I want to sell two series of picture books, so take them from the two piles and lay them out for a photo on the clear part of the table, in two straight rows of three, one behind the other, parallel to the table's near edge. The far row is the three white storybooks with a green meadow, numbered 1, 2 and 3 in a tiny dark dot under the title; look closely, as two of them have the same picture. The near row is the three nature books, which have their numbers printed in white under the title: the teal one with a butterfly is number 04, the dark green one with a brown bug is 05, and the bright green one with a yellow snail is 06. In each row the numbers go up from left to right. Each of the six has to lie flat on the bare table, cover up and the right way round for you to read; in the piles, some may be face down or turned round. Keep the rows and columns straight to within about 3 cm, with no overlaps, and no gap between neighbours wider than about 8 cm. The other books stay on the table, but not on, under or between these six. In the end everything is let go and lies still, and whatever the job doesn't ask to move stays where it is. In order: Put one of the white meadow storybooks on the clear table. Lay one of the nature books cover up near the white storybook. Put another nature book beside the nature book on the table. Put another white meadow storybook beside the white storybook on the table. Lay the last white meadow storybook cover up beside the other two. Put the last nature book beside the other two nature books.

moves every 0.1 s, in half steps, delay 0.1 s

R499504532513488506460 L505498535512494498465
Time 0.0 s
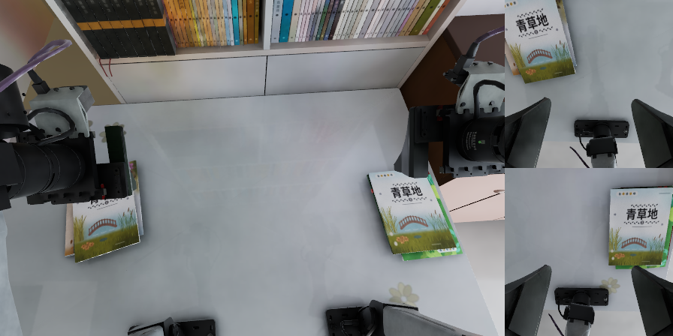C566 R571600301495587549600502507087 L437602290496589545600500509087

R501508563524476514460 L508494570523486495465
R535542576532474519460 L532508612530484490478
R569568577535476523472 L558522638531486484500
R602590560537482522478 L587540649529490480500
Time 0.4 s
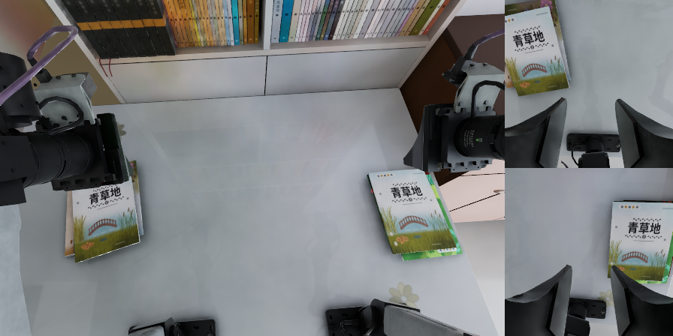C566 R578610307485584552599511511028 L442604302498584554599495512052

R616586550544484517492 L599544649530488476500
R622582537549486511500 L614542639530488474500
R625582529551488508500 L622536630531488472500
R621586518548490505500 L634536617529488468500
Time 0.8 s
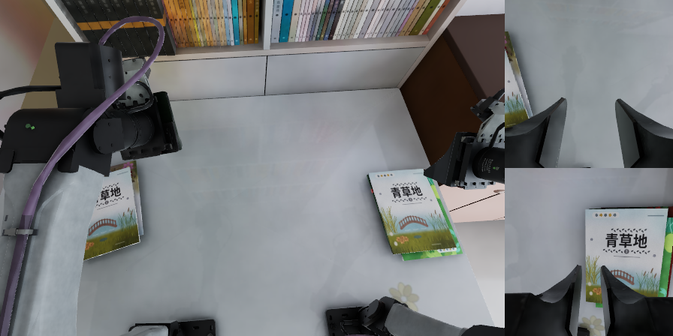C566 R599629308478575562597520509020 L461614321508579560598482511052

R616586511544494505500 L642536606527490466500
R598570507542494502500 L650538590526490463500
R586558505543496498500 L656536578526490461500
R572550503539496496500 L661534561524492459500
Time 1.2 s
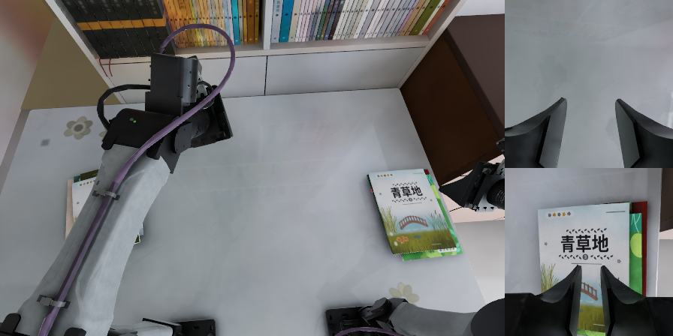C566 R618646305478565573597524507020 L486624331520573566594467509052

R564548502533498495500 L664532549522492459500
R544554503525498498500 L667530533519492456500
R522560501516498500500 L669530522517494454500
R500552500512496504500 L667528503513494451500
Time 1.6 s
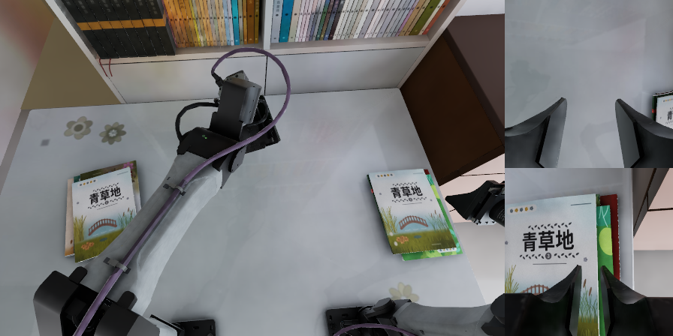C566 R626656303481559578597523507020 L510632333531566568588452506052

R490538500509496505500 L665528491512496449500
R491516503510496503500 L664524474510496447500
R495502505510496503500 L661520464508498447500
R497496508508496503500 L653518448504498446500
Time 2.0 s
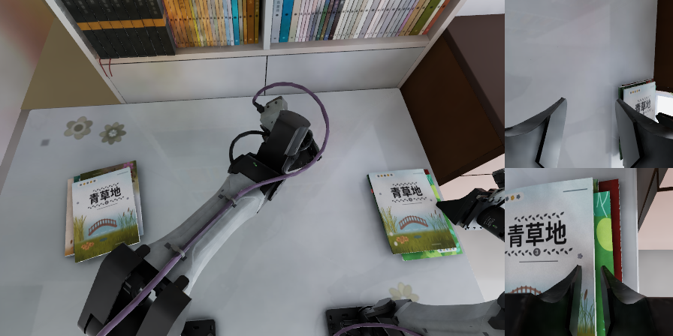C566 R625663302480558579597524507020 L539643325548557567574433503052

R495496505508496503500 L647516435502500446500
R495494505507496505500 L631518425498502449500
R495494505508496503500 L618518419495502453500
R495496503506498503500 L597514424494502457500
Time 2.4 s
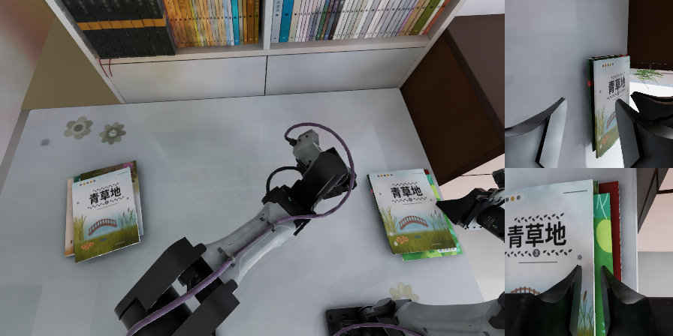C566 R625663303479557580596525508020 L561650309562549561560420503052

R497494504 L584510428494502461500
R498496502 L566508435495500467500
L557508442496500471500
L549516459497500479500
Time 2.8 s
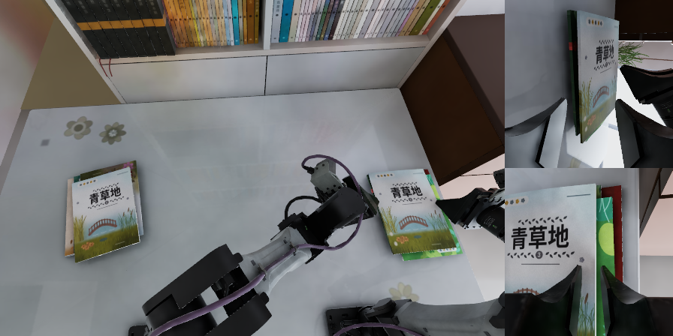C566 R625662303478555580596526509020 L572655295571543556549413505052

L547526473498498486500
L544536490500496490500
L546536501501496492500
L545516511503496490500
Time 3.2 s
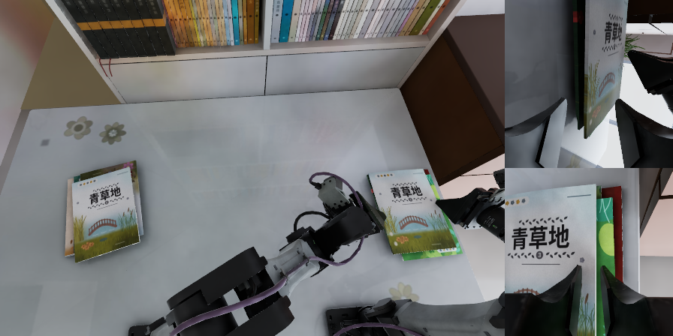C566 R625662303478555581596526509020 L578665290572545553549413508052

L542496516506496489500
L532478515508496489500
L524474514508498489500
L519478511505498491500
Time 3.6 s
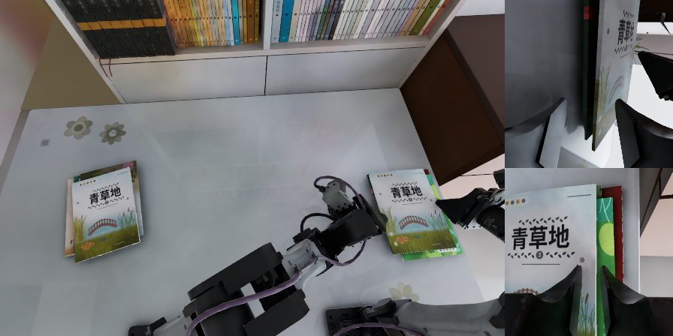C566 R624662303478555580596526509020 L581667290572544553548413508052

L517480511505498491500
L517480511505498491500
L517480511505498491500
L513484508503498492500
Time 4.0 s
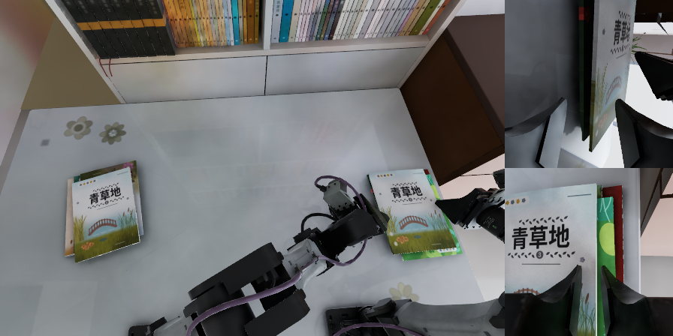C566 R624662303477555580596526509020 L582666291573542554546412507052

L509488505503498494500
L504494503
hold
hold
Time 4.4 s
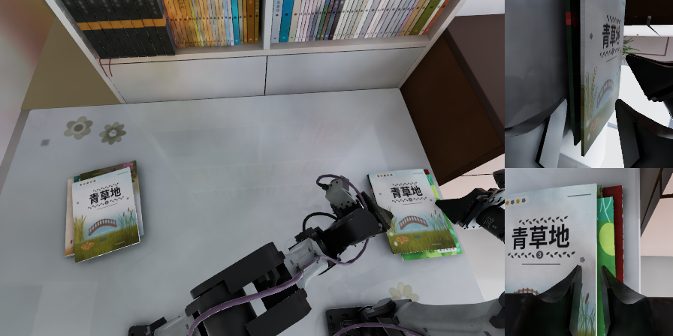C566 R624662303477555580596526509020 L583664292574539555544410506052

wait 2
R503504496
R505508493
R505514493
R505518497
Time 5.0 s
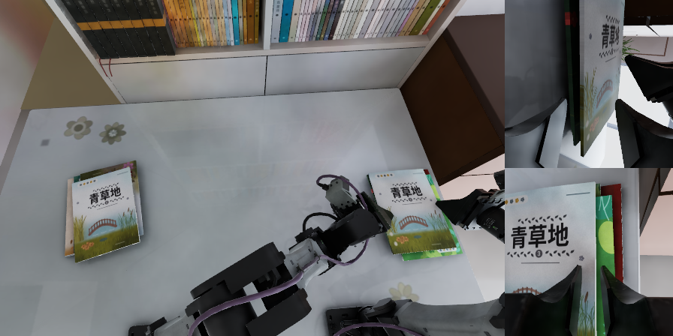C566 R625663302478555581596526508020 L583664292573539555544410506052

R500520500
R500524502
R500528500
R500530500
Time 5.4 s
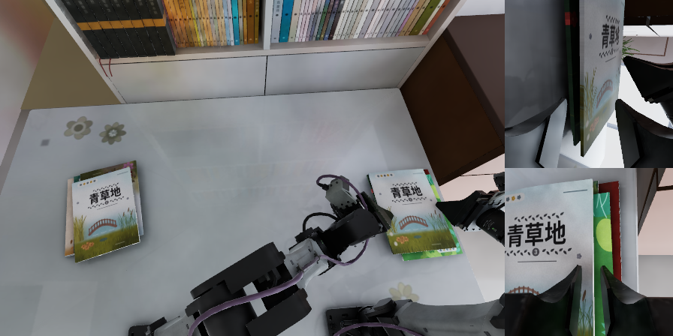C566 R625664302479555581597525508020 L583664292573539555544410506052

R500532500
R500534500
R500532502
R498534500
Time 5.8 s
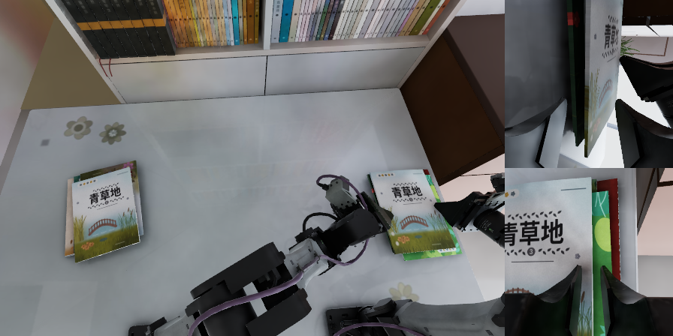C566 R626666302479554581597524508020 L583664292573539555544410506052

R500500500500500500500 L500500500
R500500500
hold
hold
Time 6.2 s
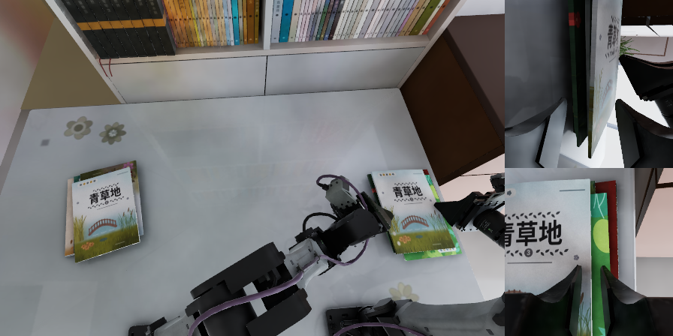C566 R626666303479554582597524509020 L583664292573539555544410506052

R480502497 L503498496
R460502496 L503498492
R436502492 L503498494
R422504492
R428506495
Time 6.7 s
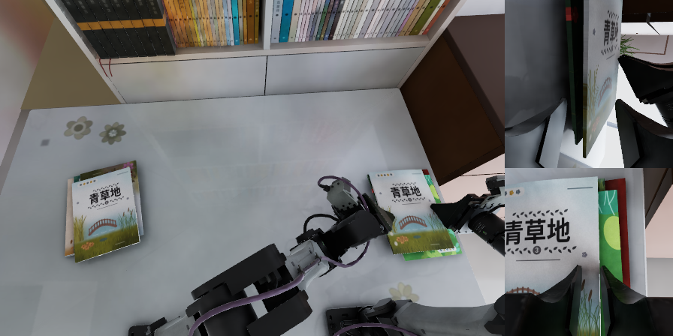C566 R619665301481553583597522509020 L584664291574539555544410505052

R442510497
R468510499495502503500
R480510499495502503500
R484510500495500505500 L498496502
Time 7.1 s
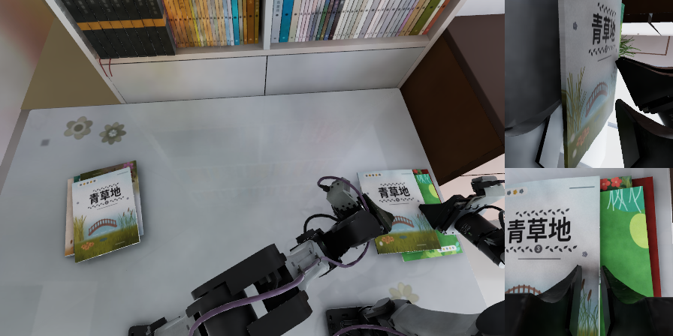C566 R614664301482553583597521508020 L583664291573540555545411506052

R484510500495500505500 L498494502
R486492500495498505500 L498480502
R488476500495498505500 L500464502
R496456499495498505500 L502452500
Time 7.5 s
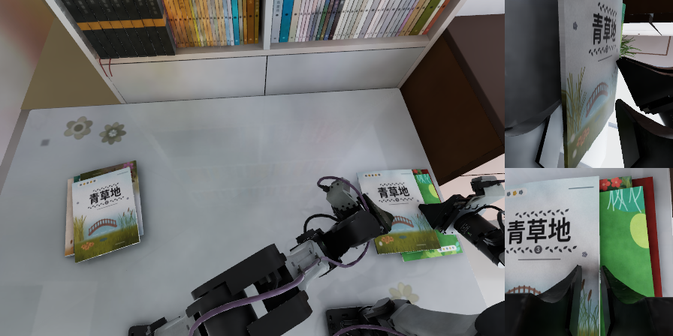C566 R613664301481553583597522508020 L583665291573542555546411507052

R508436503 L506436503
R511440506 L509428505505498493500
R508454503 L509428505505498491500
R502468498 L508436503505500491500
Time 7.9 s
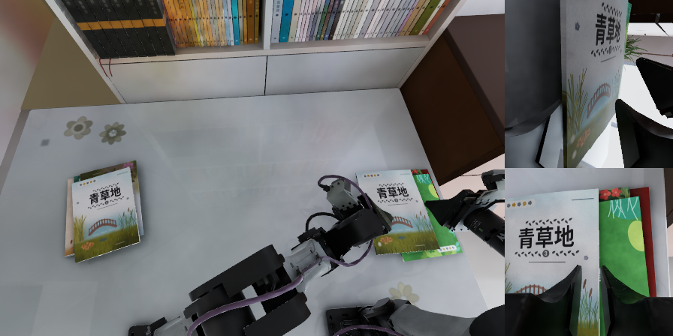C566 R614657301480554582597524508020 L583664291571544555548412508052

R504470501 L506442501505500491500
R510464503 L508442501505500491500
R511468506503498494500 L508440501505500491500
R510472503503498494500 L508440501505500491500
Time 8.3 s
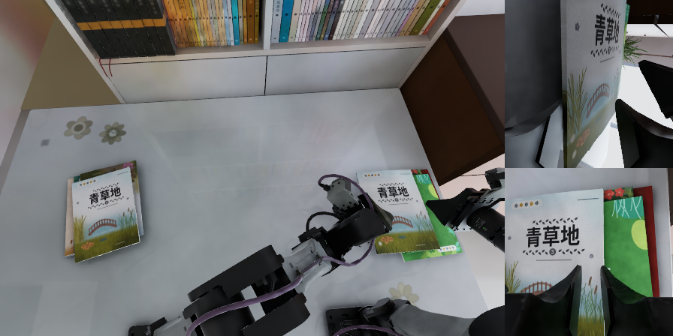C566 R614656301479555581596526507020 L583665291571545555548413508052

R508478503503498494500 L508438501506500489500
R510478503503498494500 L510444501506500489500
R511478506505498495500 L508462501503500492500
R511478506505498495500 L504486501
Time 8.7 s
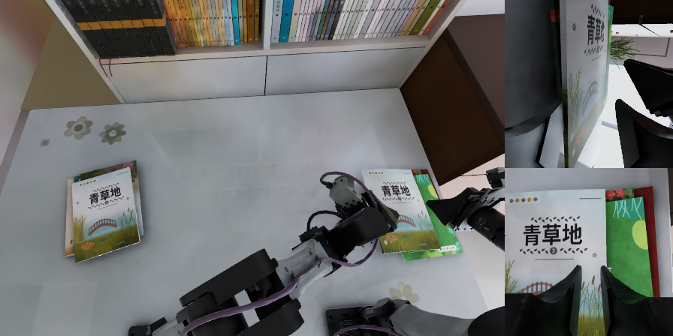C566 R614655301479555581596526507020 L584657291573540556545411506052

R509482505505498495500
R506488503 L498506500
R502494500 L498506500
L498506500
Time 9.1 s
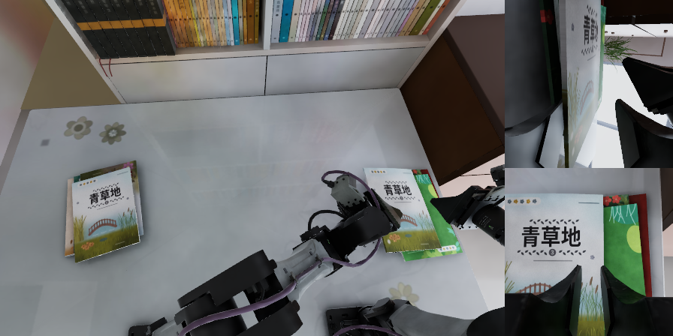C566 R615653301480555581597524508020 L584656291573540556544410506052

L498506500
L498506500
L498506500
L498506500
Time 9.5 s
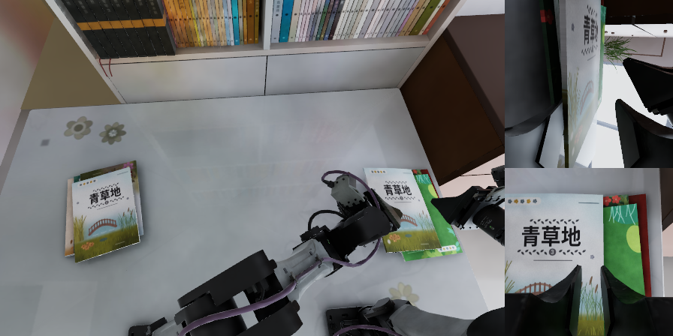C566 R615653301479554581597524509020 L584656291573540556544410506052

L498506500
L498506500
L498506500
L498506500
L498506500
L498506500
L498506500
L498506500
L498506500
L498504500
L498504500
R491496491491502507500 L498508500500500502460
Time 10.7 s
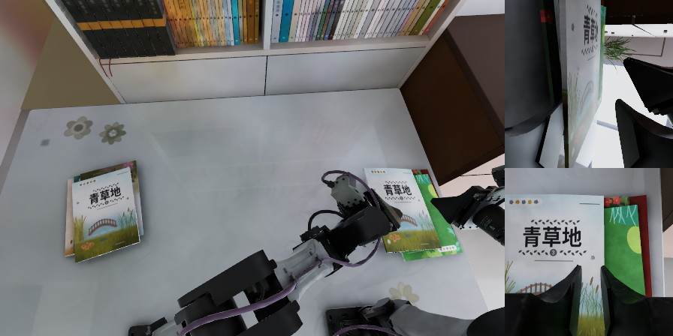C566 R615653301479554582597524509020 L584656291573540556544410506052

R483492479484504514500 L496510499499500504460
R487468468468510511500 L500500500497500504463
R492452458452516507500 L502492500497500504487
R489418454443518491500 L510462501499500492494
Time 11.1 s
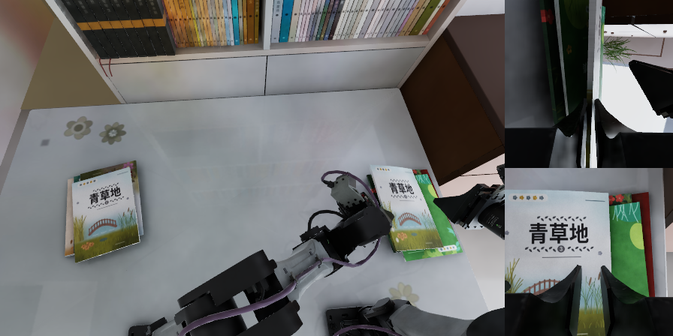C566 R616647300480560578596526504020 L584656291573539556543410506007

R475400450434520480500 L518432503503502482494
R454390455445516474500 L510412498502502476494
R452388456456514471500 L505396493501504470495
R463420462469512477500 L494390497497508477495
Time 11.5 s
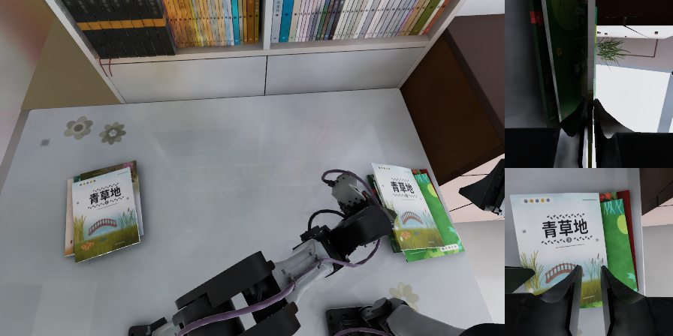C566 R612624299495574567600509498020 L584651291574536556539408507006

R476446472480510483500 L485392504496512489495
R487486476483510493500 L484376542496514499495
R497504481486510498500 L480364580497514506495
R500508486488508498500 L476346616503512505495
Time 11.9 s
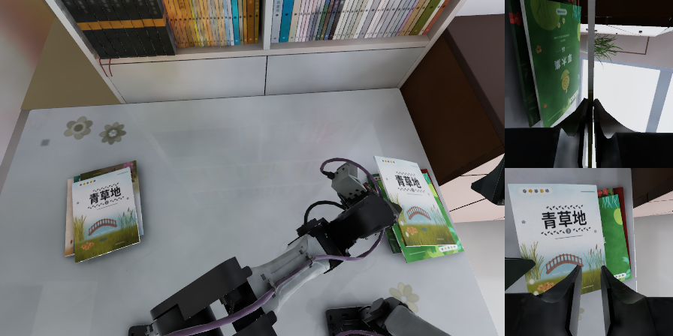C566 R609616297501578563600502496020 L582638297576537554538408510006

R501508490490506499500 L467346622505514507495
R503506492492506497500 L455378625507516507495
R503506494494504497500 L448416628507518509495
R503506496494504497500 L440492630504518513495
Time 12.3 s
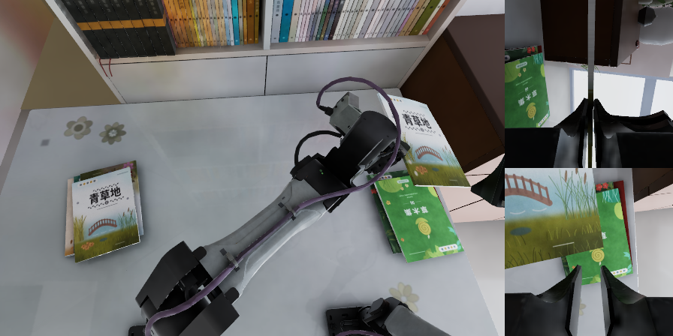C566 R609616296502579561600502494020 L574608323576529558534406502006

R503504496 L434548632500518516495
L425590618498516516495
L425596608500518510495
L422602589503516507495
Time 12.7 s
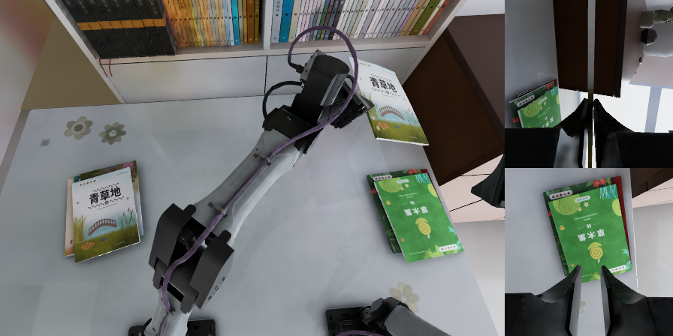C566 R609617295504580560600501493020 L559618347573536558541409505006

L425600582506516503495
L433592571508516499495
L438594563508514499495
L452592547509512497495
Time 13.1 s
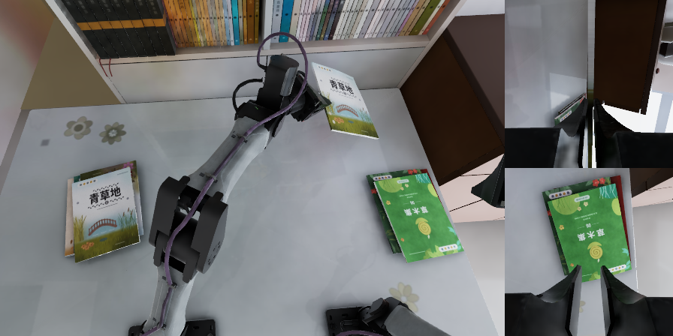C566 R609617295504580559600501493020 L544634361571540558544410507006

L464588537509512497495
L483586518507512497495
L497586506505514497495
L505572495502514498495
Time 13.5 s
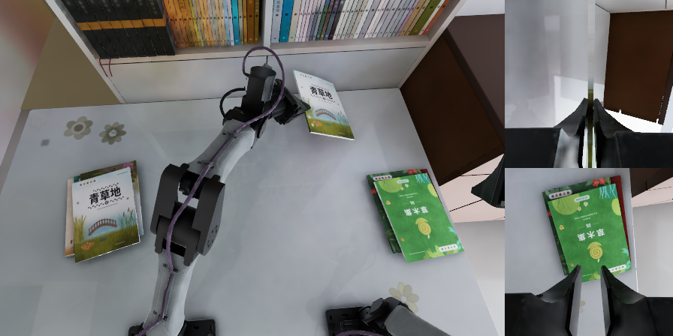C566 R609617295504580559600501493020 L537648365571541558545411509006

L507558493500512498495
L507534495503512496495
L507516497505512497495
L508512499505510495495
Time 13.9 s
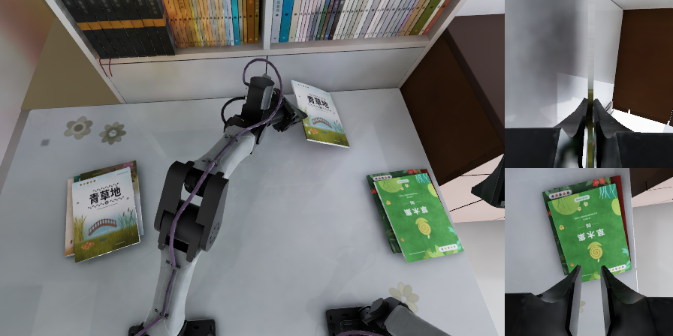C566 R609617295504580559600501493020 L537654364571542557545411509006

L507514497505510497495
L507514497505510497495
L507516497503510496495
L505516497502510498495
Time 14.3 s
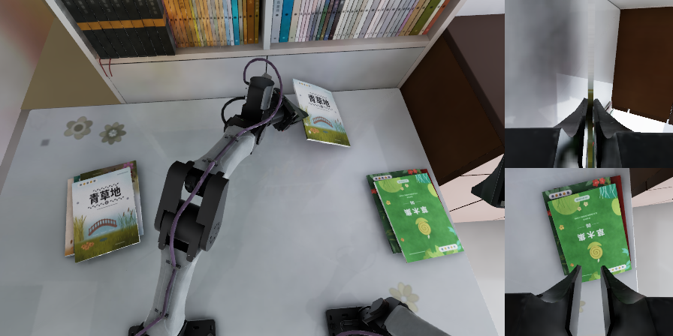C566 R609617295504580559600501493020 L538654364572540556544411507006

L502514498500506498495
hold
L499490504
L499488504
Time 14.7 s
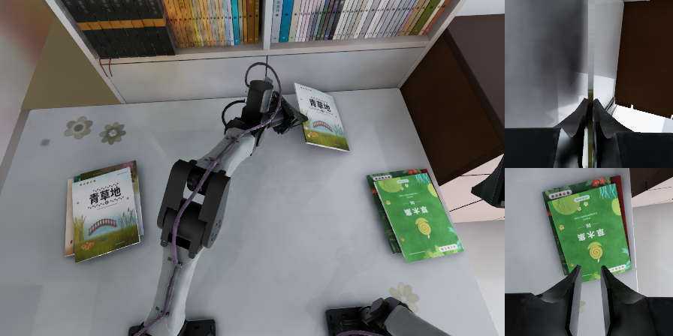C566 R609617295504580559600501493020 L538657364574540554544410506006

L500492502
L500492502
L500494502
L500494502
L500494502
L500494502
L500494502
L500494502
L500494502
L500494502
L500494502
L500494500
L500494502
L500494502
R504512515508482501500 L496502501500498502540
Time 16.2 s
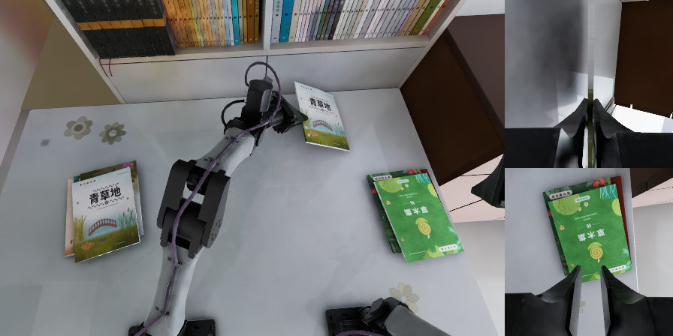C566 R609617296503580560600501493020 L538656364574540554544410506006

R510522530516464502500 L491510503498498502540
R535568534519460509500 L485530504493496503538
R564610530520464515500 L481548503491496505508
R575638524517472521500 L479562503487496506505
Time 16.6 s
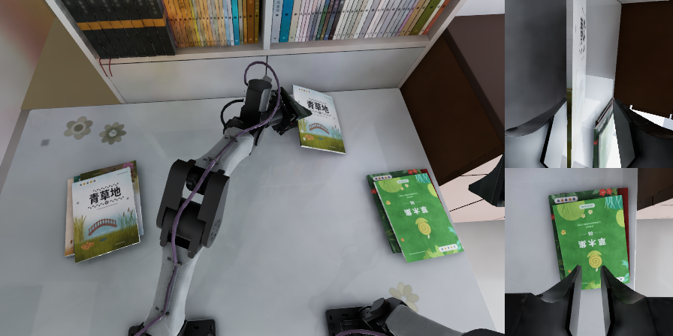C566 R613624298490577564599508506020 L537656365574540554544410506052

R576640522517476521500 L478578501485496506500
R565618524522480515500 L468576497483494507500
R557602525523484512500 L461570492483492507500
R549590524521490507500 L447548488485492506500
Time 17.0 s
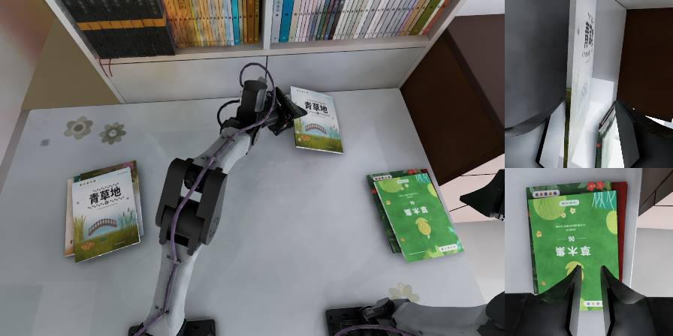C566 R625645300476571566597520514020 L533659367572541556544411509052

R547588521517492505500 L438538482485490506500
R531588511514496504500 L438504481495492509500
R514590502507498505500 L442462483508496511500
R495574495503498507500 L474438474535514525500
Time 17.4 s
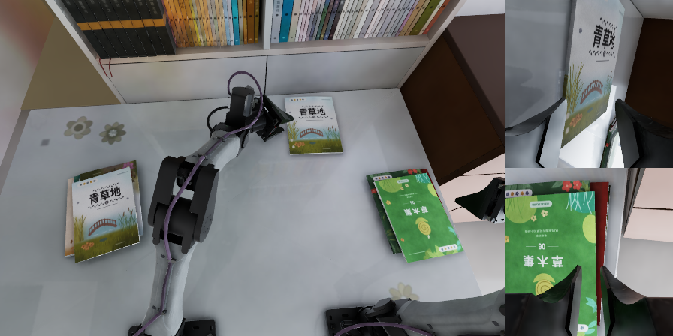C566 R631658302473567569596523516020 L524665366568546556546413516052

R485558492501498508500 L497440463553528540500
R487538492501498506500 L537476441566546557500
R487528492501498506500 L564510425573556568500
R489522494 L586532410578566573500
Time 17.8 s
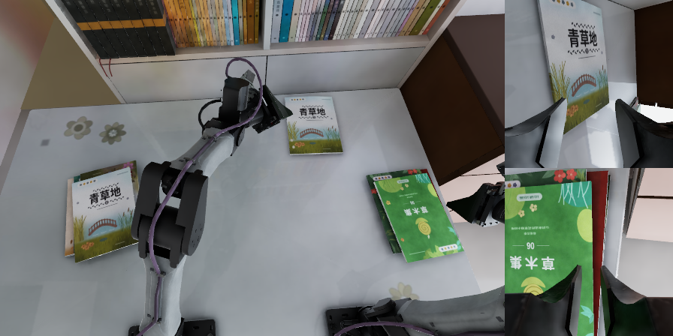C566 R631663302472567569596523517020 L526654361570542558562424481052

R487522492501500506500 L589534406582568575500
R487522492501500506500 L576524412590568572500
R487522492499500506500 L567512421595566569500
R491516493 L562504424599566566500
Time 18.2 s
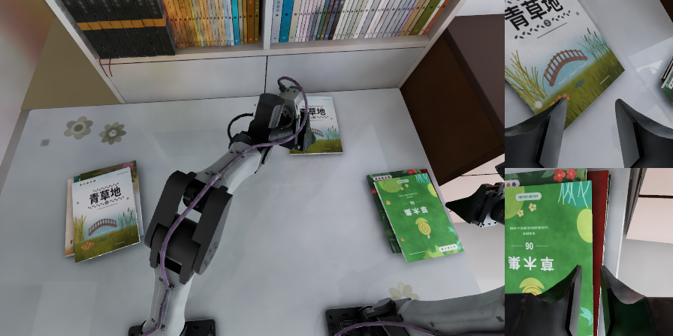C566 R630664302471566569595524517020 L542659346576544547563463432052

R496510497 L560502426602566564500
R496504497 L560502422602568560500
L558502422602568558500
L557500420605566554500
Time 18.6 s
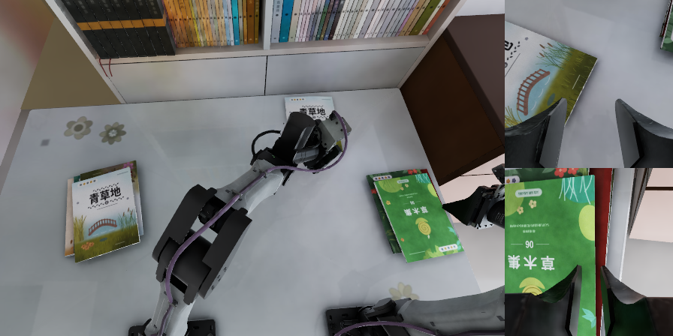C566 R630665301470566569595526517020 L555659334581544539535516408052

L555496415607566553500
L554494409608566549500
L555490407607566544500
L549492406602562538500
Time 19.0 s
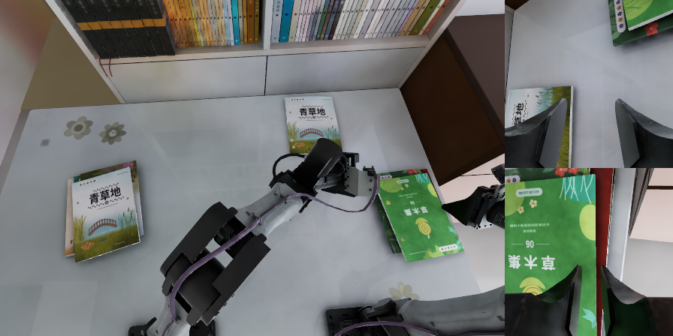C566 R630665301470566569595526517020 L566659320584544530494564423052

L545494406594558534500
L534498410585550529500
L529496415577546526500
L520498424564538520500
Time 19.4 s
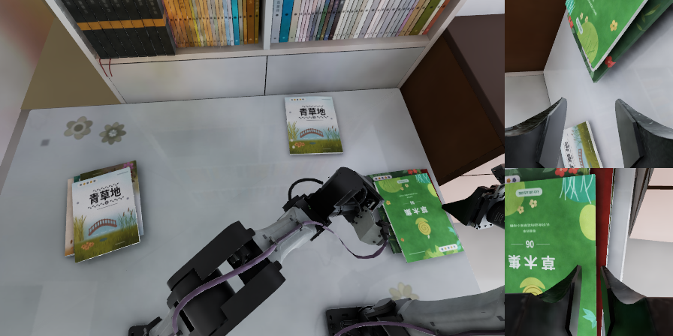C566 R630665301470566569595526517020 L575659305587544522466586461052

L516498434554532516500
L516510448539520512500
L518522460527512510500
L522542475517506509500
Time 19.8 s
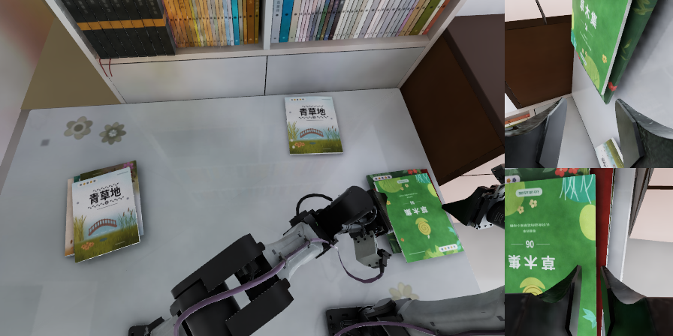C566 R630665301470566569595526517020 L580657297589542518460590486052

L524566487508502511500
L521578495502500512500
L515578496500498514500
L503560494500498512500
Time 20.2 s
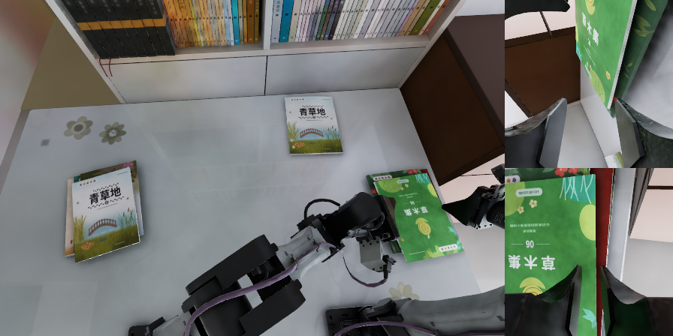C566 R630665301470566569595526517020 L585661297589542518459591490052

L499544492500498510500
L495540491500498510500
L495542491499498510500
L495542491499498510500
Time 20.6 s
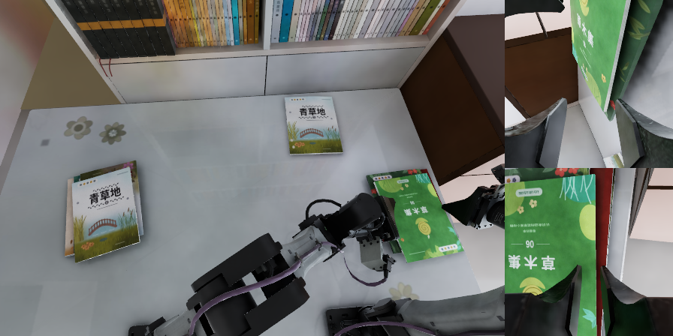C566 R630665301470566569595526517020 L585661297589542518459591490052

L495542491499498510500
L495540491499500510500
L493530495499500508500
L492518497499500506500
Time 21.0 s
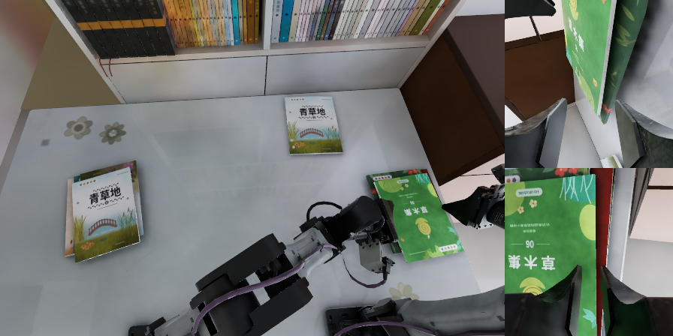C566 R630665301470566569595526517020 L585665296588544518457590490052

L494512499
L494512497
L494512497
L494512497
L494512497
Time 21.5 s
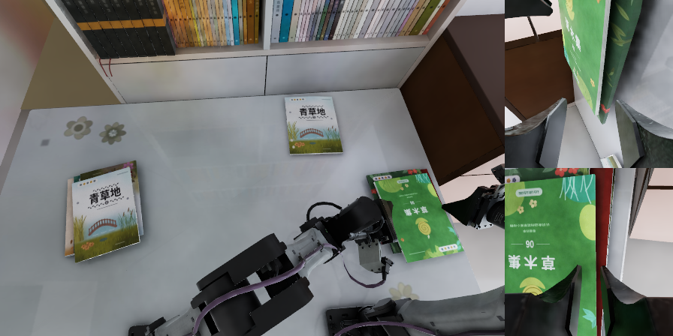C566 R630665301470566569595526517020 L585665296588545519456589491052

L494510497
L496508497
L496506497
L496506497
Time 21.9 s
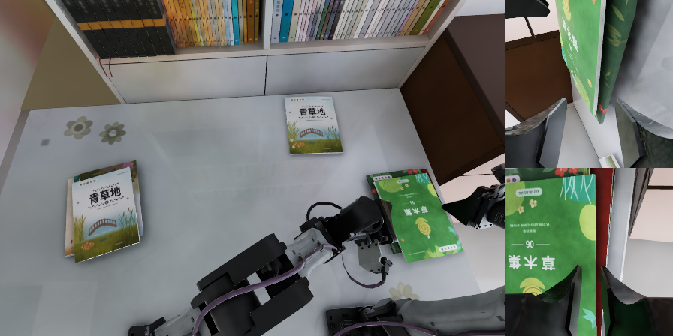C566 R630665301470566569595526517020 L585666296587546518455589490052

L498504498
hold
hold
hold
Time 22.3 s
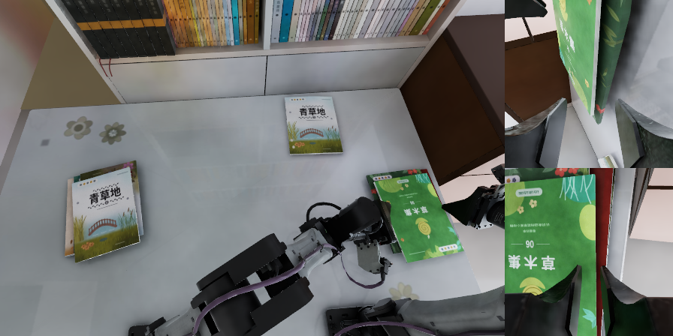C566 R630665301470566569595526517020 L585666296587546518455589490052

R502506498
R504512499
R504510499
R504516499
R504520499
R502524498
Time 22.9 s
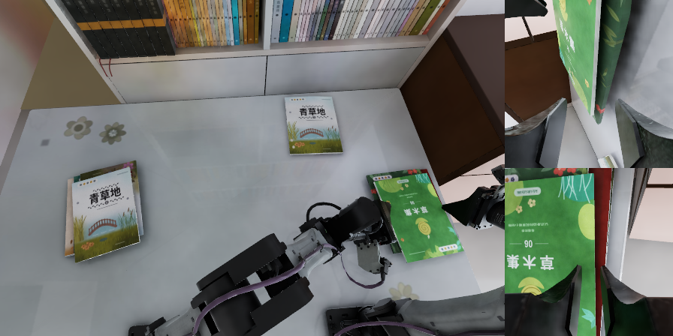C566 R630666301470566569595525517020 L585666296587546518455589490052

R502528500
R502532500
R502532500
R500534500
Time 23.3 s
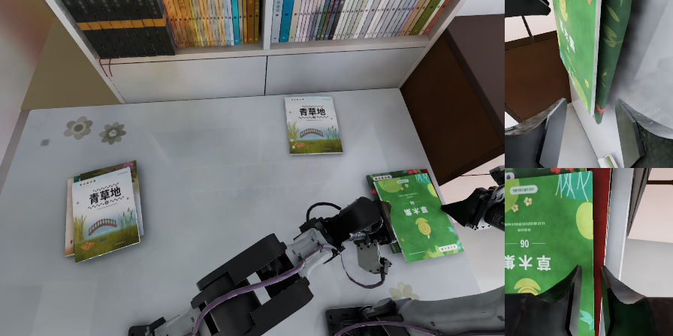C566 R630668301471566570595524517020 L585666296587546518455589490052

R500534500
R500534500
R500534500
R500538498
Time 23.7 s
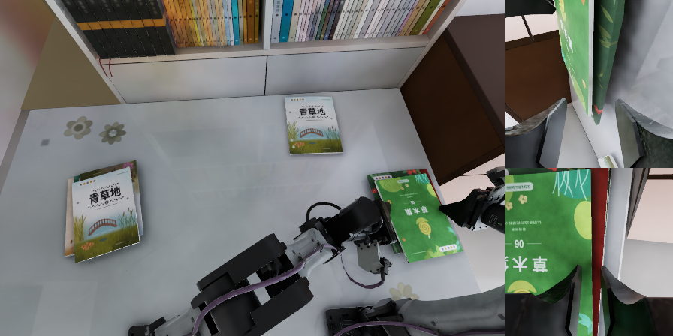C566 R630669301471565570596524517020 L585666296587546518455589490052

R498540498497498506500
R500500500500500500500
R500500500
R500500498
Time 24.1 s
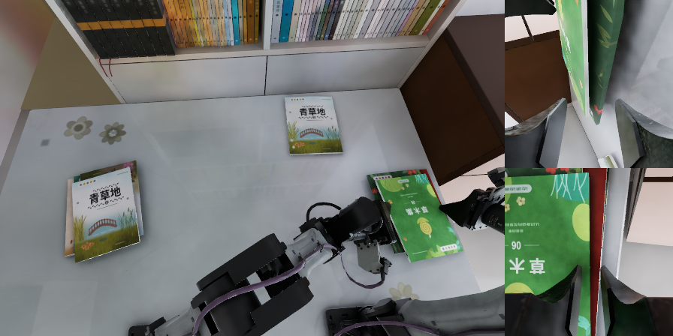C566 R631669302471564571596524517020 L585667296587546518455589490052

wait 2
R498500498
R494500497 L500500500500498500500
R485500494496500499500 L500498500
R475500490 L502496498
R467500489494500501500 L502496498
R463500490493500503500 L502496498
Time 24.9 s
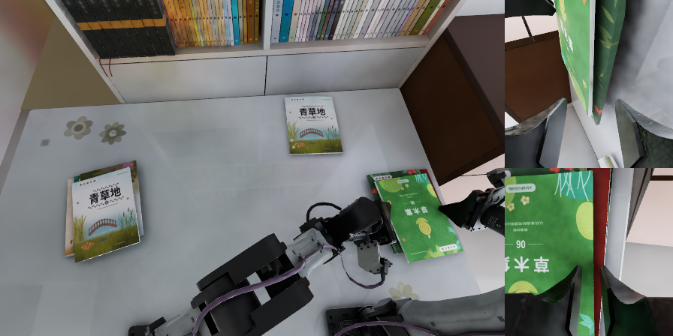C566 R629669301472564572596523517020 L585667295587546518455589490052

R456500493494500501500 L502494500
R449500492494502501500 L502494502
R437502490493502503500 L498492502
R433506488493502505500 L494490501500498498500
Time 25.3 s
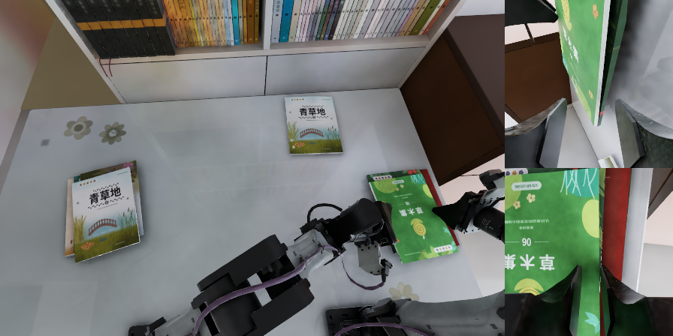C566 R622668299473564571596522518020 L585667295587546518455589490052

R435508488493500505500 L488492500
R436512484493500507500 L480494499
R444512483491500509500 L482486501500498500500
R448514480486500512500 L487474504500498498500
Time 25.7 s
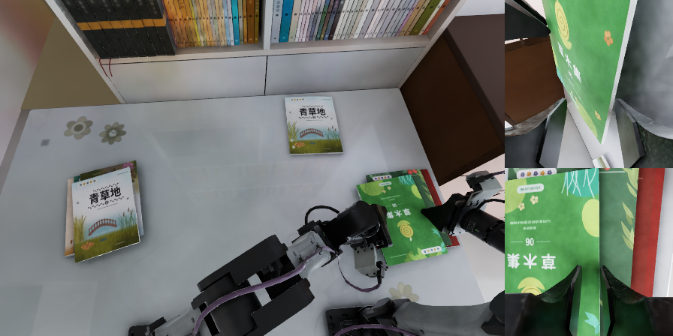C566 R614667298472563572596521518020 L582671293585549517452587489052

R459502480483498516500 L495450505
R463490476481498517500 L499434504
R480464483486500514500 L501426504503498494500
R501438494491500507500 L507416509506500489500
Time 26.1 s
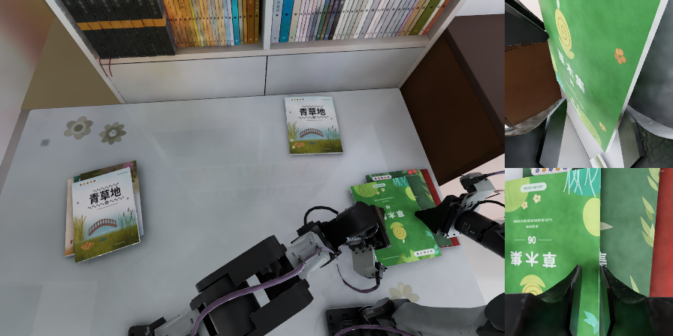C566 R611666296469566569595527517020 L581671293584552516449585487052

R515430506498500500500 L510416512508498485500
R523436512503500494500 L512418512508500485500
R511460506 L512422512508500485500
R504476501 L510422514508498485500
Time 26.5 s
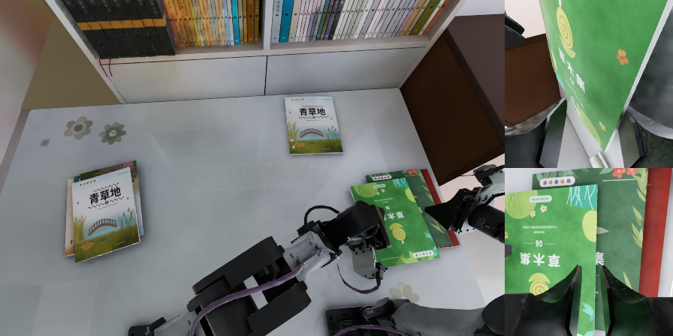C566 R613658298470565569595525517020 L581670293584552516449585487052

R500482500 L512422512508500485500
R504482503 L512422512508500487500
R506482503 L511430510506500487500
R506482503 L511450508505500491500
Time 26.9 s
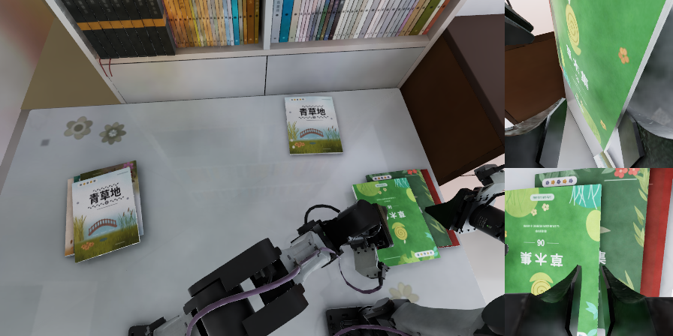C566 R613658298469566569595526517020 L582663293586549518453587489052

R506486503 L507476507503500494500
R502492500 L503496505
hold
hold
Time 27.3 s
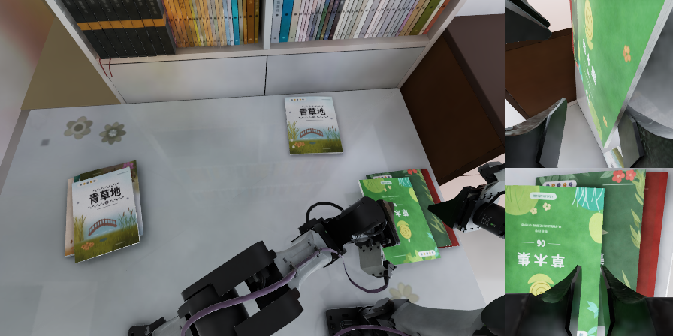C566 R613656298470566569595525518020 L583660294587546518455589490052

hold
hold
hold
R495488495495500505536 L498506500498500502460
R486476488492500511536 L498508500498500502460
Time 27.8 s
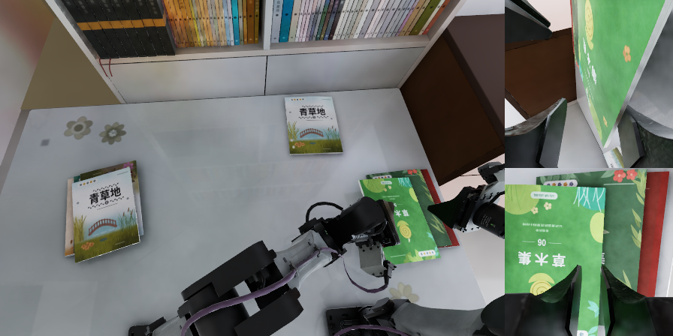C566 R613656298469566569595526518033 L583660294587546518455589490038

R497456493495500505522 L500500498497500504463
R508444499500500502500 L502492498497500504487
R512454502500500498500 L510462500499500492492
R510472501500500498500 L510446498500500484494
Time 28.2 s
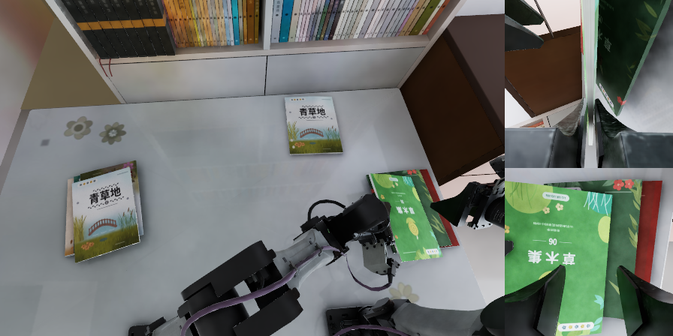C566 R616647299470566569595524518056 L585656295588543519458590492007

R499494496 L503426492498500473494
R497502495 L498402490497500463494
R499504496 L476388500482494459494
L457386516466488458494
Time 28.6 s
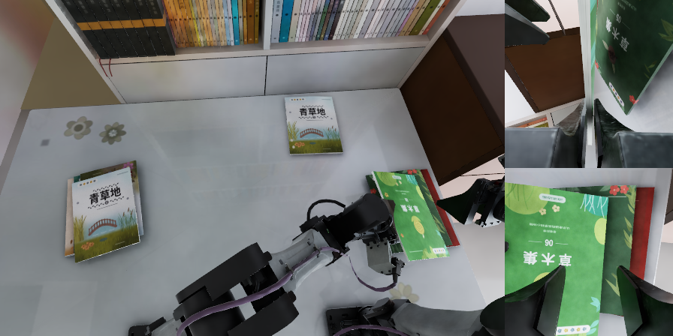C566 R615646299470566569595524519056 L584649295591536519466593487006

R500504498 L429400552438472458494
R502504498 L407420579417462459495
R502504498 L396444585399456456494
R499508496 L393442589394452452494
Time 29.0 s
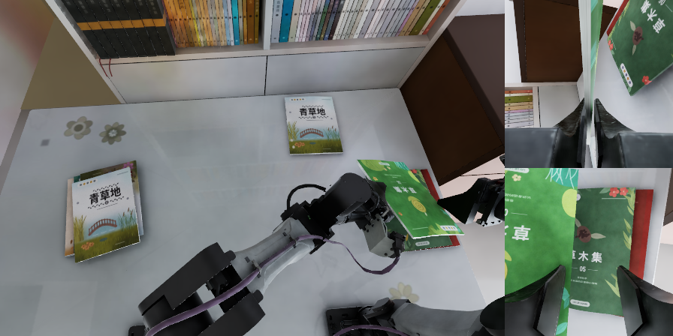C566 R616645299470565570595524519056 L571641306592531524485585449007

R499512494 L399428576393450443494
R497510495 L405426565392450439494
R494508497 L421444539388458437495
R494508497 L432464520385464434495
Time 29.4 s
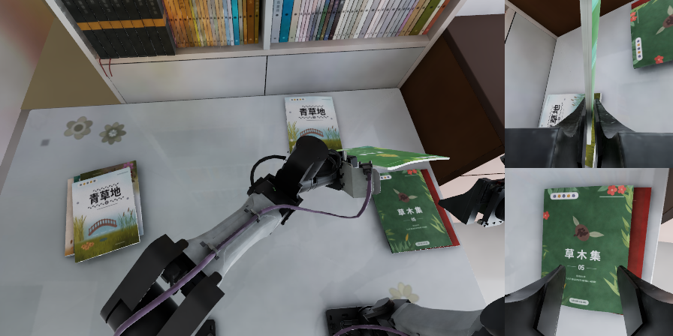C566 R616645299471566569595524518056 L553633321589524539525546415006

R496508499 L435472512385466432495
R496506499 L434470508387468430495
R498504500 L434468506390468427495
R498504500 L434466506392470425495
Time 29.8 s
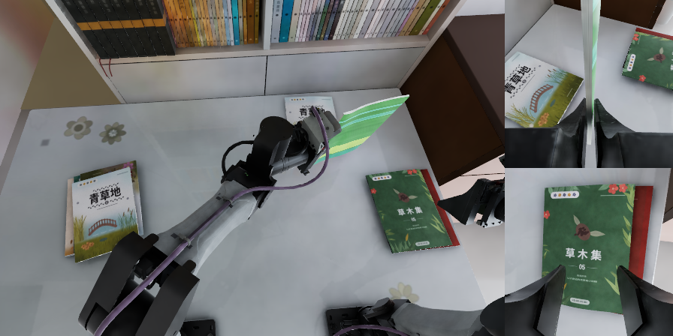C566 R616646298470566569595524518056 L541631326586521547550484415006

L435464504395470421495
L432464506395472419495
R499500504502502502500 L426464507401472416495
R501500504 L420464510406472415495
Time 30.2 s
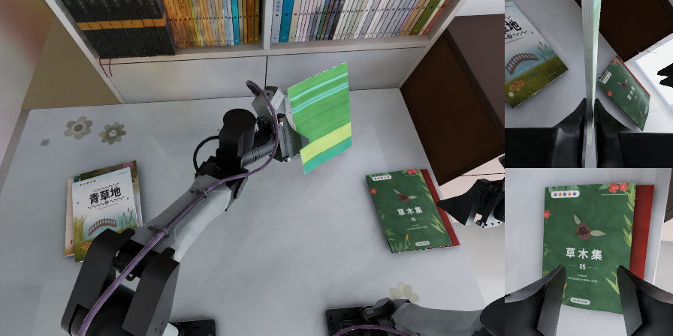C566 R616646298470566568595524518056 L527629331582518554549428450006

R504492529506514511500 L413472511415474418495
R506484552511524520500 L411476513425476424495
R479474596517530537500 L411484511439478432495
R454466633520532552500 L414496507448480440495
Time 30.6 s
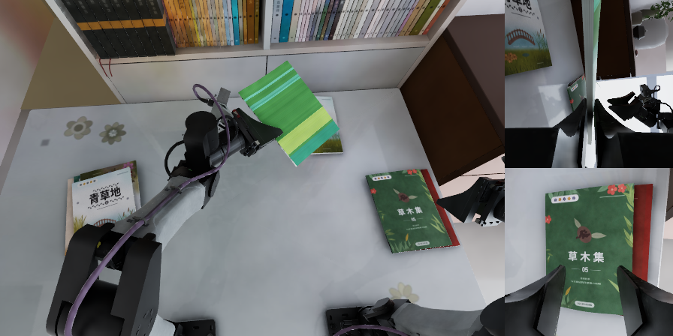C566 R616646302472564572594532509056 L511628336576513564522403494006

R412458655520524566500 L420512504461484452495
R391450655521518574500 L427524503469486463495
R373440643516510579500 L447530500478490474495
R361432631514504583500 L464540497482494483495
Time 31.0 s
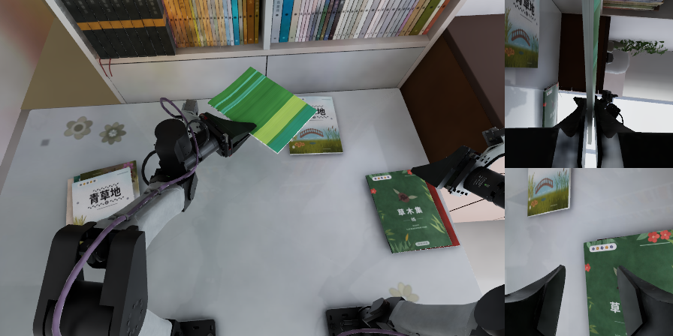C566 R598643322458549576579561503056 L497628338570510571502401512006

R348424610505494586500 L487538492487500490495
R339422591501486589500 L499536492493502495495
R335424564491478586500 L503530490494504497495
R334430542486472581500 L503530490
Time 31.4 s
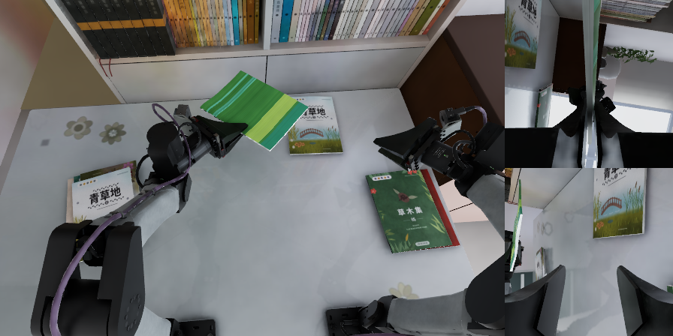C566 R572638335437531572546589502056 L494629339569510571498401515006

R347436521481468570500 L503530490
R360442505479464561500 L503532492
R382450494480468552500 L503528494
R395458486481470544500 L503518496
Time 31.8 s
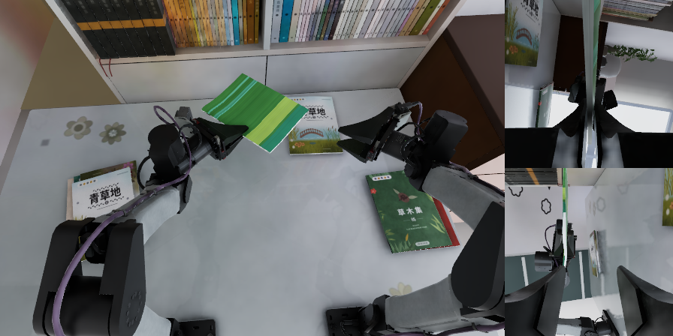C566 R548634337419517556514599491056 L495632338570511570498402517006

R408468494485478532500 L502504498
R417476504491484521500 L502496498
R420480518498490512500
R423486531503496507500
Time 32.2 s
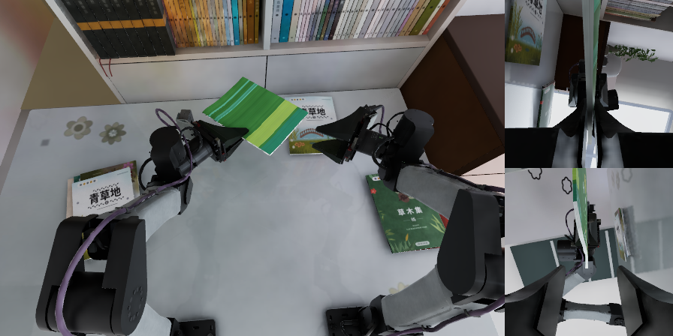C566 R534633335411511545502598480056 L495633338571511570498401517006

R423488541508500503500
R426482547514502502500
R443474544518502501500
R456470536518502501500
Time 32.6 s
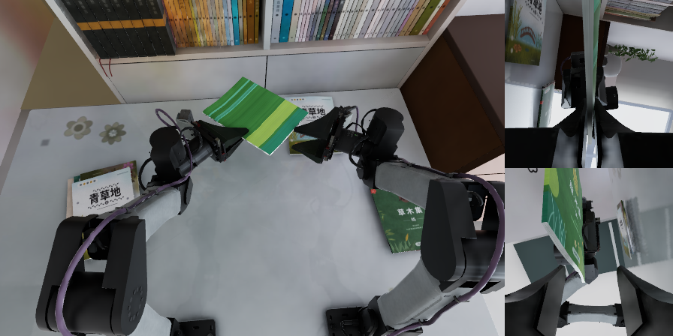C566 R522637337409512540502597476056 L495633338571511570498401517006

R475468531518504501500
R486470526518504501500
R490472525516504500500
R490472523516504500500
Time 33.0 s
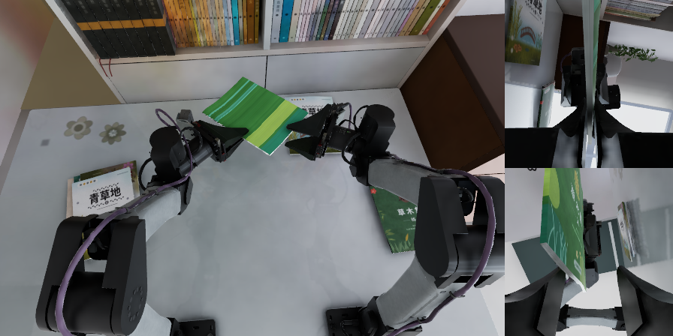C566 R520636338409512540502597476056 L495633338571511570498401517006

R490472523516504500500
R491474521516504500500
R491476517514502502500
R496484512510502501500
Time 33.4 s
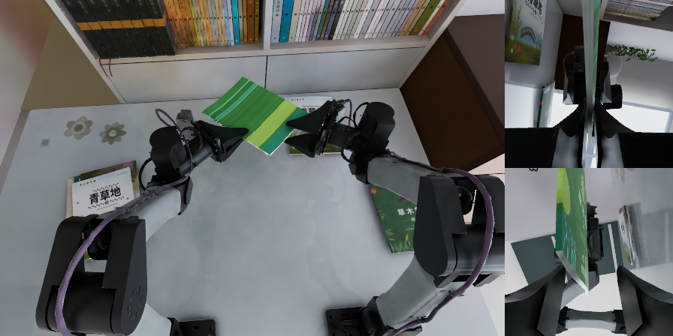C566 R519634340409510541502598481056 L495633338571511570498401517006

R499492506506502501500
R500496502
hold
hold
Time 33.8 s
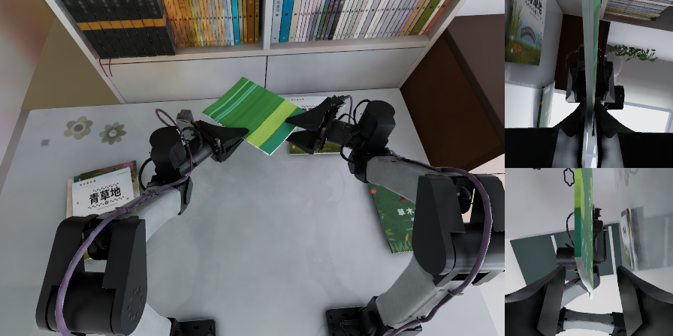C566 R519633341410508542501599484056 L495633338571511570498401517006

hold
hold
R500502498498500500460
R500502498500500500460
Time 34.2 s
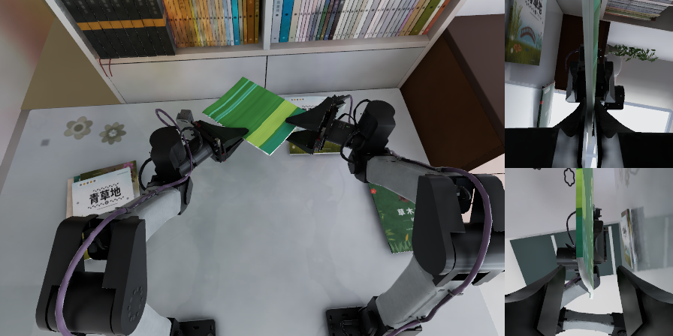C566 R519633341410508542501599484040 L495633338571511570498401517006

R500502498500500500460
R500500498500500500483
R500502498498500500493
R500500498498500502494
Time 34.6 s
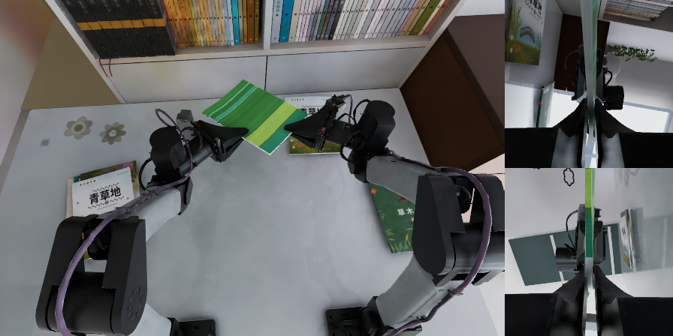C566 R519633341410508542502599485007 L495633338571510570497402517007

R500500498498500502494
hold
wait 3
L500500500500500500540
L500500498502502500540
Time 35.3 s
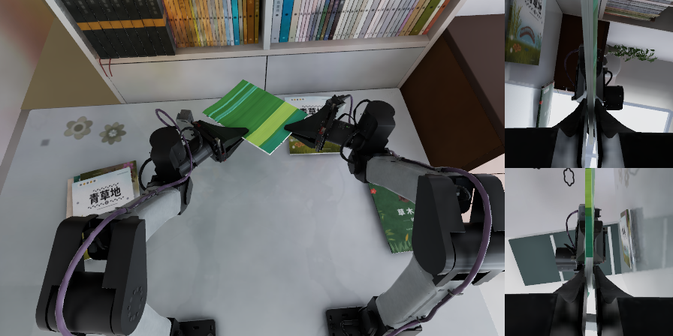C566 R519633341410508542501599483006 L495633338571510570497402517015

L496498485502504500536
L490498472502508500507
R500506500503500496494 L469494449502508500500
R502512502501502494494 L445486433502508500500
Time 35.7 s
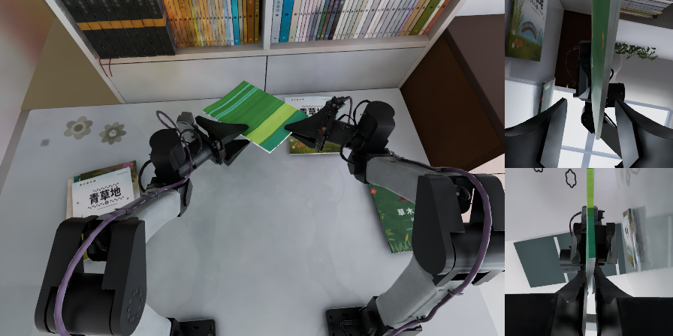C566 R519633341410508543500598481006 L494634334572511568497402519051

R507518497492508485494 L432482427
R514524490486514476494 L432482425504504501500
R526492463492518456494 L441492432502502502500
R535446441507520442494 L448496440500500502500
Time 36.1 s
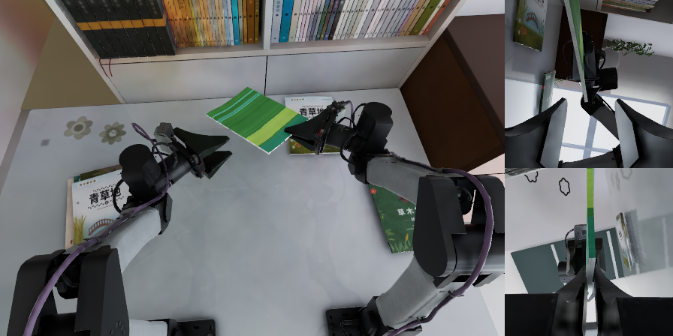C566 R520638340414520547507596473006 L482630323571509570497401516051

R546406422528512423494 L462500458
R556400413538506407494 L472504471498500500500
R561412416545496391494 L487508482
R565420417551490378494 L496510487
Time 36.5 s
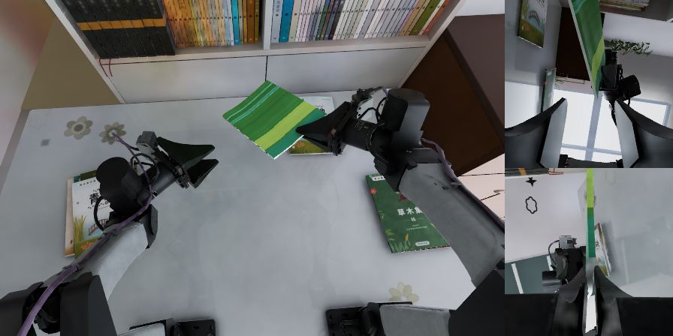C566 R527618331430539560542590490006 L476629319570509571497401515051

R565434417552480372494 L499506492
R569444419553476366494 L499504494
R570458428549470364494 L499504496
R573466434549470364494 L499504496
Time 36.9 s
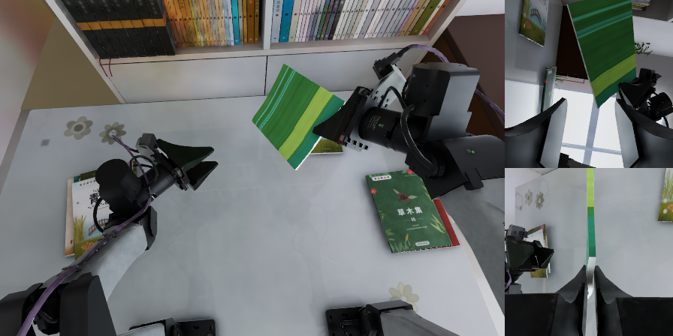C566 R532607322453557567585550518006 L476629318570509570497401516051

R574478440547468364494 L497504495
R575480445545468365494 L496504497
R574488451544468367494 L498504498
R574502453542470367494
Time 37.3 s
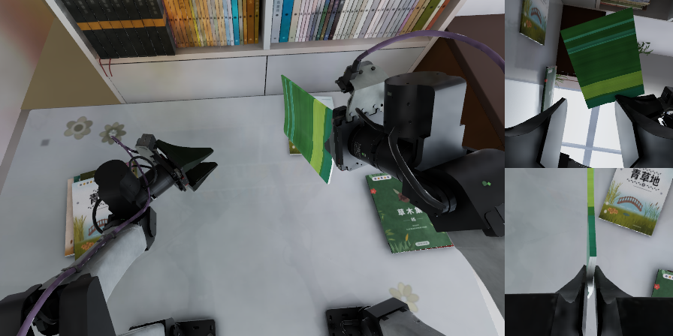C566 R535607313475564573590488541006 L476629318571509570497401516051

R572530452536476368494
R567534458538478370494
R559544460538482380494
R553550459541484389494
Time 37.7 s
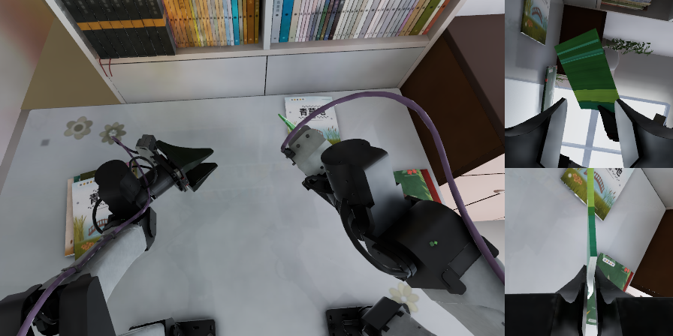C566 R540622302499564577554435554006 L476630318571509570497401516051

R544554462541488405494
R538554465539490419494
R528548478535494443494
R517544484532496460494
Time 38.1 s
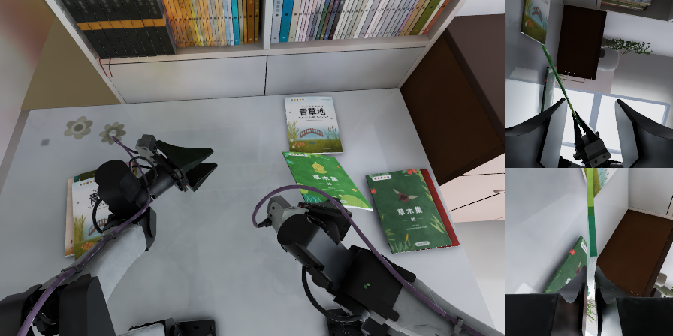C566 R543641293512553584512415552006 L476630318571509570497401516051

R517540494524500473494
R519546497516502476494
R522528499511506479494
R522514499509506481494
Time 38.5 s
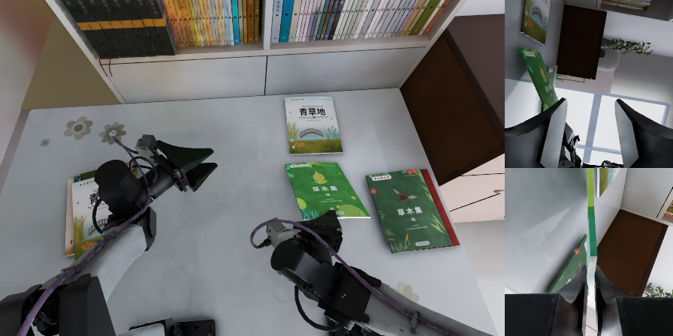C566 R544652291516546587501411547006 L476630318571509570497401516051

R518504499504504486494
R519500497502502486494
R517498496500502488494
R517498496500502486494
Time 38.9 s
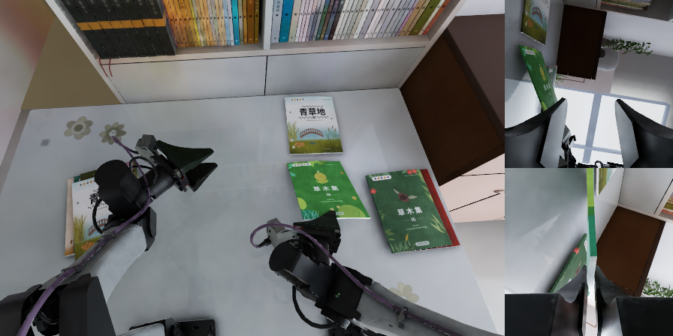C566 R545653291517544588501411545006 L476630318571509570497401516051

R517496496500502486494
R517496496500502486494
R517496496500500488494
R515496496500502488494
R512496498500502490494
R508494499
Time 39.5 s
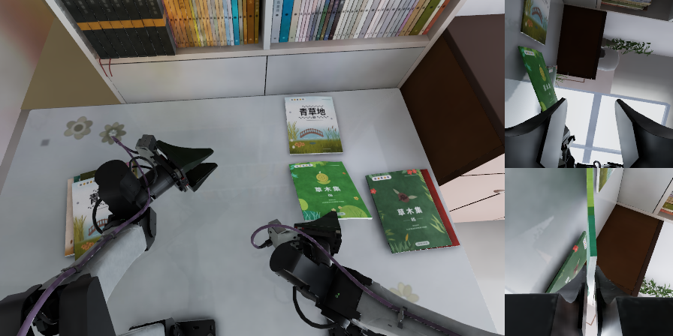C566 R546653291519544588497411545006 L476630318571509570497401516051

R504494499
R504496501
R502496500
hold
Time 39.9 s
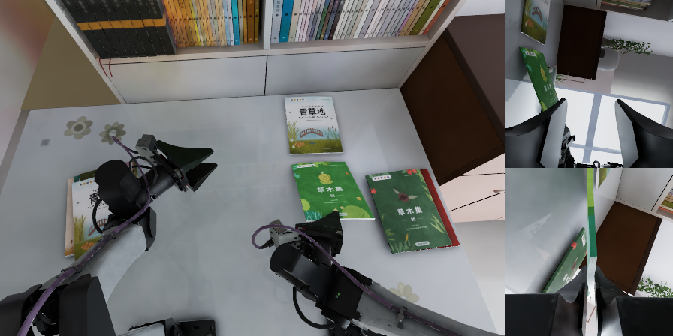C566 R547653291520544588496411545006 L476630318571509570497401516051

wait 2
R498498502
R498498502
R498498502
R496498501
R496498501
R496498501
R498498502
R498498502
R496498501
R492504499505502509534
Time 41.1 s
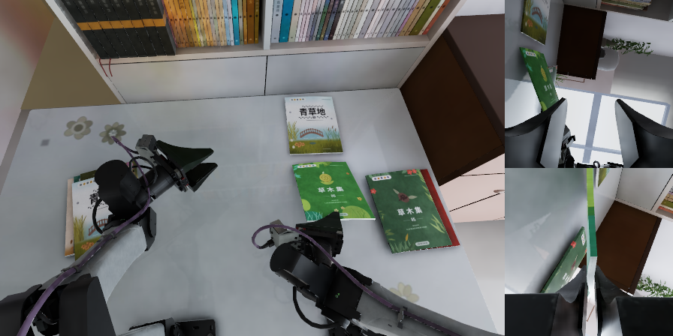C566 R547653291521543588495411545006 L476630318571509570497401516051

R490512499508504515534
R485532492507504517526
R482552487506502515500
R487570482504502511500
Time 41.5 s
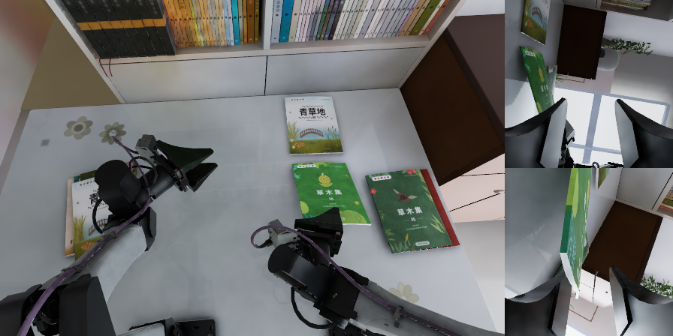C566 R545655290520543588498410544039 L476630318571509570497401516051

R495576479503502509500
R514572472501506504500
R530566464500508500500
R544544452499512496500
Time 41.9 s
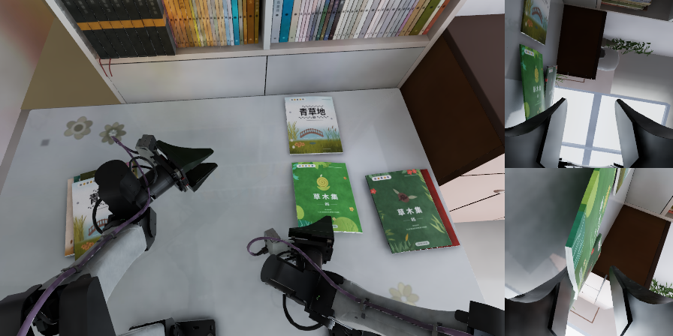C566 R545665287521544587496411545039 L476630318571509570497401516051

R551526441499512492500
R550498435500512490500
R548480435500510488500
R544460436496510487500
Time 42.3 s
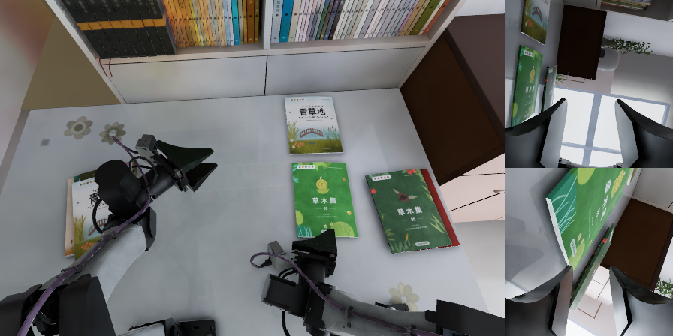C566 R547667280522544587497411546039 L476630318571509570497401516051

R552448435491510480500
R568446425473528480500 L500502502498498502500
R582448415454546483500 L497504504
R587454404435568490500 L516514515493500503500
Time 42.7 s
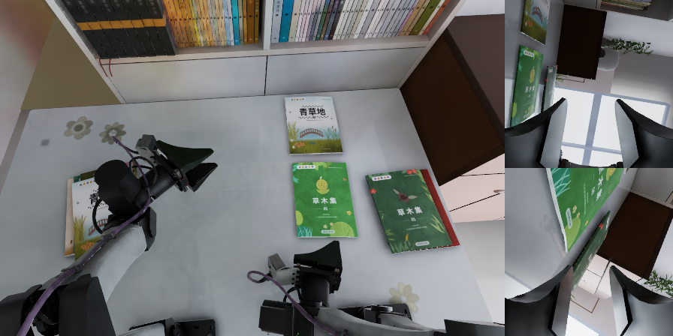C566 R547659270527550582498415553039 L476630318571510570497401517051

R589458394420578494500 L536522528491502507500
R578464399412582507500 L584532543488512510500
R564468400410578519500 L623540557488520514500
R547474420418566534500 L649554555485524516500
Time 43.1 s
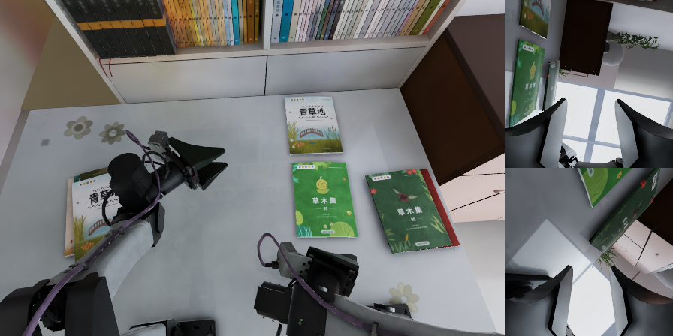C566 R553652261543578546534439572039 L489631320577514563502402519051

R532480438425554543500 L659562544485524518500
R522486461440542550500 L660566526487522520500
R512492477449532555500 L661568516490522523500
R505498495463524559500 L660572500492522523500
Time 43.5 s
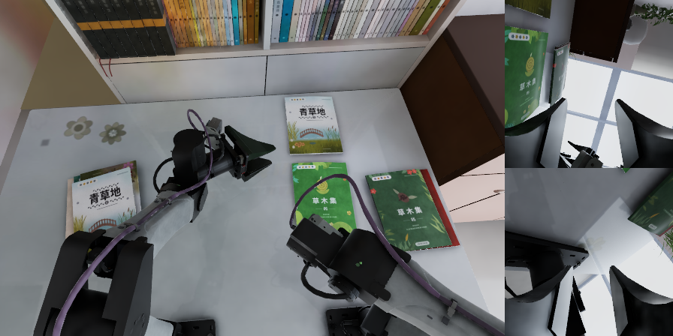C566 R558648259529595513569470566039 L517637322586523546514403521051

R498504512473518561500 L659576490492522525500
R493508533488514565500 L656580473494522525500
R492510555500512569500 L653582463496522526500
R500510579512512571500 L645580451496522524500
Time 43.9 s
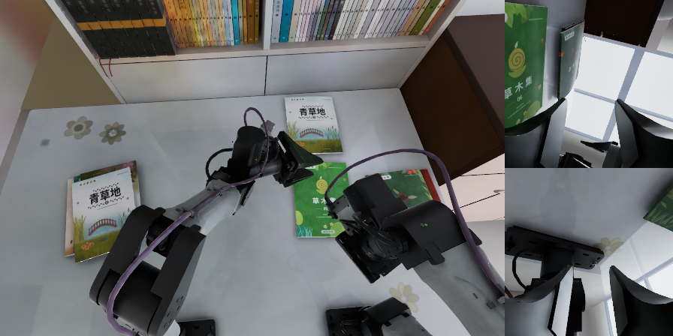C566 R564647264506600503586494551039 L545645315590532530527405518051

R505510598522512570500 L638580444498520524500
R524514619534512568500 L620576443499518522500
R540514634546514568500 L605570445501516520500
R571512644559518562500 L588566453502512516500
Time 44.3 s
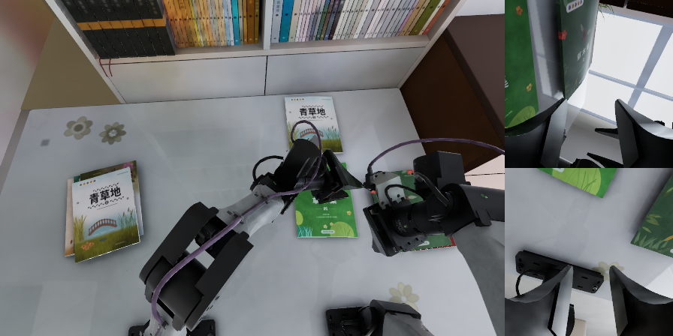C566 R574649277481597514593514535039 L567652303591539516537408513051

R593510650569518555500 L577560459502510514500
R614510641574520544500 L569560472502506512500
R624510630575518536500 L565560484503504509500
R623508608573518527500 L559568501501500508500
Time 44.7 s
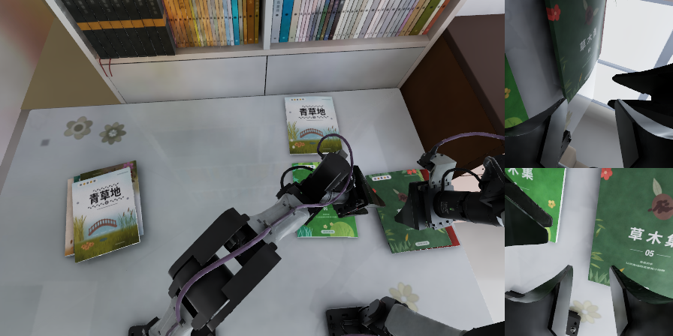C566 R595654294469585543595524520039 L579657295590542510541409509051

R622504591572516521500 L553576508499498508500
R609500571567512512500 L541570512499498506500
R600496558562510507500 L531560511
R586498547554508502500 L521542511
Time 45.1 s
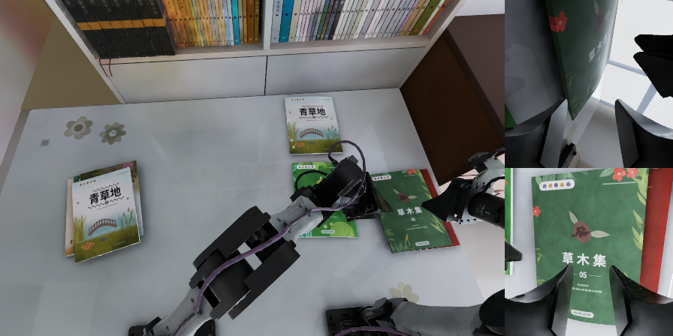C566 R616657301473570566596524513039 L584665294589544509544411509051

R579504538549506499500 L516528513
R548524528538502502500 L513522510
R523542520527500506500 L513524510
R494546513520496513500 L511524510
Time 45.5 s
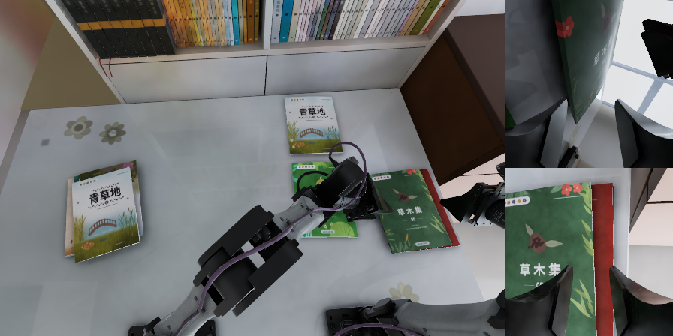C566 R629661303481562576598519509039 L585666295589545509544411508051

R472548508513494518500 L509522507
R471530508514494516500 L506514503
R472516508514494514500 L506502503
R474510508514494514500 L506494503
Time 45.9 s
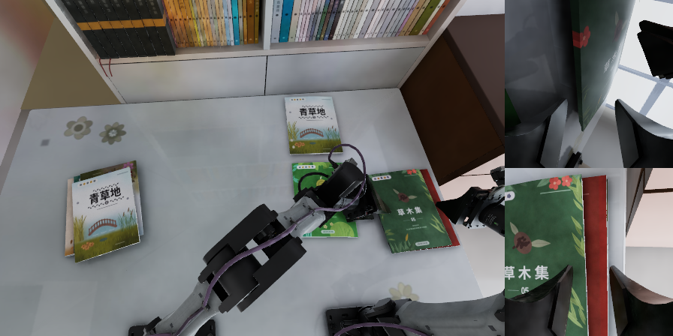C566 R629666303480562576597520509039 L586669295588546510545411509051

R474508508514494514500 L504494503
R472508508514494514500
R472508508514494514500
R477506507512494514500
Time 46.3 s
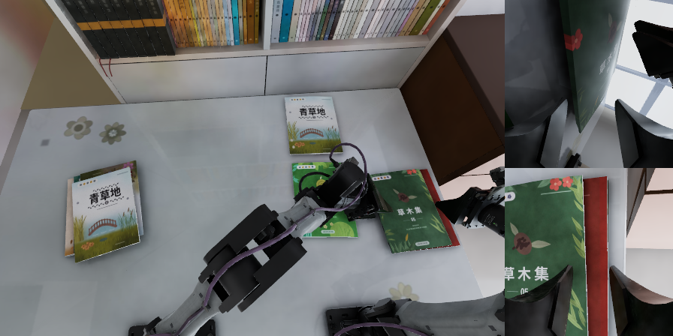C566 R627666303478560577597522510039 L586668296589545511544411508051

R483500507511496510500
R489494506509496507500
R493494505506498503500
R496496501
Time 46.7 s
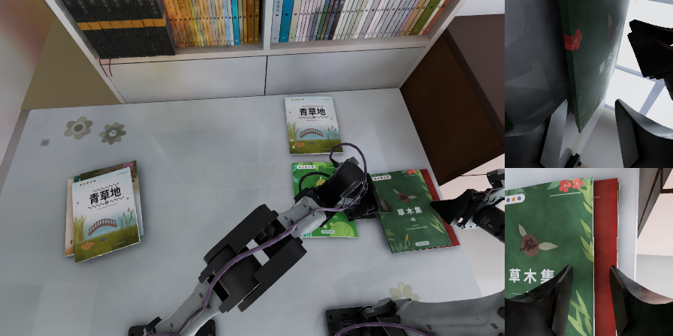C566 R626667304475556579596525513039 L587668296589545511544411508051

R498498500
hold
hold
hold
R504502501498500500480
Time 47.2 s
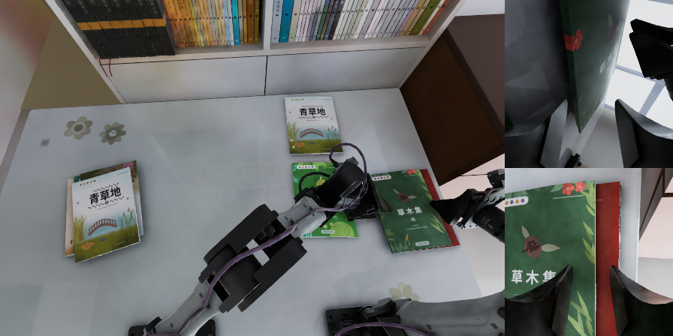C566 R625667304474555580596526513039 L586668296589545511544411508051

R505506505498500500480
R506512503498500500487
R506516503
R506516503
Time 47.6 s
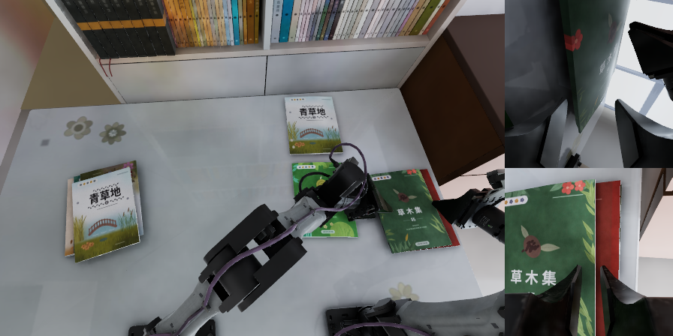C566 R625668304474555579596526513020 L586668296589545511544411508051

R506518503
R506520503
R504522503
R502524500
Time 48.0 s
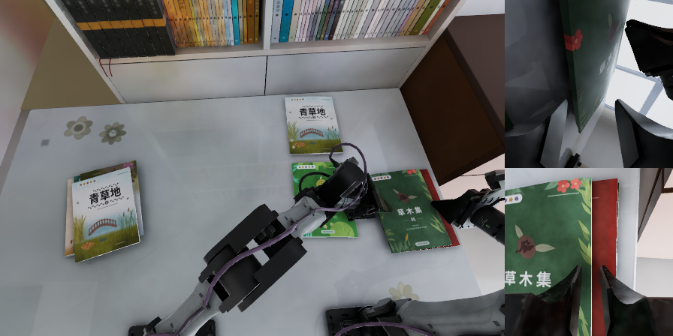C566 R626669305474555579596526513020 L586668296589545511544411508051

R502524500
R500524500
R498530498
R499536496
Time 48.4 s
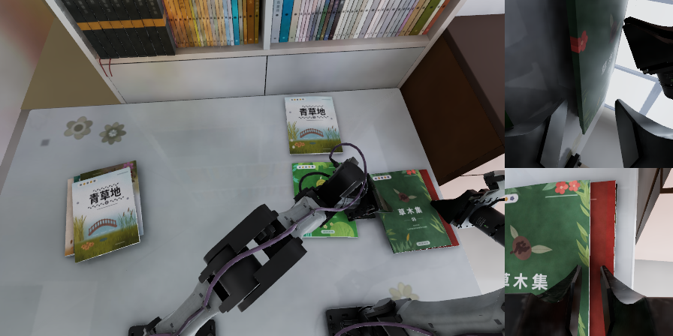C566 R627670306474553581596524514020 L586668296589545511544411508051

R500500500500500500500 L500500500
R500500500500500500500
hold
hold
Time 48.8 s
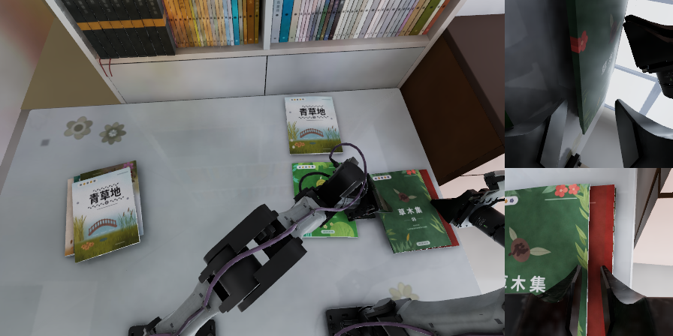C566 R627670306474552581596524515020 L586668296589545511544411508051

R483502495 L504500501
R467502493 L506500503
R447502490 L506500503
R435502488493502503500 L508496503
R439504491493502503500 L507490505
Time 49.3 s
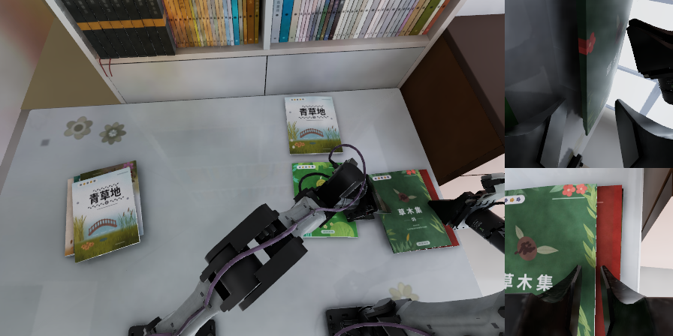C566 R622669305475550583596521516020 L586670295588546510545411509051

R450506494491502503500 L507486505
R472508496491504503500 L507486505
R484508496491504503500 L507486505
R491506495492504501500 L506488503
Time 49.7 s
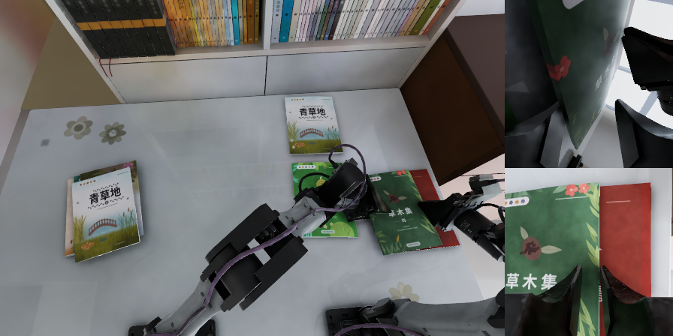C566 R617669304474549583596523516020 L587670296588546510545411509051

R491506495492502501500 L502488502
R491488495492502501500 L502474502
R493472495490502500500 L504460503
R500452498492502501500 L506448501
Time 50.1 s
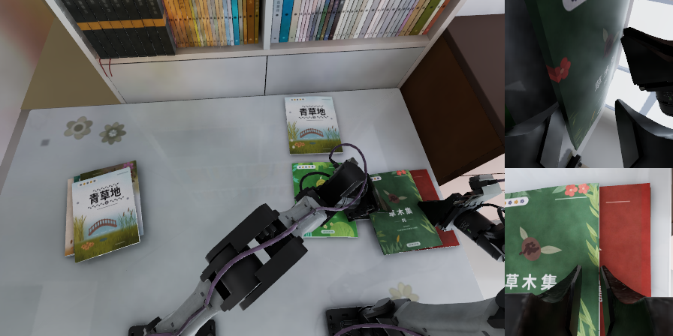C566 R617669304475550583596523515020 L587670296588547510546412510051

R506434501494502501500 L508436503
R507436505 L508434503505498493500
R506448503 L508436503507500493500
R504460501 L506436501507500493500
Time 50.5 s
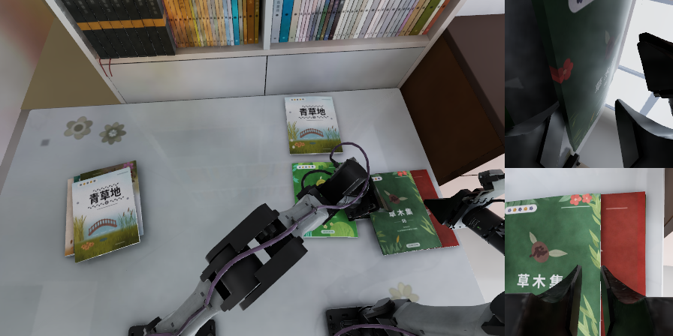C566 R617662304475551582596524515020 L587670296587548509547413511051

R504464501 L506436503507500493500
R510460503 L508434503507500491500
R510464503 L508432503507498491500
R508468503501500494500 L508432503507498491500
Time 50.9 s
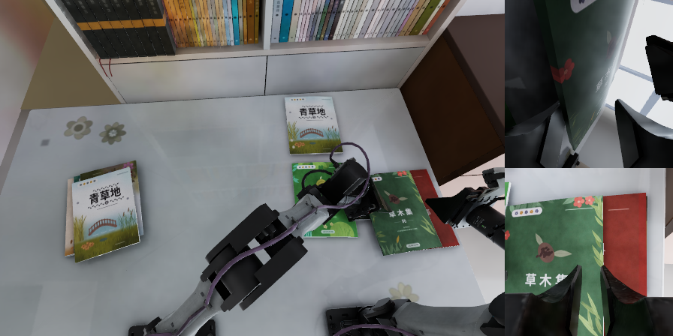C566 R617660304473552581595526514020 L587669296587549509548413512051

R506472503501500494500 L508436503509500491500
R507474505501500494500 L505452505507500493500
R507474505501500492500 L501476504505500497500
R509474505501500492500
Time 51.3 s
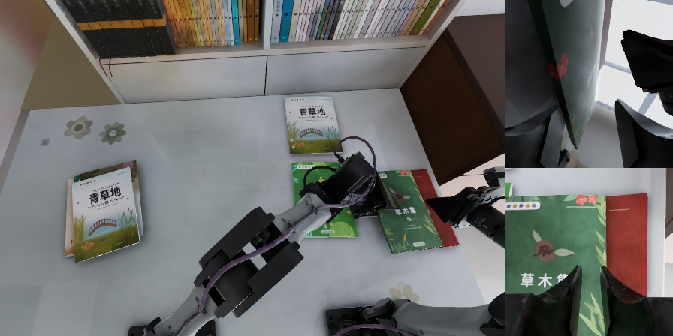C566 R617660304473552581595527514020 L588660296589545511544411509051

R509476505501500492500 L498510502
R508486503 L498508502
L498508502
R498504498 L498508502
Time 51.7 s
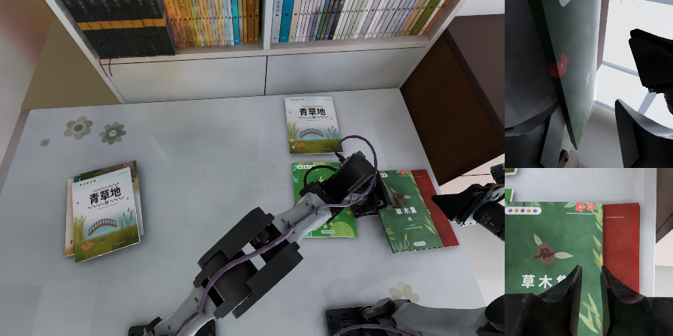C566 R618657305475552582596524514020 L588660296589545511544411509051

L498508500
L498508500
L498508500
L498508500
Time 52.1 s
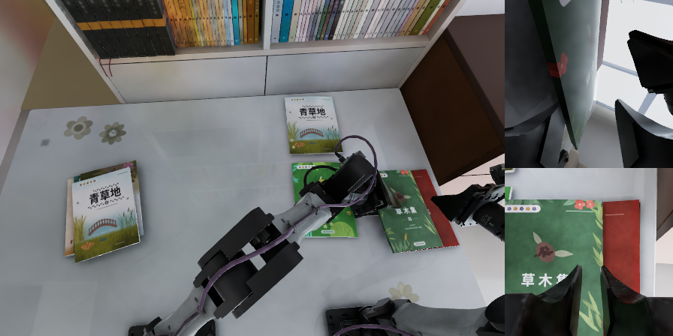C566 R618657304475553581596524514020 L588660296589545511544411508051

L498508500
L498508500
L500508498
L500508498
L498506500
L498506500
L498506500
L500506498
L500506500
L498506500
L500506500
R492496489491502509500 L498508498498500502460
R483492479483502516500 L498508498498500502460
R490464470468510511500 L500500498496498501464
R501440466455518503500 L502494498496498501488
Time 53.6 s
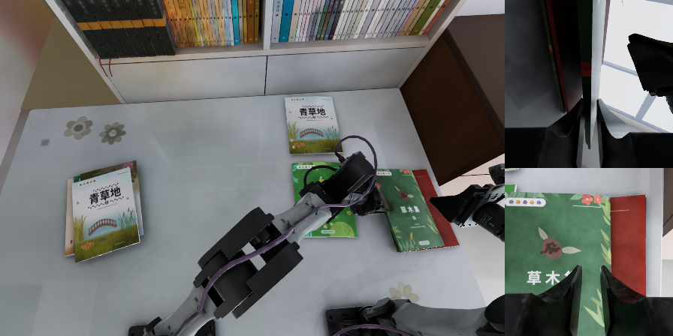C566 R617656302473556578595529512020 L588661296589545511545411508010

R494404461446524486500 L512460504500500490491
R481386455441526477500 L521428507503500480491
R464378454450526472500 L516404502503500470491
R462380456462524470500 L507386495504502462492
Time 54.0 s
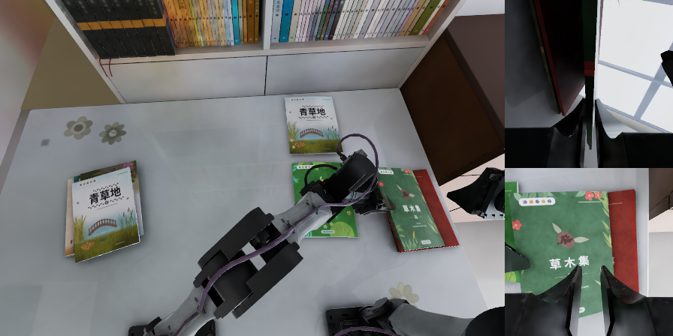C566 R615635301488574567599514502020 L589657297590541511541409508007

R471412463475520478500 L474396488502506476494
R484438475486516484500 L448398484504512486494
R498474484491514493500 L410392507506516499494
R507494491492512499500 L376398532508518511494
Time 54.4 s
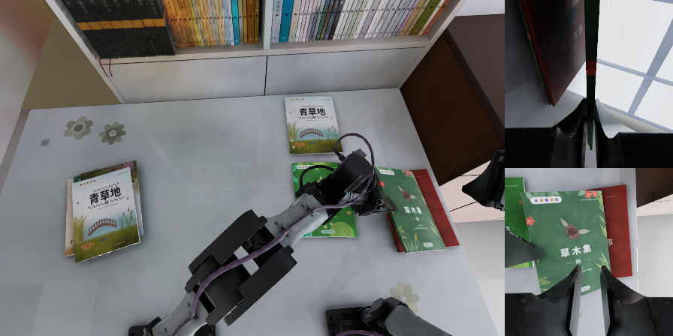C566 R609621298500578562600502498020 L584650295591540509539408508007

R511498496494510499500 L347412546507518519494
R512496500496508499500 L334424542507520523494
R514496502498506498500 L333428521505522519494
R514496504500506498500 L334426501504526513494
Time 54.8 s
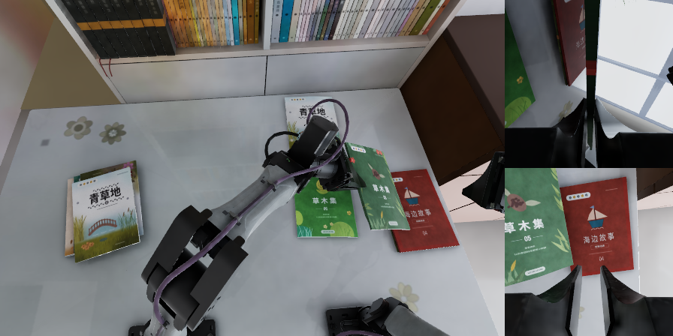C566 R609621297501580560600502496020 L558642309585551510551414505007

R511500506 L335432483501528504494
R509502505 L336438477502528498494
R509502505 L337456467501526492494
R507502505 L343470458502524488494
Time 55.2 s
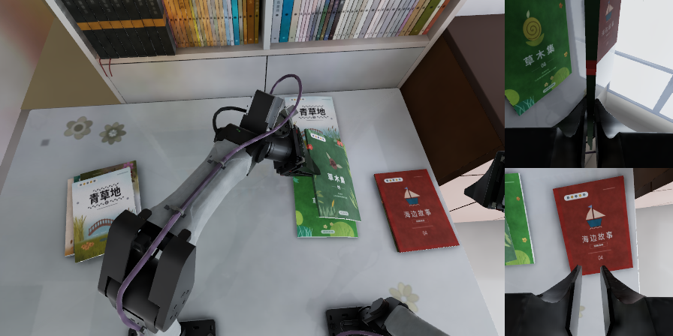C566 R610621296502580560600502494020 L530637313582556507557418501007

R507500505 L351492443499520482494
R505500505 L359514430495516477494
R505498505 L378526427492510474494
R506498503 L397524434494506473494
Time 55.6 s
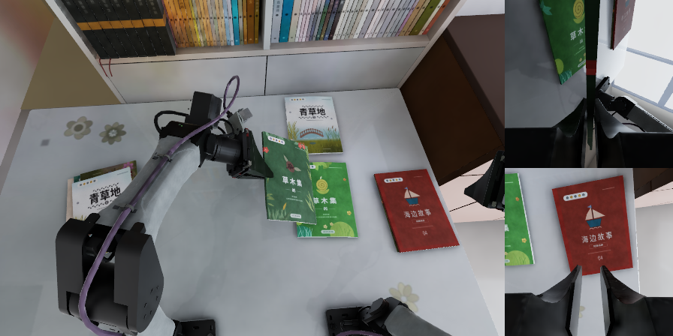C566 R610621297502580560600502494020 L504643309584555505555416500007

R504500503 L427522446498502473494
L450522458502500474494
L477526462498502475494
L495528469495502477494
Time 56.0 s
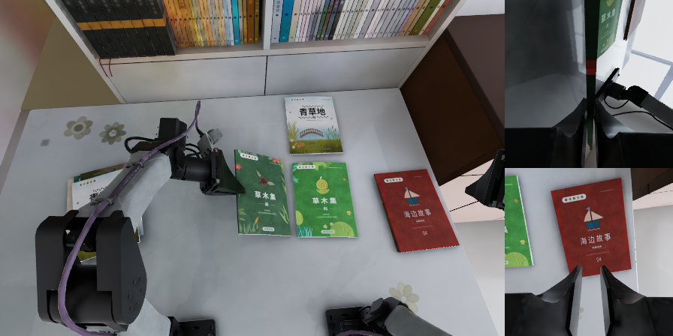C566 R610621297503580560600501494020 L492653304585552507552414504007

L506518477495502479494
L510516475489502480494
L509506481489502482494
L507502483488502484494
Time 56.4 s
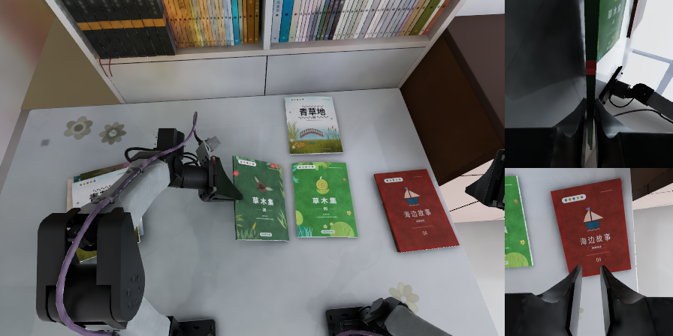C566 R611621297503580560600501494020 L492656302587549506549413502007

L507500483490500486494
L507498483490500486494
L507498483490500486494
L504498484490500486494
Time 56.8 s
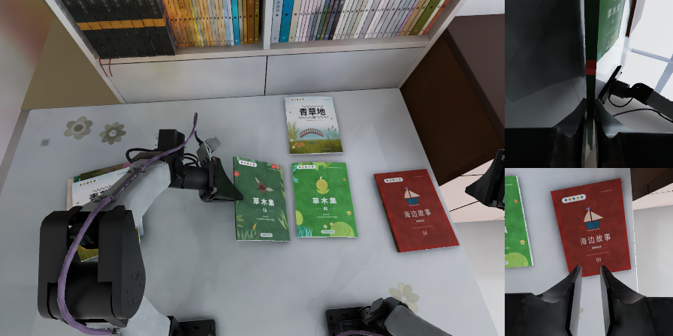C566 R611621297503580560600501494020 L492656302587548506548412502007

L504496486490500488494
L503496490492500489494
L505492493493500491494
L503494492495500495494
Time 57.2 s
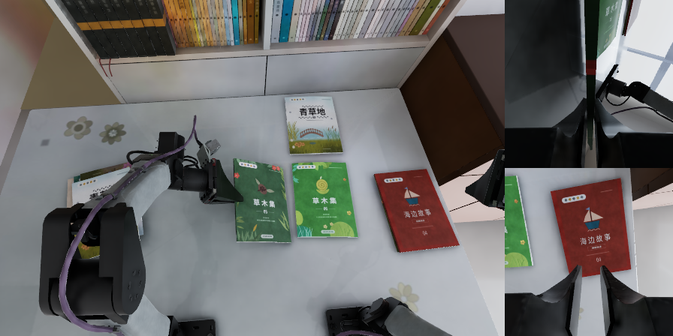C566 R611621297503580560600501494020 L492657301589545505545411505007

L503496494
L501498494
L501498496
L501498496
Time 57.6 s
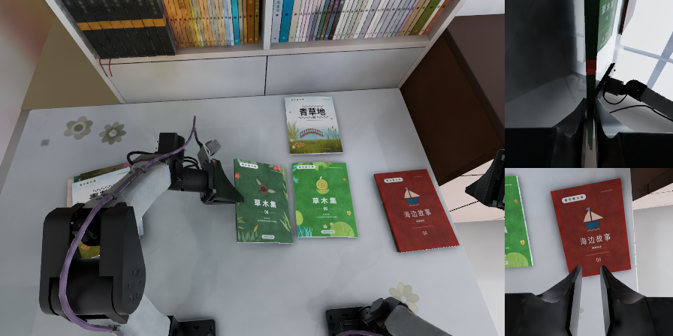C566 R611621297503580560600501494020 L493656301590544505544410505007

hold
hold
hold
hold
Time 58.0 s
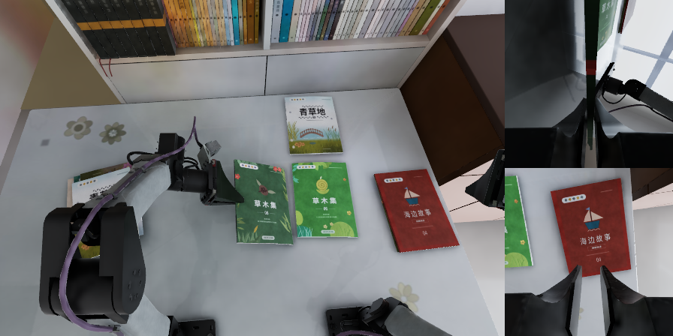C566 R611621297503580560600501494020 L493656300590544504544410506007

hold
R496496528505504505532 L496508501502500500534
R492494555513508510532 L490518502504500503534
R464496602517506519520 L483536504501500504526
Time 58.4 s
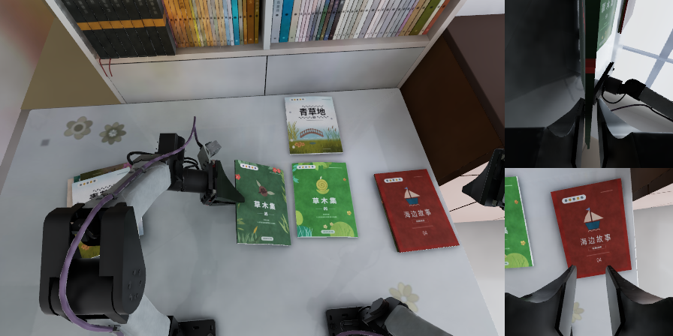C566 R610622299502580561600503492051 L493656300590543504543410506040

R439496634521500523500 L477554503497500504500
R408498652522494528500 L475568502495500505500
R396496654522494530500 L478570501495500505500
R379494645521494534500 L472552500499496506500
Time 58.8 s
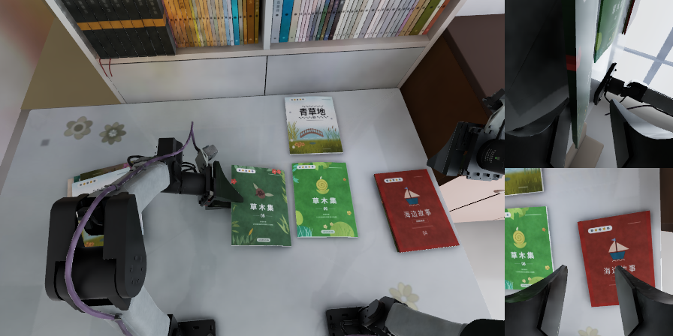C566 R597626319489576564599516498051 L490663300590544503543410512040

R370492640519494533500 L466540499503494507500
R357494626517492535500 L451520501509488507500
R349494617515492537500 L443506501513484508500
R339496601511492536500 L439486499515482508500
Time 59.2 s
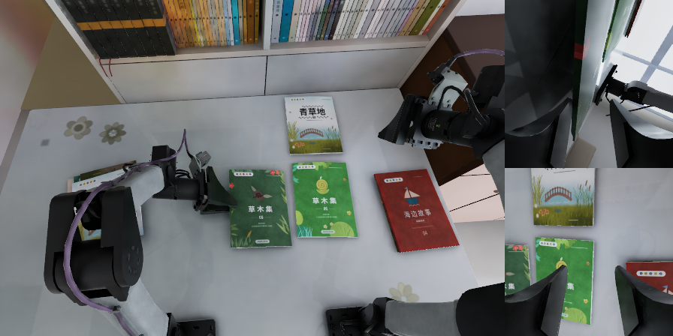C566 R574630338472571565595531506051 L484667299590543508541411519040

R335494590508492538500 L439462499519480511500
R329494575506490537500 L433446504525484520500
R324494564504490537500 L427440501524486526500
R321496550503490537500 L399444513522486540500
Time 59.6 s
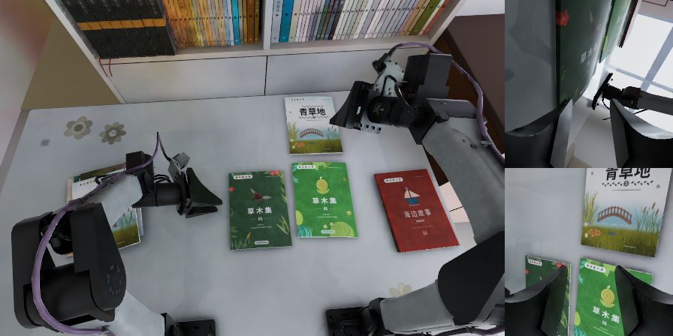C566 R546635348456566561588546513051 L474658299587544522541410517040

R316496539500488538500 L375448526523486550500
R317496523498488538500 L344452541525486560500
R316496515496488538500 L328454541524486566500
R314496498495488536500 L316466527518488569500
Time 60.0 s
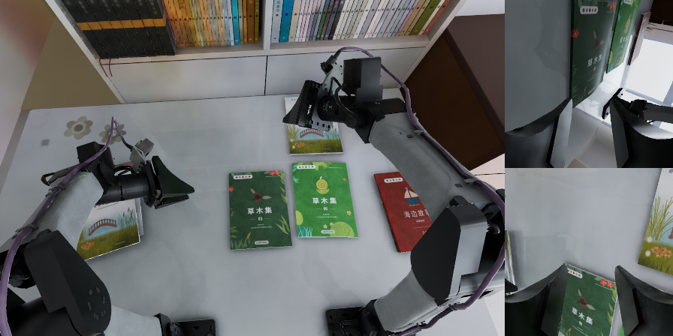C566 R517640350441561553578560517051 L453649306573556538556418512040

R313496490493486535500 L310476514514488571500
R316496474491486535500 L304496497508488570500
R319498466489486535500 L300516486502488569500
R323500451487486534500 L302538470494488566500
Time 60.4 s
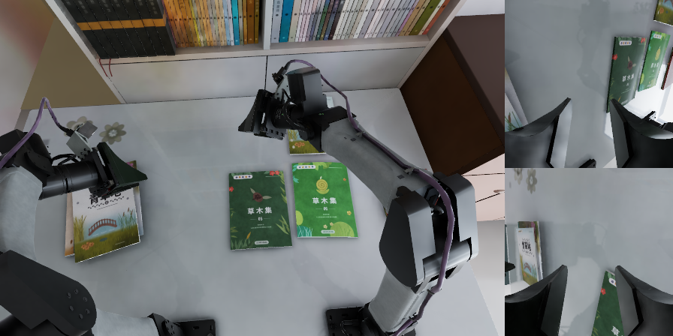C566 R488644344429557542568571519051 L424643309550569552576436513040

R327498443485484532500 L305546462490488563500
R333498430483484532500 L321548453489488559500
R336498422483484530500 L332546450488488555500
R347502414482484528500 L349544453488492551500
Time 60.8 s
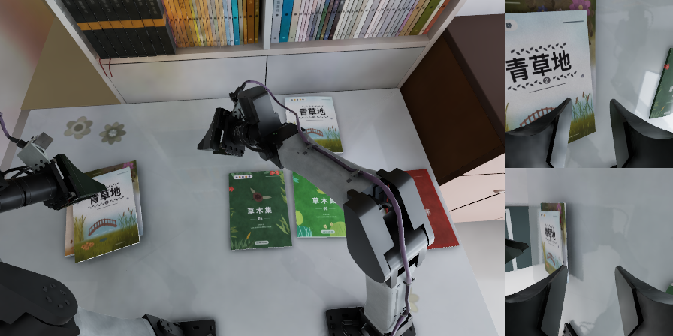C566 R461649331419552528557580517051 L400649301530579553585453523040

R356502409482482526500 L359542458489494549500
R377502415484484524500 L371538468491494545500
R393500419485486520500 L378538475493494544500
R410496430487488518500 L403548483494496538500
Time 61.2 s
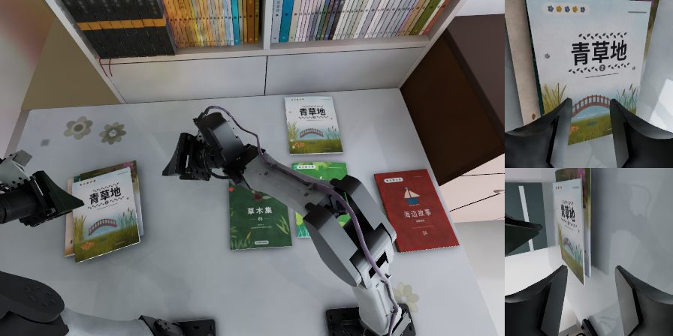C566 R442654314413548515550586513051 L386654295518584552588464529040

R419496437489490517500 L425560487494498529500
R427502448494492515500 L453564487491500521500
R431510459496494512500 L468564485490500515500
R435520472499496510500 L470546487490500515500
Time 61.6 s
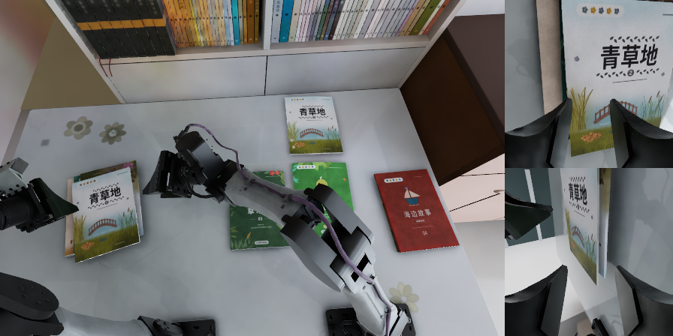C566 R431657304411545507546588511051 L383661293514585551589467530040

R440528481501498508500 L465530491491500517500
R453524489501500506500 L463520492493500519500
R464518495 L463520492493500519500
R473502502503504505500 L465520491493500517500
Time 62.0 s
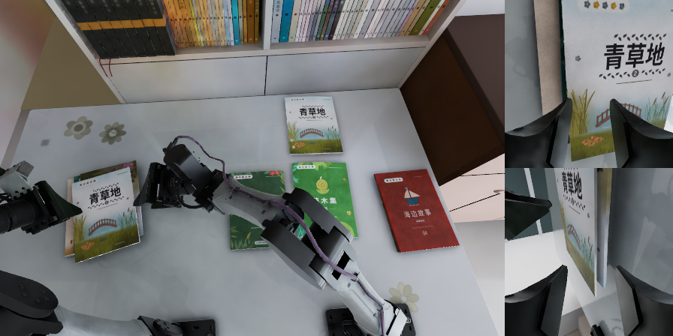C566 R425664300411545503545589510051 L382662293513585551590468530040

R479490507505504507500 L471518492494500515500
R482486509505504507500 L479514493495500509500
R485488508505504505500 L489508494495500505500
R485490506505504505500 L494502497
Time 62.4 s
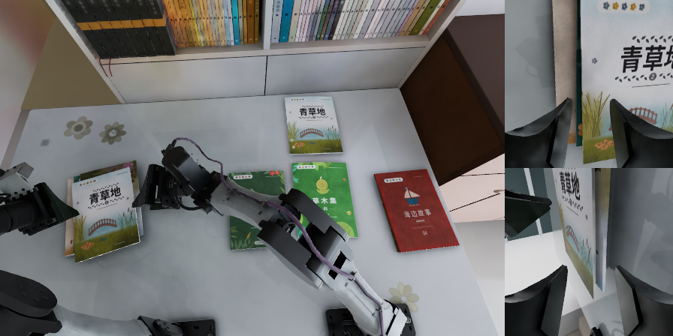C566 R425664300411545504545589510051 L379665292509587549591474531040

R485490506505504505500
R487492504503502505500
R491496503 L500496502
R495502503 L500496502
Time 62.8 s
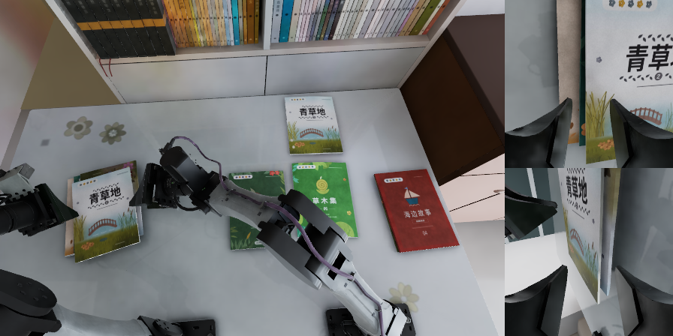C566 R423662300410543506543590512051 L378665292508587548592475531040

L500496502
L500496502
L500496502
L500496502
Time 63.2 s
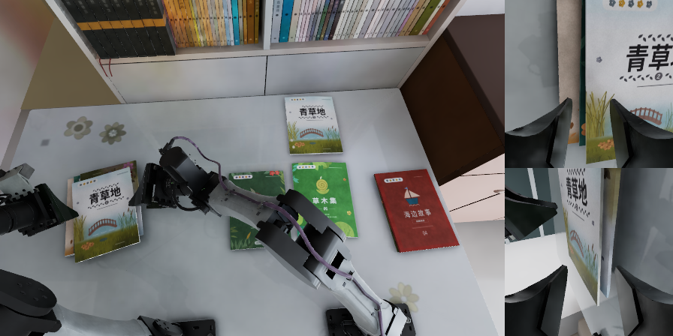C566 R423663300410543506543590511051 L378665292508587548592475531040

L500496502
L500496502
L500496502
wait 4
L500502498500500500480
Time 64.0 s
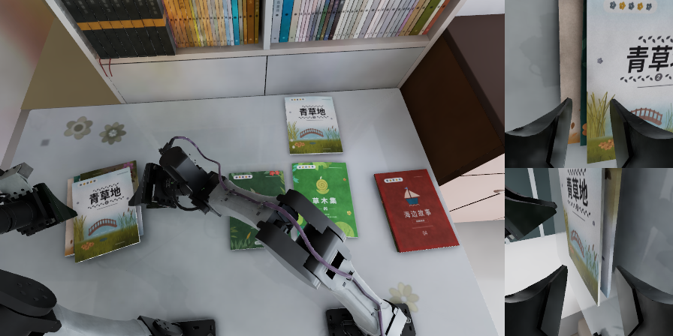C566 R423663300410543506543590511051 L378664292507587548592475531040

L501506496500500500480
L499508494502500500487
L501512490
L503518490
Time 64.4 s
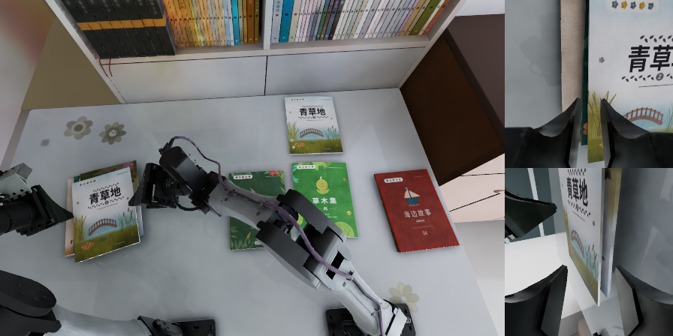C566 R423663300410543506543590511051 L377664291507587548592475532020

L507524495
L509524497
L508526499
L508530499
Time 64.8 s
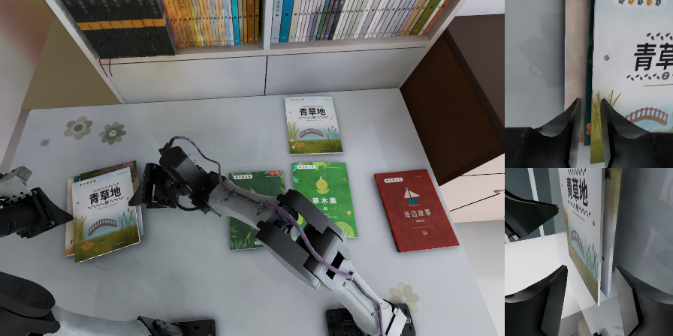C566 R423663300410543506543590511051 L377666291507587548592475532020

L508530499
L508530499
L508530499
L508530499
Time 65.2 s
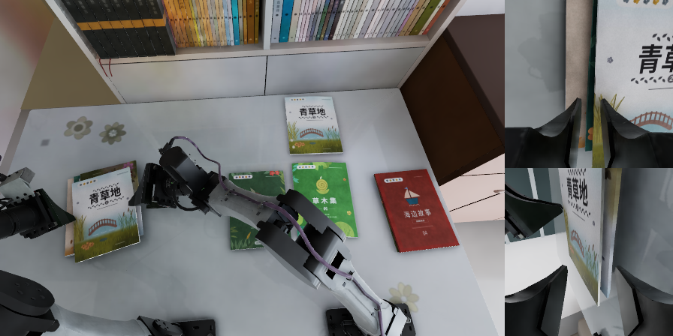C566 R423663300410543506543590511051 L377668291507587548592475532020

L508530499
L510532500
L500500500500500500500
L500500500
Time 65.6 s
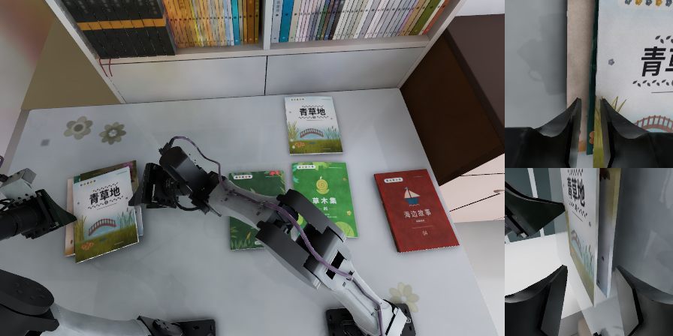C566 R423663300410543506543590511051 L377669291506587549592475532020

hold
hold
L502504498
L502504498
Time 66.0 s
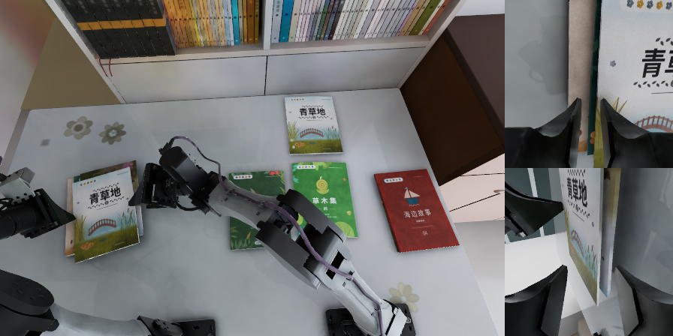C566 R423663300410543506543590511051 L376669291506587549592476532020

R500500498 L506504501
L508502503500498500500
R499502494 L517502505
R497506491 L529502506
R498506490 L540502506
R498508488 L549500509498498498500
R500508490 L561500513
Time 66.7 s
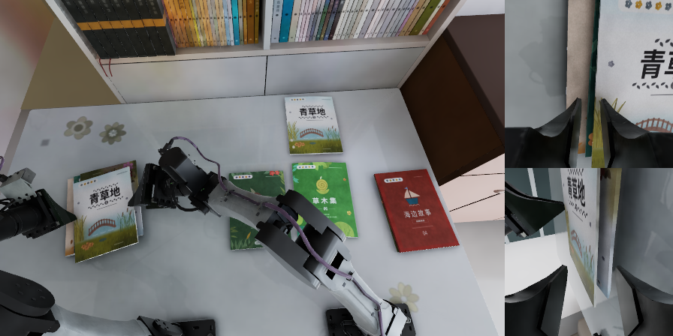C566 R422663300410543506543590512051 L378669292505586551592476532020

R501508492 L566500516
R505506495 L575502513496496497500
R507504495500498500500 L579502512496496497500
R515506496 L580502508494498497500
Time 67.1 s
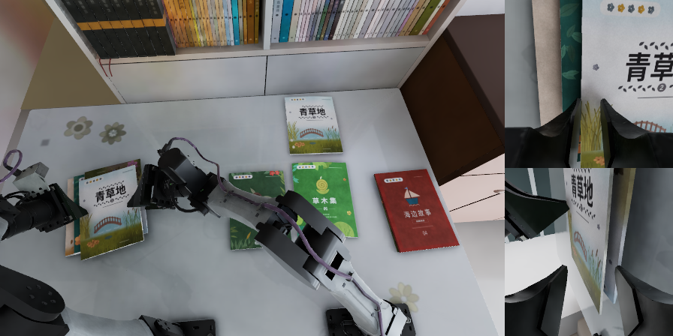C566 R422663300410542506543590512051 L386669296505586551592476531020

R522506499 L574504505494498497500
R524502500498500498500 L565504498493500495500
R522494499498500498500 L564506490491500491500
R517476496 L564498477488502484500
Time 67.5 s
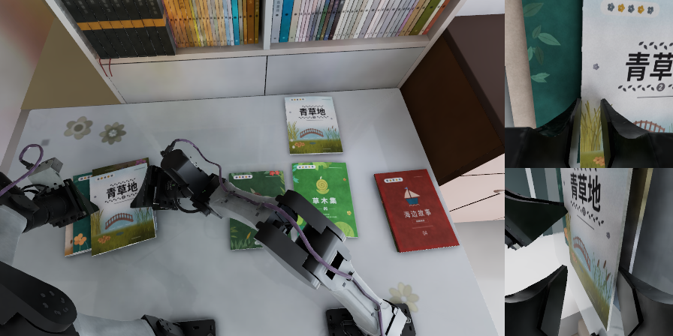C566 R424665300410543506544589510051 L391668298503586550593479531020

R512458498 L566488467487502480500
R511450496500498500500 L553462470489502482500
R507442497502498500500 L536434477492502485500
R504442499 L513422492501500494500
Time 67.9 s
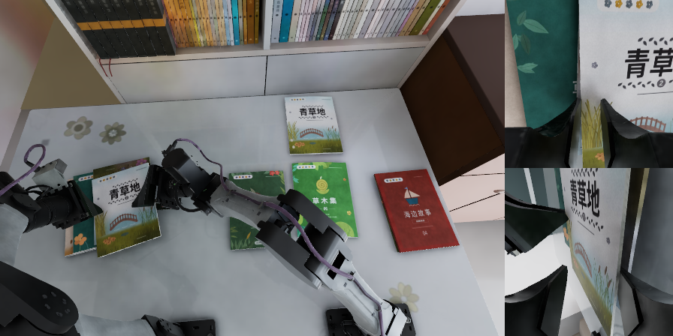C566 R425665300411545505546588509051 L395667295508589545591475532020

R502440500505498505500 L495420505508500501500
R502440500505498507500 L501440504510500503500
R502440500507498507500 L506456501508500503500
R502440500507498507500 L509466497506500501500
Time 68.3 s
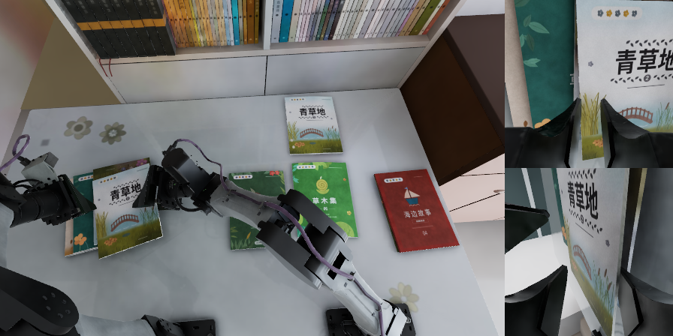C566 R425665300411546505546588509051 L393661297508588546591475532020

R502440500505498507500 L508468499506500503500
R502446500505498505500 L506466501508500503500
R502462500505498505500 L504466501508500503500
R502484500 L504470503508500503500
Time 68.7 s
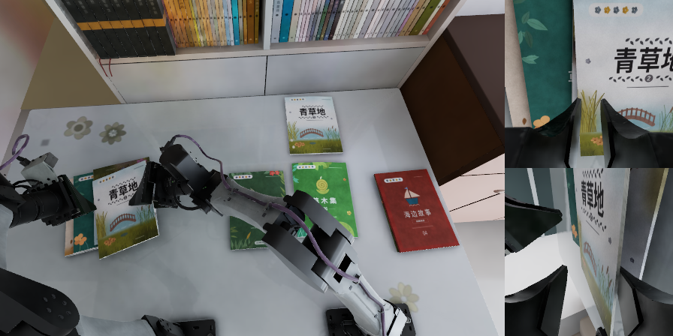C566 R425657300410543506544589511051 L394659296508588547591475532020

L504484501
R500508500 L502496500
R500506498
R500506498 L502504498
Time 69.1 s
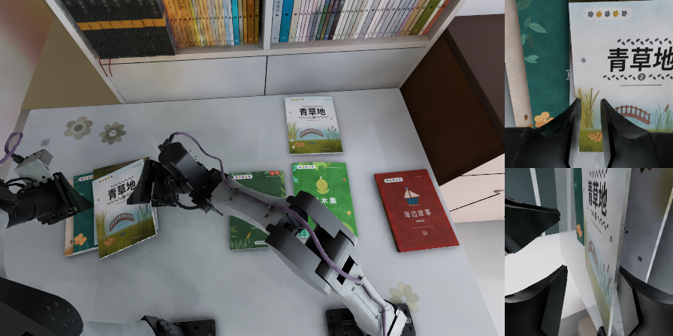C566 R425657300410543506543589512051 L394656297507587549592475531020

R500506498 L502504498
R500506498 L502504498
R500506498 L502504498
R500506498 L502504498
R500506500 L502504498
R500506500 L502504498
R500506500 L502504498
R500506500 L502504498
R500506500 L502504498
R500506500
R500506500
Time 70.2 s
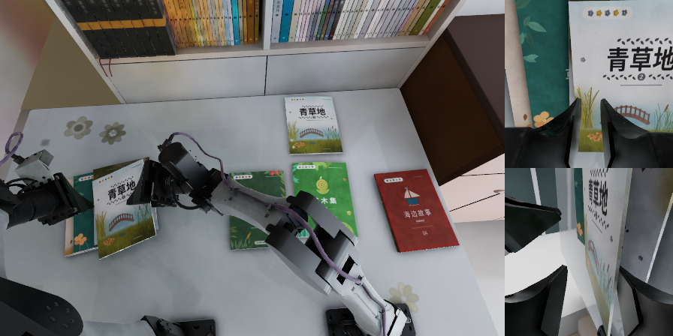C566 R425656299410543505543589512051 L394657296507587549592475531020

R500506500
R500506500
R500506500
R502508500498502498460 L508490489495502495500
R502508498496502497460 L515480478489502490500
R500500498496502497463 L503444480492504499500
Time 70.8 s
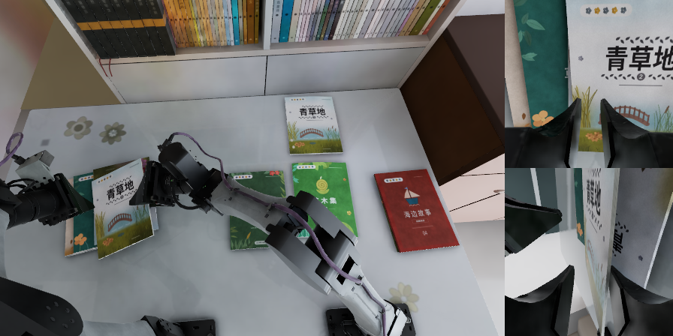C566 R425656299410543505543589512012 L396657295510588546591473532020

R498492498496502497487 L483406489500506510500
R490460499495500507500 L475372492508510528500
R482430499495500517500 L480350487512514538500
R486400498492500529500 L491344480513514545500
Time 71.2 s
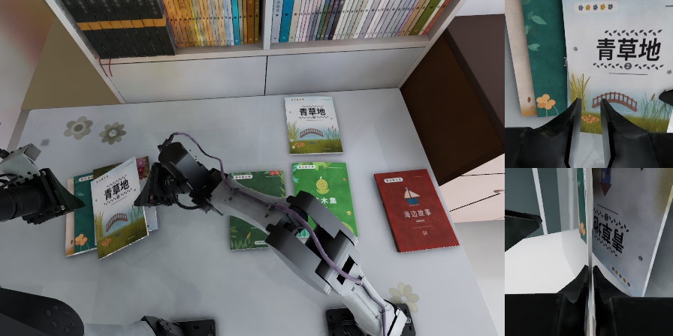C566 R424655299409541505542590510004 L394641294506587549593478529020

R493376495488500537496 L495348477515512547500
R515374508491500531497 L499384482510510538500
R535376520496498524497 L496414487508506529500
R561392566504502513497 L491454493501504520500
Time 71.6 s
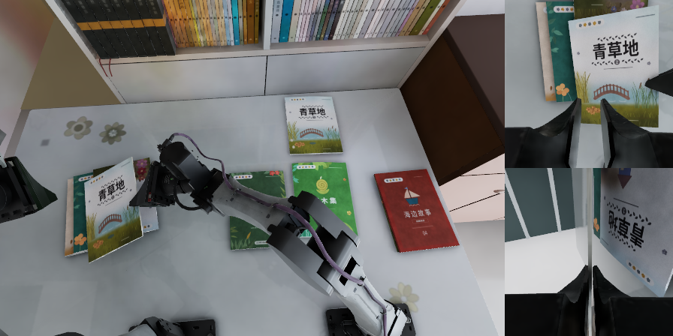C566 R425649298406535501535594504004 L395621292493581558597492524020

R581414605510506503497 L488478496498502514500
R602442629511510496497 L486484498498502514500
R609454634512510490497 L486482502500502514500
R615460623512508490497 L486482502500502514500
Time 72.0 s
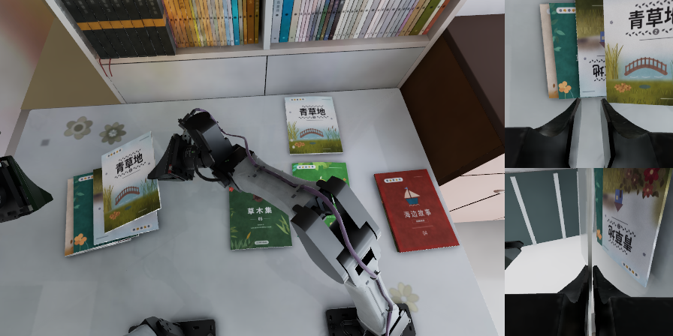C566 R440644319408537510537593503004 L396620291493582557597492524020

R616466613510504489497 L486482502500502514500
R622480599508502489497 L487482504502502512500
R630492592504502486497 L491486505503502509500
R637508583500502486497 L495490503
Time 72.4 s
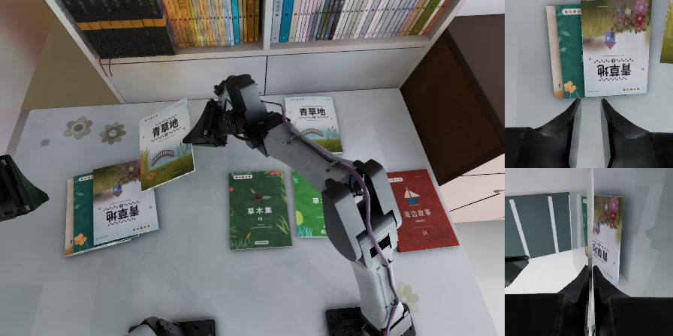C566 R460639340410540519542591507004 L394619291490582557597496523020

R642522578496502487497 L495492503
R646530567494504489497 L497494504
R647528561493504491497 L497496504
R636520549497504493497
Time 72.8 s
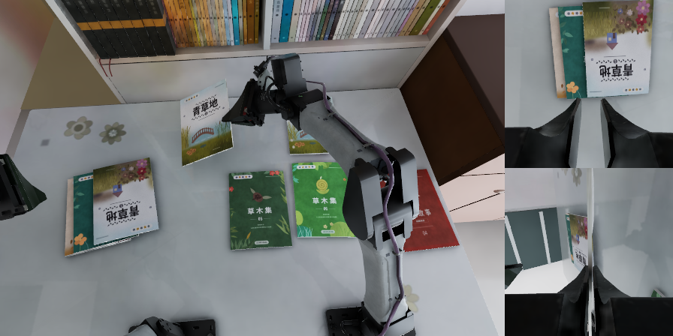C566 R486643356415546526548588503004 L394618291489581557597498522020

R623510545498504498497
R594512534502502500497
R568516529506500503497
R537538510500498502497
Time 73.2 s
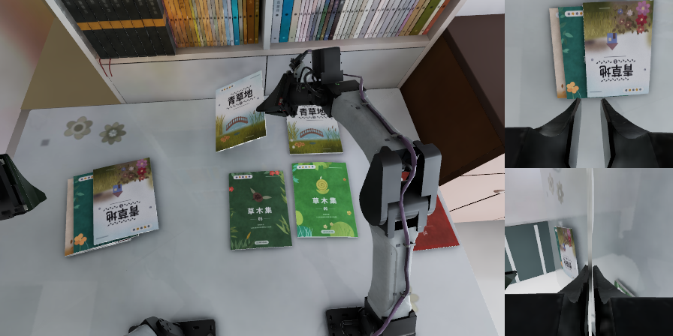C566 R506645365418547534550586502004 L394618291489581557597498522020

R517554496495496503497
R500556488493494503497
R496554483489494504497
R496534489493494503497
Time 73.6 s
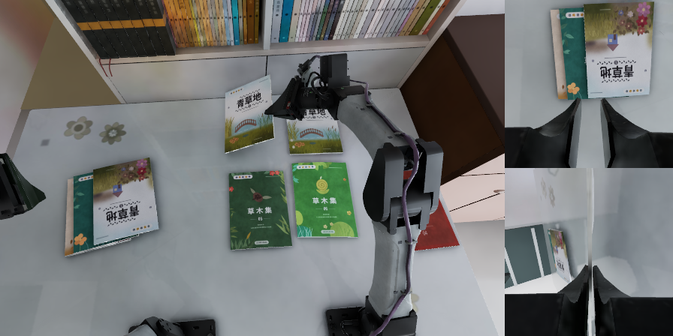C566 R508652365419548533551586500004 L394618291488581557597498522020

R495516491495494505497
R495506493497494506497
R495504493497494506497
R495504493497494504497
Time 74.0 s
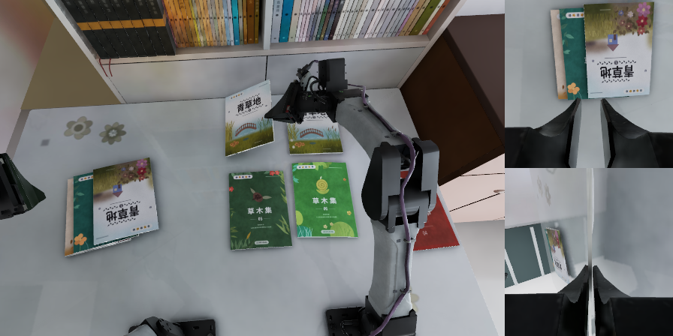C566 R508654365419548532551586500004 L394618291488581557597498522020

R495504493497496504497
R495502495
R496500497
hold
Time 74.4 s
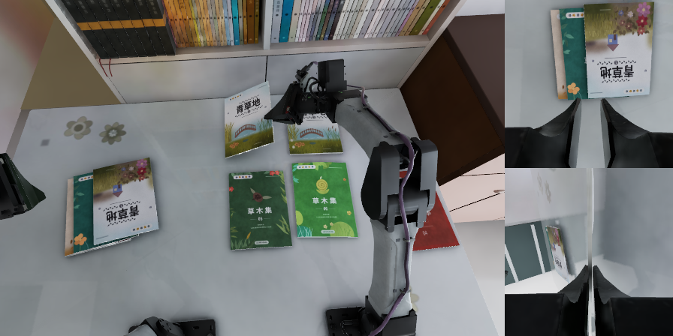C566 R508654364417548530550587500004 L394618291488581557597498522020

hold
hold
hold
hold
R502506502498500502540 L492512515502500498500
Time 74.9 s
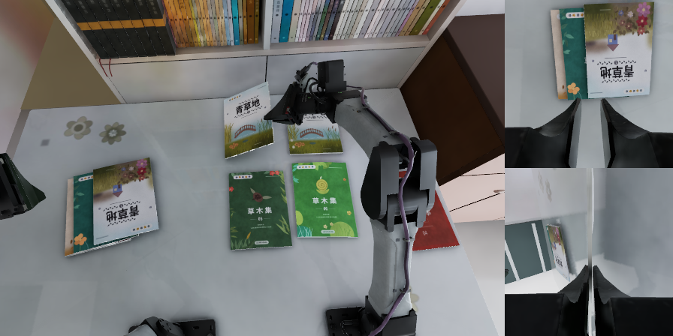C566 R508654364417547530550587500004 L394618291488581557597498522020

R506514503496500501540 L484524528505498497500
R512536504492502501538 L473566542500498486500
R515552506488504498510 L468612550494498475500
R519560507488506496506 L472654548487498466500
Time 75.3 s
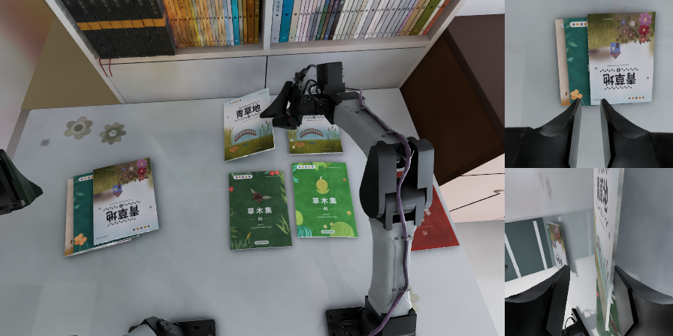C566 R507658364416547528548588498051 L390621296489580560597496523020

R523562510486506496500 L480668537483498463500
R531544511490508497500 L490652525485496467500
R537530510492510497500 L495634519488496472500
R551504510494512497500 L498622516491498478500
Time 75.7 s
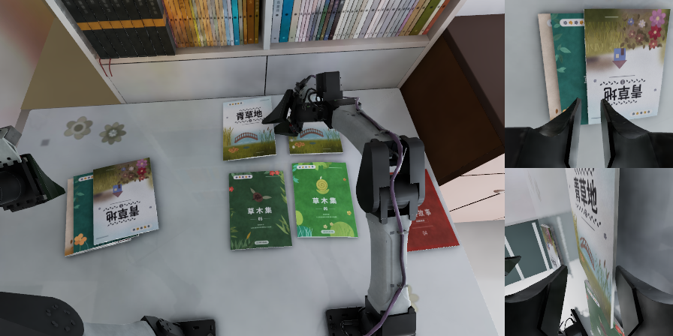C566 R511666364417549527549587492051 L387642301500584554596484524020

R562492507496514497500 L498618514493498481500
R566476504501514496500 L505618505491498482500
R567460500507512493500 L513616494491498482500
R542438500533500485500 L520602485489498482500
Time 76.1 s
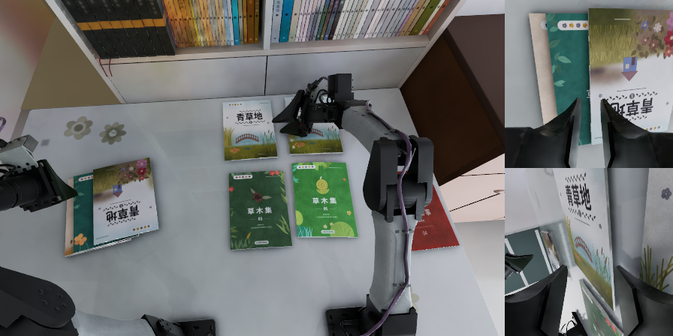C566 R520668366419550531548587487051 L385655303504585552595481525020

R518418503558486474500 L525586482489498482500
R470432496583464462500 L522564485490500484500
R431458490596450452500 L520552485490500486500
R394484478603440445500 L520546487492500487500
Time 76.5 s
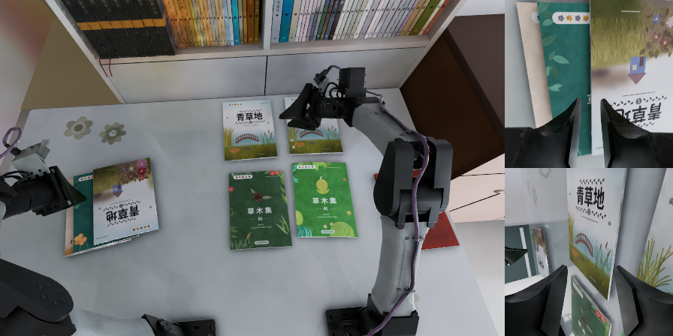C566 R519659366419547536556580521051 L386660303505586551594479525020

R379500472606436443500 L520548485490500486500
R385496474611436446500 L521548483490500484500
R397484482617436449500 L521548483490500484500
R401472485620438454500 L520542485490500486500
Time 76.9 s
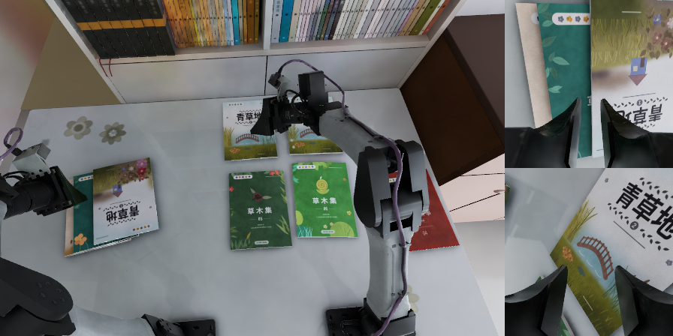C566 R495663358417549526550546573051 L387662302507586550594477525020

R401466485624438456500 L516524490493500491500
R396462476626438458500 L509506495
R393462472627438463500 L505500495
R392458465628440467500 L505500495
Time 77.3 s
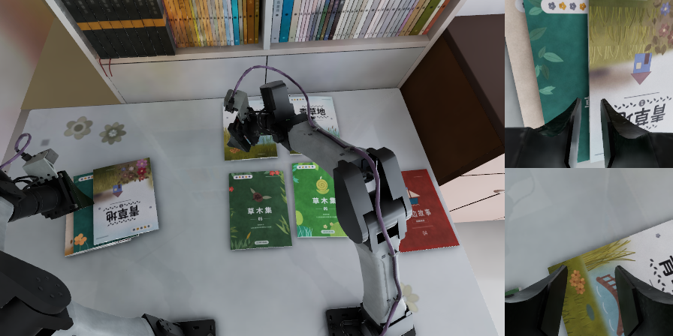C566 R476664349415549521519492598051 L388665301510587548593475526020

R393452461630442469500 L505500497
R394448454631444473500 L505500497
R393440447633444478500
R398440436628446483500
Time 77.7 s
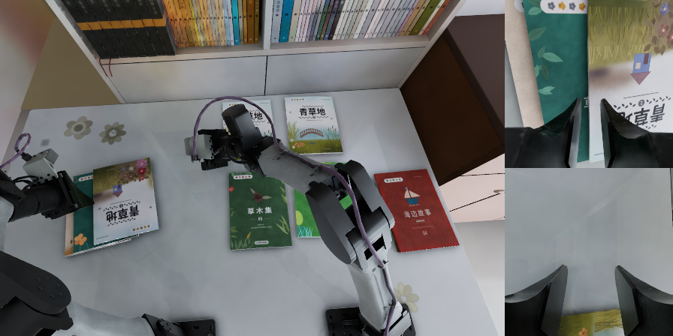C566 R456665336413547515482441578051 L388665301510587548593475526020

R402440428623448486500
R416444425611454490500
R424444426602460493500
R439446432589468497500
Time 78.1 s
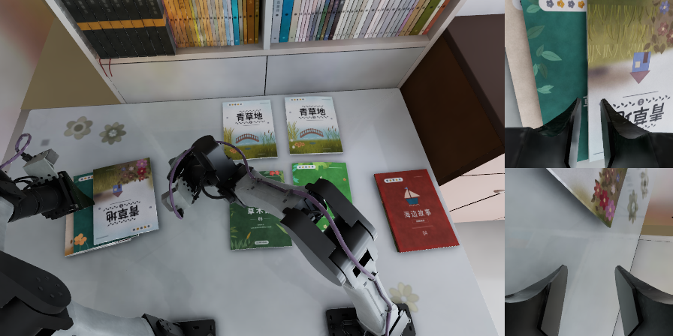C566 R439665319411545509460414532051 L389665301510587548593475526020

R450446440581474500500
R464456454566482502500
R473466466554490504500
R486492484538498504500
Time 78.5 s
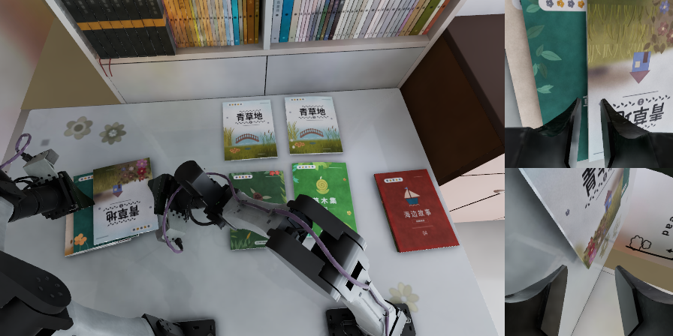C566 R431664307410542505458409499051 L389665301510587548593475526020

R498520498526504502500
R509544507514508498500
R517570511507510491500
R515566508504512488500
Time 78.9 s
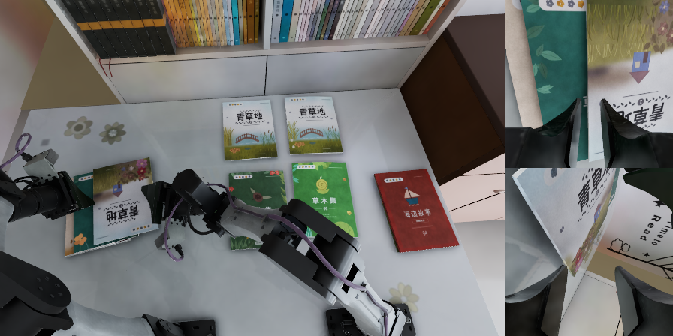C566 R429666306408539505461409491051 L389665301510587548593475526020

R513548510504512488500
R499526508505512491500
R487518504505512493500
R476512500507510493500
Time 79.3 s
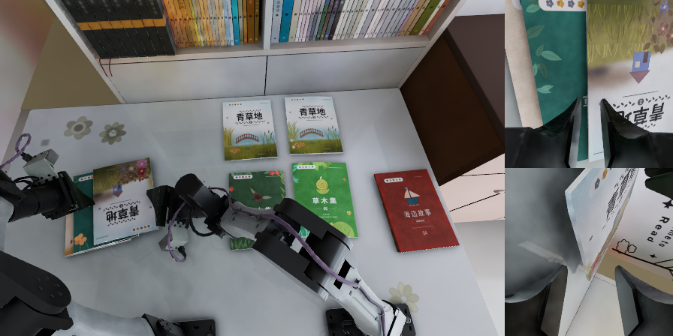C566 R429671305409541506458409492051 L389665301510587548593475526020

R468506499505510495500
R475504502505510495500
R483506507503510494500
R496514512501512492500
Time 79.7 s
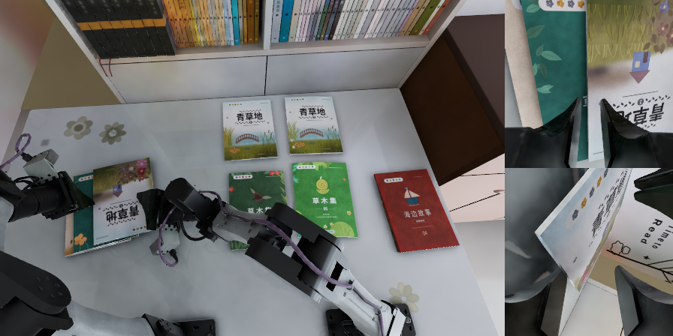C566 R424669303408539506460409489051 L389665301510587548593475526020

R502516512501512492500
R504516511501512492500
R504516511501510492500
R504516511501510492500
R504514511501510492500
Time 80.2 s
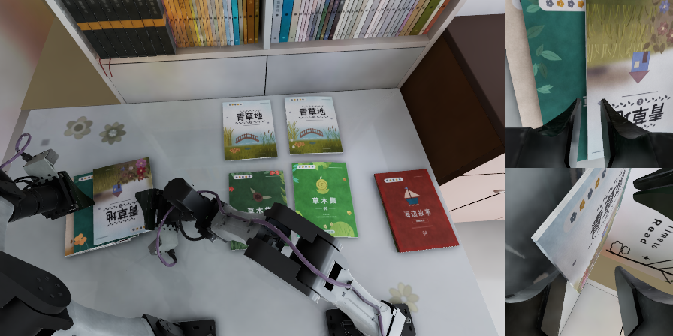C566 R423669304408540506460409489051 L389665301510587548593475526020

R503512509501510492500
R503510509501508494500
R503508505501506496500
R503506505
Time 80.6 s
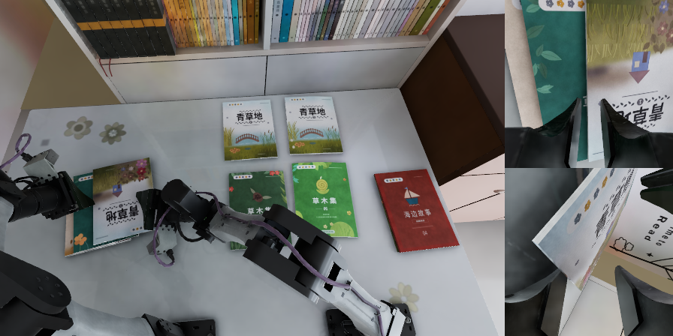C566 R423670304410542510457410490051 L389665301510587548593475526020

R502504502
R502504500
hold
hold
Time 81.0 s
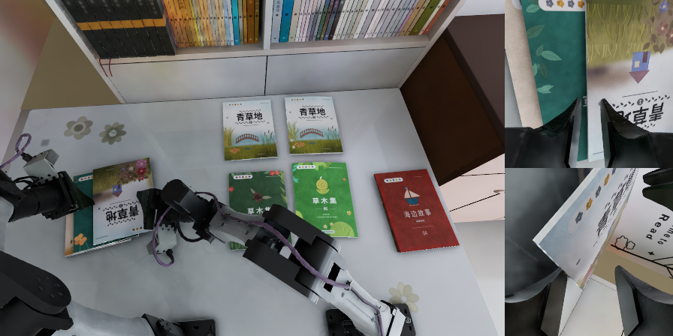C566 R423670305410542510457410490051 L389665301510587548593474526020

R500504498
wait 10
L498502500499500506500
L496506497498498512500
L494510497498498512500
L486506502500498514500
L480496511504498515500
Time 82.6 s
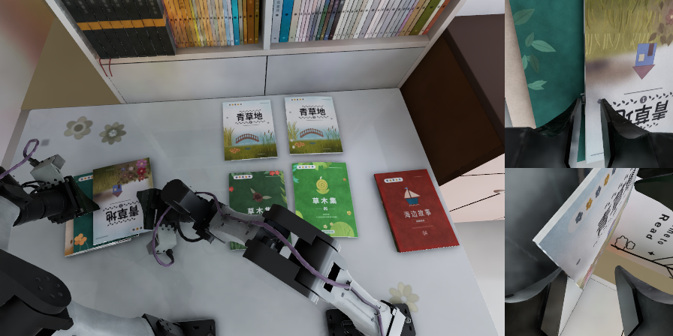C566 R423670305410542510457410490051 L391669299511589545593474527020

L480496513504498515500
L482502511504498513500
L482502509504500513500
R500500500 L500500500500500500500
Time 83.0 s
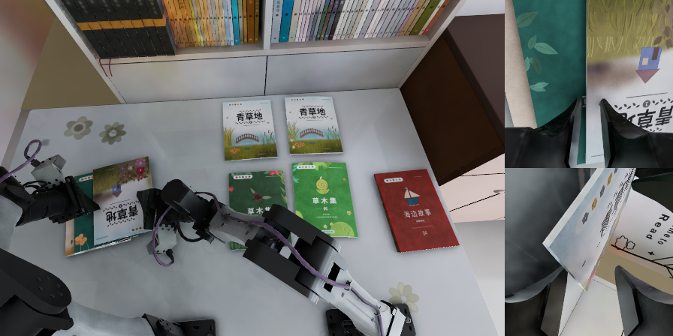C566 R423670305410542510457410490051 L390670299510588546593475528020

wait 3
R498500498 L509500505
R496500497 L521500507
R496502497 L533500511
R496502497 L543500511
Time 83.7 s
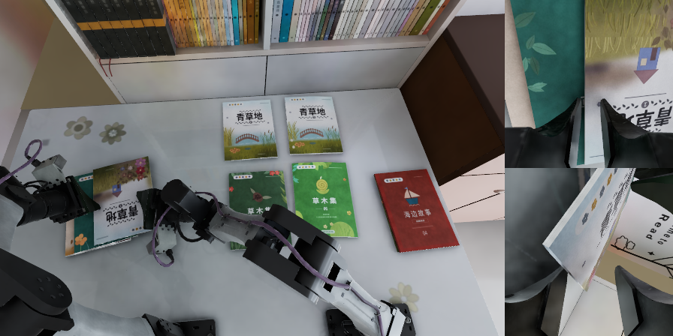C566 R423670305410542510457410490051 L392670300510588546593475527020

R498498498 L537500510
R500494498 L527500506
R498476498 L516500504
R496458497 L512500502
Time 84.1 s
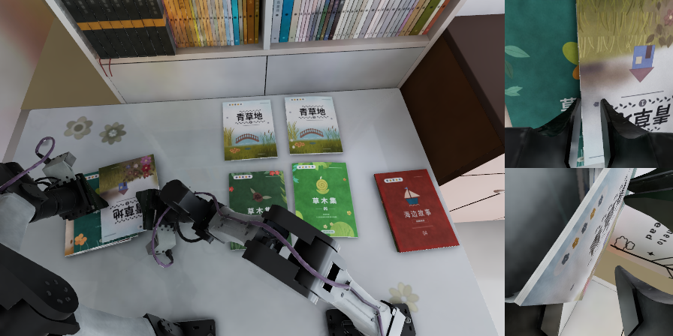C566 R423670304410542510457410490051 L396670301510588547593475527020

R488440496 L508500501
R481422493 L508500499
R477408492 L510500498
R475396492503500509500 L510498498
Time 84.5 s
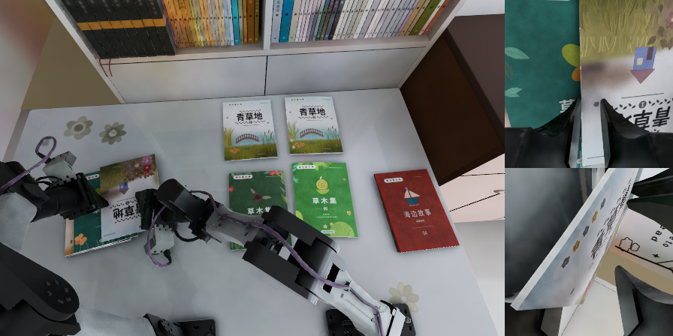C566 R422671304412547510452413492051 L396670302509588547593476527020

R477388494504500513500 L510480498
R476382496504500515500 L509464495
R478380501506500517500 L509462495
R479380505507500521500 L507452495
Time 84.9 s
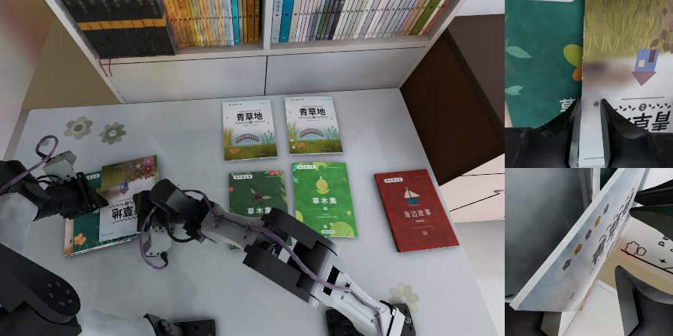C566 R421671302415552509448415493051 L396668302508588546593477528020

R481378507509500524500 L505450497
R479378507509500524500 L502448500
R479378507509500524500 L495448505
R479376507509500524500 L493450507506500501500
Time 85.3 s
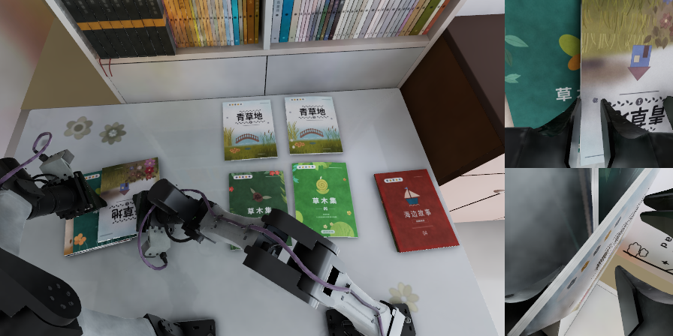C566 R421671302415552509447415494051 L397665300511590543593475529020

R480376509509500524500 L488450510508500503500
R482384511509500524500 L484450512509500505500
R488406510507500519500 L482450513509502505500
R493444507504500513500 L482454513509502505500
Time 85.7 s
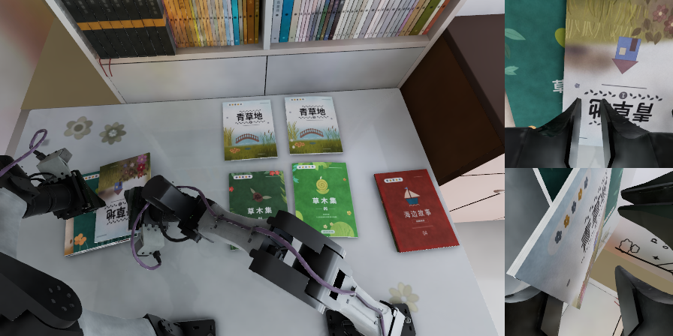C566 R419660303412546510453412491051 L398663299511590543592475529020

R497480504501500506500 L482460513509502505500
L484466512509500505500
R500504502 L484468512509500505500
L482468513511500506500
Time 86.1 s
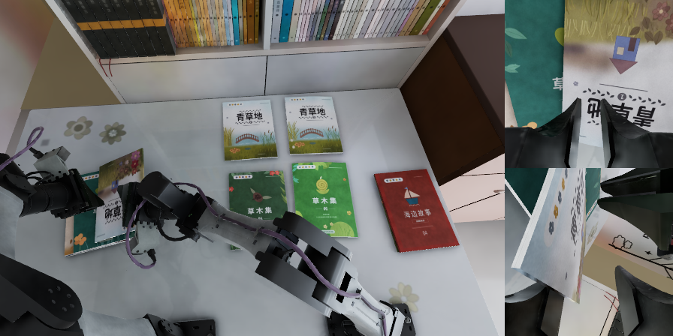C566 R418655303410543511456411491051 L398661300511590542592475529020

R500504500 L484472512509502505500
R500506498 L491482509508502503500
R500508498 L493492503
R500510498
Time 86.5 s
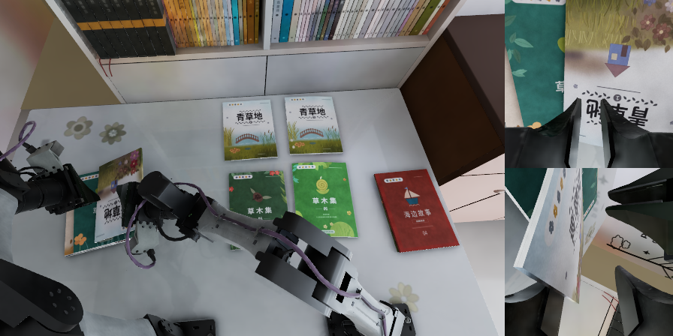C566 R418654303410542510457410490051 L397657302510588546593475527020

R502510500 L496502497
R502510500 L496502499
R502510500
R502510498
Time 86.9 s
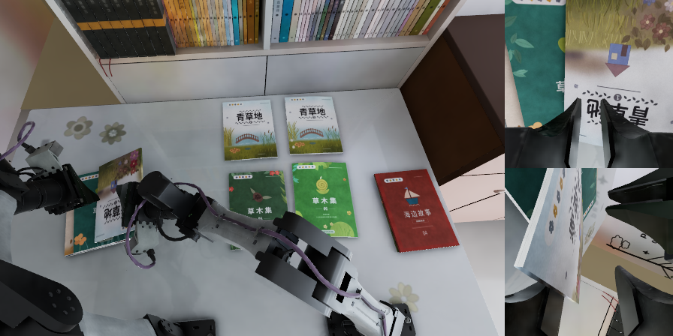C566 R418654303410542510457410490051 L396657302510588546593475527020

R502510498
R502510498
R502510500
R502510500
R502510498
R500508498
R502508498
R502508500
R502508500
R502508498
R500508498
R500508498
R500506500
R500506502
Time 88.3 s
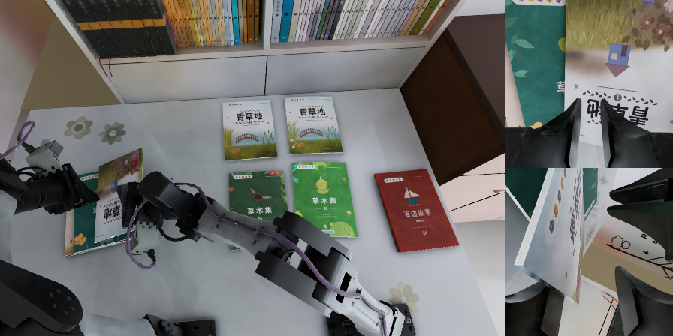C566 R418655303410542510457410490051 L396657302510588546593475527020

R500504500500500498460 L508492489495500495536
R500504500500500498460 L513480478491500493536
R500502500500500500463 L502458484495500495523
R500502502500500500487 L491444493498500500500
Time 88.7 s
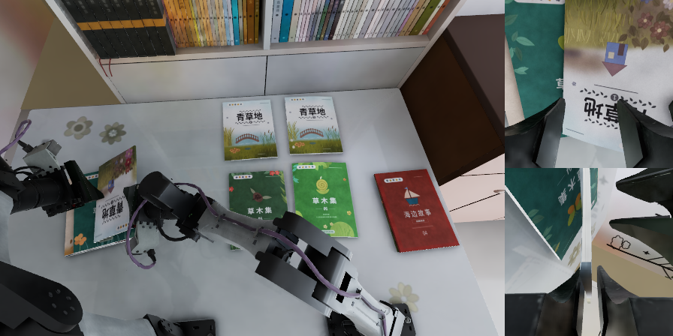C566 R418655303410542510457410490006 L396654301511589545593474528056

R494482501499500510494 L488450500502500502500
R490462499495500519495 L492468501502502502500
R493432495487500530495 L503492494
R499404494482500540495 L507502493
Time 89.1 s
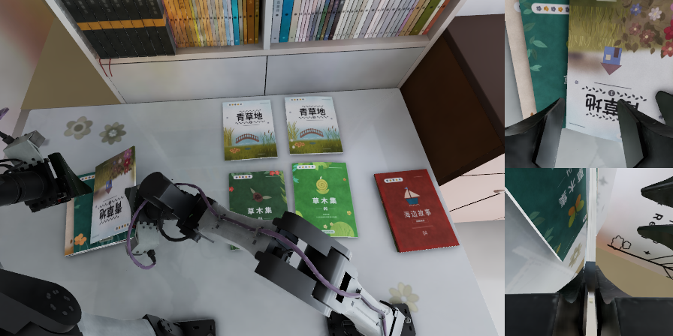C566 R418655302409540509460409493006 L393647302509588547593476527056

R517384507465504541495 L507502495
R535358523453510541495 L505502497
R565336564431522542495 L505502497
R587334594413532539495 L504502499
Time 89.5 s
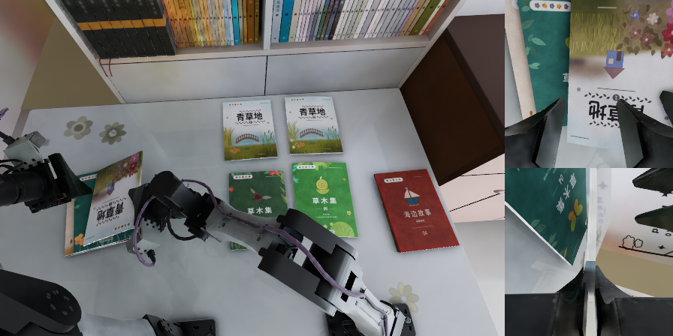C566 R423651304406533506469407518006 L394647301509588547593476527056

R602350602397538539495 L502502498
R607376595387538537495
R602386576381538539494 L501508492
R601370568384540543494 L501510490
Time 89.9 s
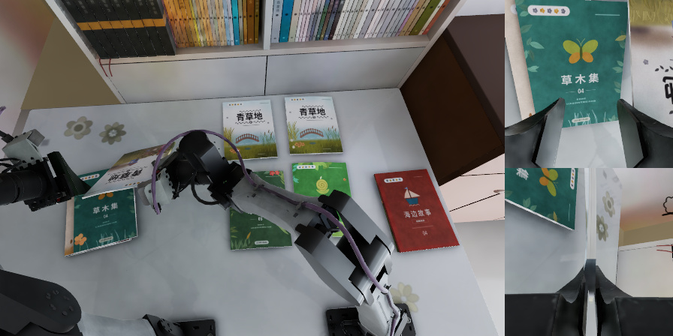C566 R440642323405527513490429570006 L394646302510587548593475526056

R591380540382534545494 L501510492
R582400521378528544494 L501510494
R580418508376524544495 L501508494
R580426504374524544494 L498504498
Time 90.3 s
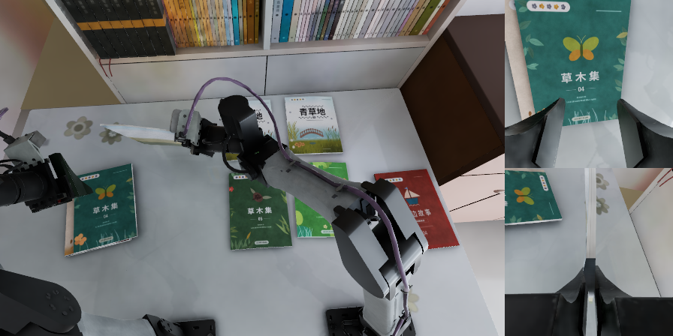C566 R455633333404520521517482597006 L394647301510588547593475526056

R583424502376524546494
R583416502379524548495
R583412500383522551494
R583410500385520553495
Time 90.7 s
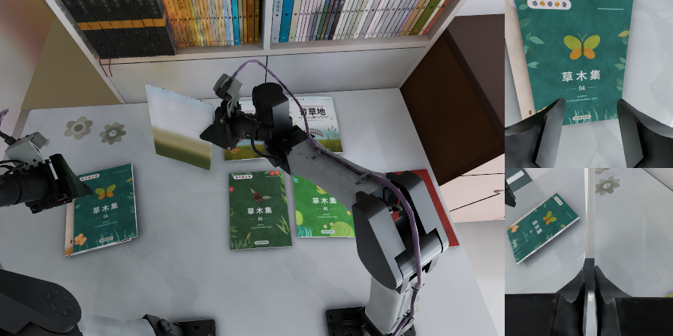C566 R470633337405519526532547582006 L394647301510588546593476527056

R589414503387520554494 L499498504502498500500
R592420504391518554495 L497498508502496500500
R600430507399518551495 L496492538515484496500
R602438507410516549494 L496484568528472492500
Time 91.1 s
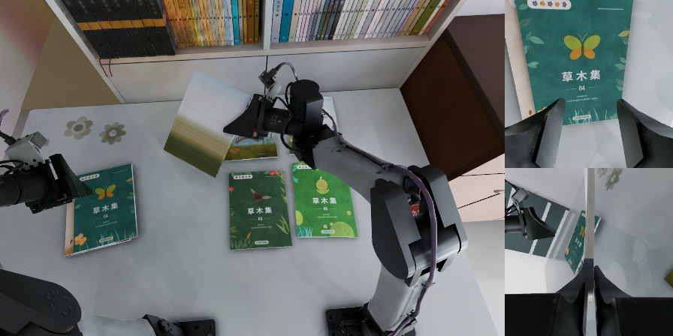C566 R486633341406515531526590535006 L394647301509588547593475528056

R600448507424514545495 L523478613545464481500
R596458505437512541495 L554470650559460469500
R587472503452510533495 L602454665568464454500
R580486504464510525495 L628432667573468444500
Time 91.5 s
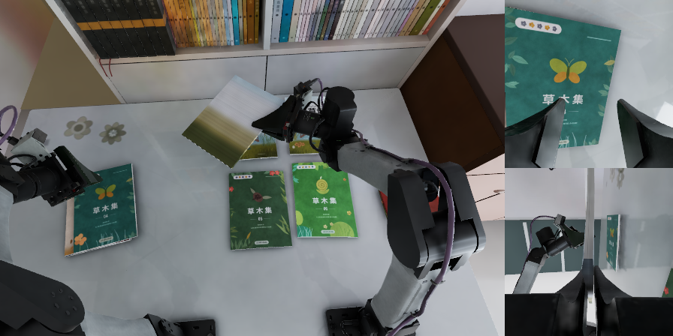C566 R503633344408511537510599495006 L401652315510579560582459541056

R558490503475506516495 L646408646573476434500
R540496502484504512495 L657394627572482428500
R518494499491502507495 L666384594565494421500
R507496497495500505495 L678378567559502418500
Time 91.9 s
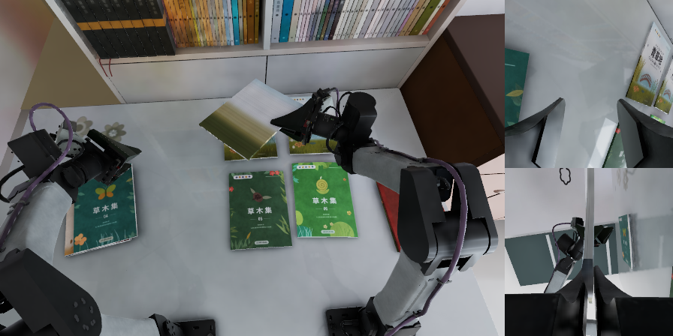C566 R511634345409509541503599485006 L427649331524558578557427537056

R503496496 L677376533551512419500
R502494498 L675378506545520420500
R502496498 L654384483535524428500
L638392468530526436500
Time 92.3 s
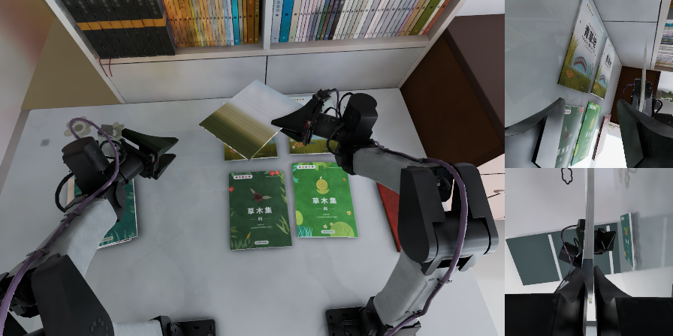C566 R511633345409509540503599485006 L454642331546534582524406526056

L615400461524526447500
L600410456521524455500
L581426472519518467500
L571440486518514476500
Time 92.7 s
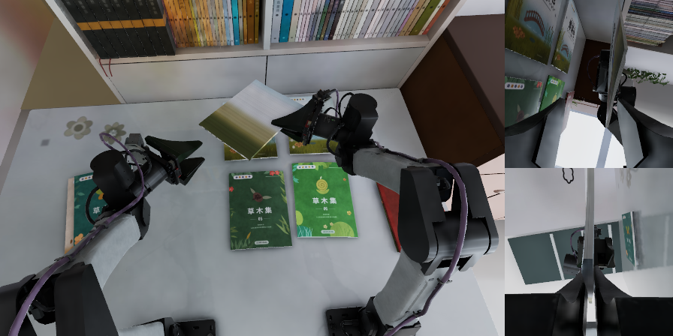C566 R511633345409508540502599484006 L470637325559520578503403523056

L565452514517510484500
L559464535516506490500
L557478553513502494500
L553480567512502498500
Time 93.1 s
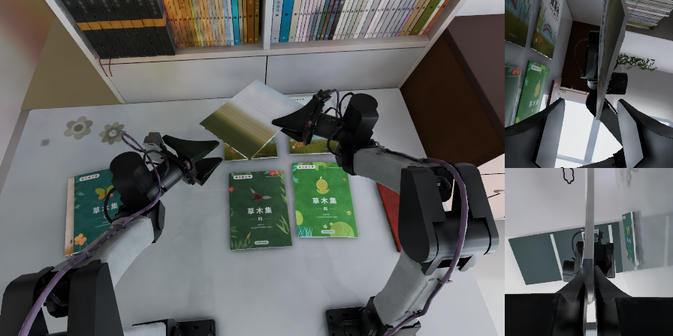C566 R511633345409508540502599484006 L480635326565516574498403523056

L542472559514500498500
L531468547516500498500
L518472531514500498500
L511474524514500498500
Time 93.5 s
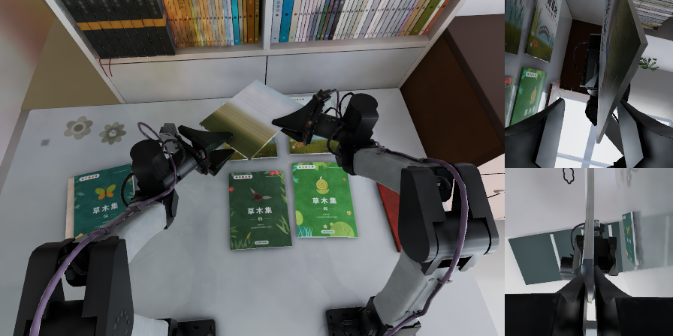C566 R511633345409508540502599484006 L486636332567516573499403523056

L505472519514500498500
L506470517514498498500
L506470517514500498500
L506470517514500498500
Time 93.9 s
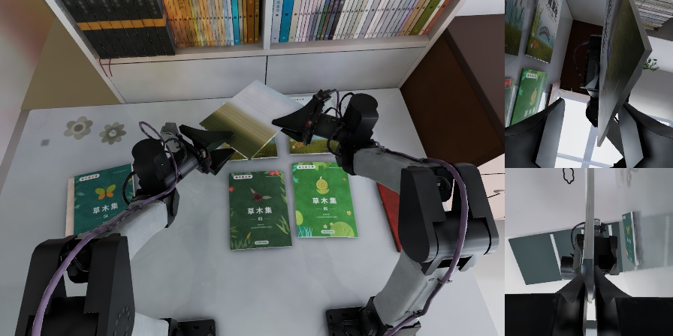C566 R511633345409508540502599484006 L486636332566516573498403522056

L506474515512500498500
L505482509508500499500
L503490505
L500496502
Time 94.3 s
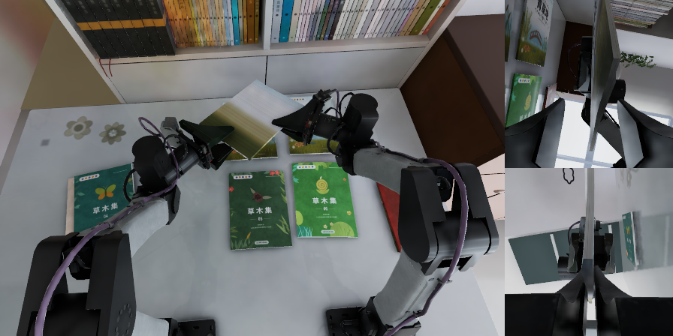C566 R511633345409508540502599484006 L487632334567512574498402517056

hold
hold
hold
L500502500500500500460
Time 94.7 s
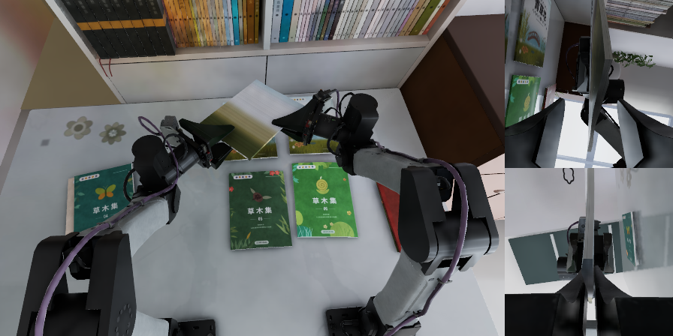C566 R511633345409508540502599484006 L487632334567511574498401517056

L500502500500500500460
L500502500500500500460
L500502500500500500483
L500500500500500500492
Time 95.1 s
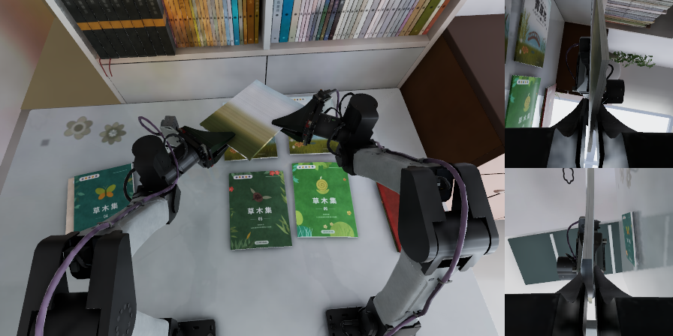C566 R511633345409508540502599484006 L487632334567511574498401516004

hold
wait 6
R500500500500498500540
R498498498500498500540
R508498487500494500537
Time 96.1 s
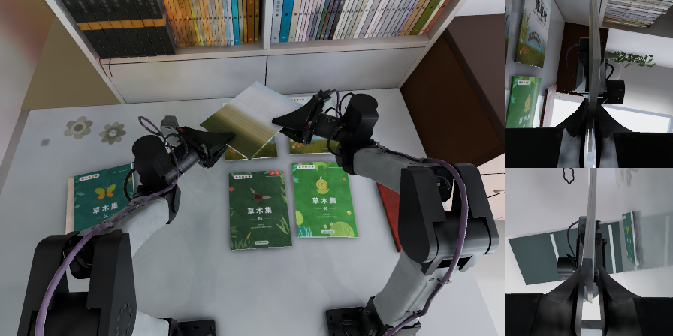C566 R511633345409508540502599484044 L487633334566511574498401517004

R517498478500492500508
R548498465500492500500 L500502498500500502497
R574496455500492498500 L501510496497500506497
R588484451502496498500 L481520491502500525497
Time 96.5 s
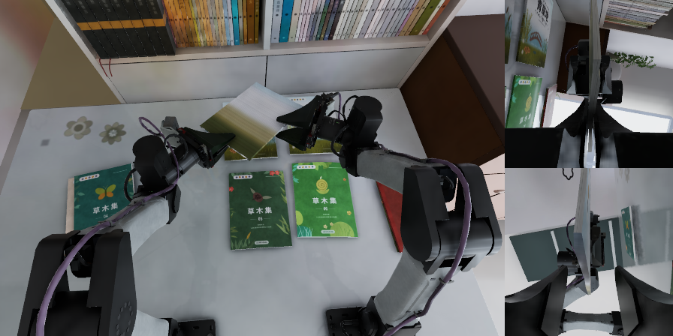C566 R518636342408509538502598480051 L487633334566513574498402518004

R589468449506496499500 L464526486508500544497
R574466451506496499500 L425496485528498571497
R563474455502496498500 L391452485551496593497
R544482466500498500500 L373418495570498612497
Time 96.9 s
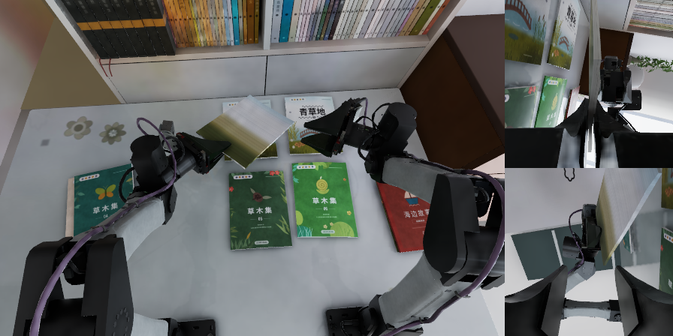C566 R533633337409508540501599484051 L478639332560526576522404516004

R531486472 L375414499576504623497
R512488477 L387442499567508630497
R503486482 L395470500557510634497
R498486484 L402482503550512637497
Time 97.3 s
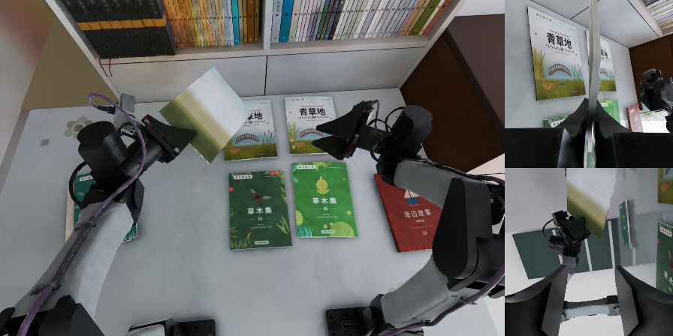C566 R537633336409507540501599484051 L460628334544529585572432486004

R498486486 L406478508548514639497
R498486488 L411470513547516643497
R498486488 L414462517545518644497
R498488490 L424458523541518646497
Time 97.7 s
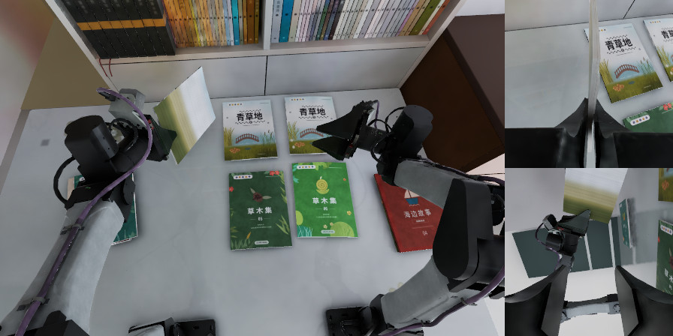C566 R537632335408507540501599484051 L448632336529538588596492472004

R499494492 L433456526539520645497
R499500496 L451458531532520647497
L462462537526520646497
L478478541519518640497
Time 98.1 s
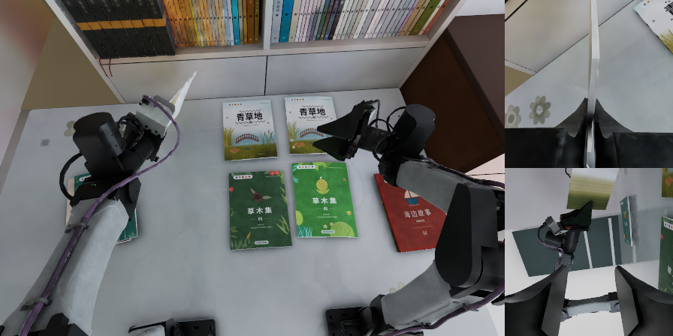C566 R536631334408508539501599483051 L441632339513542590575555463004

L489496547514516636497
L509514550508512621497
L523522548504510606497
L532526545508508578497
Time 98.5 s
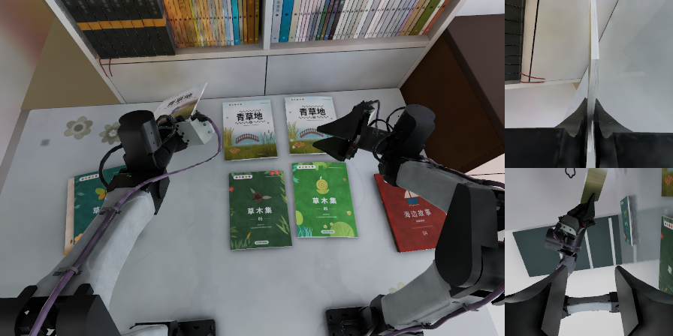C566 R536631334408508539501599483051 L446639346500547588529585455004

L534526544512506556497
L520532531513504536497
L507542517511502524497
L495536505508500515497
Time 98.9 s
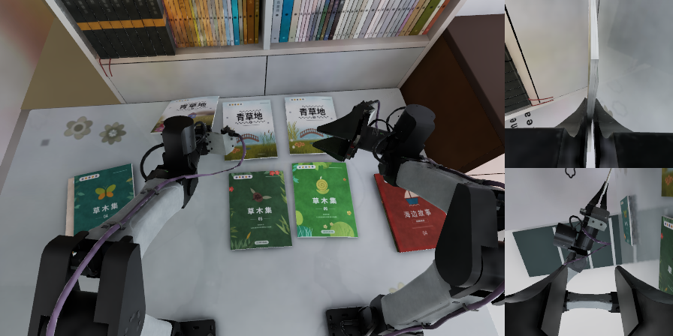C566 R536631334408508539501599483051 L452649350495548587508587452004

L492528499504498511497
L494504501507498509497
L496500499505500507497
L496498499505500505497
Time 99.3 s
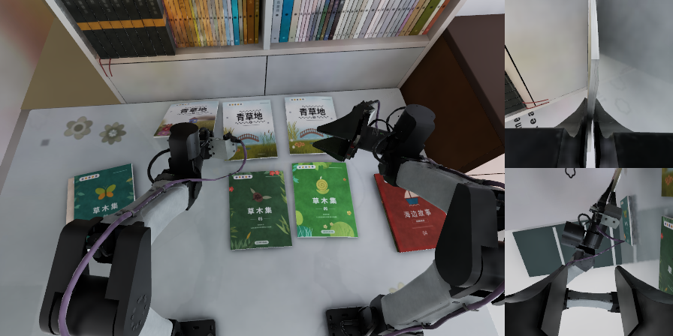C566 R536631334408508539501599483051 L451653350493548587506587452004

L496498499505500505497
L496498499505500505497
L496498499505500505497
L496496499503500505497
L498496502
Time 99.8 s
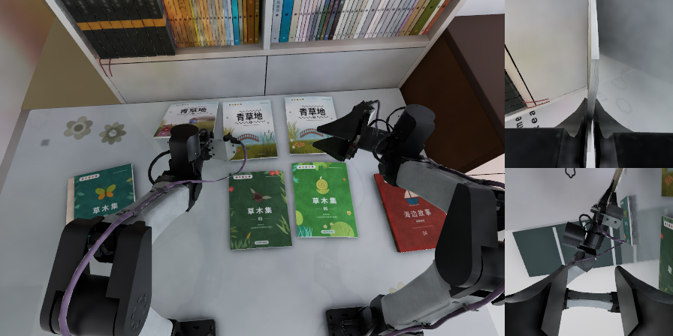C566 R536631334408508539501599483051 L451654350493548588505588453004

L498494502
L500496502
hold
hold
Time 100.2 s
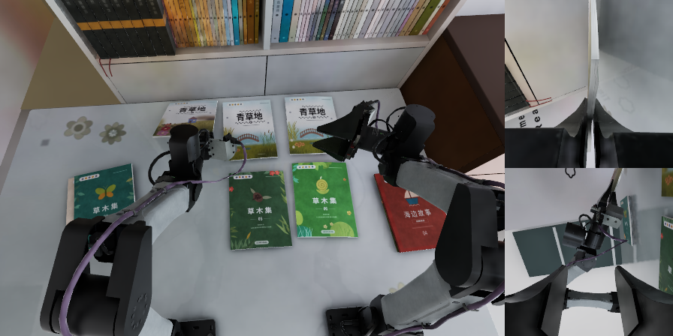C566 R536631334408508539501599483051 L451653350492546588504589454004

hold
hold
L502498500506500499537
L504496503512498498537
L507522495510498500527
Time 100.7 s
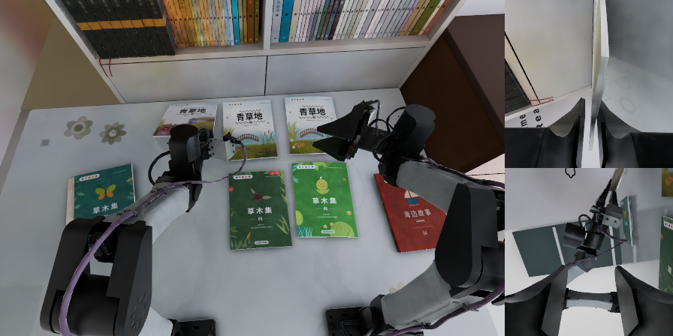C566 R536631334408508539501599484051 L451652351492543590505590457040

L512548488
L513568482498500500500
L511570481
R502502502498504500500 L507562479496500497500
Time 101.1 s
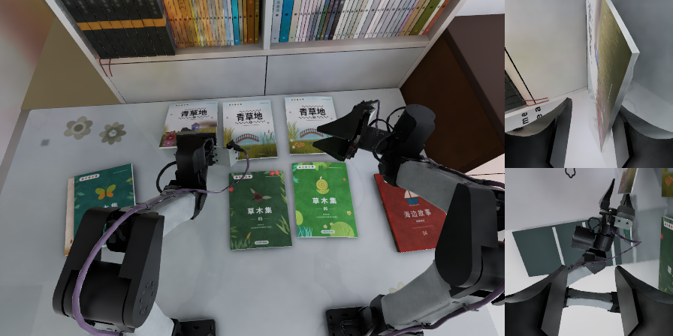C566 R536631334408508539501599484051 L453661348491543590503590458041

R501504504 L506558475494498497500
R483512520499506496500 L506538460492498497500
R466516535497508491500 L506524450492498499500
R420526551498504488500 L504510436490498499500
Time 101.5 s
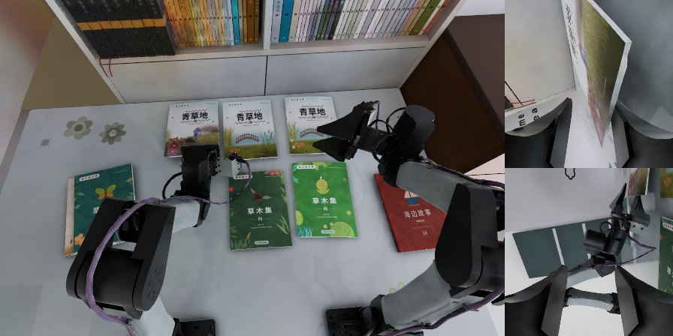C566 R535631335409509541502599483051 L454669343491546588502589454041

R376534560496498483500 L503492430490498499500
R343550559497492481500 L503472430485498494500
R334566552493492479500 L503476426475496488500
R334574538493494477500 L475490436459486474500
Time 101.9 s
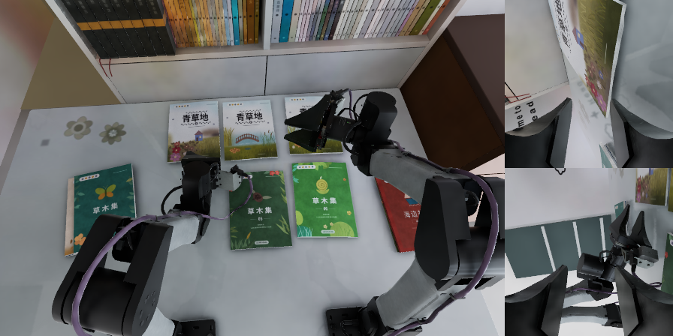C566 R511633340407514533510599487051 L455665334492548588502588452041

R334572527496496475500 L450508444445476459500
R334572511498494475500 L404504465440460442500
R332576501500494474500 L369488482442446430500
R334580485502494472500 L357484468445436421500
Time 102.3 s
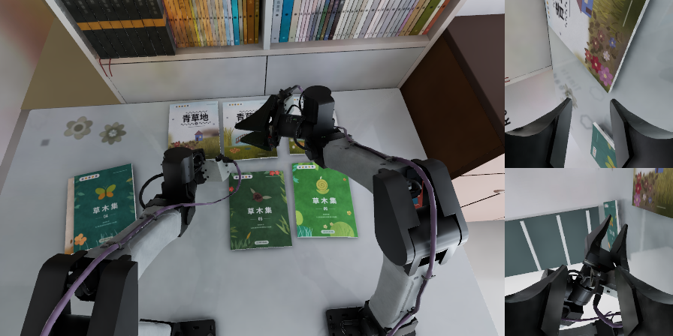C566 R482639340406522526520597490051 L439659334486562577529577443041

R338584473502494472500 L362494447446434413500
R344584460504492472500 L377524417446432405500
R346584450506492473500 L386546400447430399500
R355582440508492473500 L399556379453426394500
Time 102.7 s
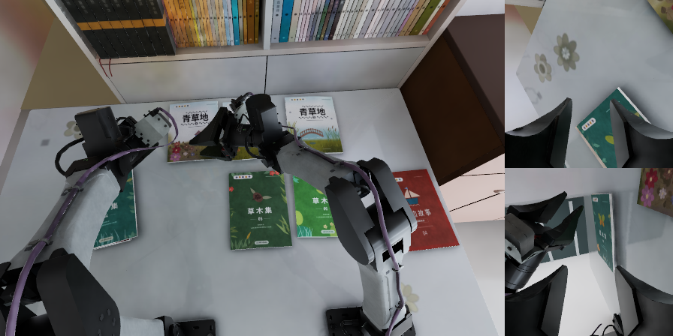C566 R455646331407531518531595496051 L408650333483575564573553457041

R363580431510490475500 L410548375462424393500
R381574431510492477500 L424544371471424397500
R396572436509492479500 L438538375477426401500
R415566445507494481500 L463534383484434408500
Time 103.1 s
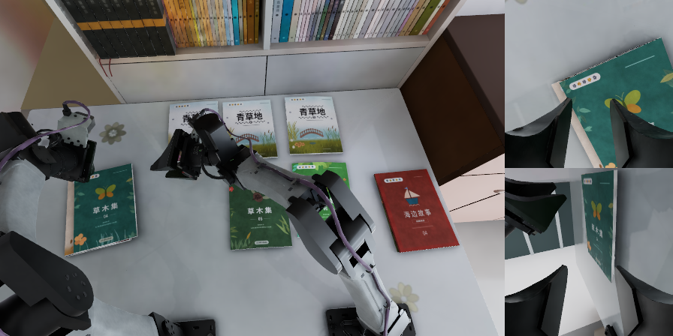C566 R433652316408537512538592505051 L382654317490585552598517491041

R427562450509496483500 L482530394489442415500
R435564460506498487500 L493528412495452428500
R438566468506498489500 L490524430499460439500
R442576479503500490500 L506538450499472451500
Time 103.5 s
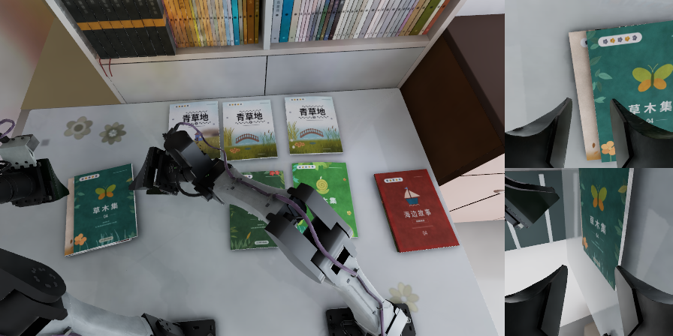C566 R422656307409540509540591510051 L370659304496587550598493520041

R449582486501500490500 L518550464500480460500
R463576490499502492500 L541552472497490463500
R471566494499502492500 L552552476495494465500
R482548497501502494500 L553540482495496467500
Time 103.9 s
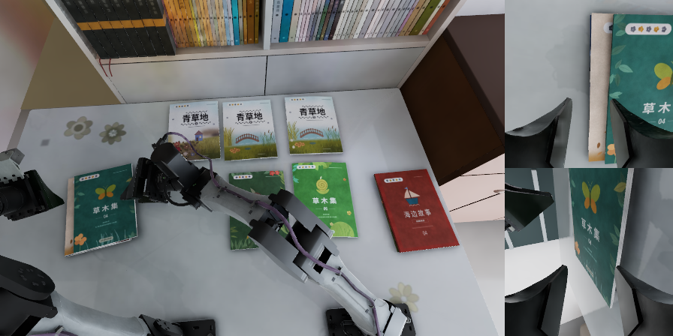C566 R416664304410542508542590510051 L368665300499587549595486527041

R484534502 L547526485496496471500
R490530502 L543516486498498473500
R490530502 L545514487498498473500
R490532500 L545514487498498473500
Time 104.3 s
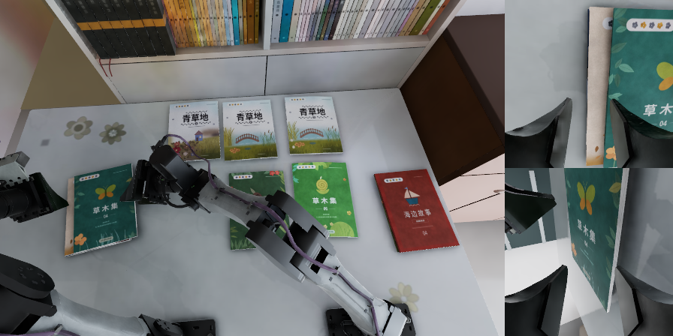C566 R416664304410542508542590511051 L368666300500587549595485527041

R490532500 L545514485498498473500
R494530499 L541514484496498475500
R496522497 L535512483495498479500
R498508500 L527508484494498483500
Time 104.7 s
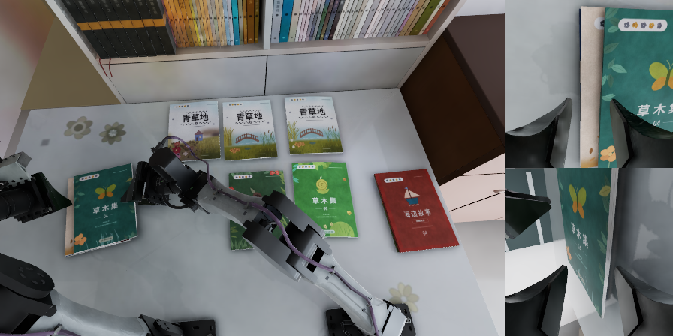C566 R415669304410543509544589510051 L371667300505586550594479527041

L520504487496498489500
R500496502 L511500492497500493500
L505500495
hold
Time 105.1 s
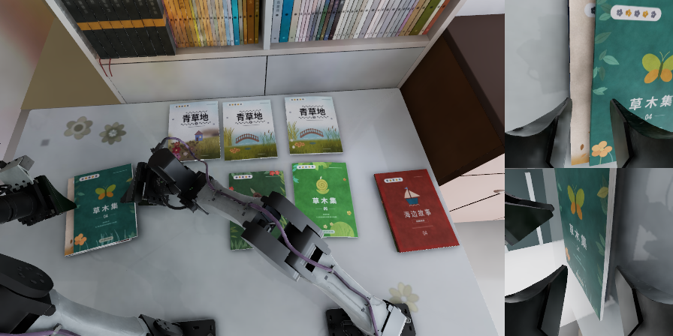C566 R414668304410543509544589511051 L374668298510587549592474528041

hold
L496498501
L496498501
L496498501
L496498501
L496498501
L496498501
L496498501
L496498501
L496498501
L496498501
L495498503
L497502504500502502480
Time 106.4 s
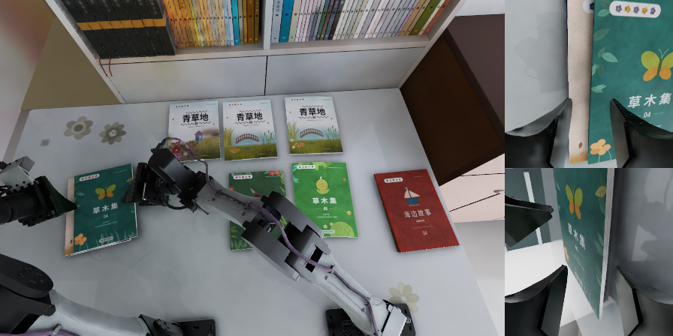C566 R414669304410544509544589511051 L374668298510587548592474528041

L497508506499502504480
L497514504499502504487
L499518504
L499520504
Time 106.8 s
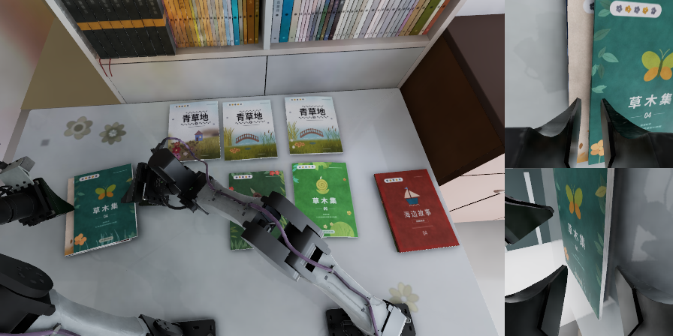C566 R414669304410544509544589511051 L374668298510587549592474528021

L502526502
L504530501
L504530501
L504530501
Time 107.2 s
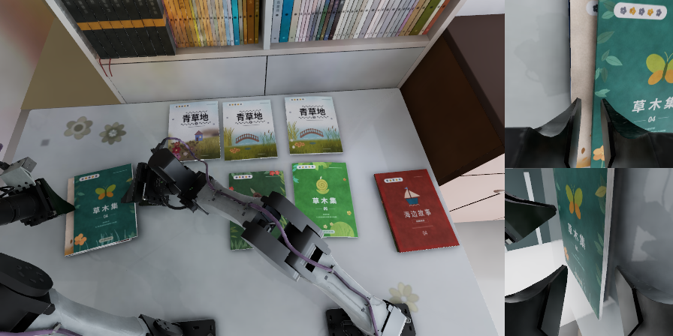C566 R414669304410544509544589511051 L374670298510587549592474528021

L502528500
L502526500
L500500500500500500500
hold
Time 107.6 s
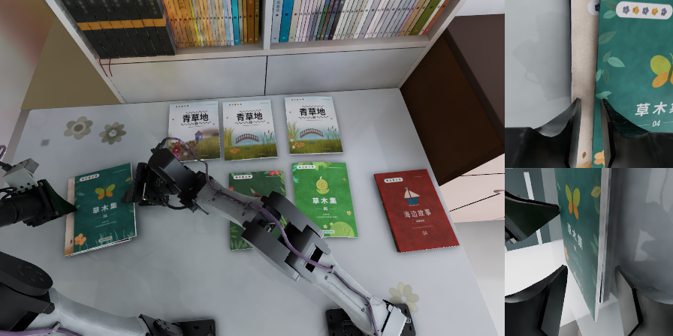C566 R414669304410544509544589511051 L373671298509587549592474528021

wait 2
R500502498 L515500506
R503502496500502500500 L533500511
R503502496 L554500514
R503502496 L572500517
R503502494 L574500519
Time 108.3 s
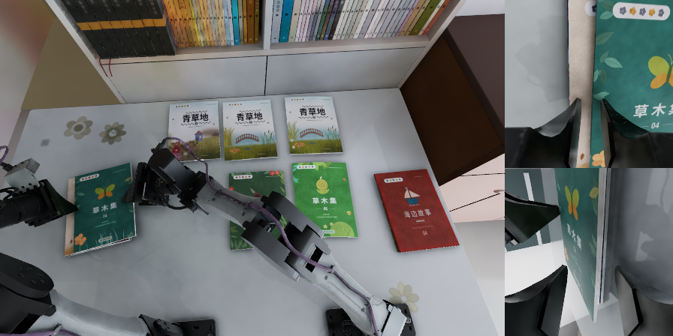C566 R414669304411544509544589511051 L377671300508586551593475527021

R503502494 L565502514
R501500494 L542504504
R499494496 L529504496496496499500
R500492498 L523502495494496499500
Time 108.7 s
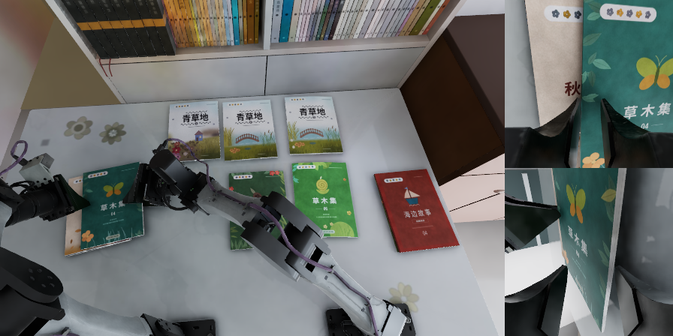C566 R415670304411544509545589510051 L382671302509585551593475526021

R500490498 L523502493494496497500
R501474496 L521484493494498497500
R501460496 L519468493494498497500
R499450496 L513448492
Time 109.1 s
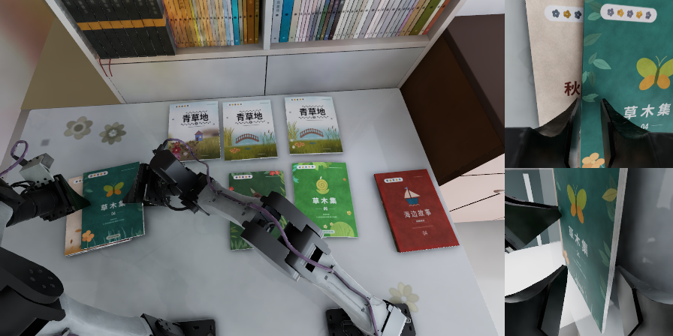C566 R415670304411544510545589510051 L383671302508586551593475527021

R497438495 L505428491
R495438495 L497424495
R492438497 L492430499
R490440499 L494440497
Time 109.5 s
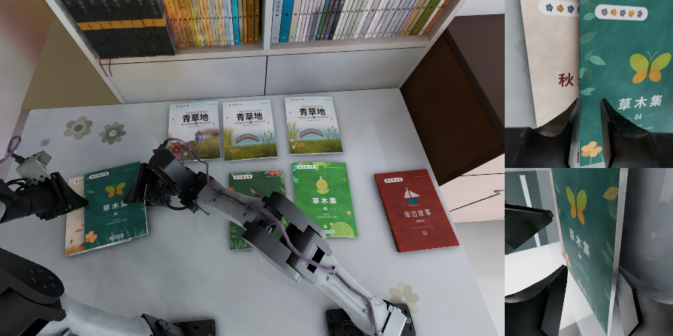C566 R416669304412546510547588509051 L383666301511587548592473528021

R490440500503500507500 L494446497
R490438502503500507500 L492446499503498507500
R488436502503498509500 L492450501505500507500
R488436502505498509500 L490454502505500509500
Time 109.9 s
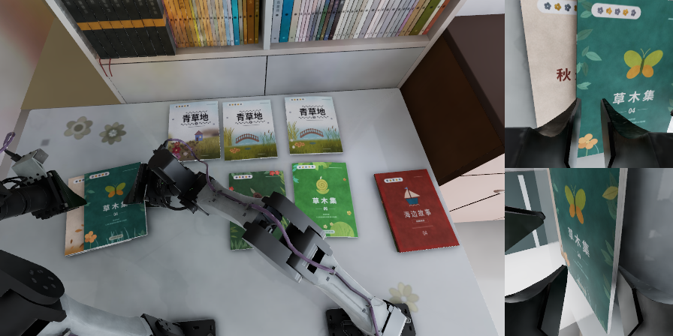C566 R416669304412547510548587508051 L384664301512587547592472528021

R488440502505498509500 L490456502505500509500
R492456499503498507500 L490456502505500509500
R494478497 L490458502505500509500
L490460502505500509500
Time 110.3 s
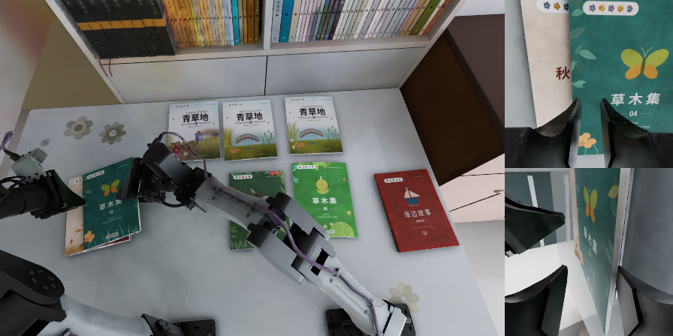C566 R414660304410543511544589511051 L384663301512587547592472528021

R501512496 L490464502505500509500
R502512498 L492476501503500507500
R500512498 L496492499
R500510498 L498504498
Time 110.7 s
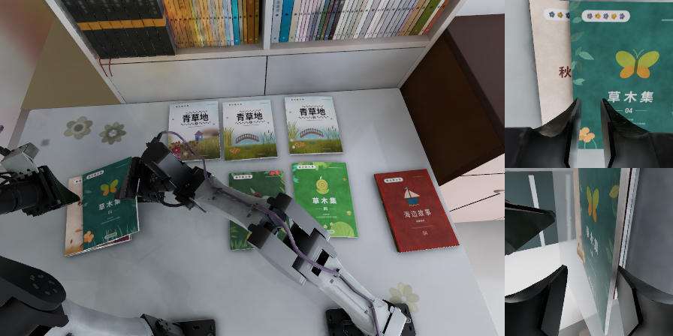C566 R414660304411543511544589511051 L383658302509586550593474528021

R500510498 L498506498
R500510498 L498506498
R500510500 L498506498
R502510500 L500506500
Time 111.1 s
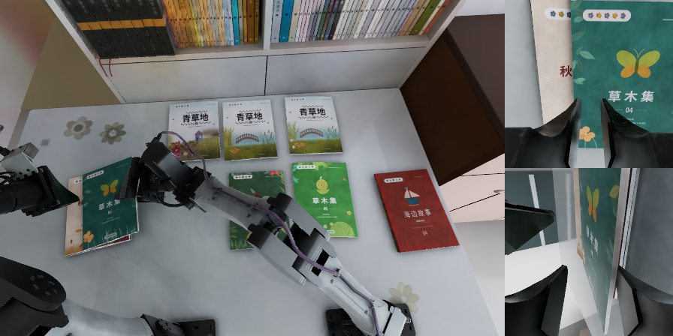C566 R414660304410543510544589511051 L383658301509587549593475528021

R502510500 L500504500
R502510500 L500504500
R502510500 L500504500
R502510502 L500504500
R502510502 L500504500
R502510500 L500504500
R502510500 L500504500
R502510500 L500504500
R500510500 L500504500
R500510500 L500504500
R500508500 L500504500
R502510500498502498460 L508494489495500495500
R502512500498502498460 L515484478491500491500
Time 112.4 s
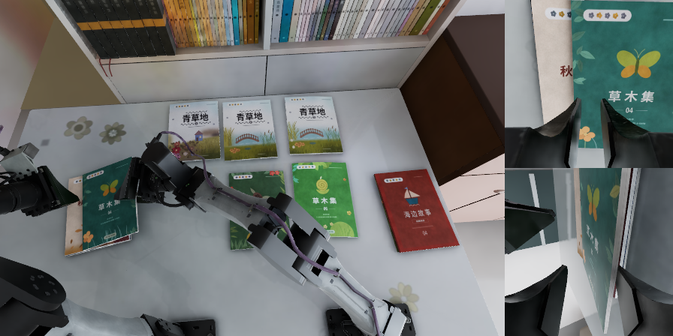C566 R414660304410543510544589511037 L383658301509587549593475528021

R502506498497502495463 L504448484494500499500
R500500498497502495487 L491416493499500510500
R490468499497500506492 L500382498506502525500
R482438499498500516492 L515360494511504534500
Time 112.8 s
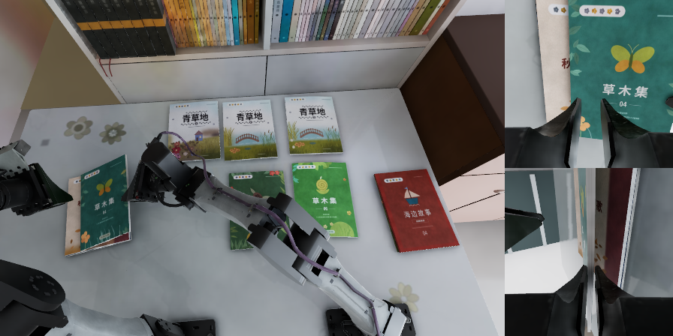C566 R414660304410543510544589509008 L381650300507588548593477529021

R482408497496500528492 L540348488514506539500
R486384496494498538493 L554346488518508541500
R510372498495502534493 L554384490514508530500
R535364499498504528493 L546426489509506520500
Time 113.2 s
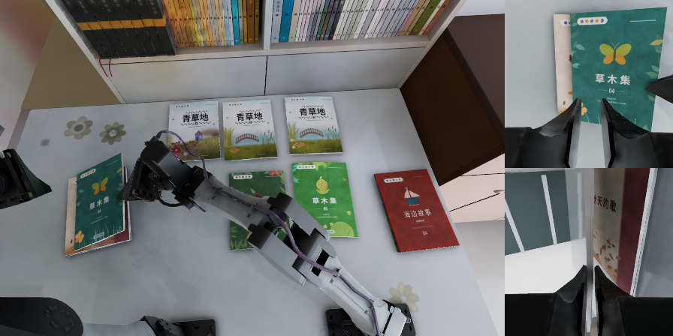C566 R413656303408537508538593503007 L387625299490582557597494525021

R576348505506510515493 L526474490501504508500
R605322518517514511493 L517500494
R634328522525518508493 L513504496
R653356519528522502493 L512502498
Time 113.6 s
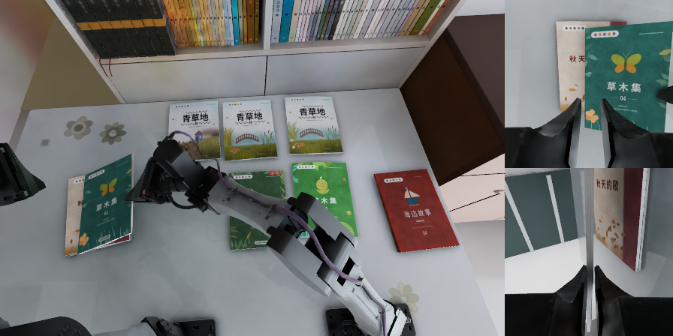C566 R427644302408538512539592499007 L389622298488581557597497525021

R658424502523522493493 L512500500
R651480491520520487493 L510500500
R632512486516516486493 L508498501
R613520487516514490493 L504494501
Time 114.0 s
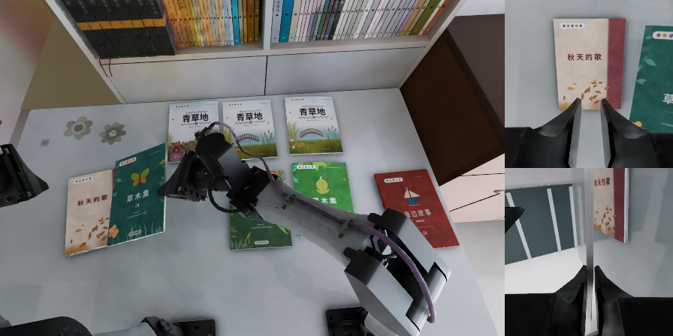C566 R451641299413545521546589499007 L390623298489582556597497524021

R580510494518512499493 L502492500
R555498500523510506493 L502494500
R531502509521506509493 L500496502
R521510511519504509493
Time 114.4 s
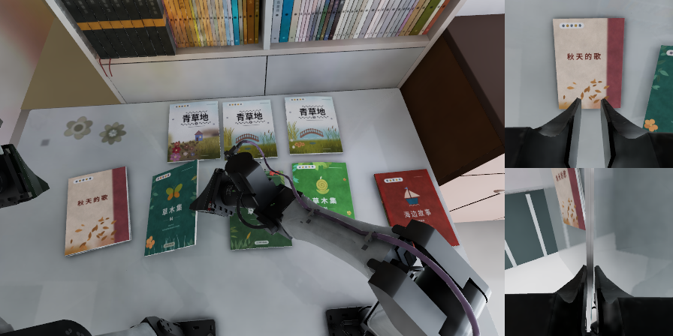C566 R463653295418552523552585497007 L390622297489582557597497523021

R512502514515504506493 L497500504
R506502513513504506493 L497500504
R504498515512504504493 L497500504
R504496513512504504493 L497500504
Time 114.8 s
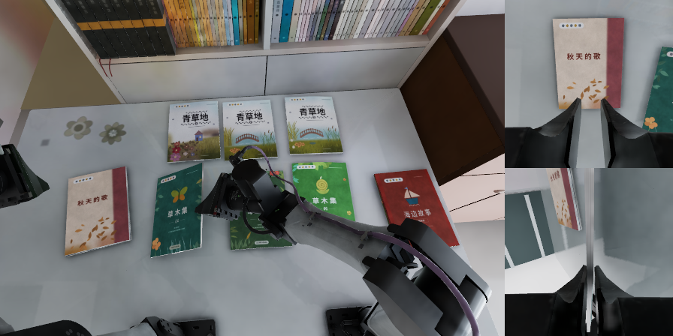C566 R464655295417550525551586498007 L391622297489582557597498523021

R504492513510504503493 L496500501
R504488513512504504493 L496500501
R504488513510502503493 L498500502
R504490513510502503493
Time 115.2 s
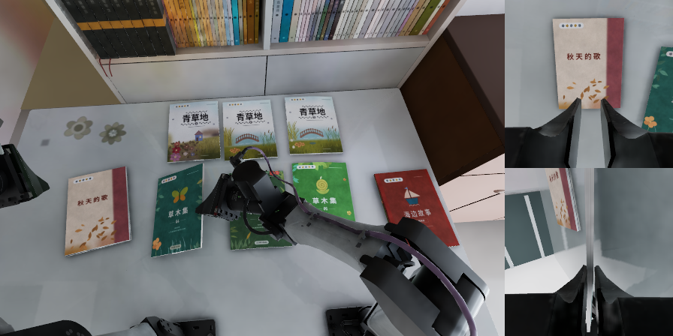C566 R465655295417550525551586498007 L391622297489582557597498523021

R502488512508502503493 L496500501
R502490510508502503493
R501490506
R502492502
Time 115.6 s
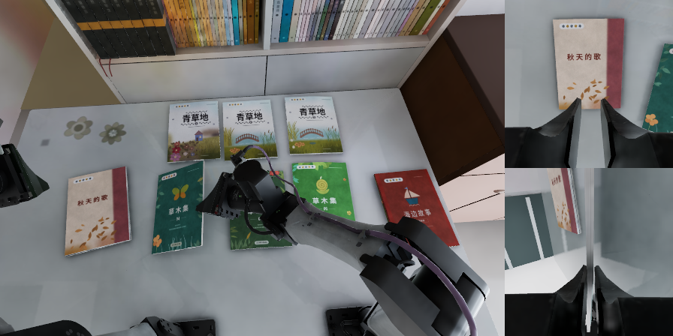C566 R465655296417548527550586500007 L390622297488581557597498523021

R500492502
R500492500
R500492500
R500492500
R500492500
R500492500
R500492500
R500494500
R500494500
R498494500
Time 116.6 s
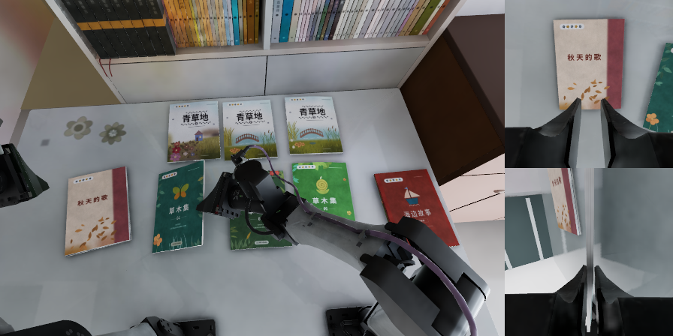C566 R465655297417548528550586501007 L390622298488581557597498523021

R498496500
hold
hold
hold
R500508500498500498540
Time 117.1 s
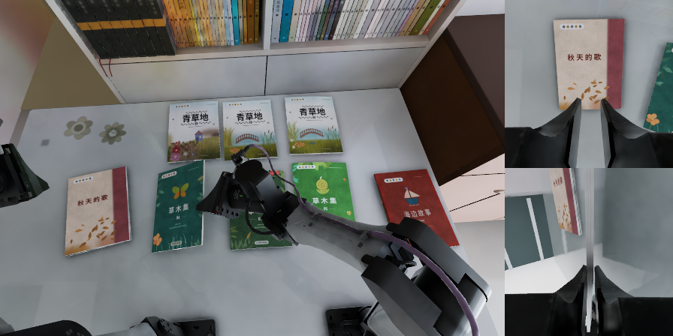C566 R465654297417548528550587501007 L390622298488581557597498523021

R502516500497500495540
R506536501493500493535
R508556503490500488506
R512574502488502486500
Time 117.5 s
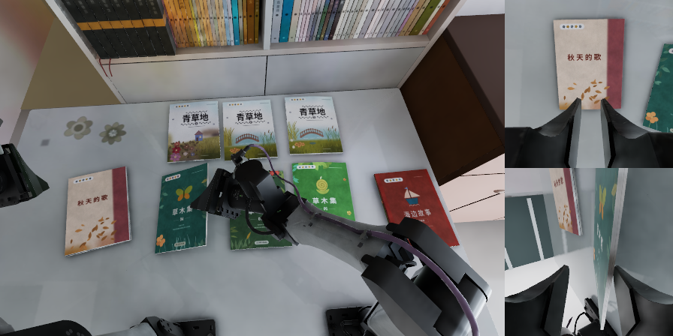C566 R465654297417547528550587501051 L390622298488581557597498523021

R514592500484502483500
R524590500485502481500
R535580499484504483500
R551558498488506486500
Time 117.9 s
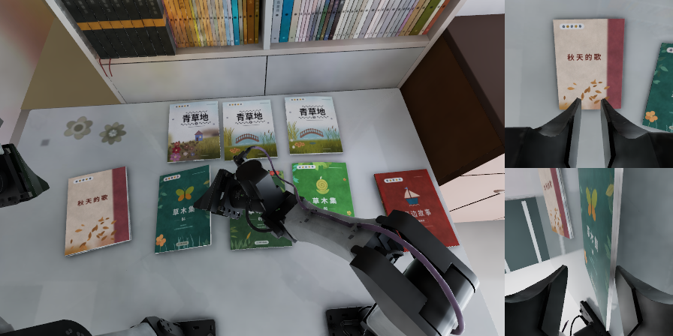C566 R467660299419551529553585498051 L390622298488581557597498523021

R562544493490508488500
R567520486493508491500
R565492484499506496500
R568482478497498491500
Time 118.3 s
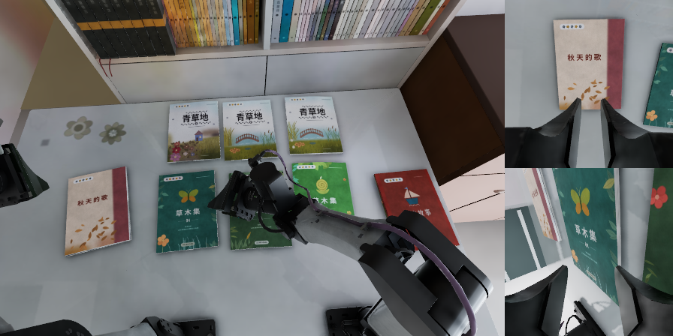C566 R477661299422553532554584493051 L390622298488581557597498523021

R575492473493492483500
R593500484484486475500
R608506494478482470500
R616494506474482474500
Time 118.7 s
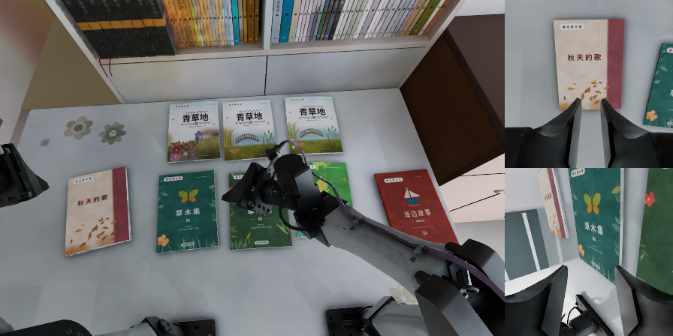C566 R489652303424554535557582497051 L390622298488581557597498523021

R616472508475480478500
R615454491474480486500
R613444477473480492500
R610438456470482497500
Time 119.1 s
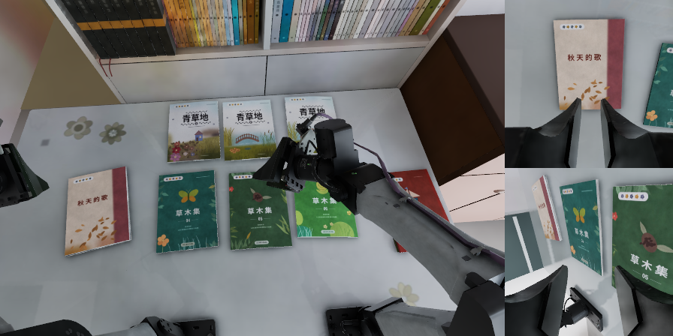C566 R509641313427558535561579497051 L390622298488581557597498523021

R605432445471482502500
R597424436472486508500
R589416431476488513500
R576418429478490515500
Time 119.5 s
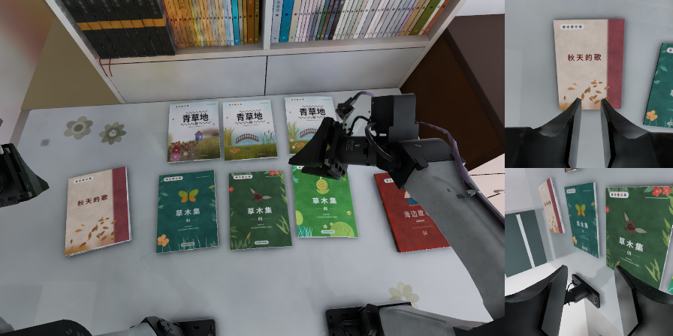C566 R528626314426558535561580497051 L390622298488581557597498523021

R563420429481492517500
R547428428481492519500
R535434428481494519500
R526442435483496518500
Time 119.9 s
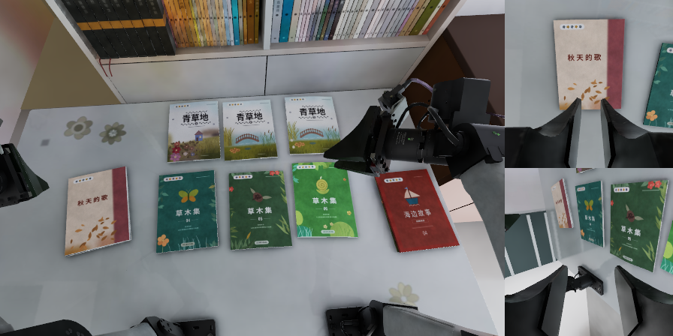C566 R540613310425553539557582498051 L390622298488581557597498523021

R521446442485498518500
R513460453485498516500
R505470464486498514500
R495486469484496514500
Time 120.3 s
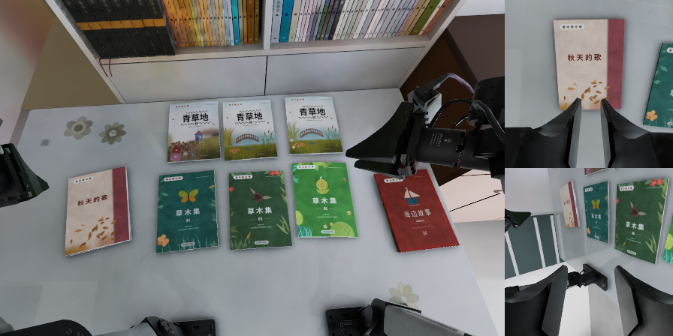C566 R546605307425551542556583499051 L390622298488581557597498523021

R488492472482496513500
R486496474482494513500
R488496474482494513500
R487498476482496511500
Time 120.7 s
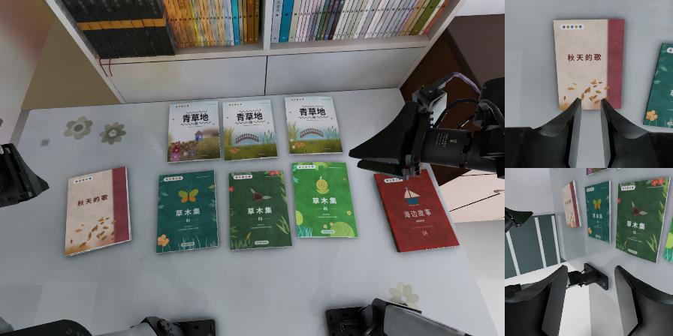C566 R546605306424550542555583500051 L390622298488581557597498523021

R487498476482496511500
R489498480482496509500
R493500483485498508500
R494504489487498506500
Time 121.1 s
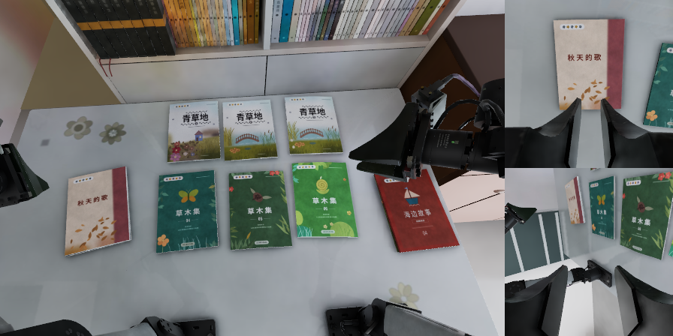C566 R545603304422549540553585498051 L390622298488581557597498523021

R497512493487500504500
R498510498491500503500
R500508500
R500506500
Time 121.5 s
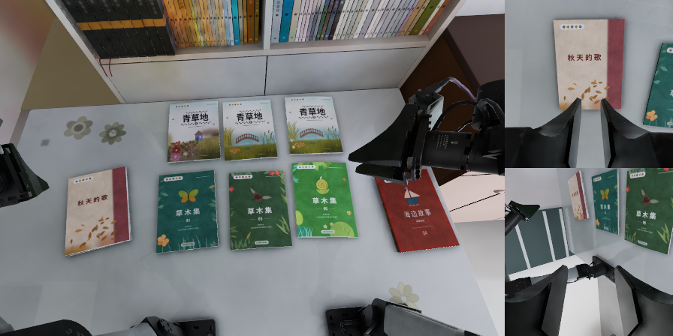C566 R544604304421549538551586495051 L390622298488581557597498523021

R500504500
R500504500
R500504500
R500504500
R500504500
R500504500
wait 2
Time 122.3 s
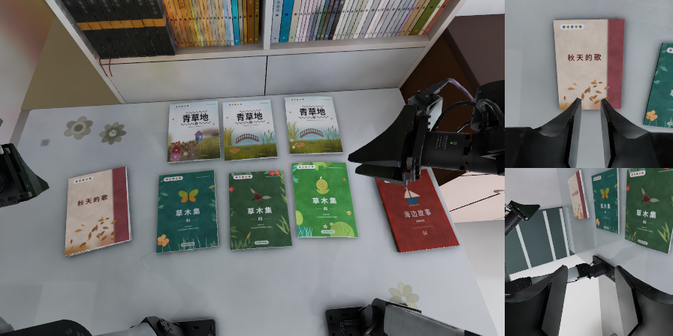C566 R544604303421549537551586494051 L390622298488581557597498523021

hold
hold
hold
hold
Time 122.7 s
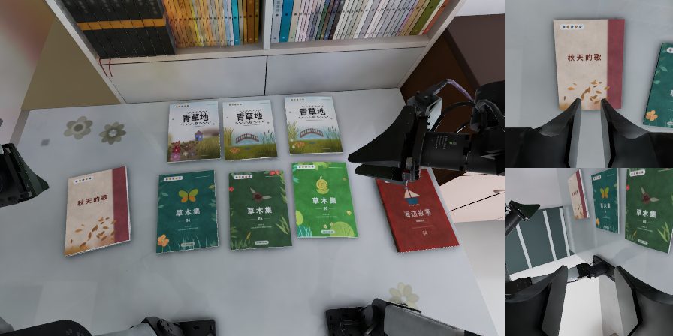C566 R544604303421549537551586494051 L390622298488581557597498523021

hold
hold
hold
hold
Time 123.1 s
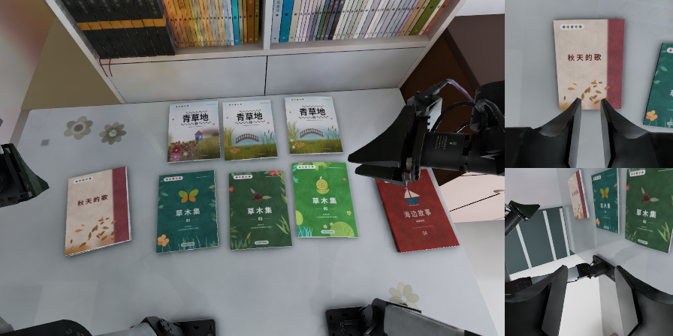C566 R544604303421549537551586494051 L390622298488581557597498523021

hold
hold
hold
hold
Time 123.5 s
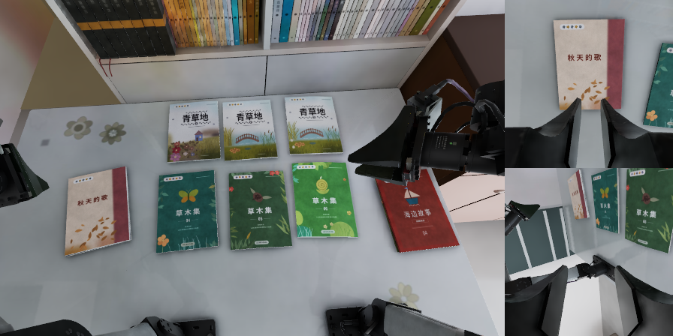C566 R544604303421549537551586494051 L390622298488581557597498523021

done
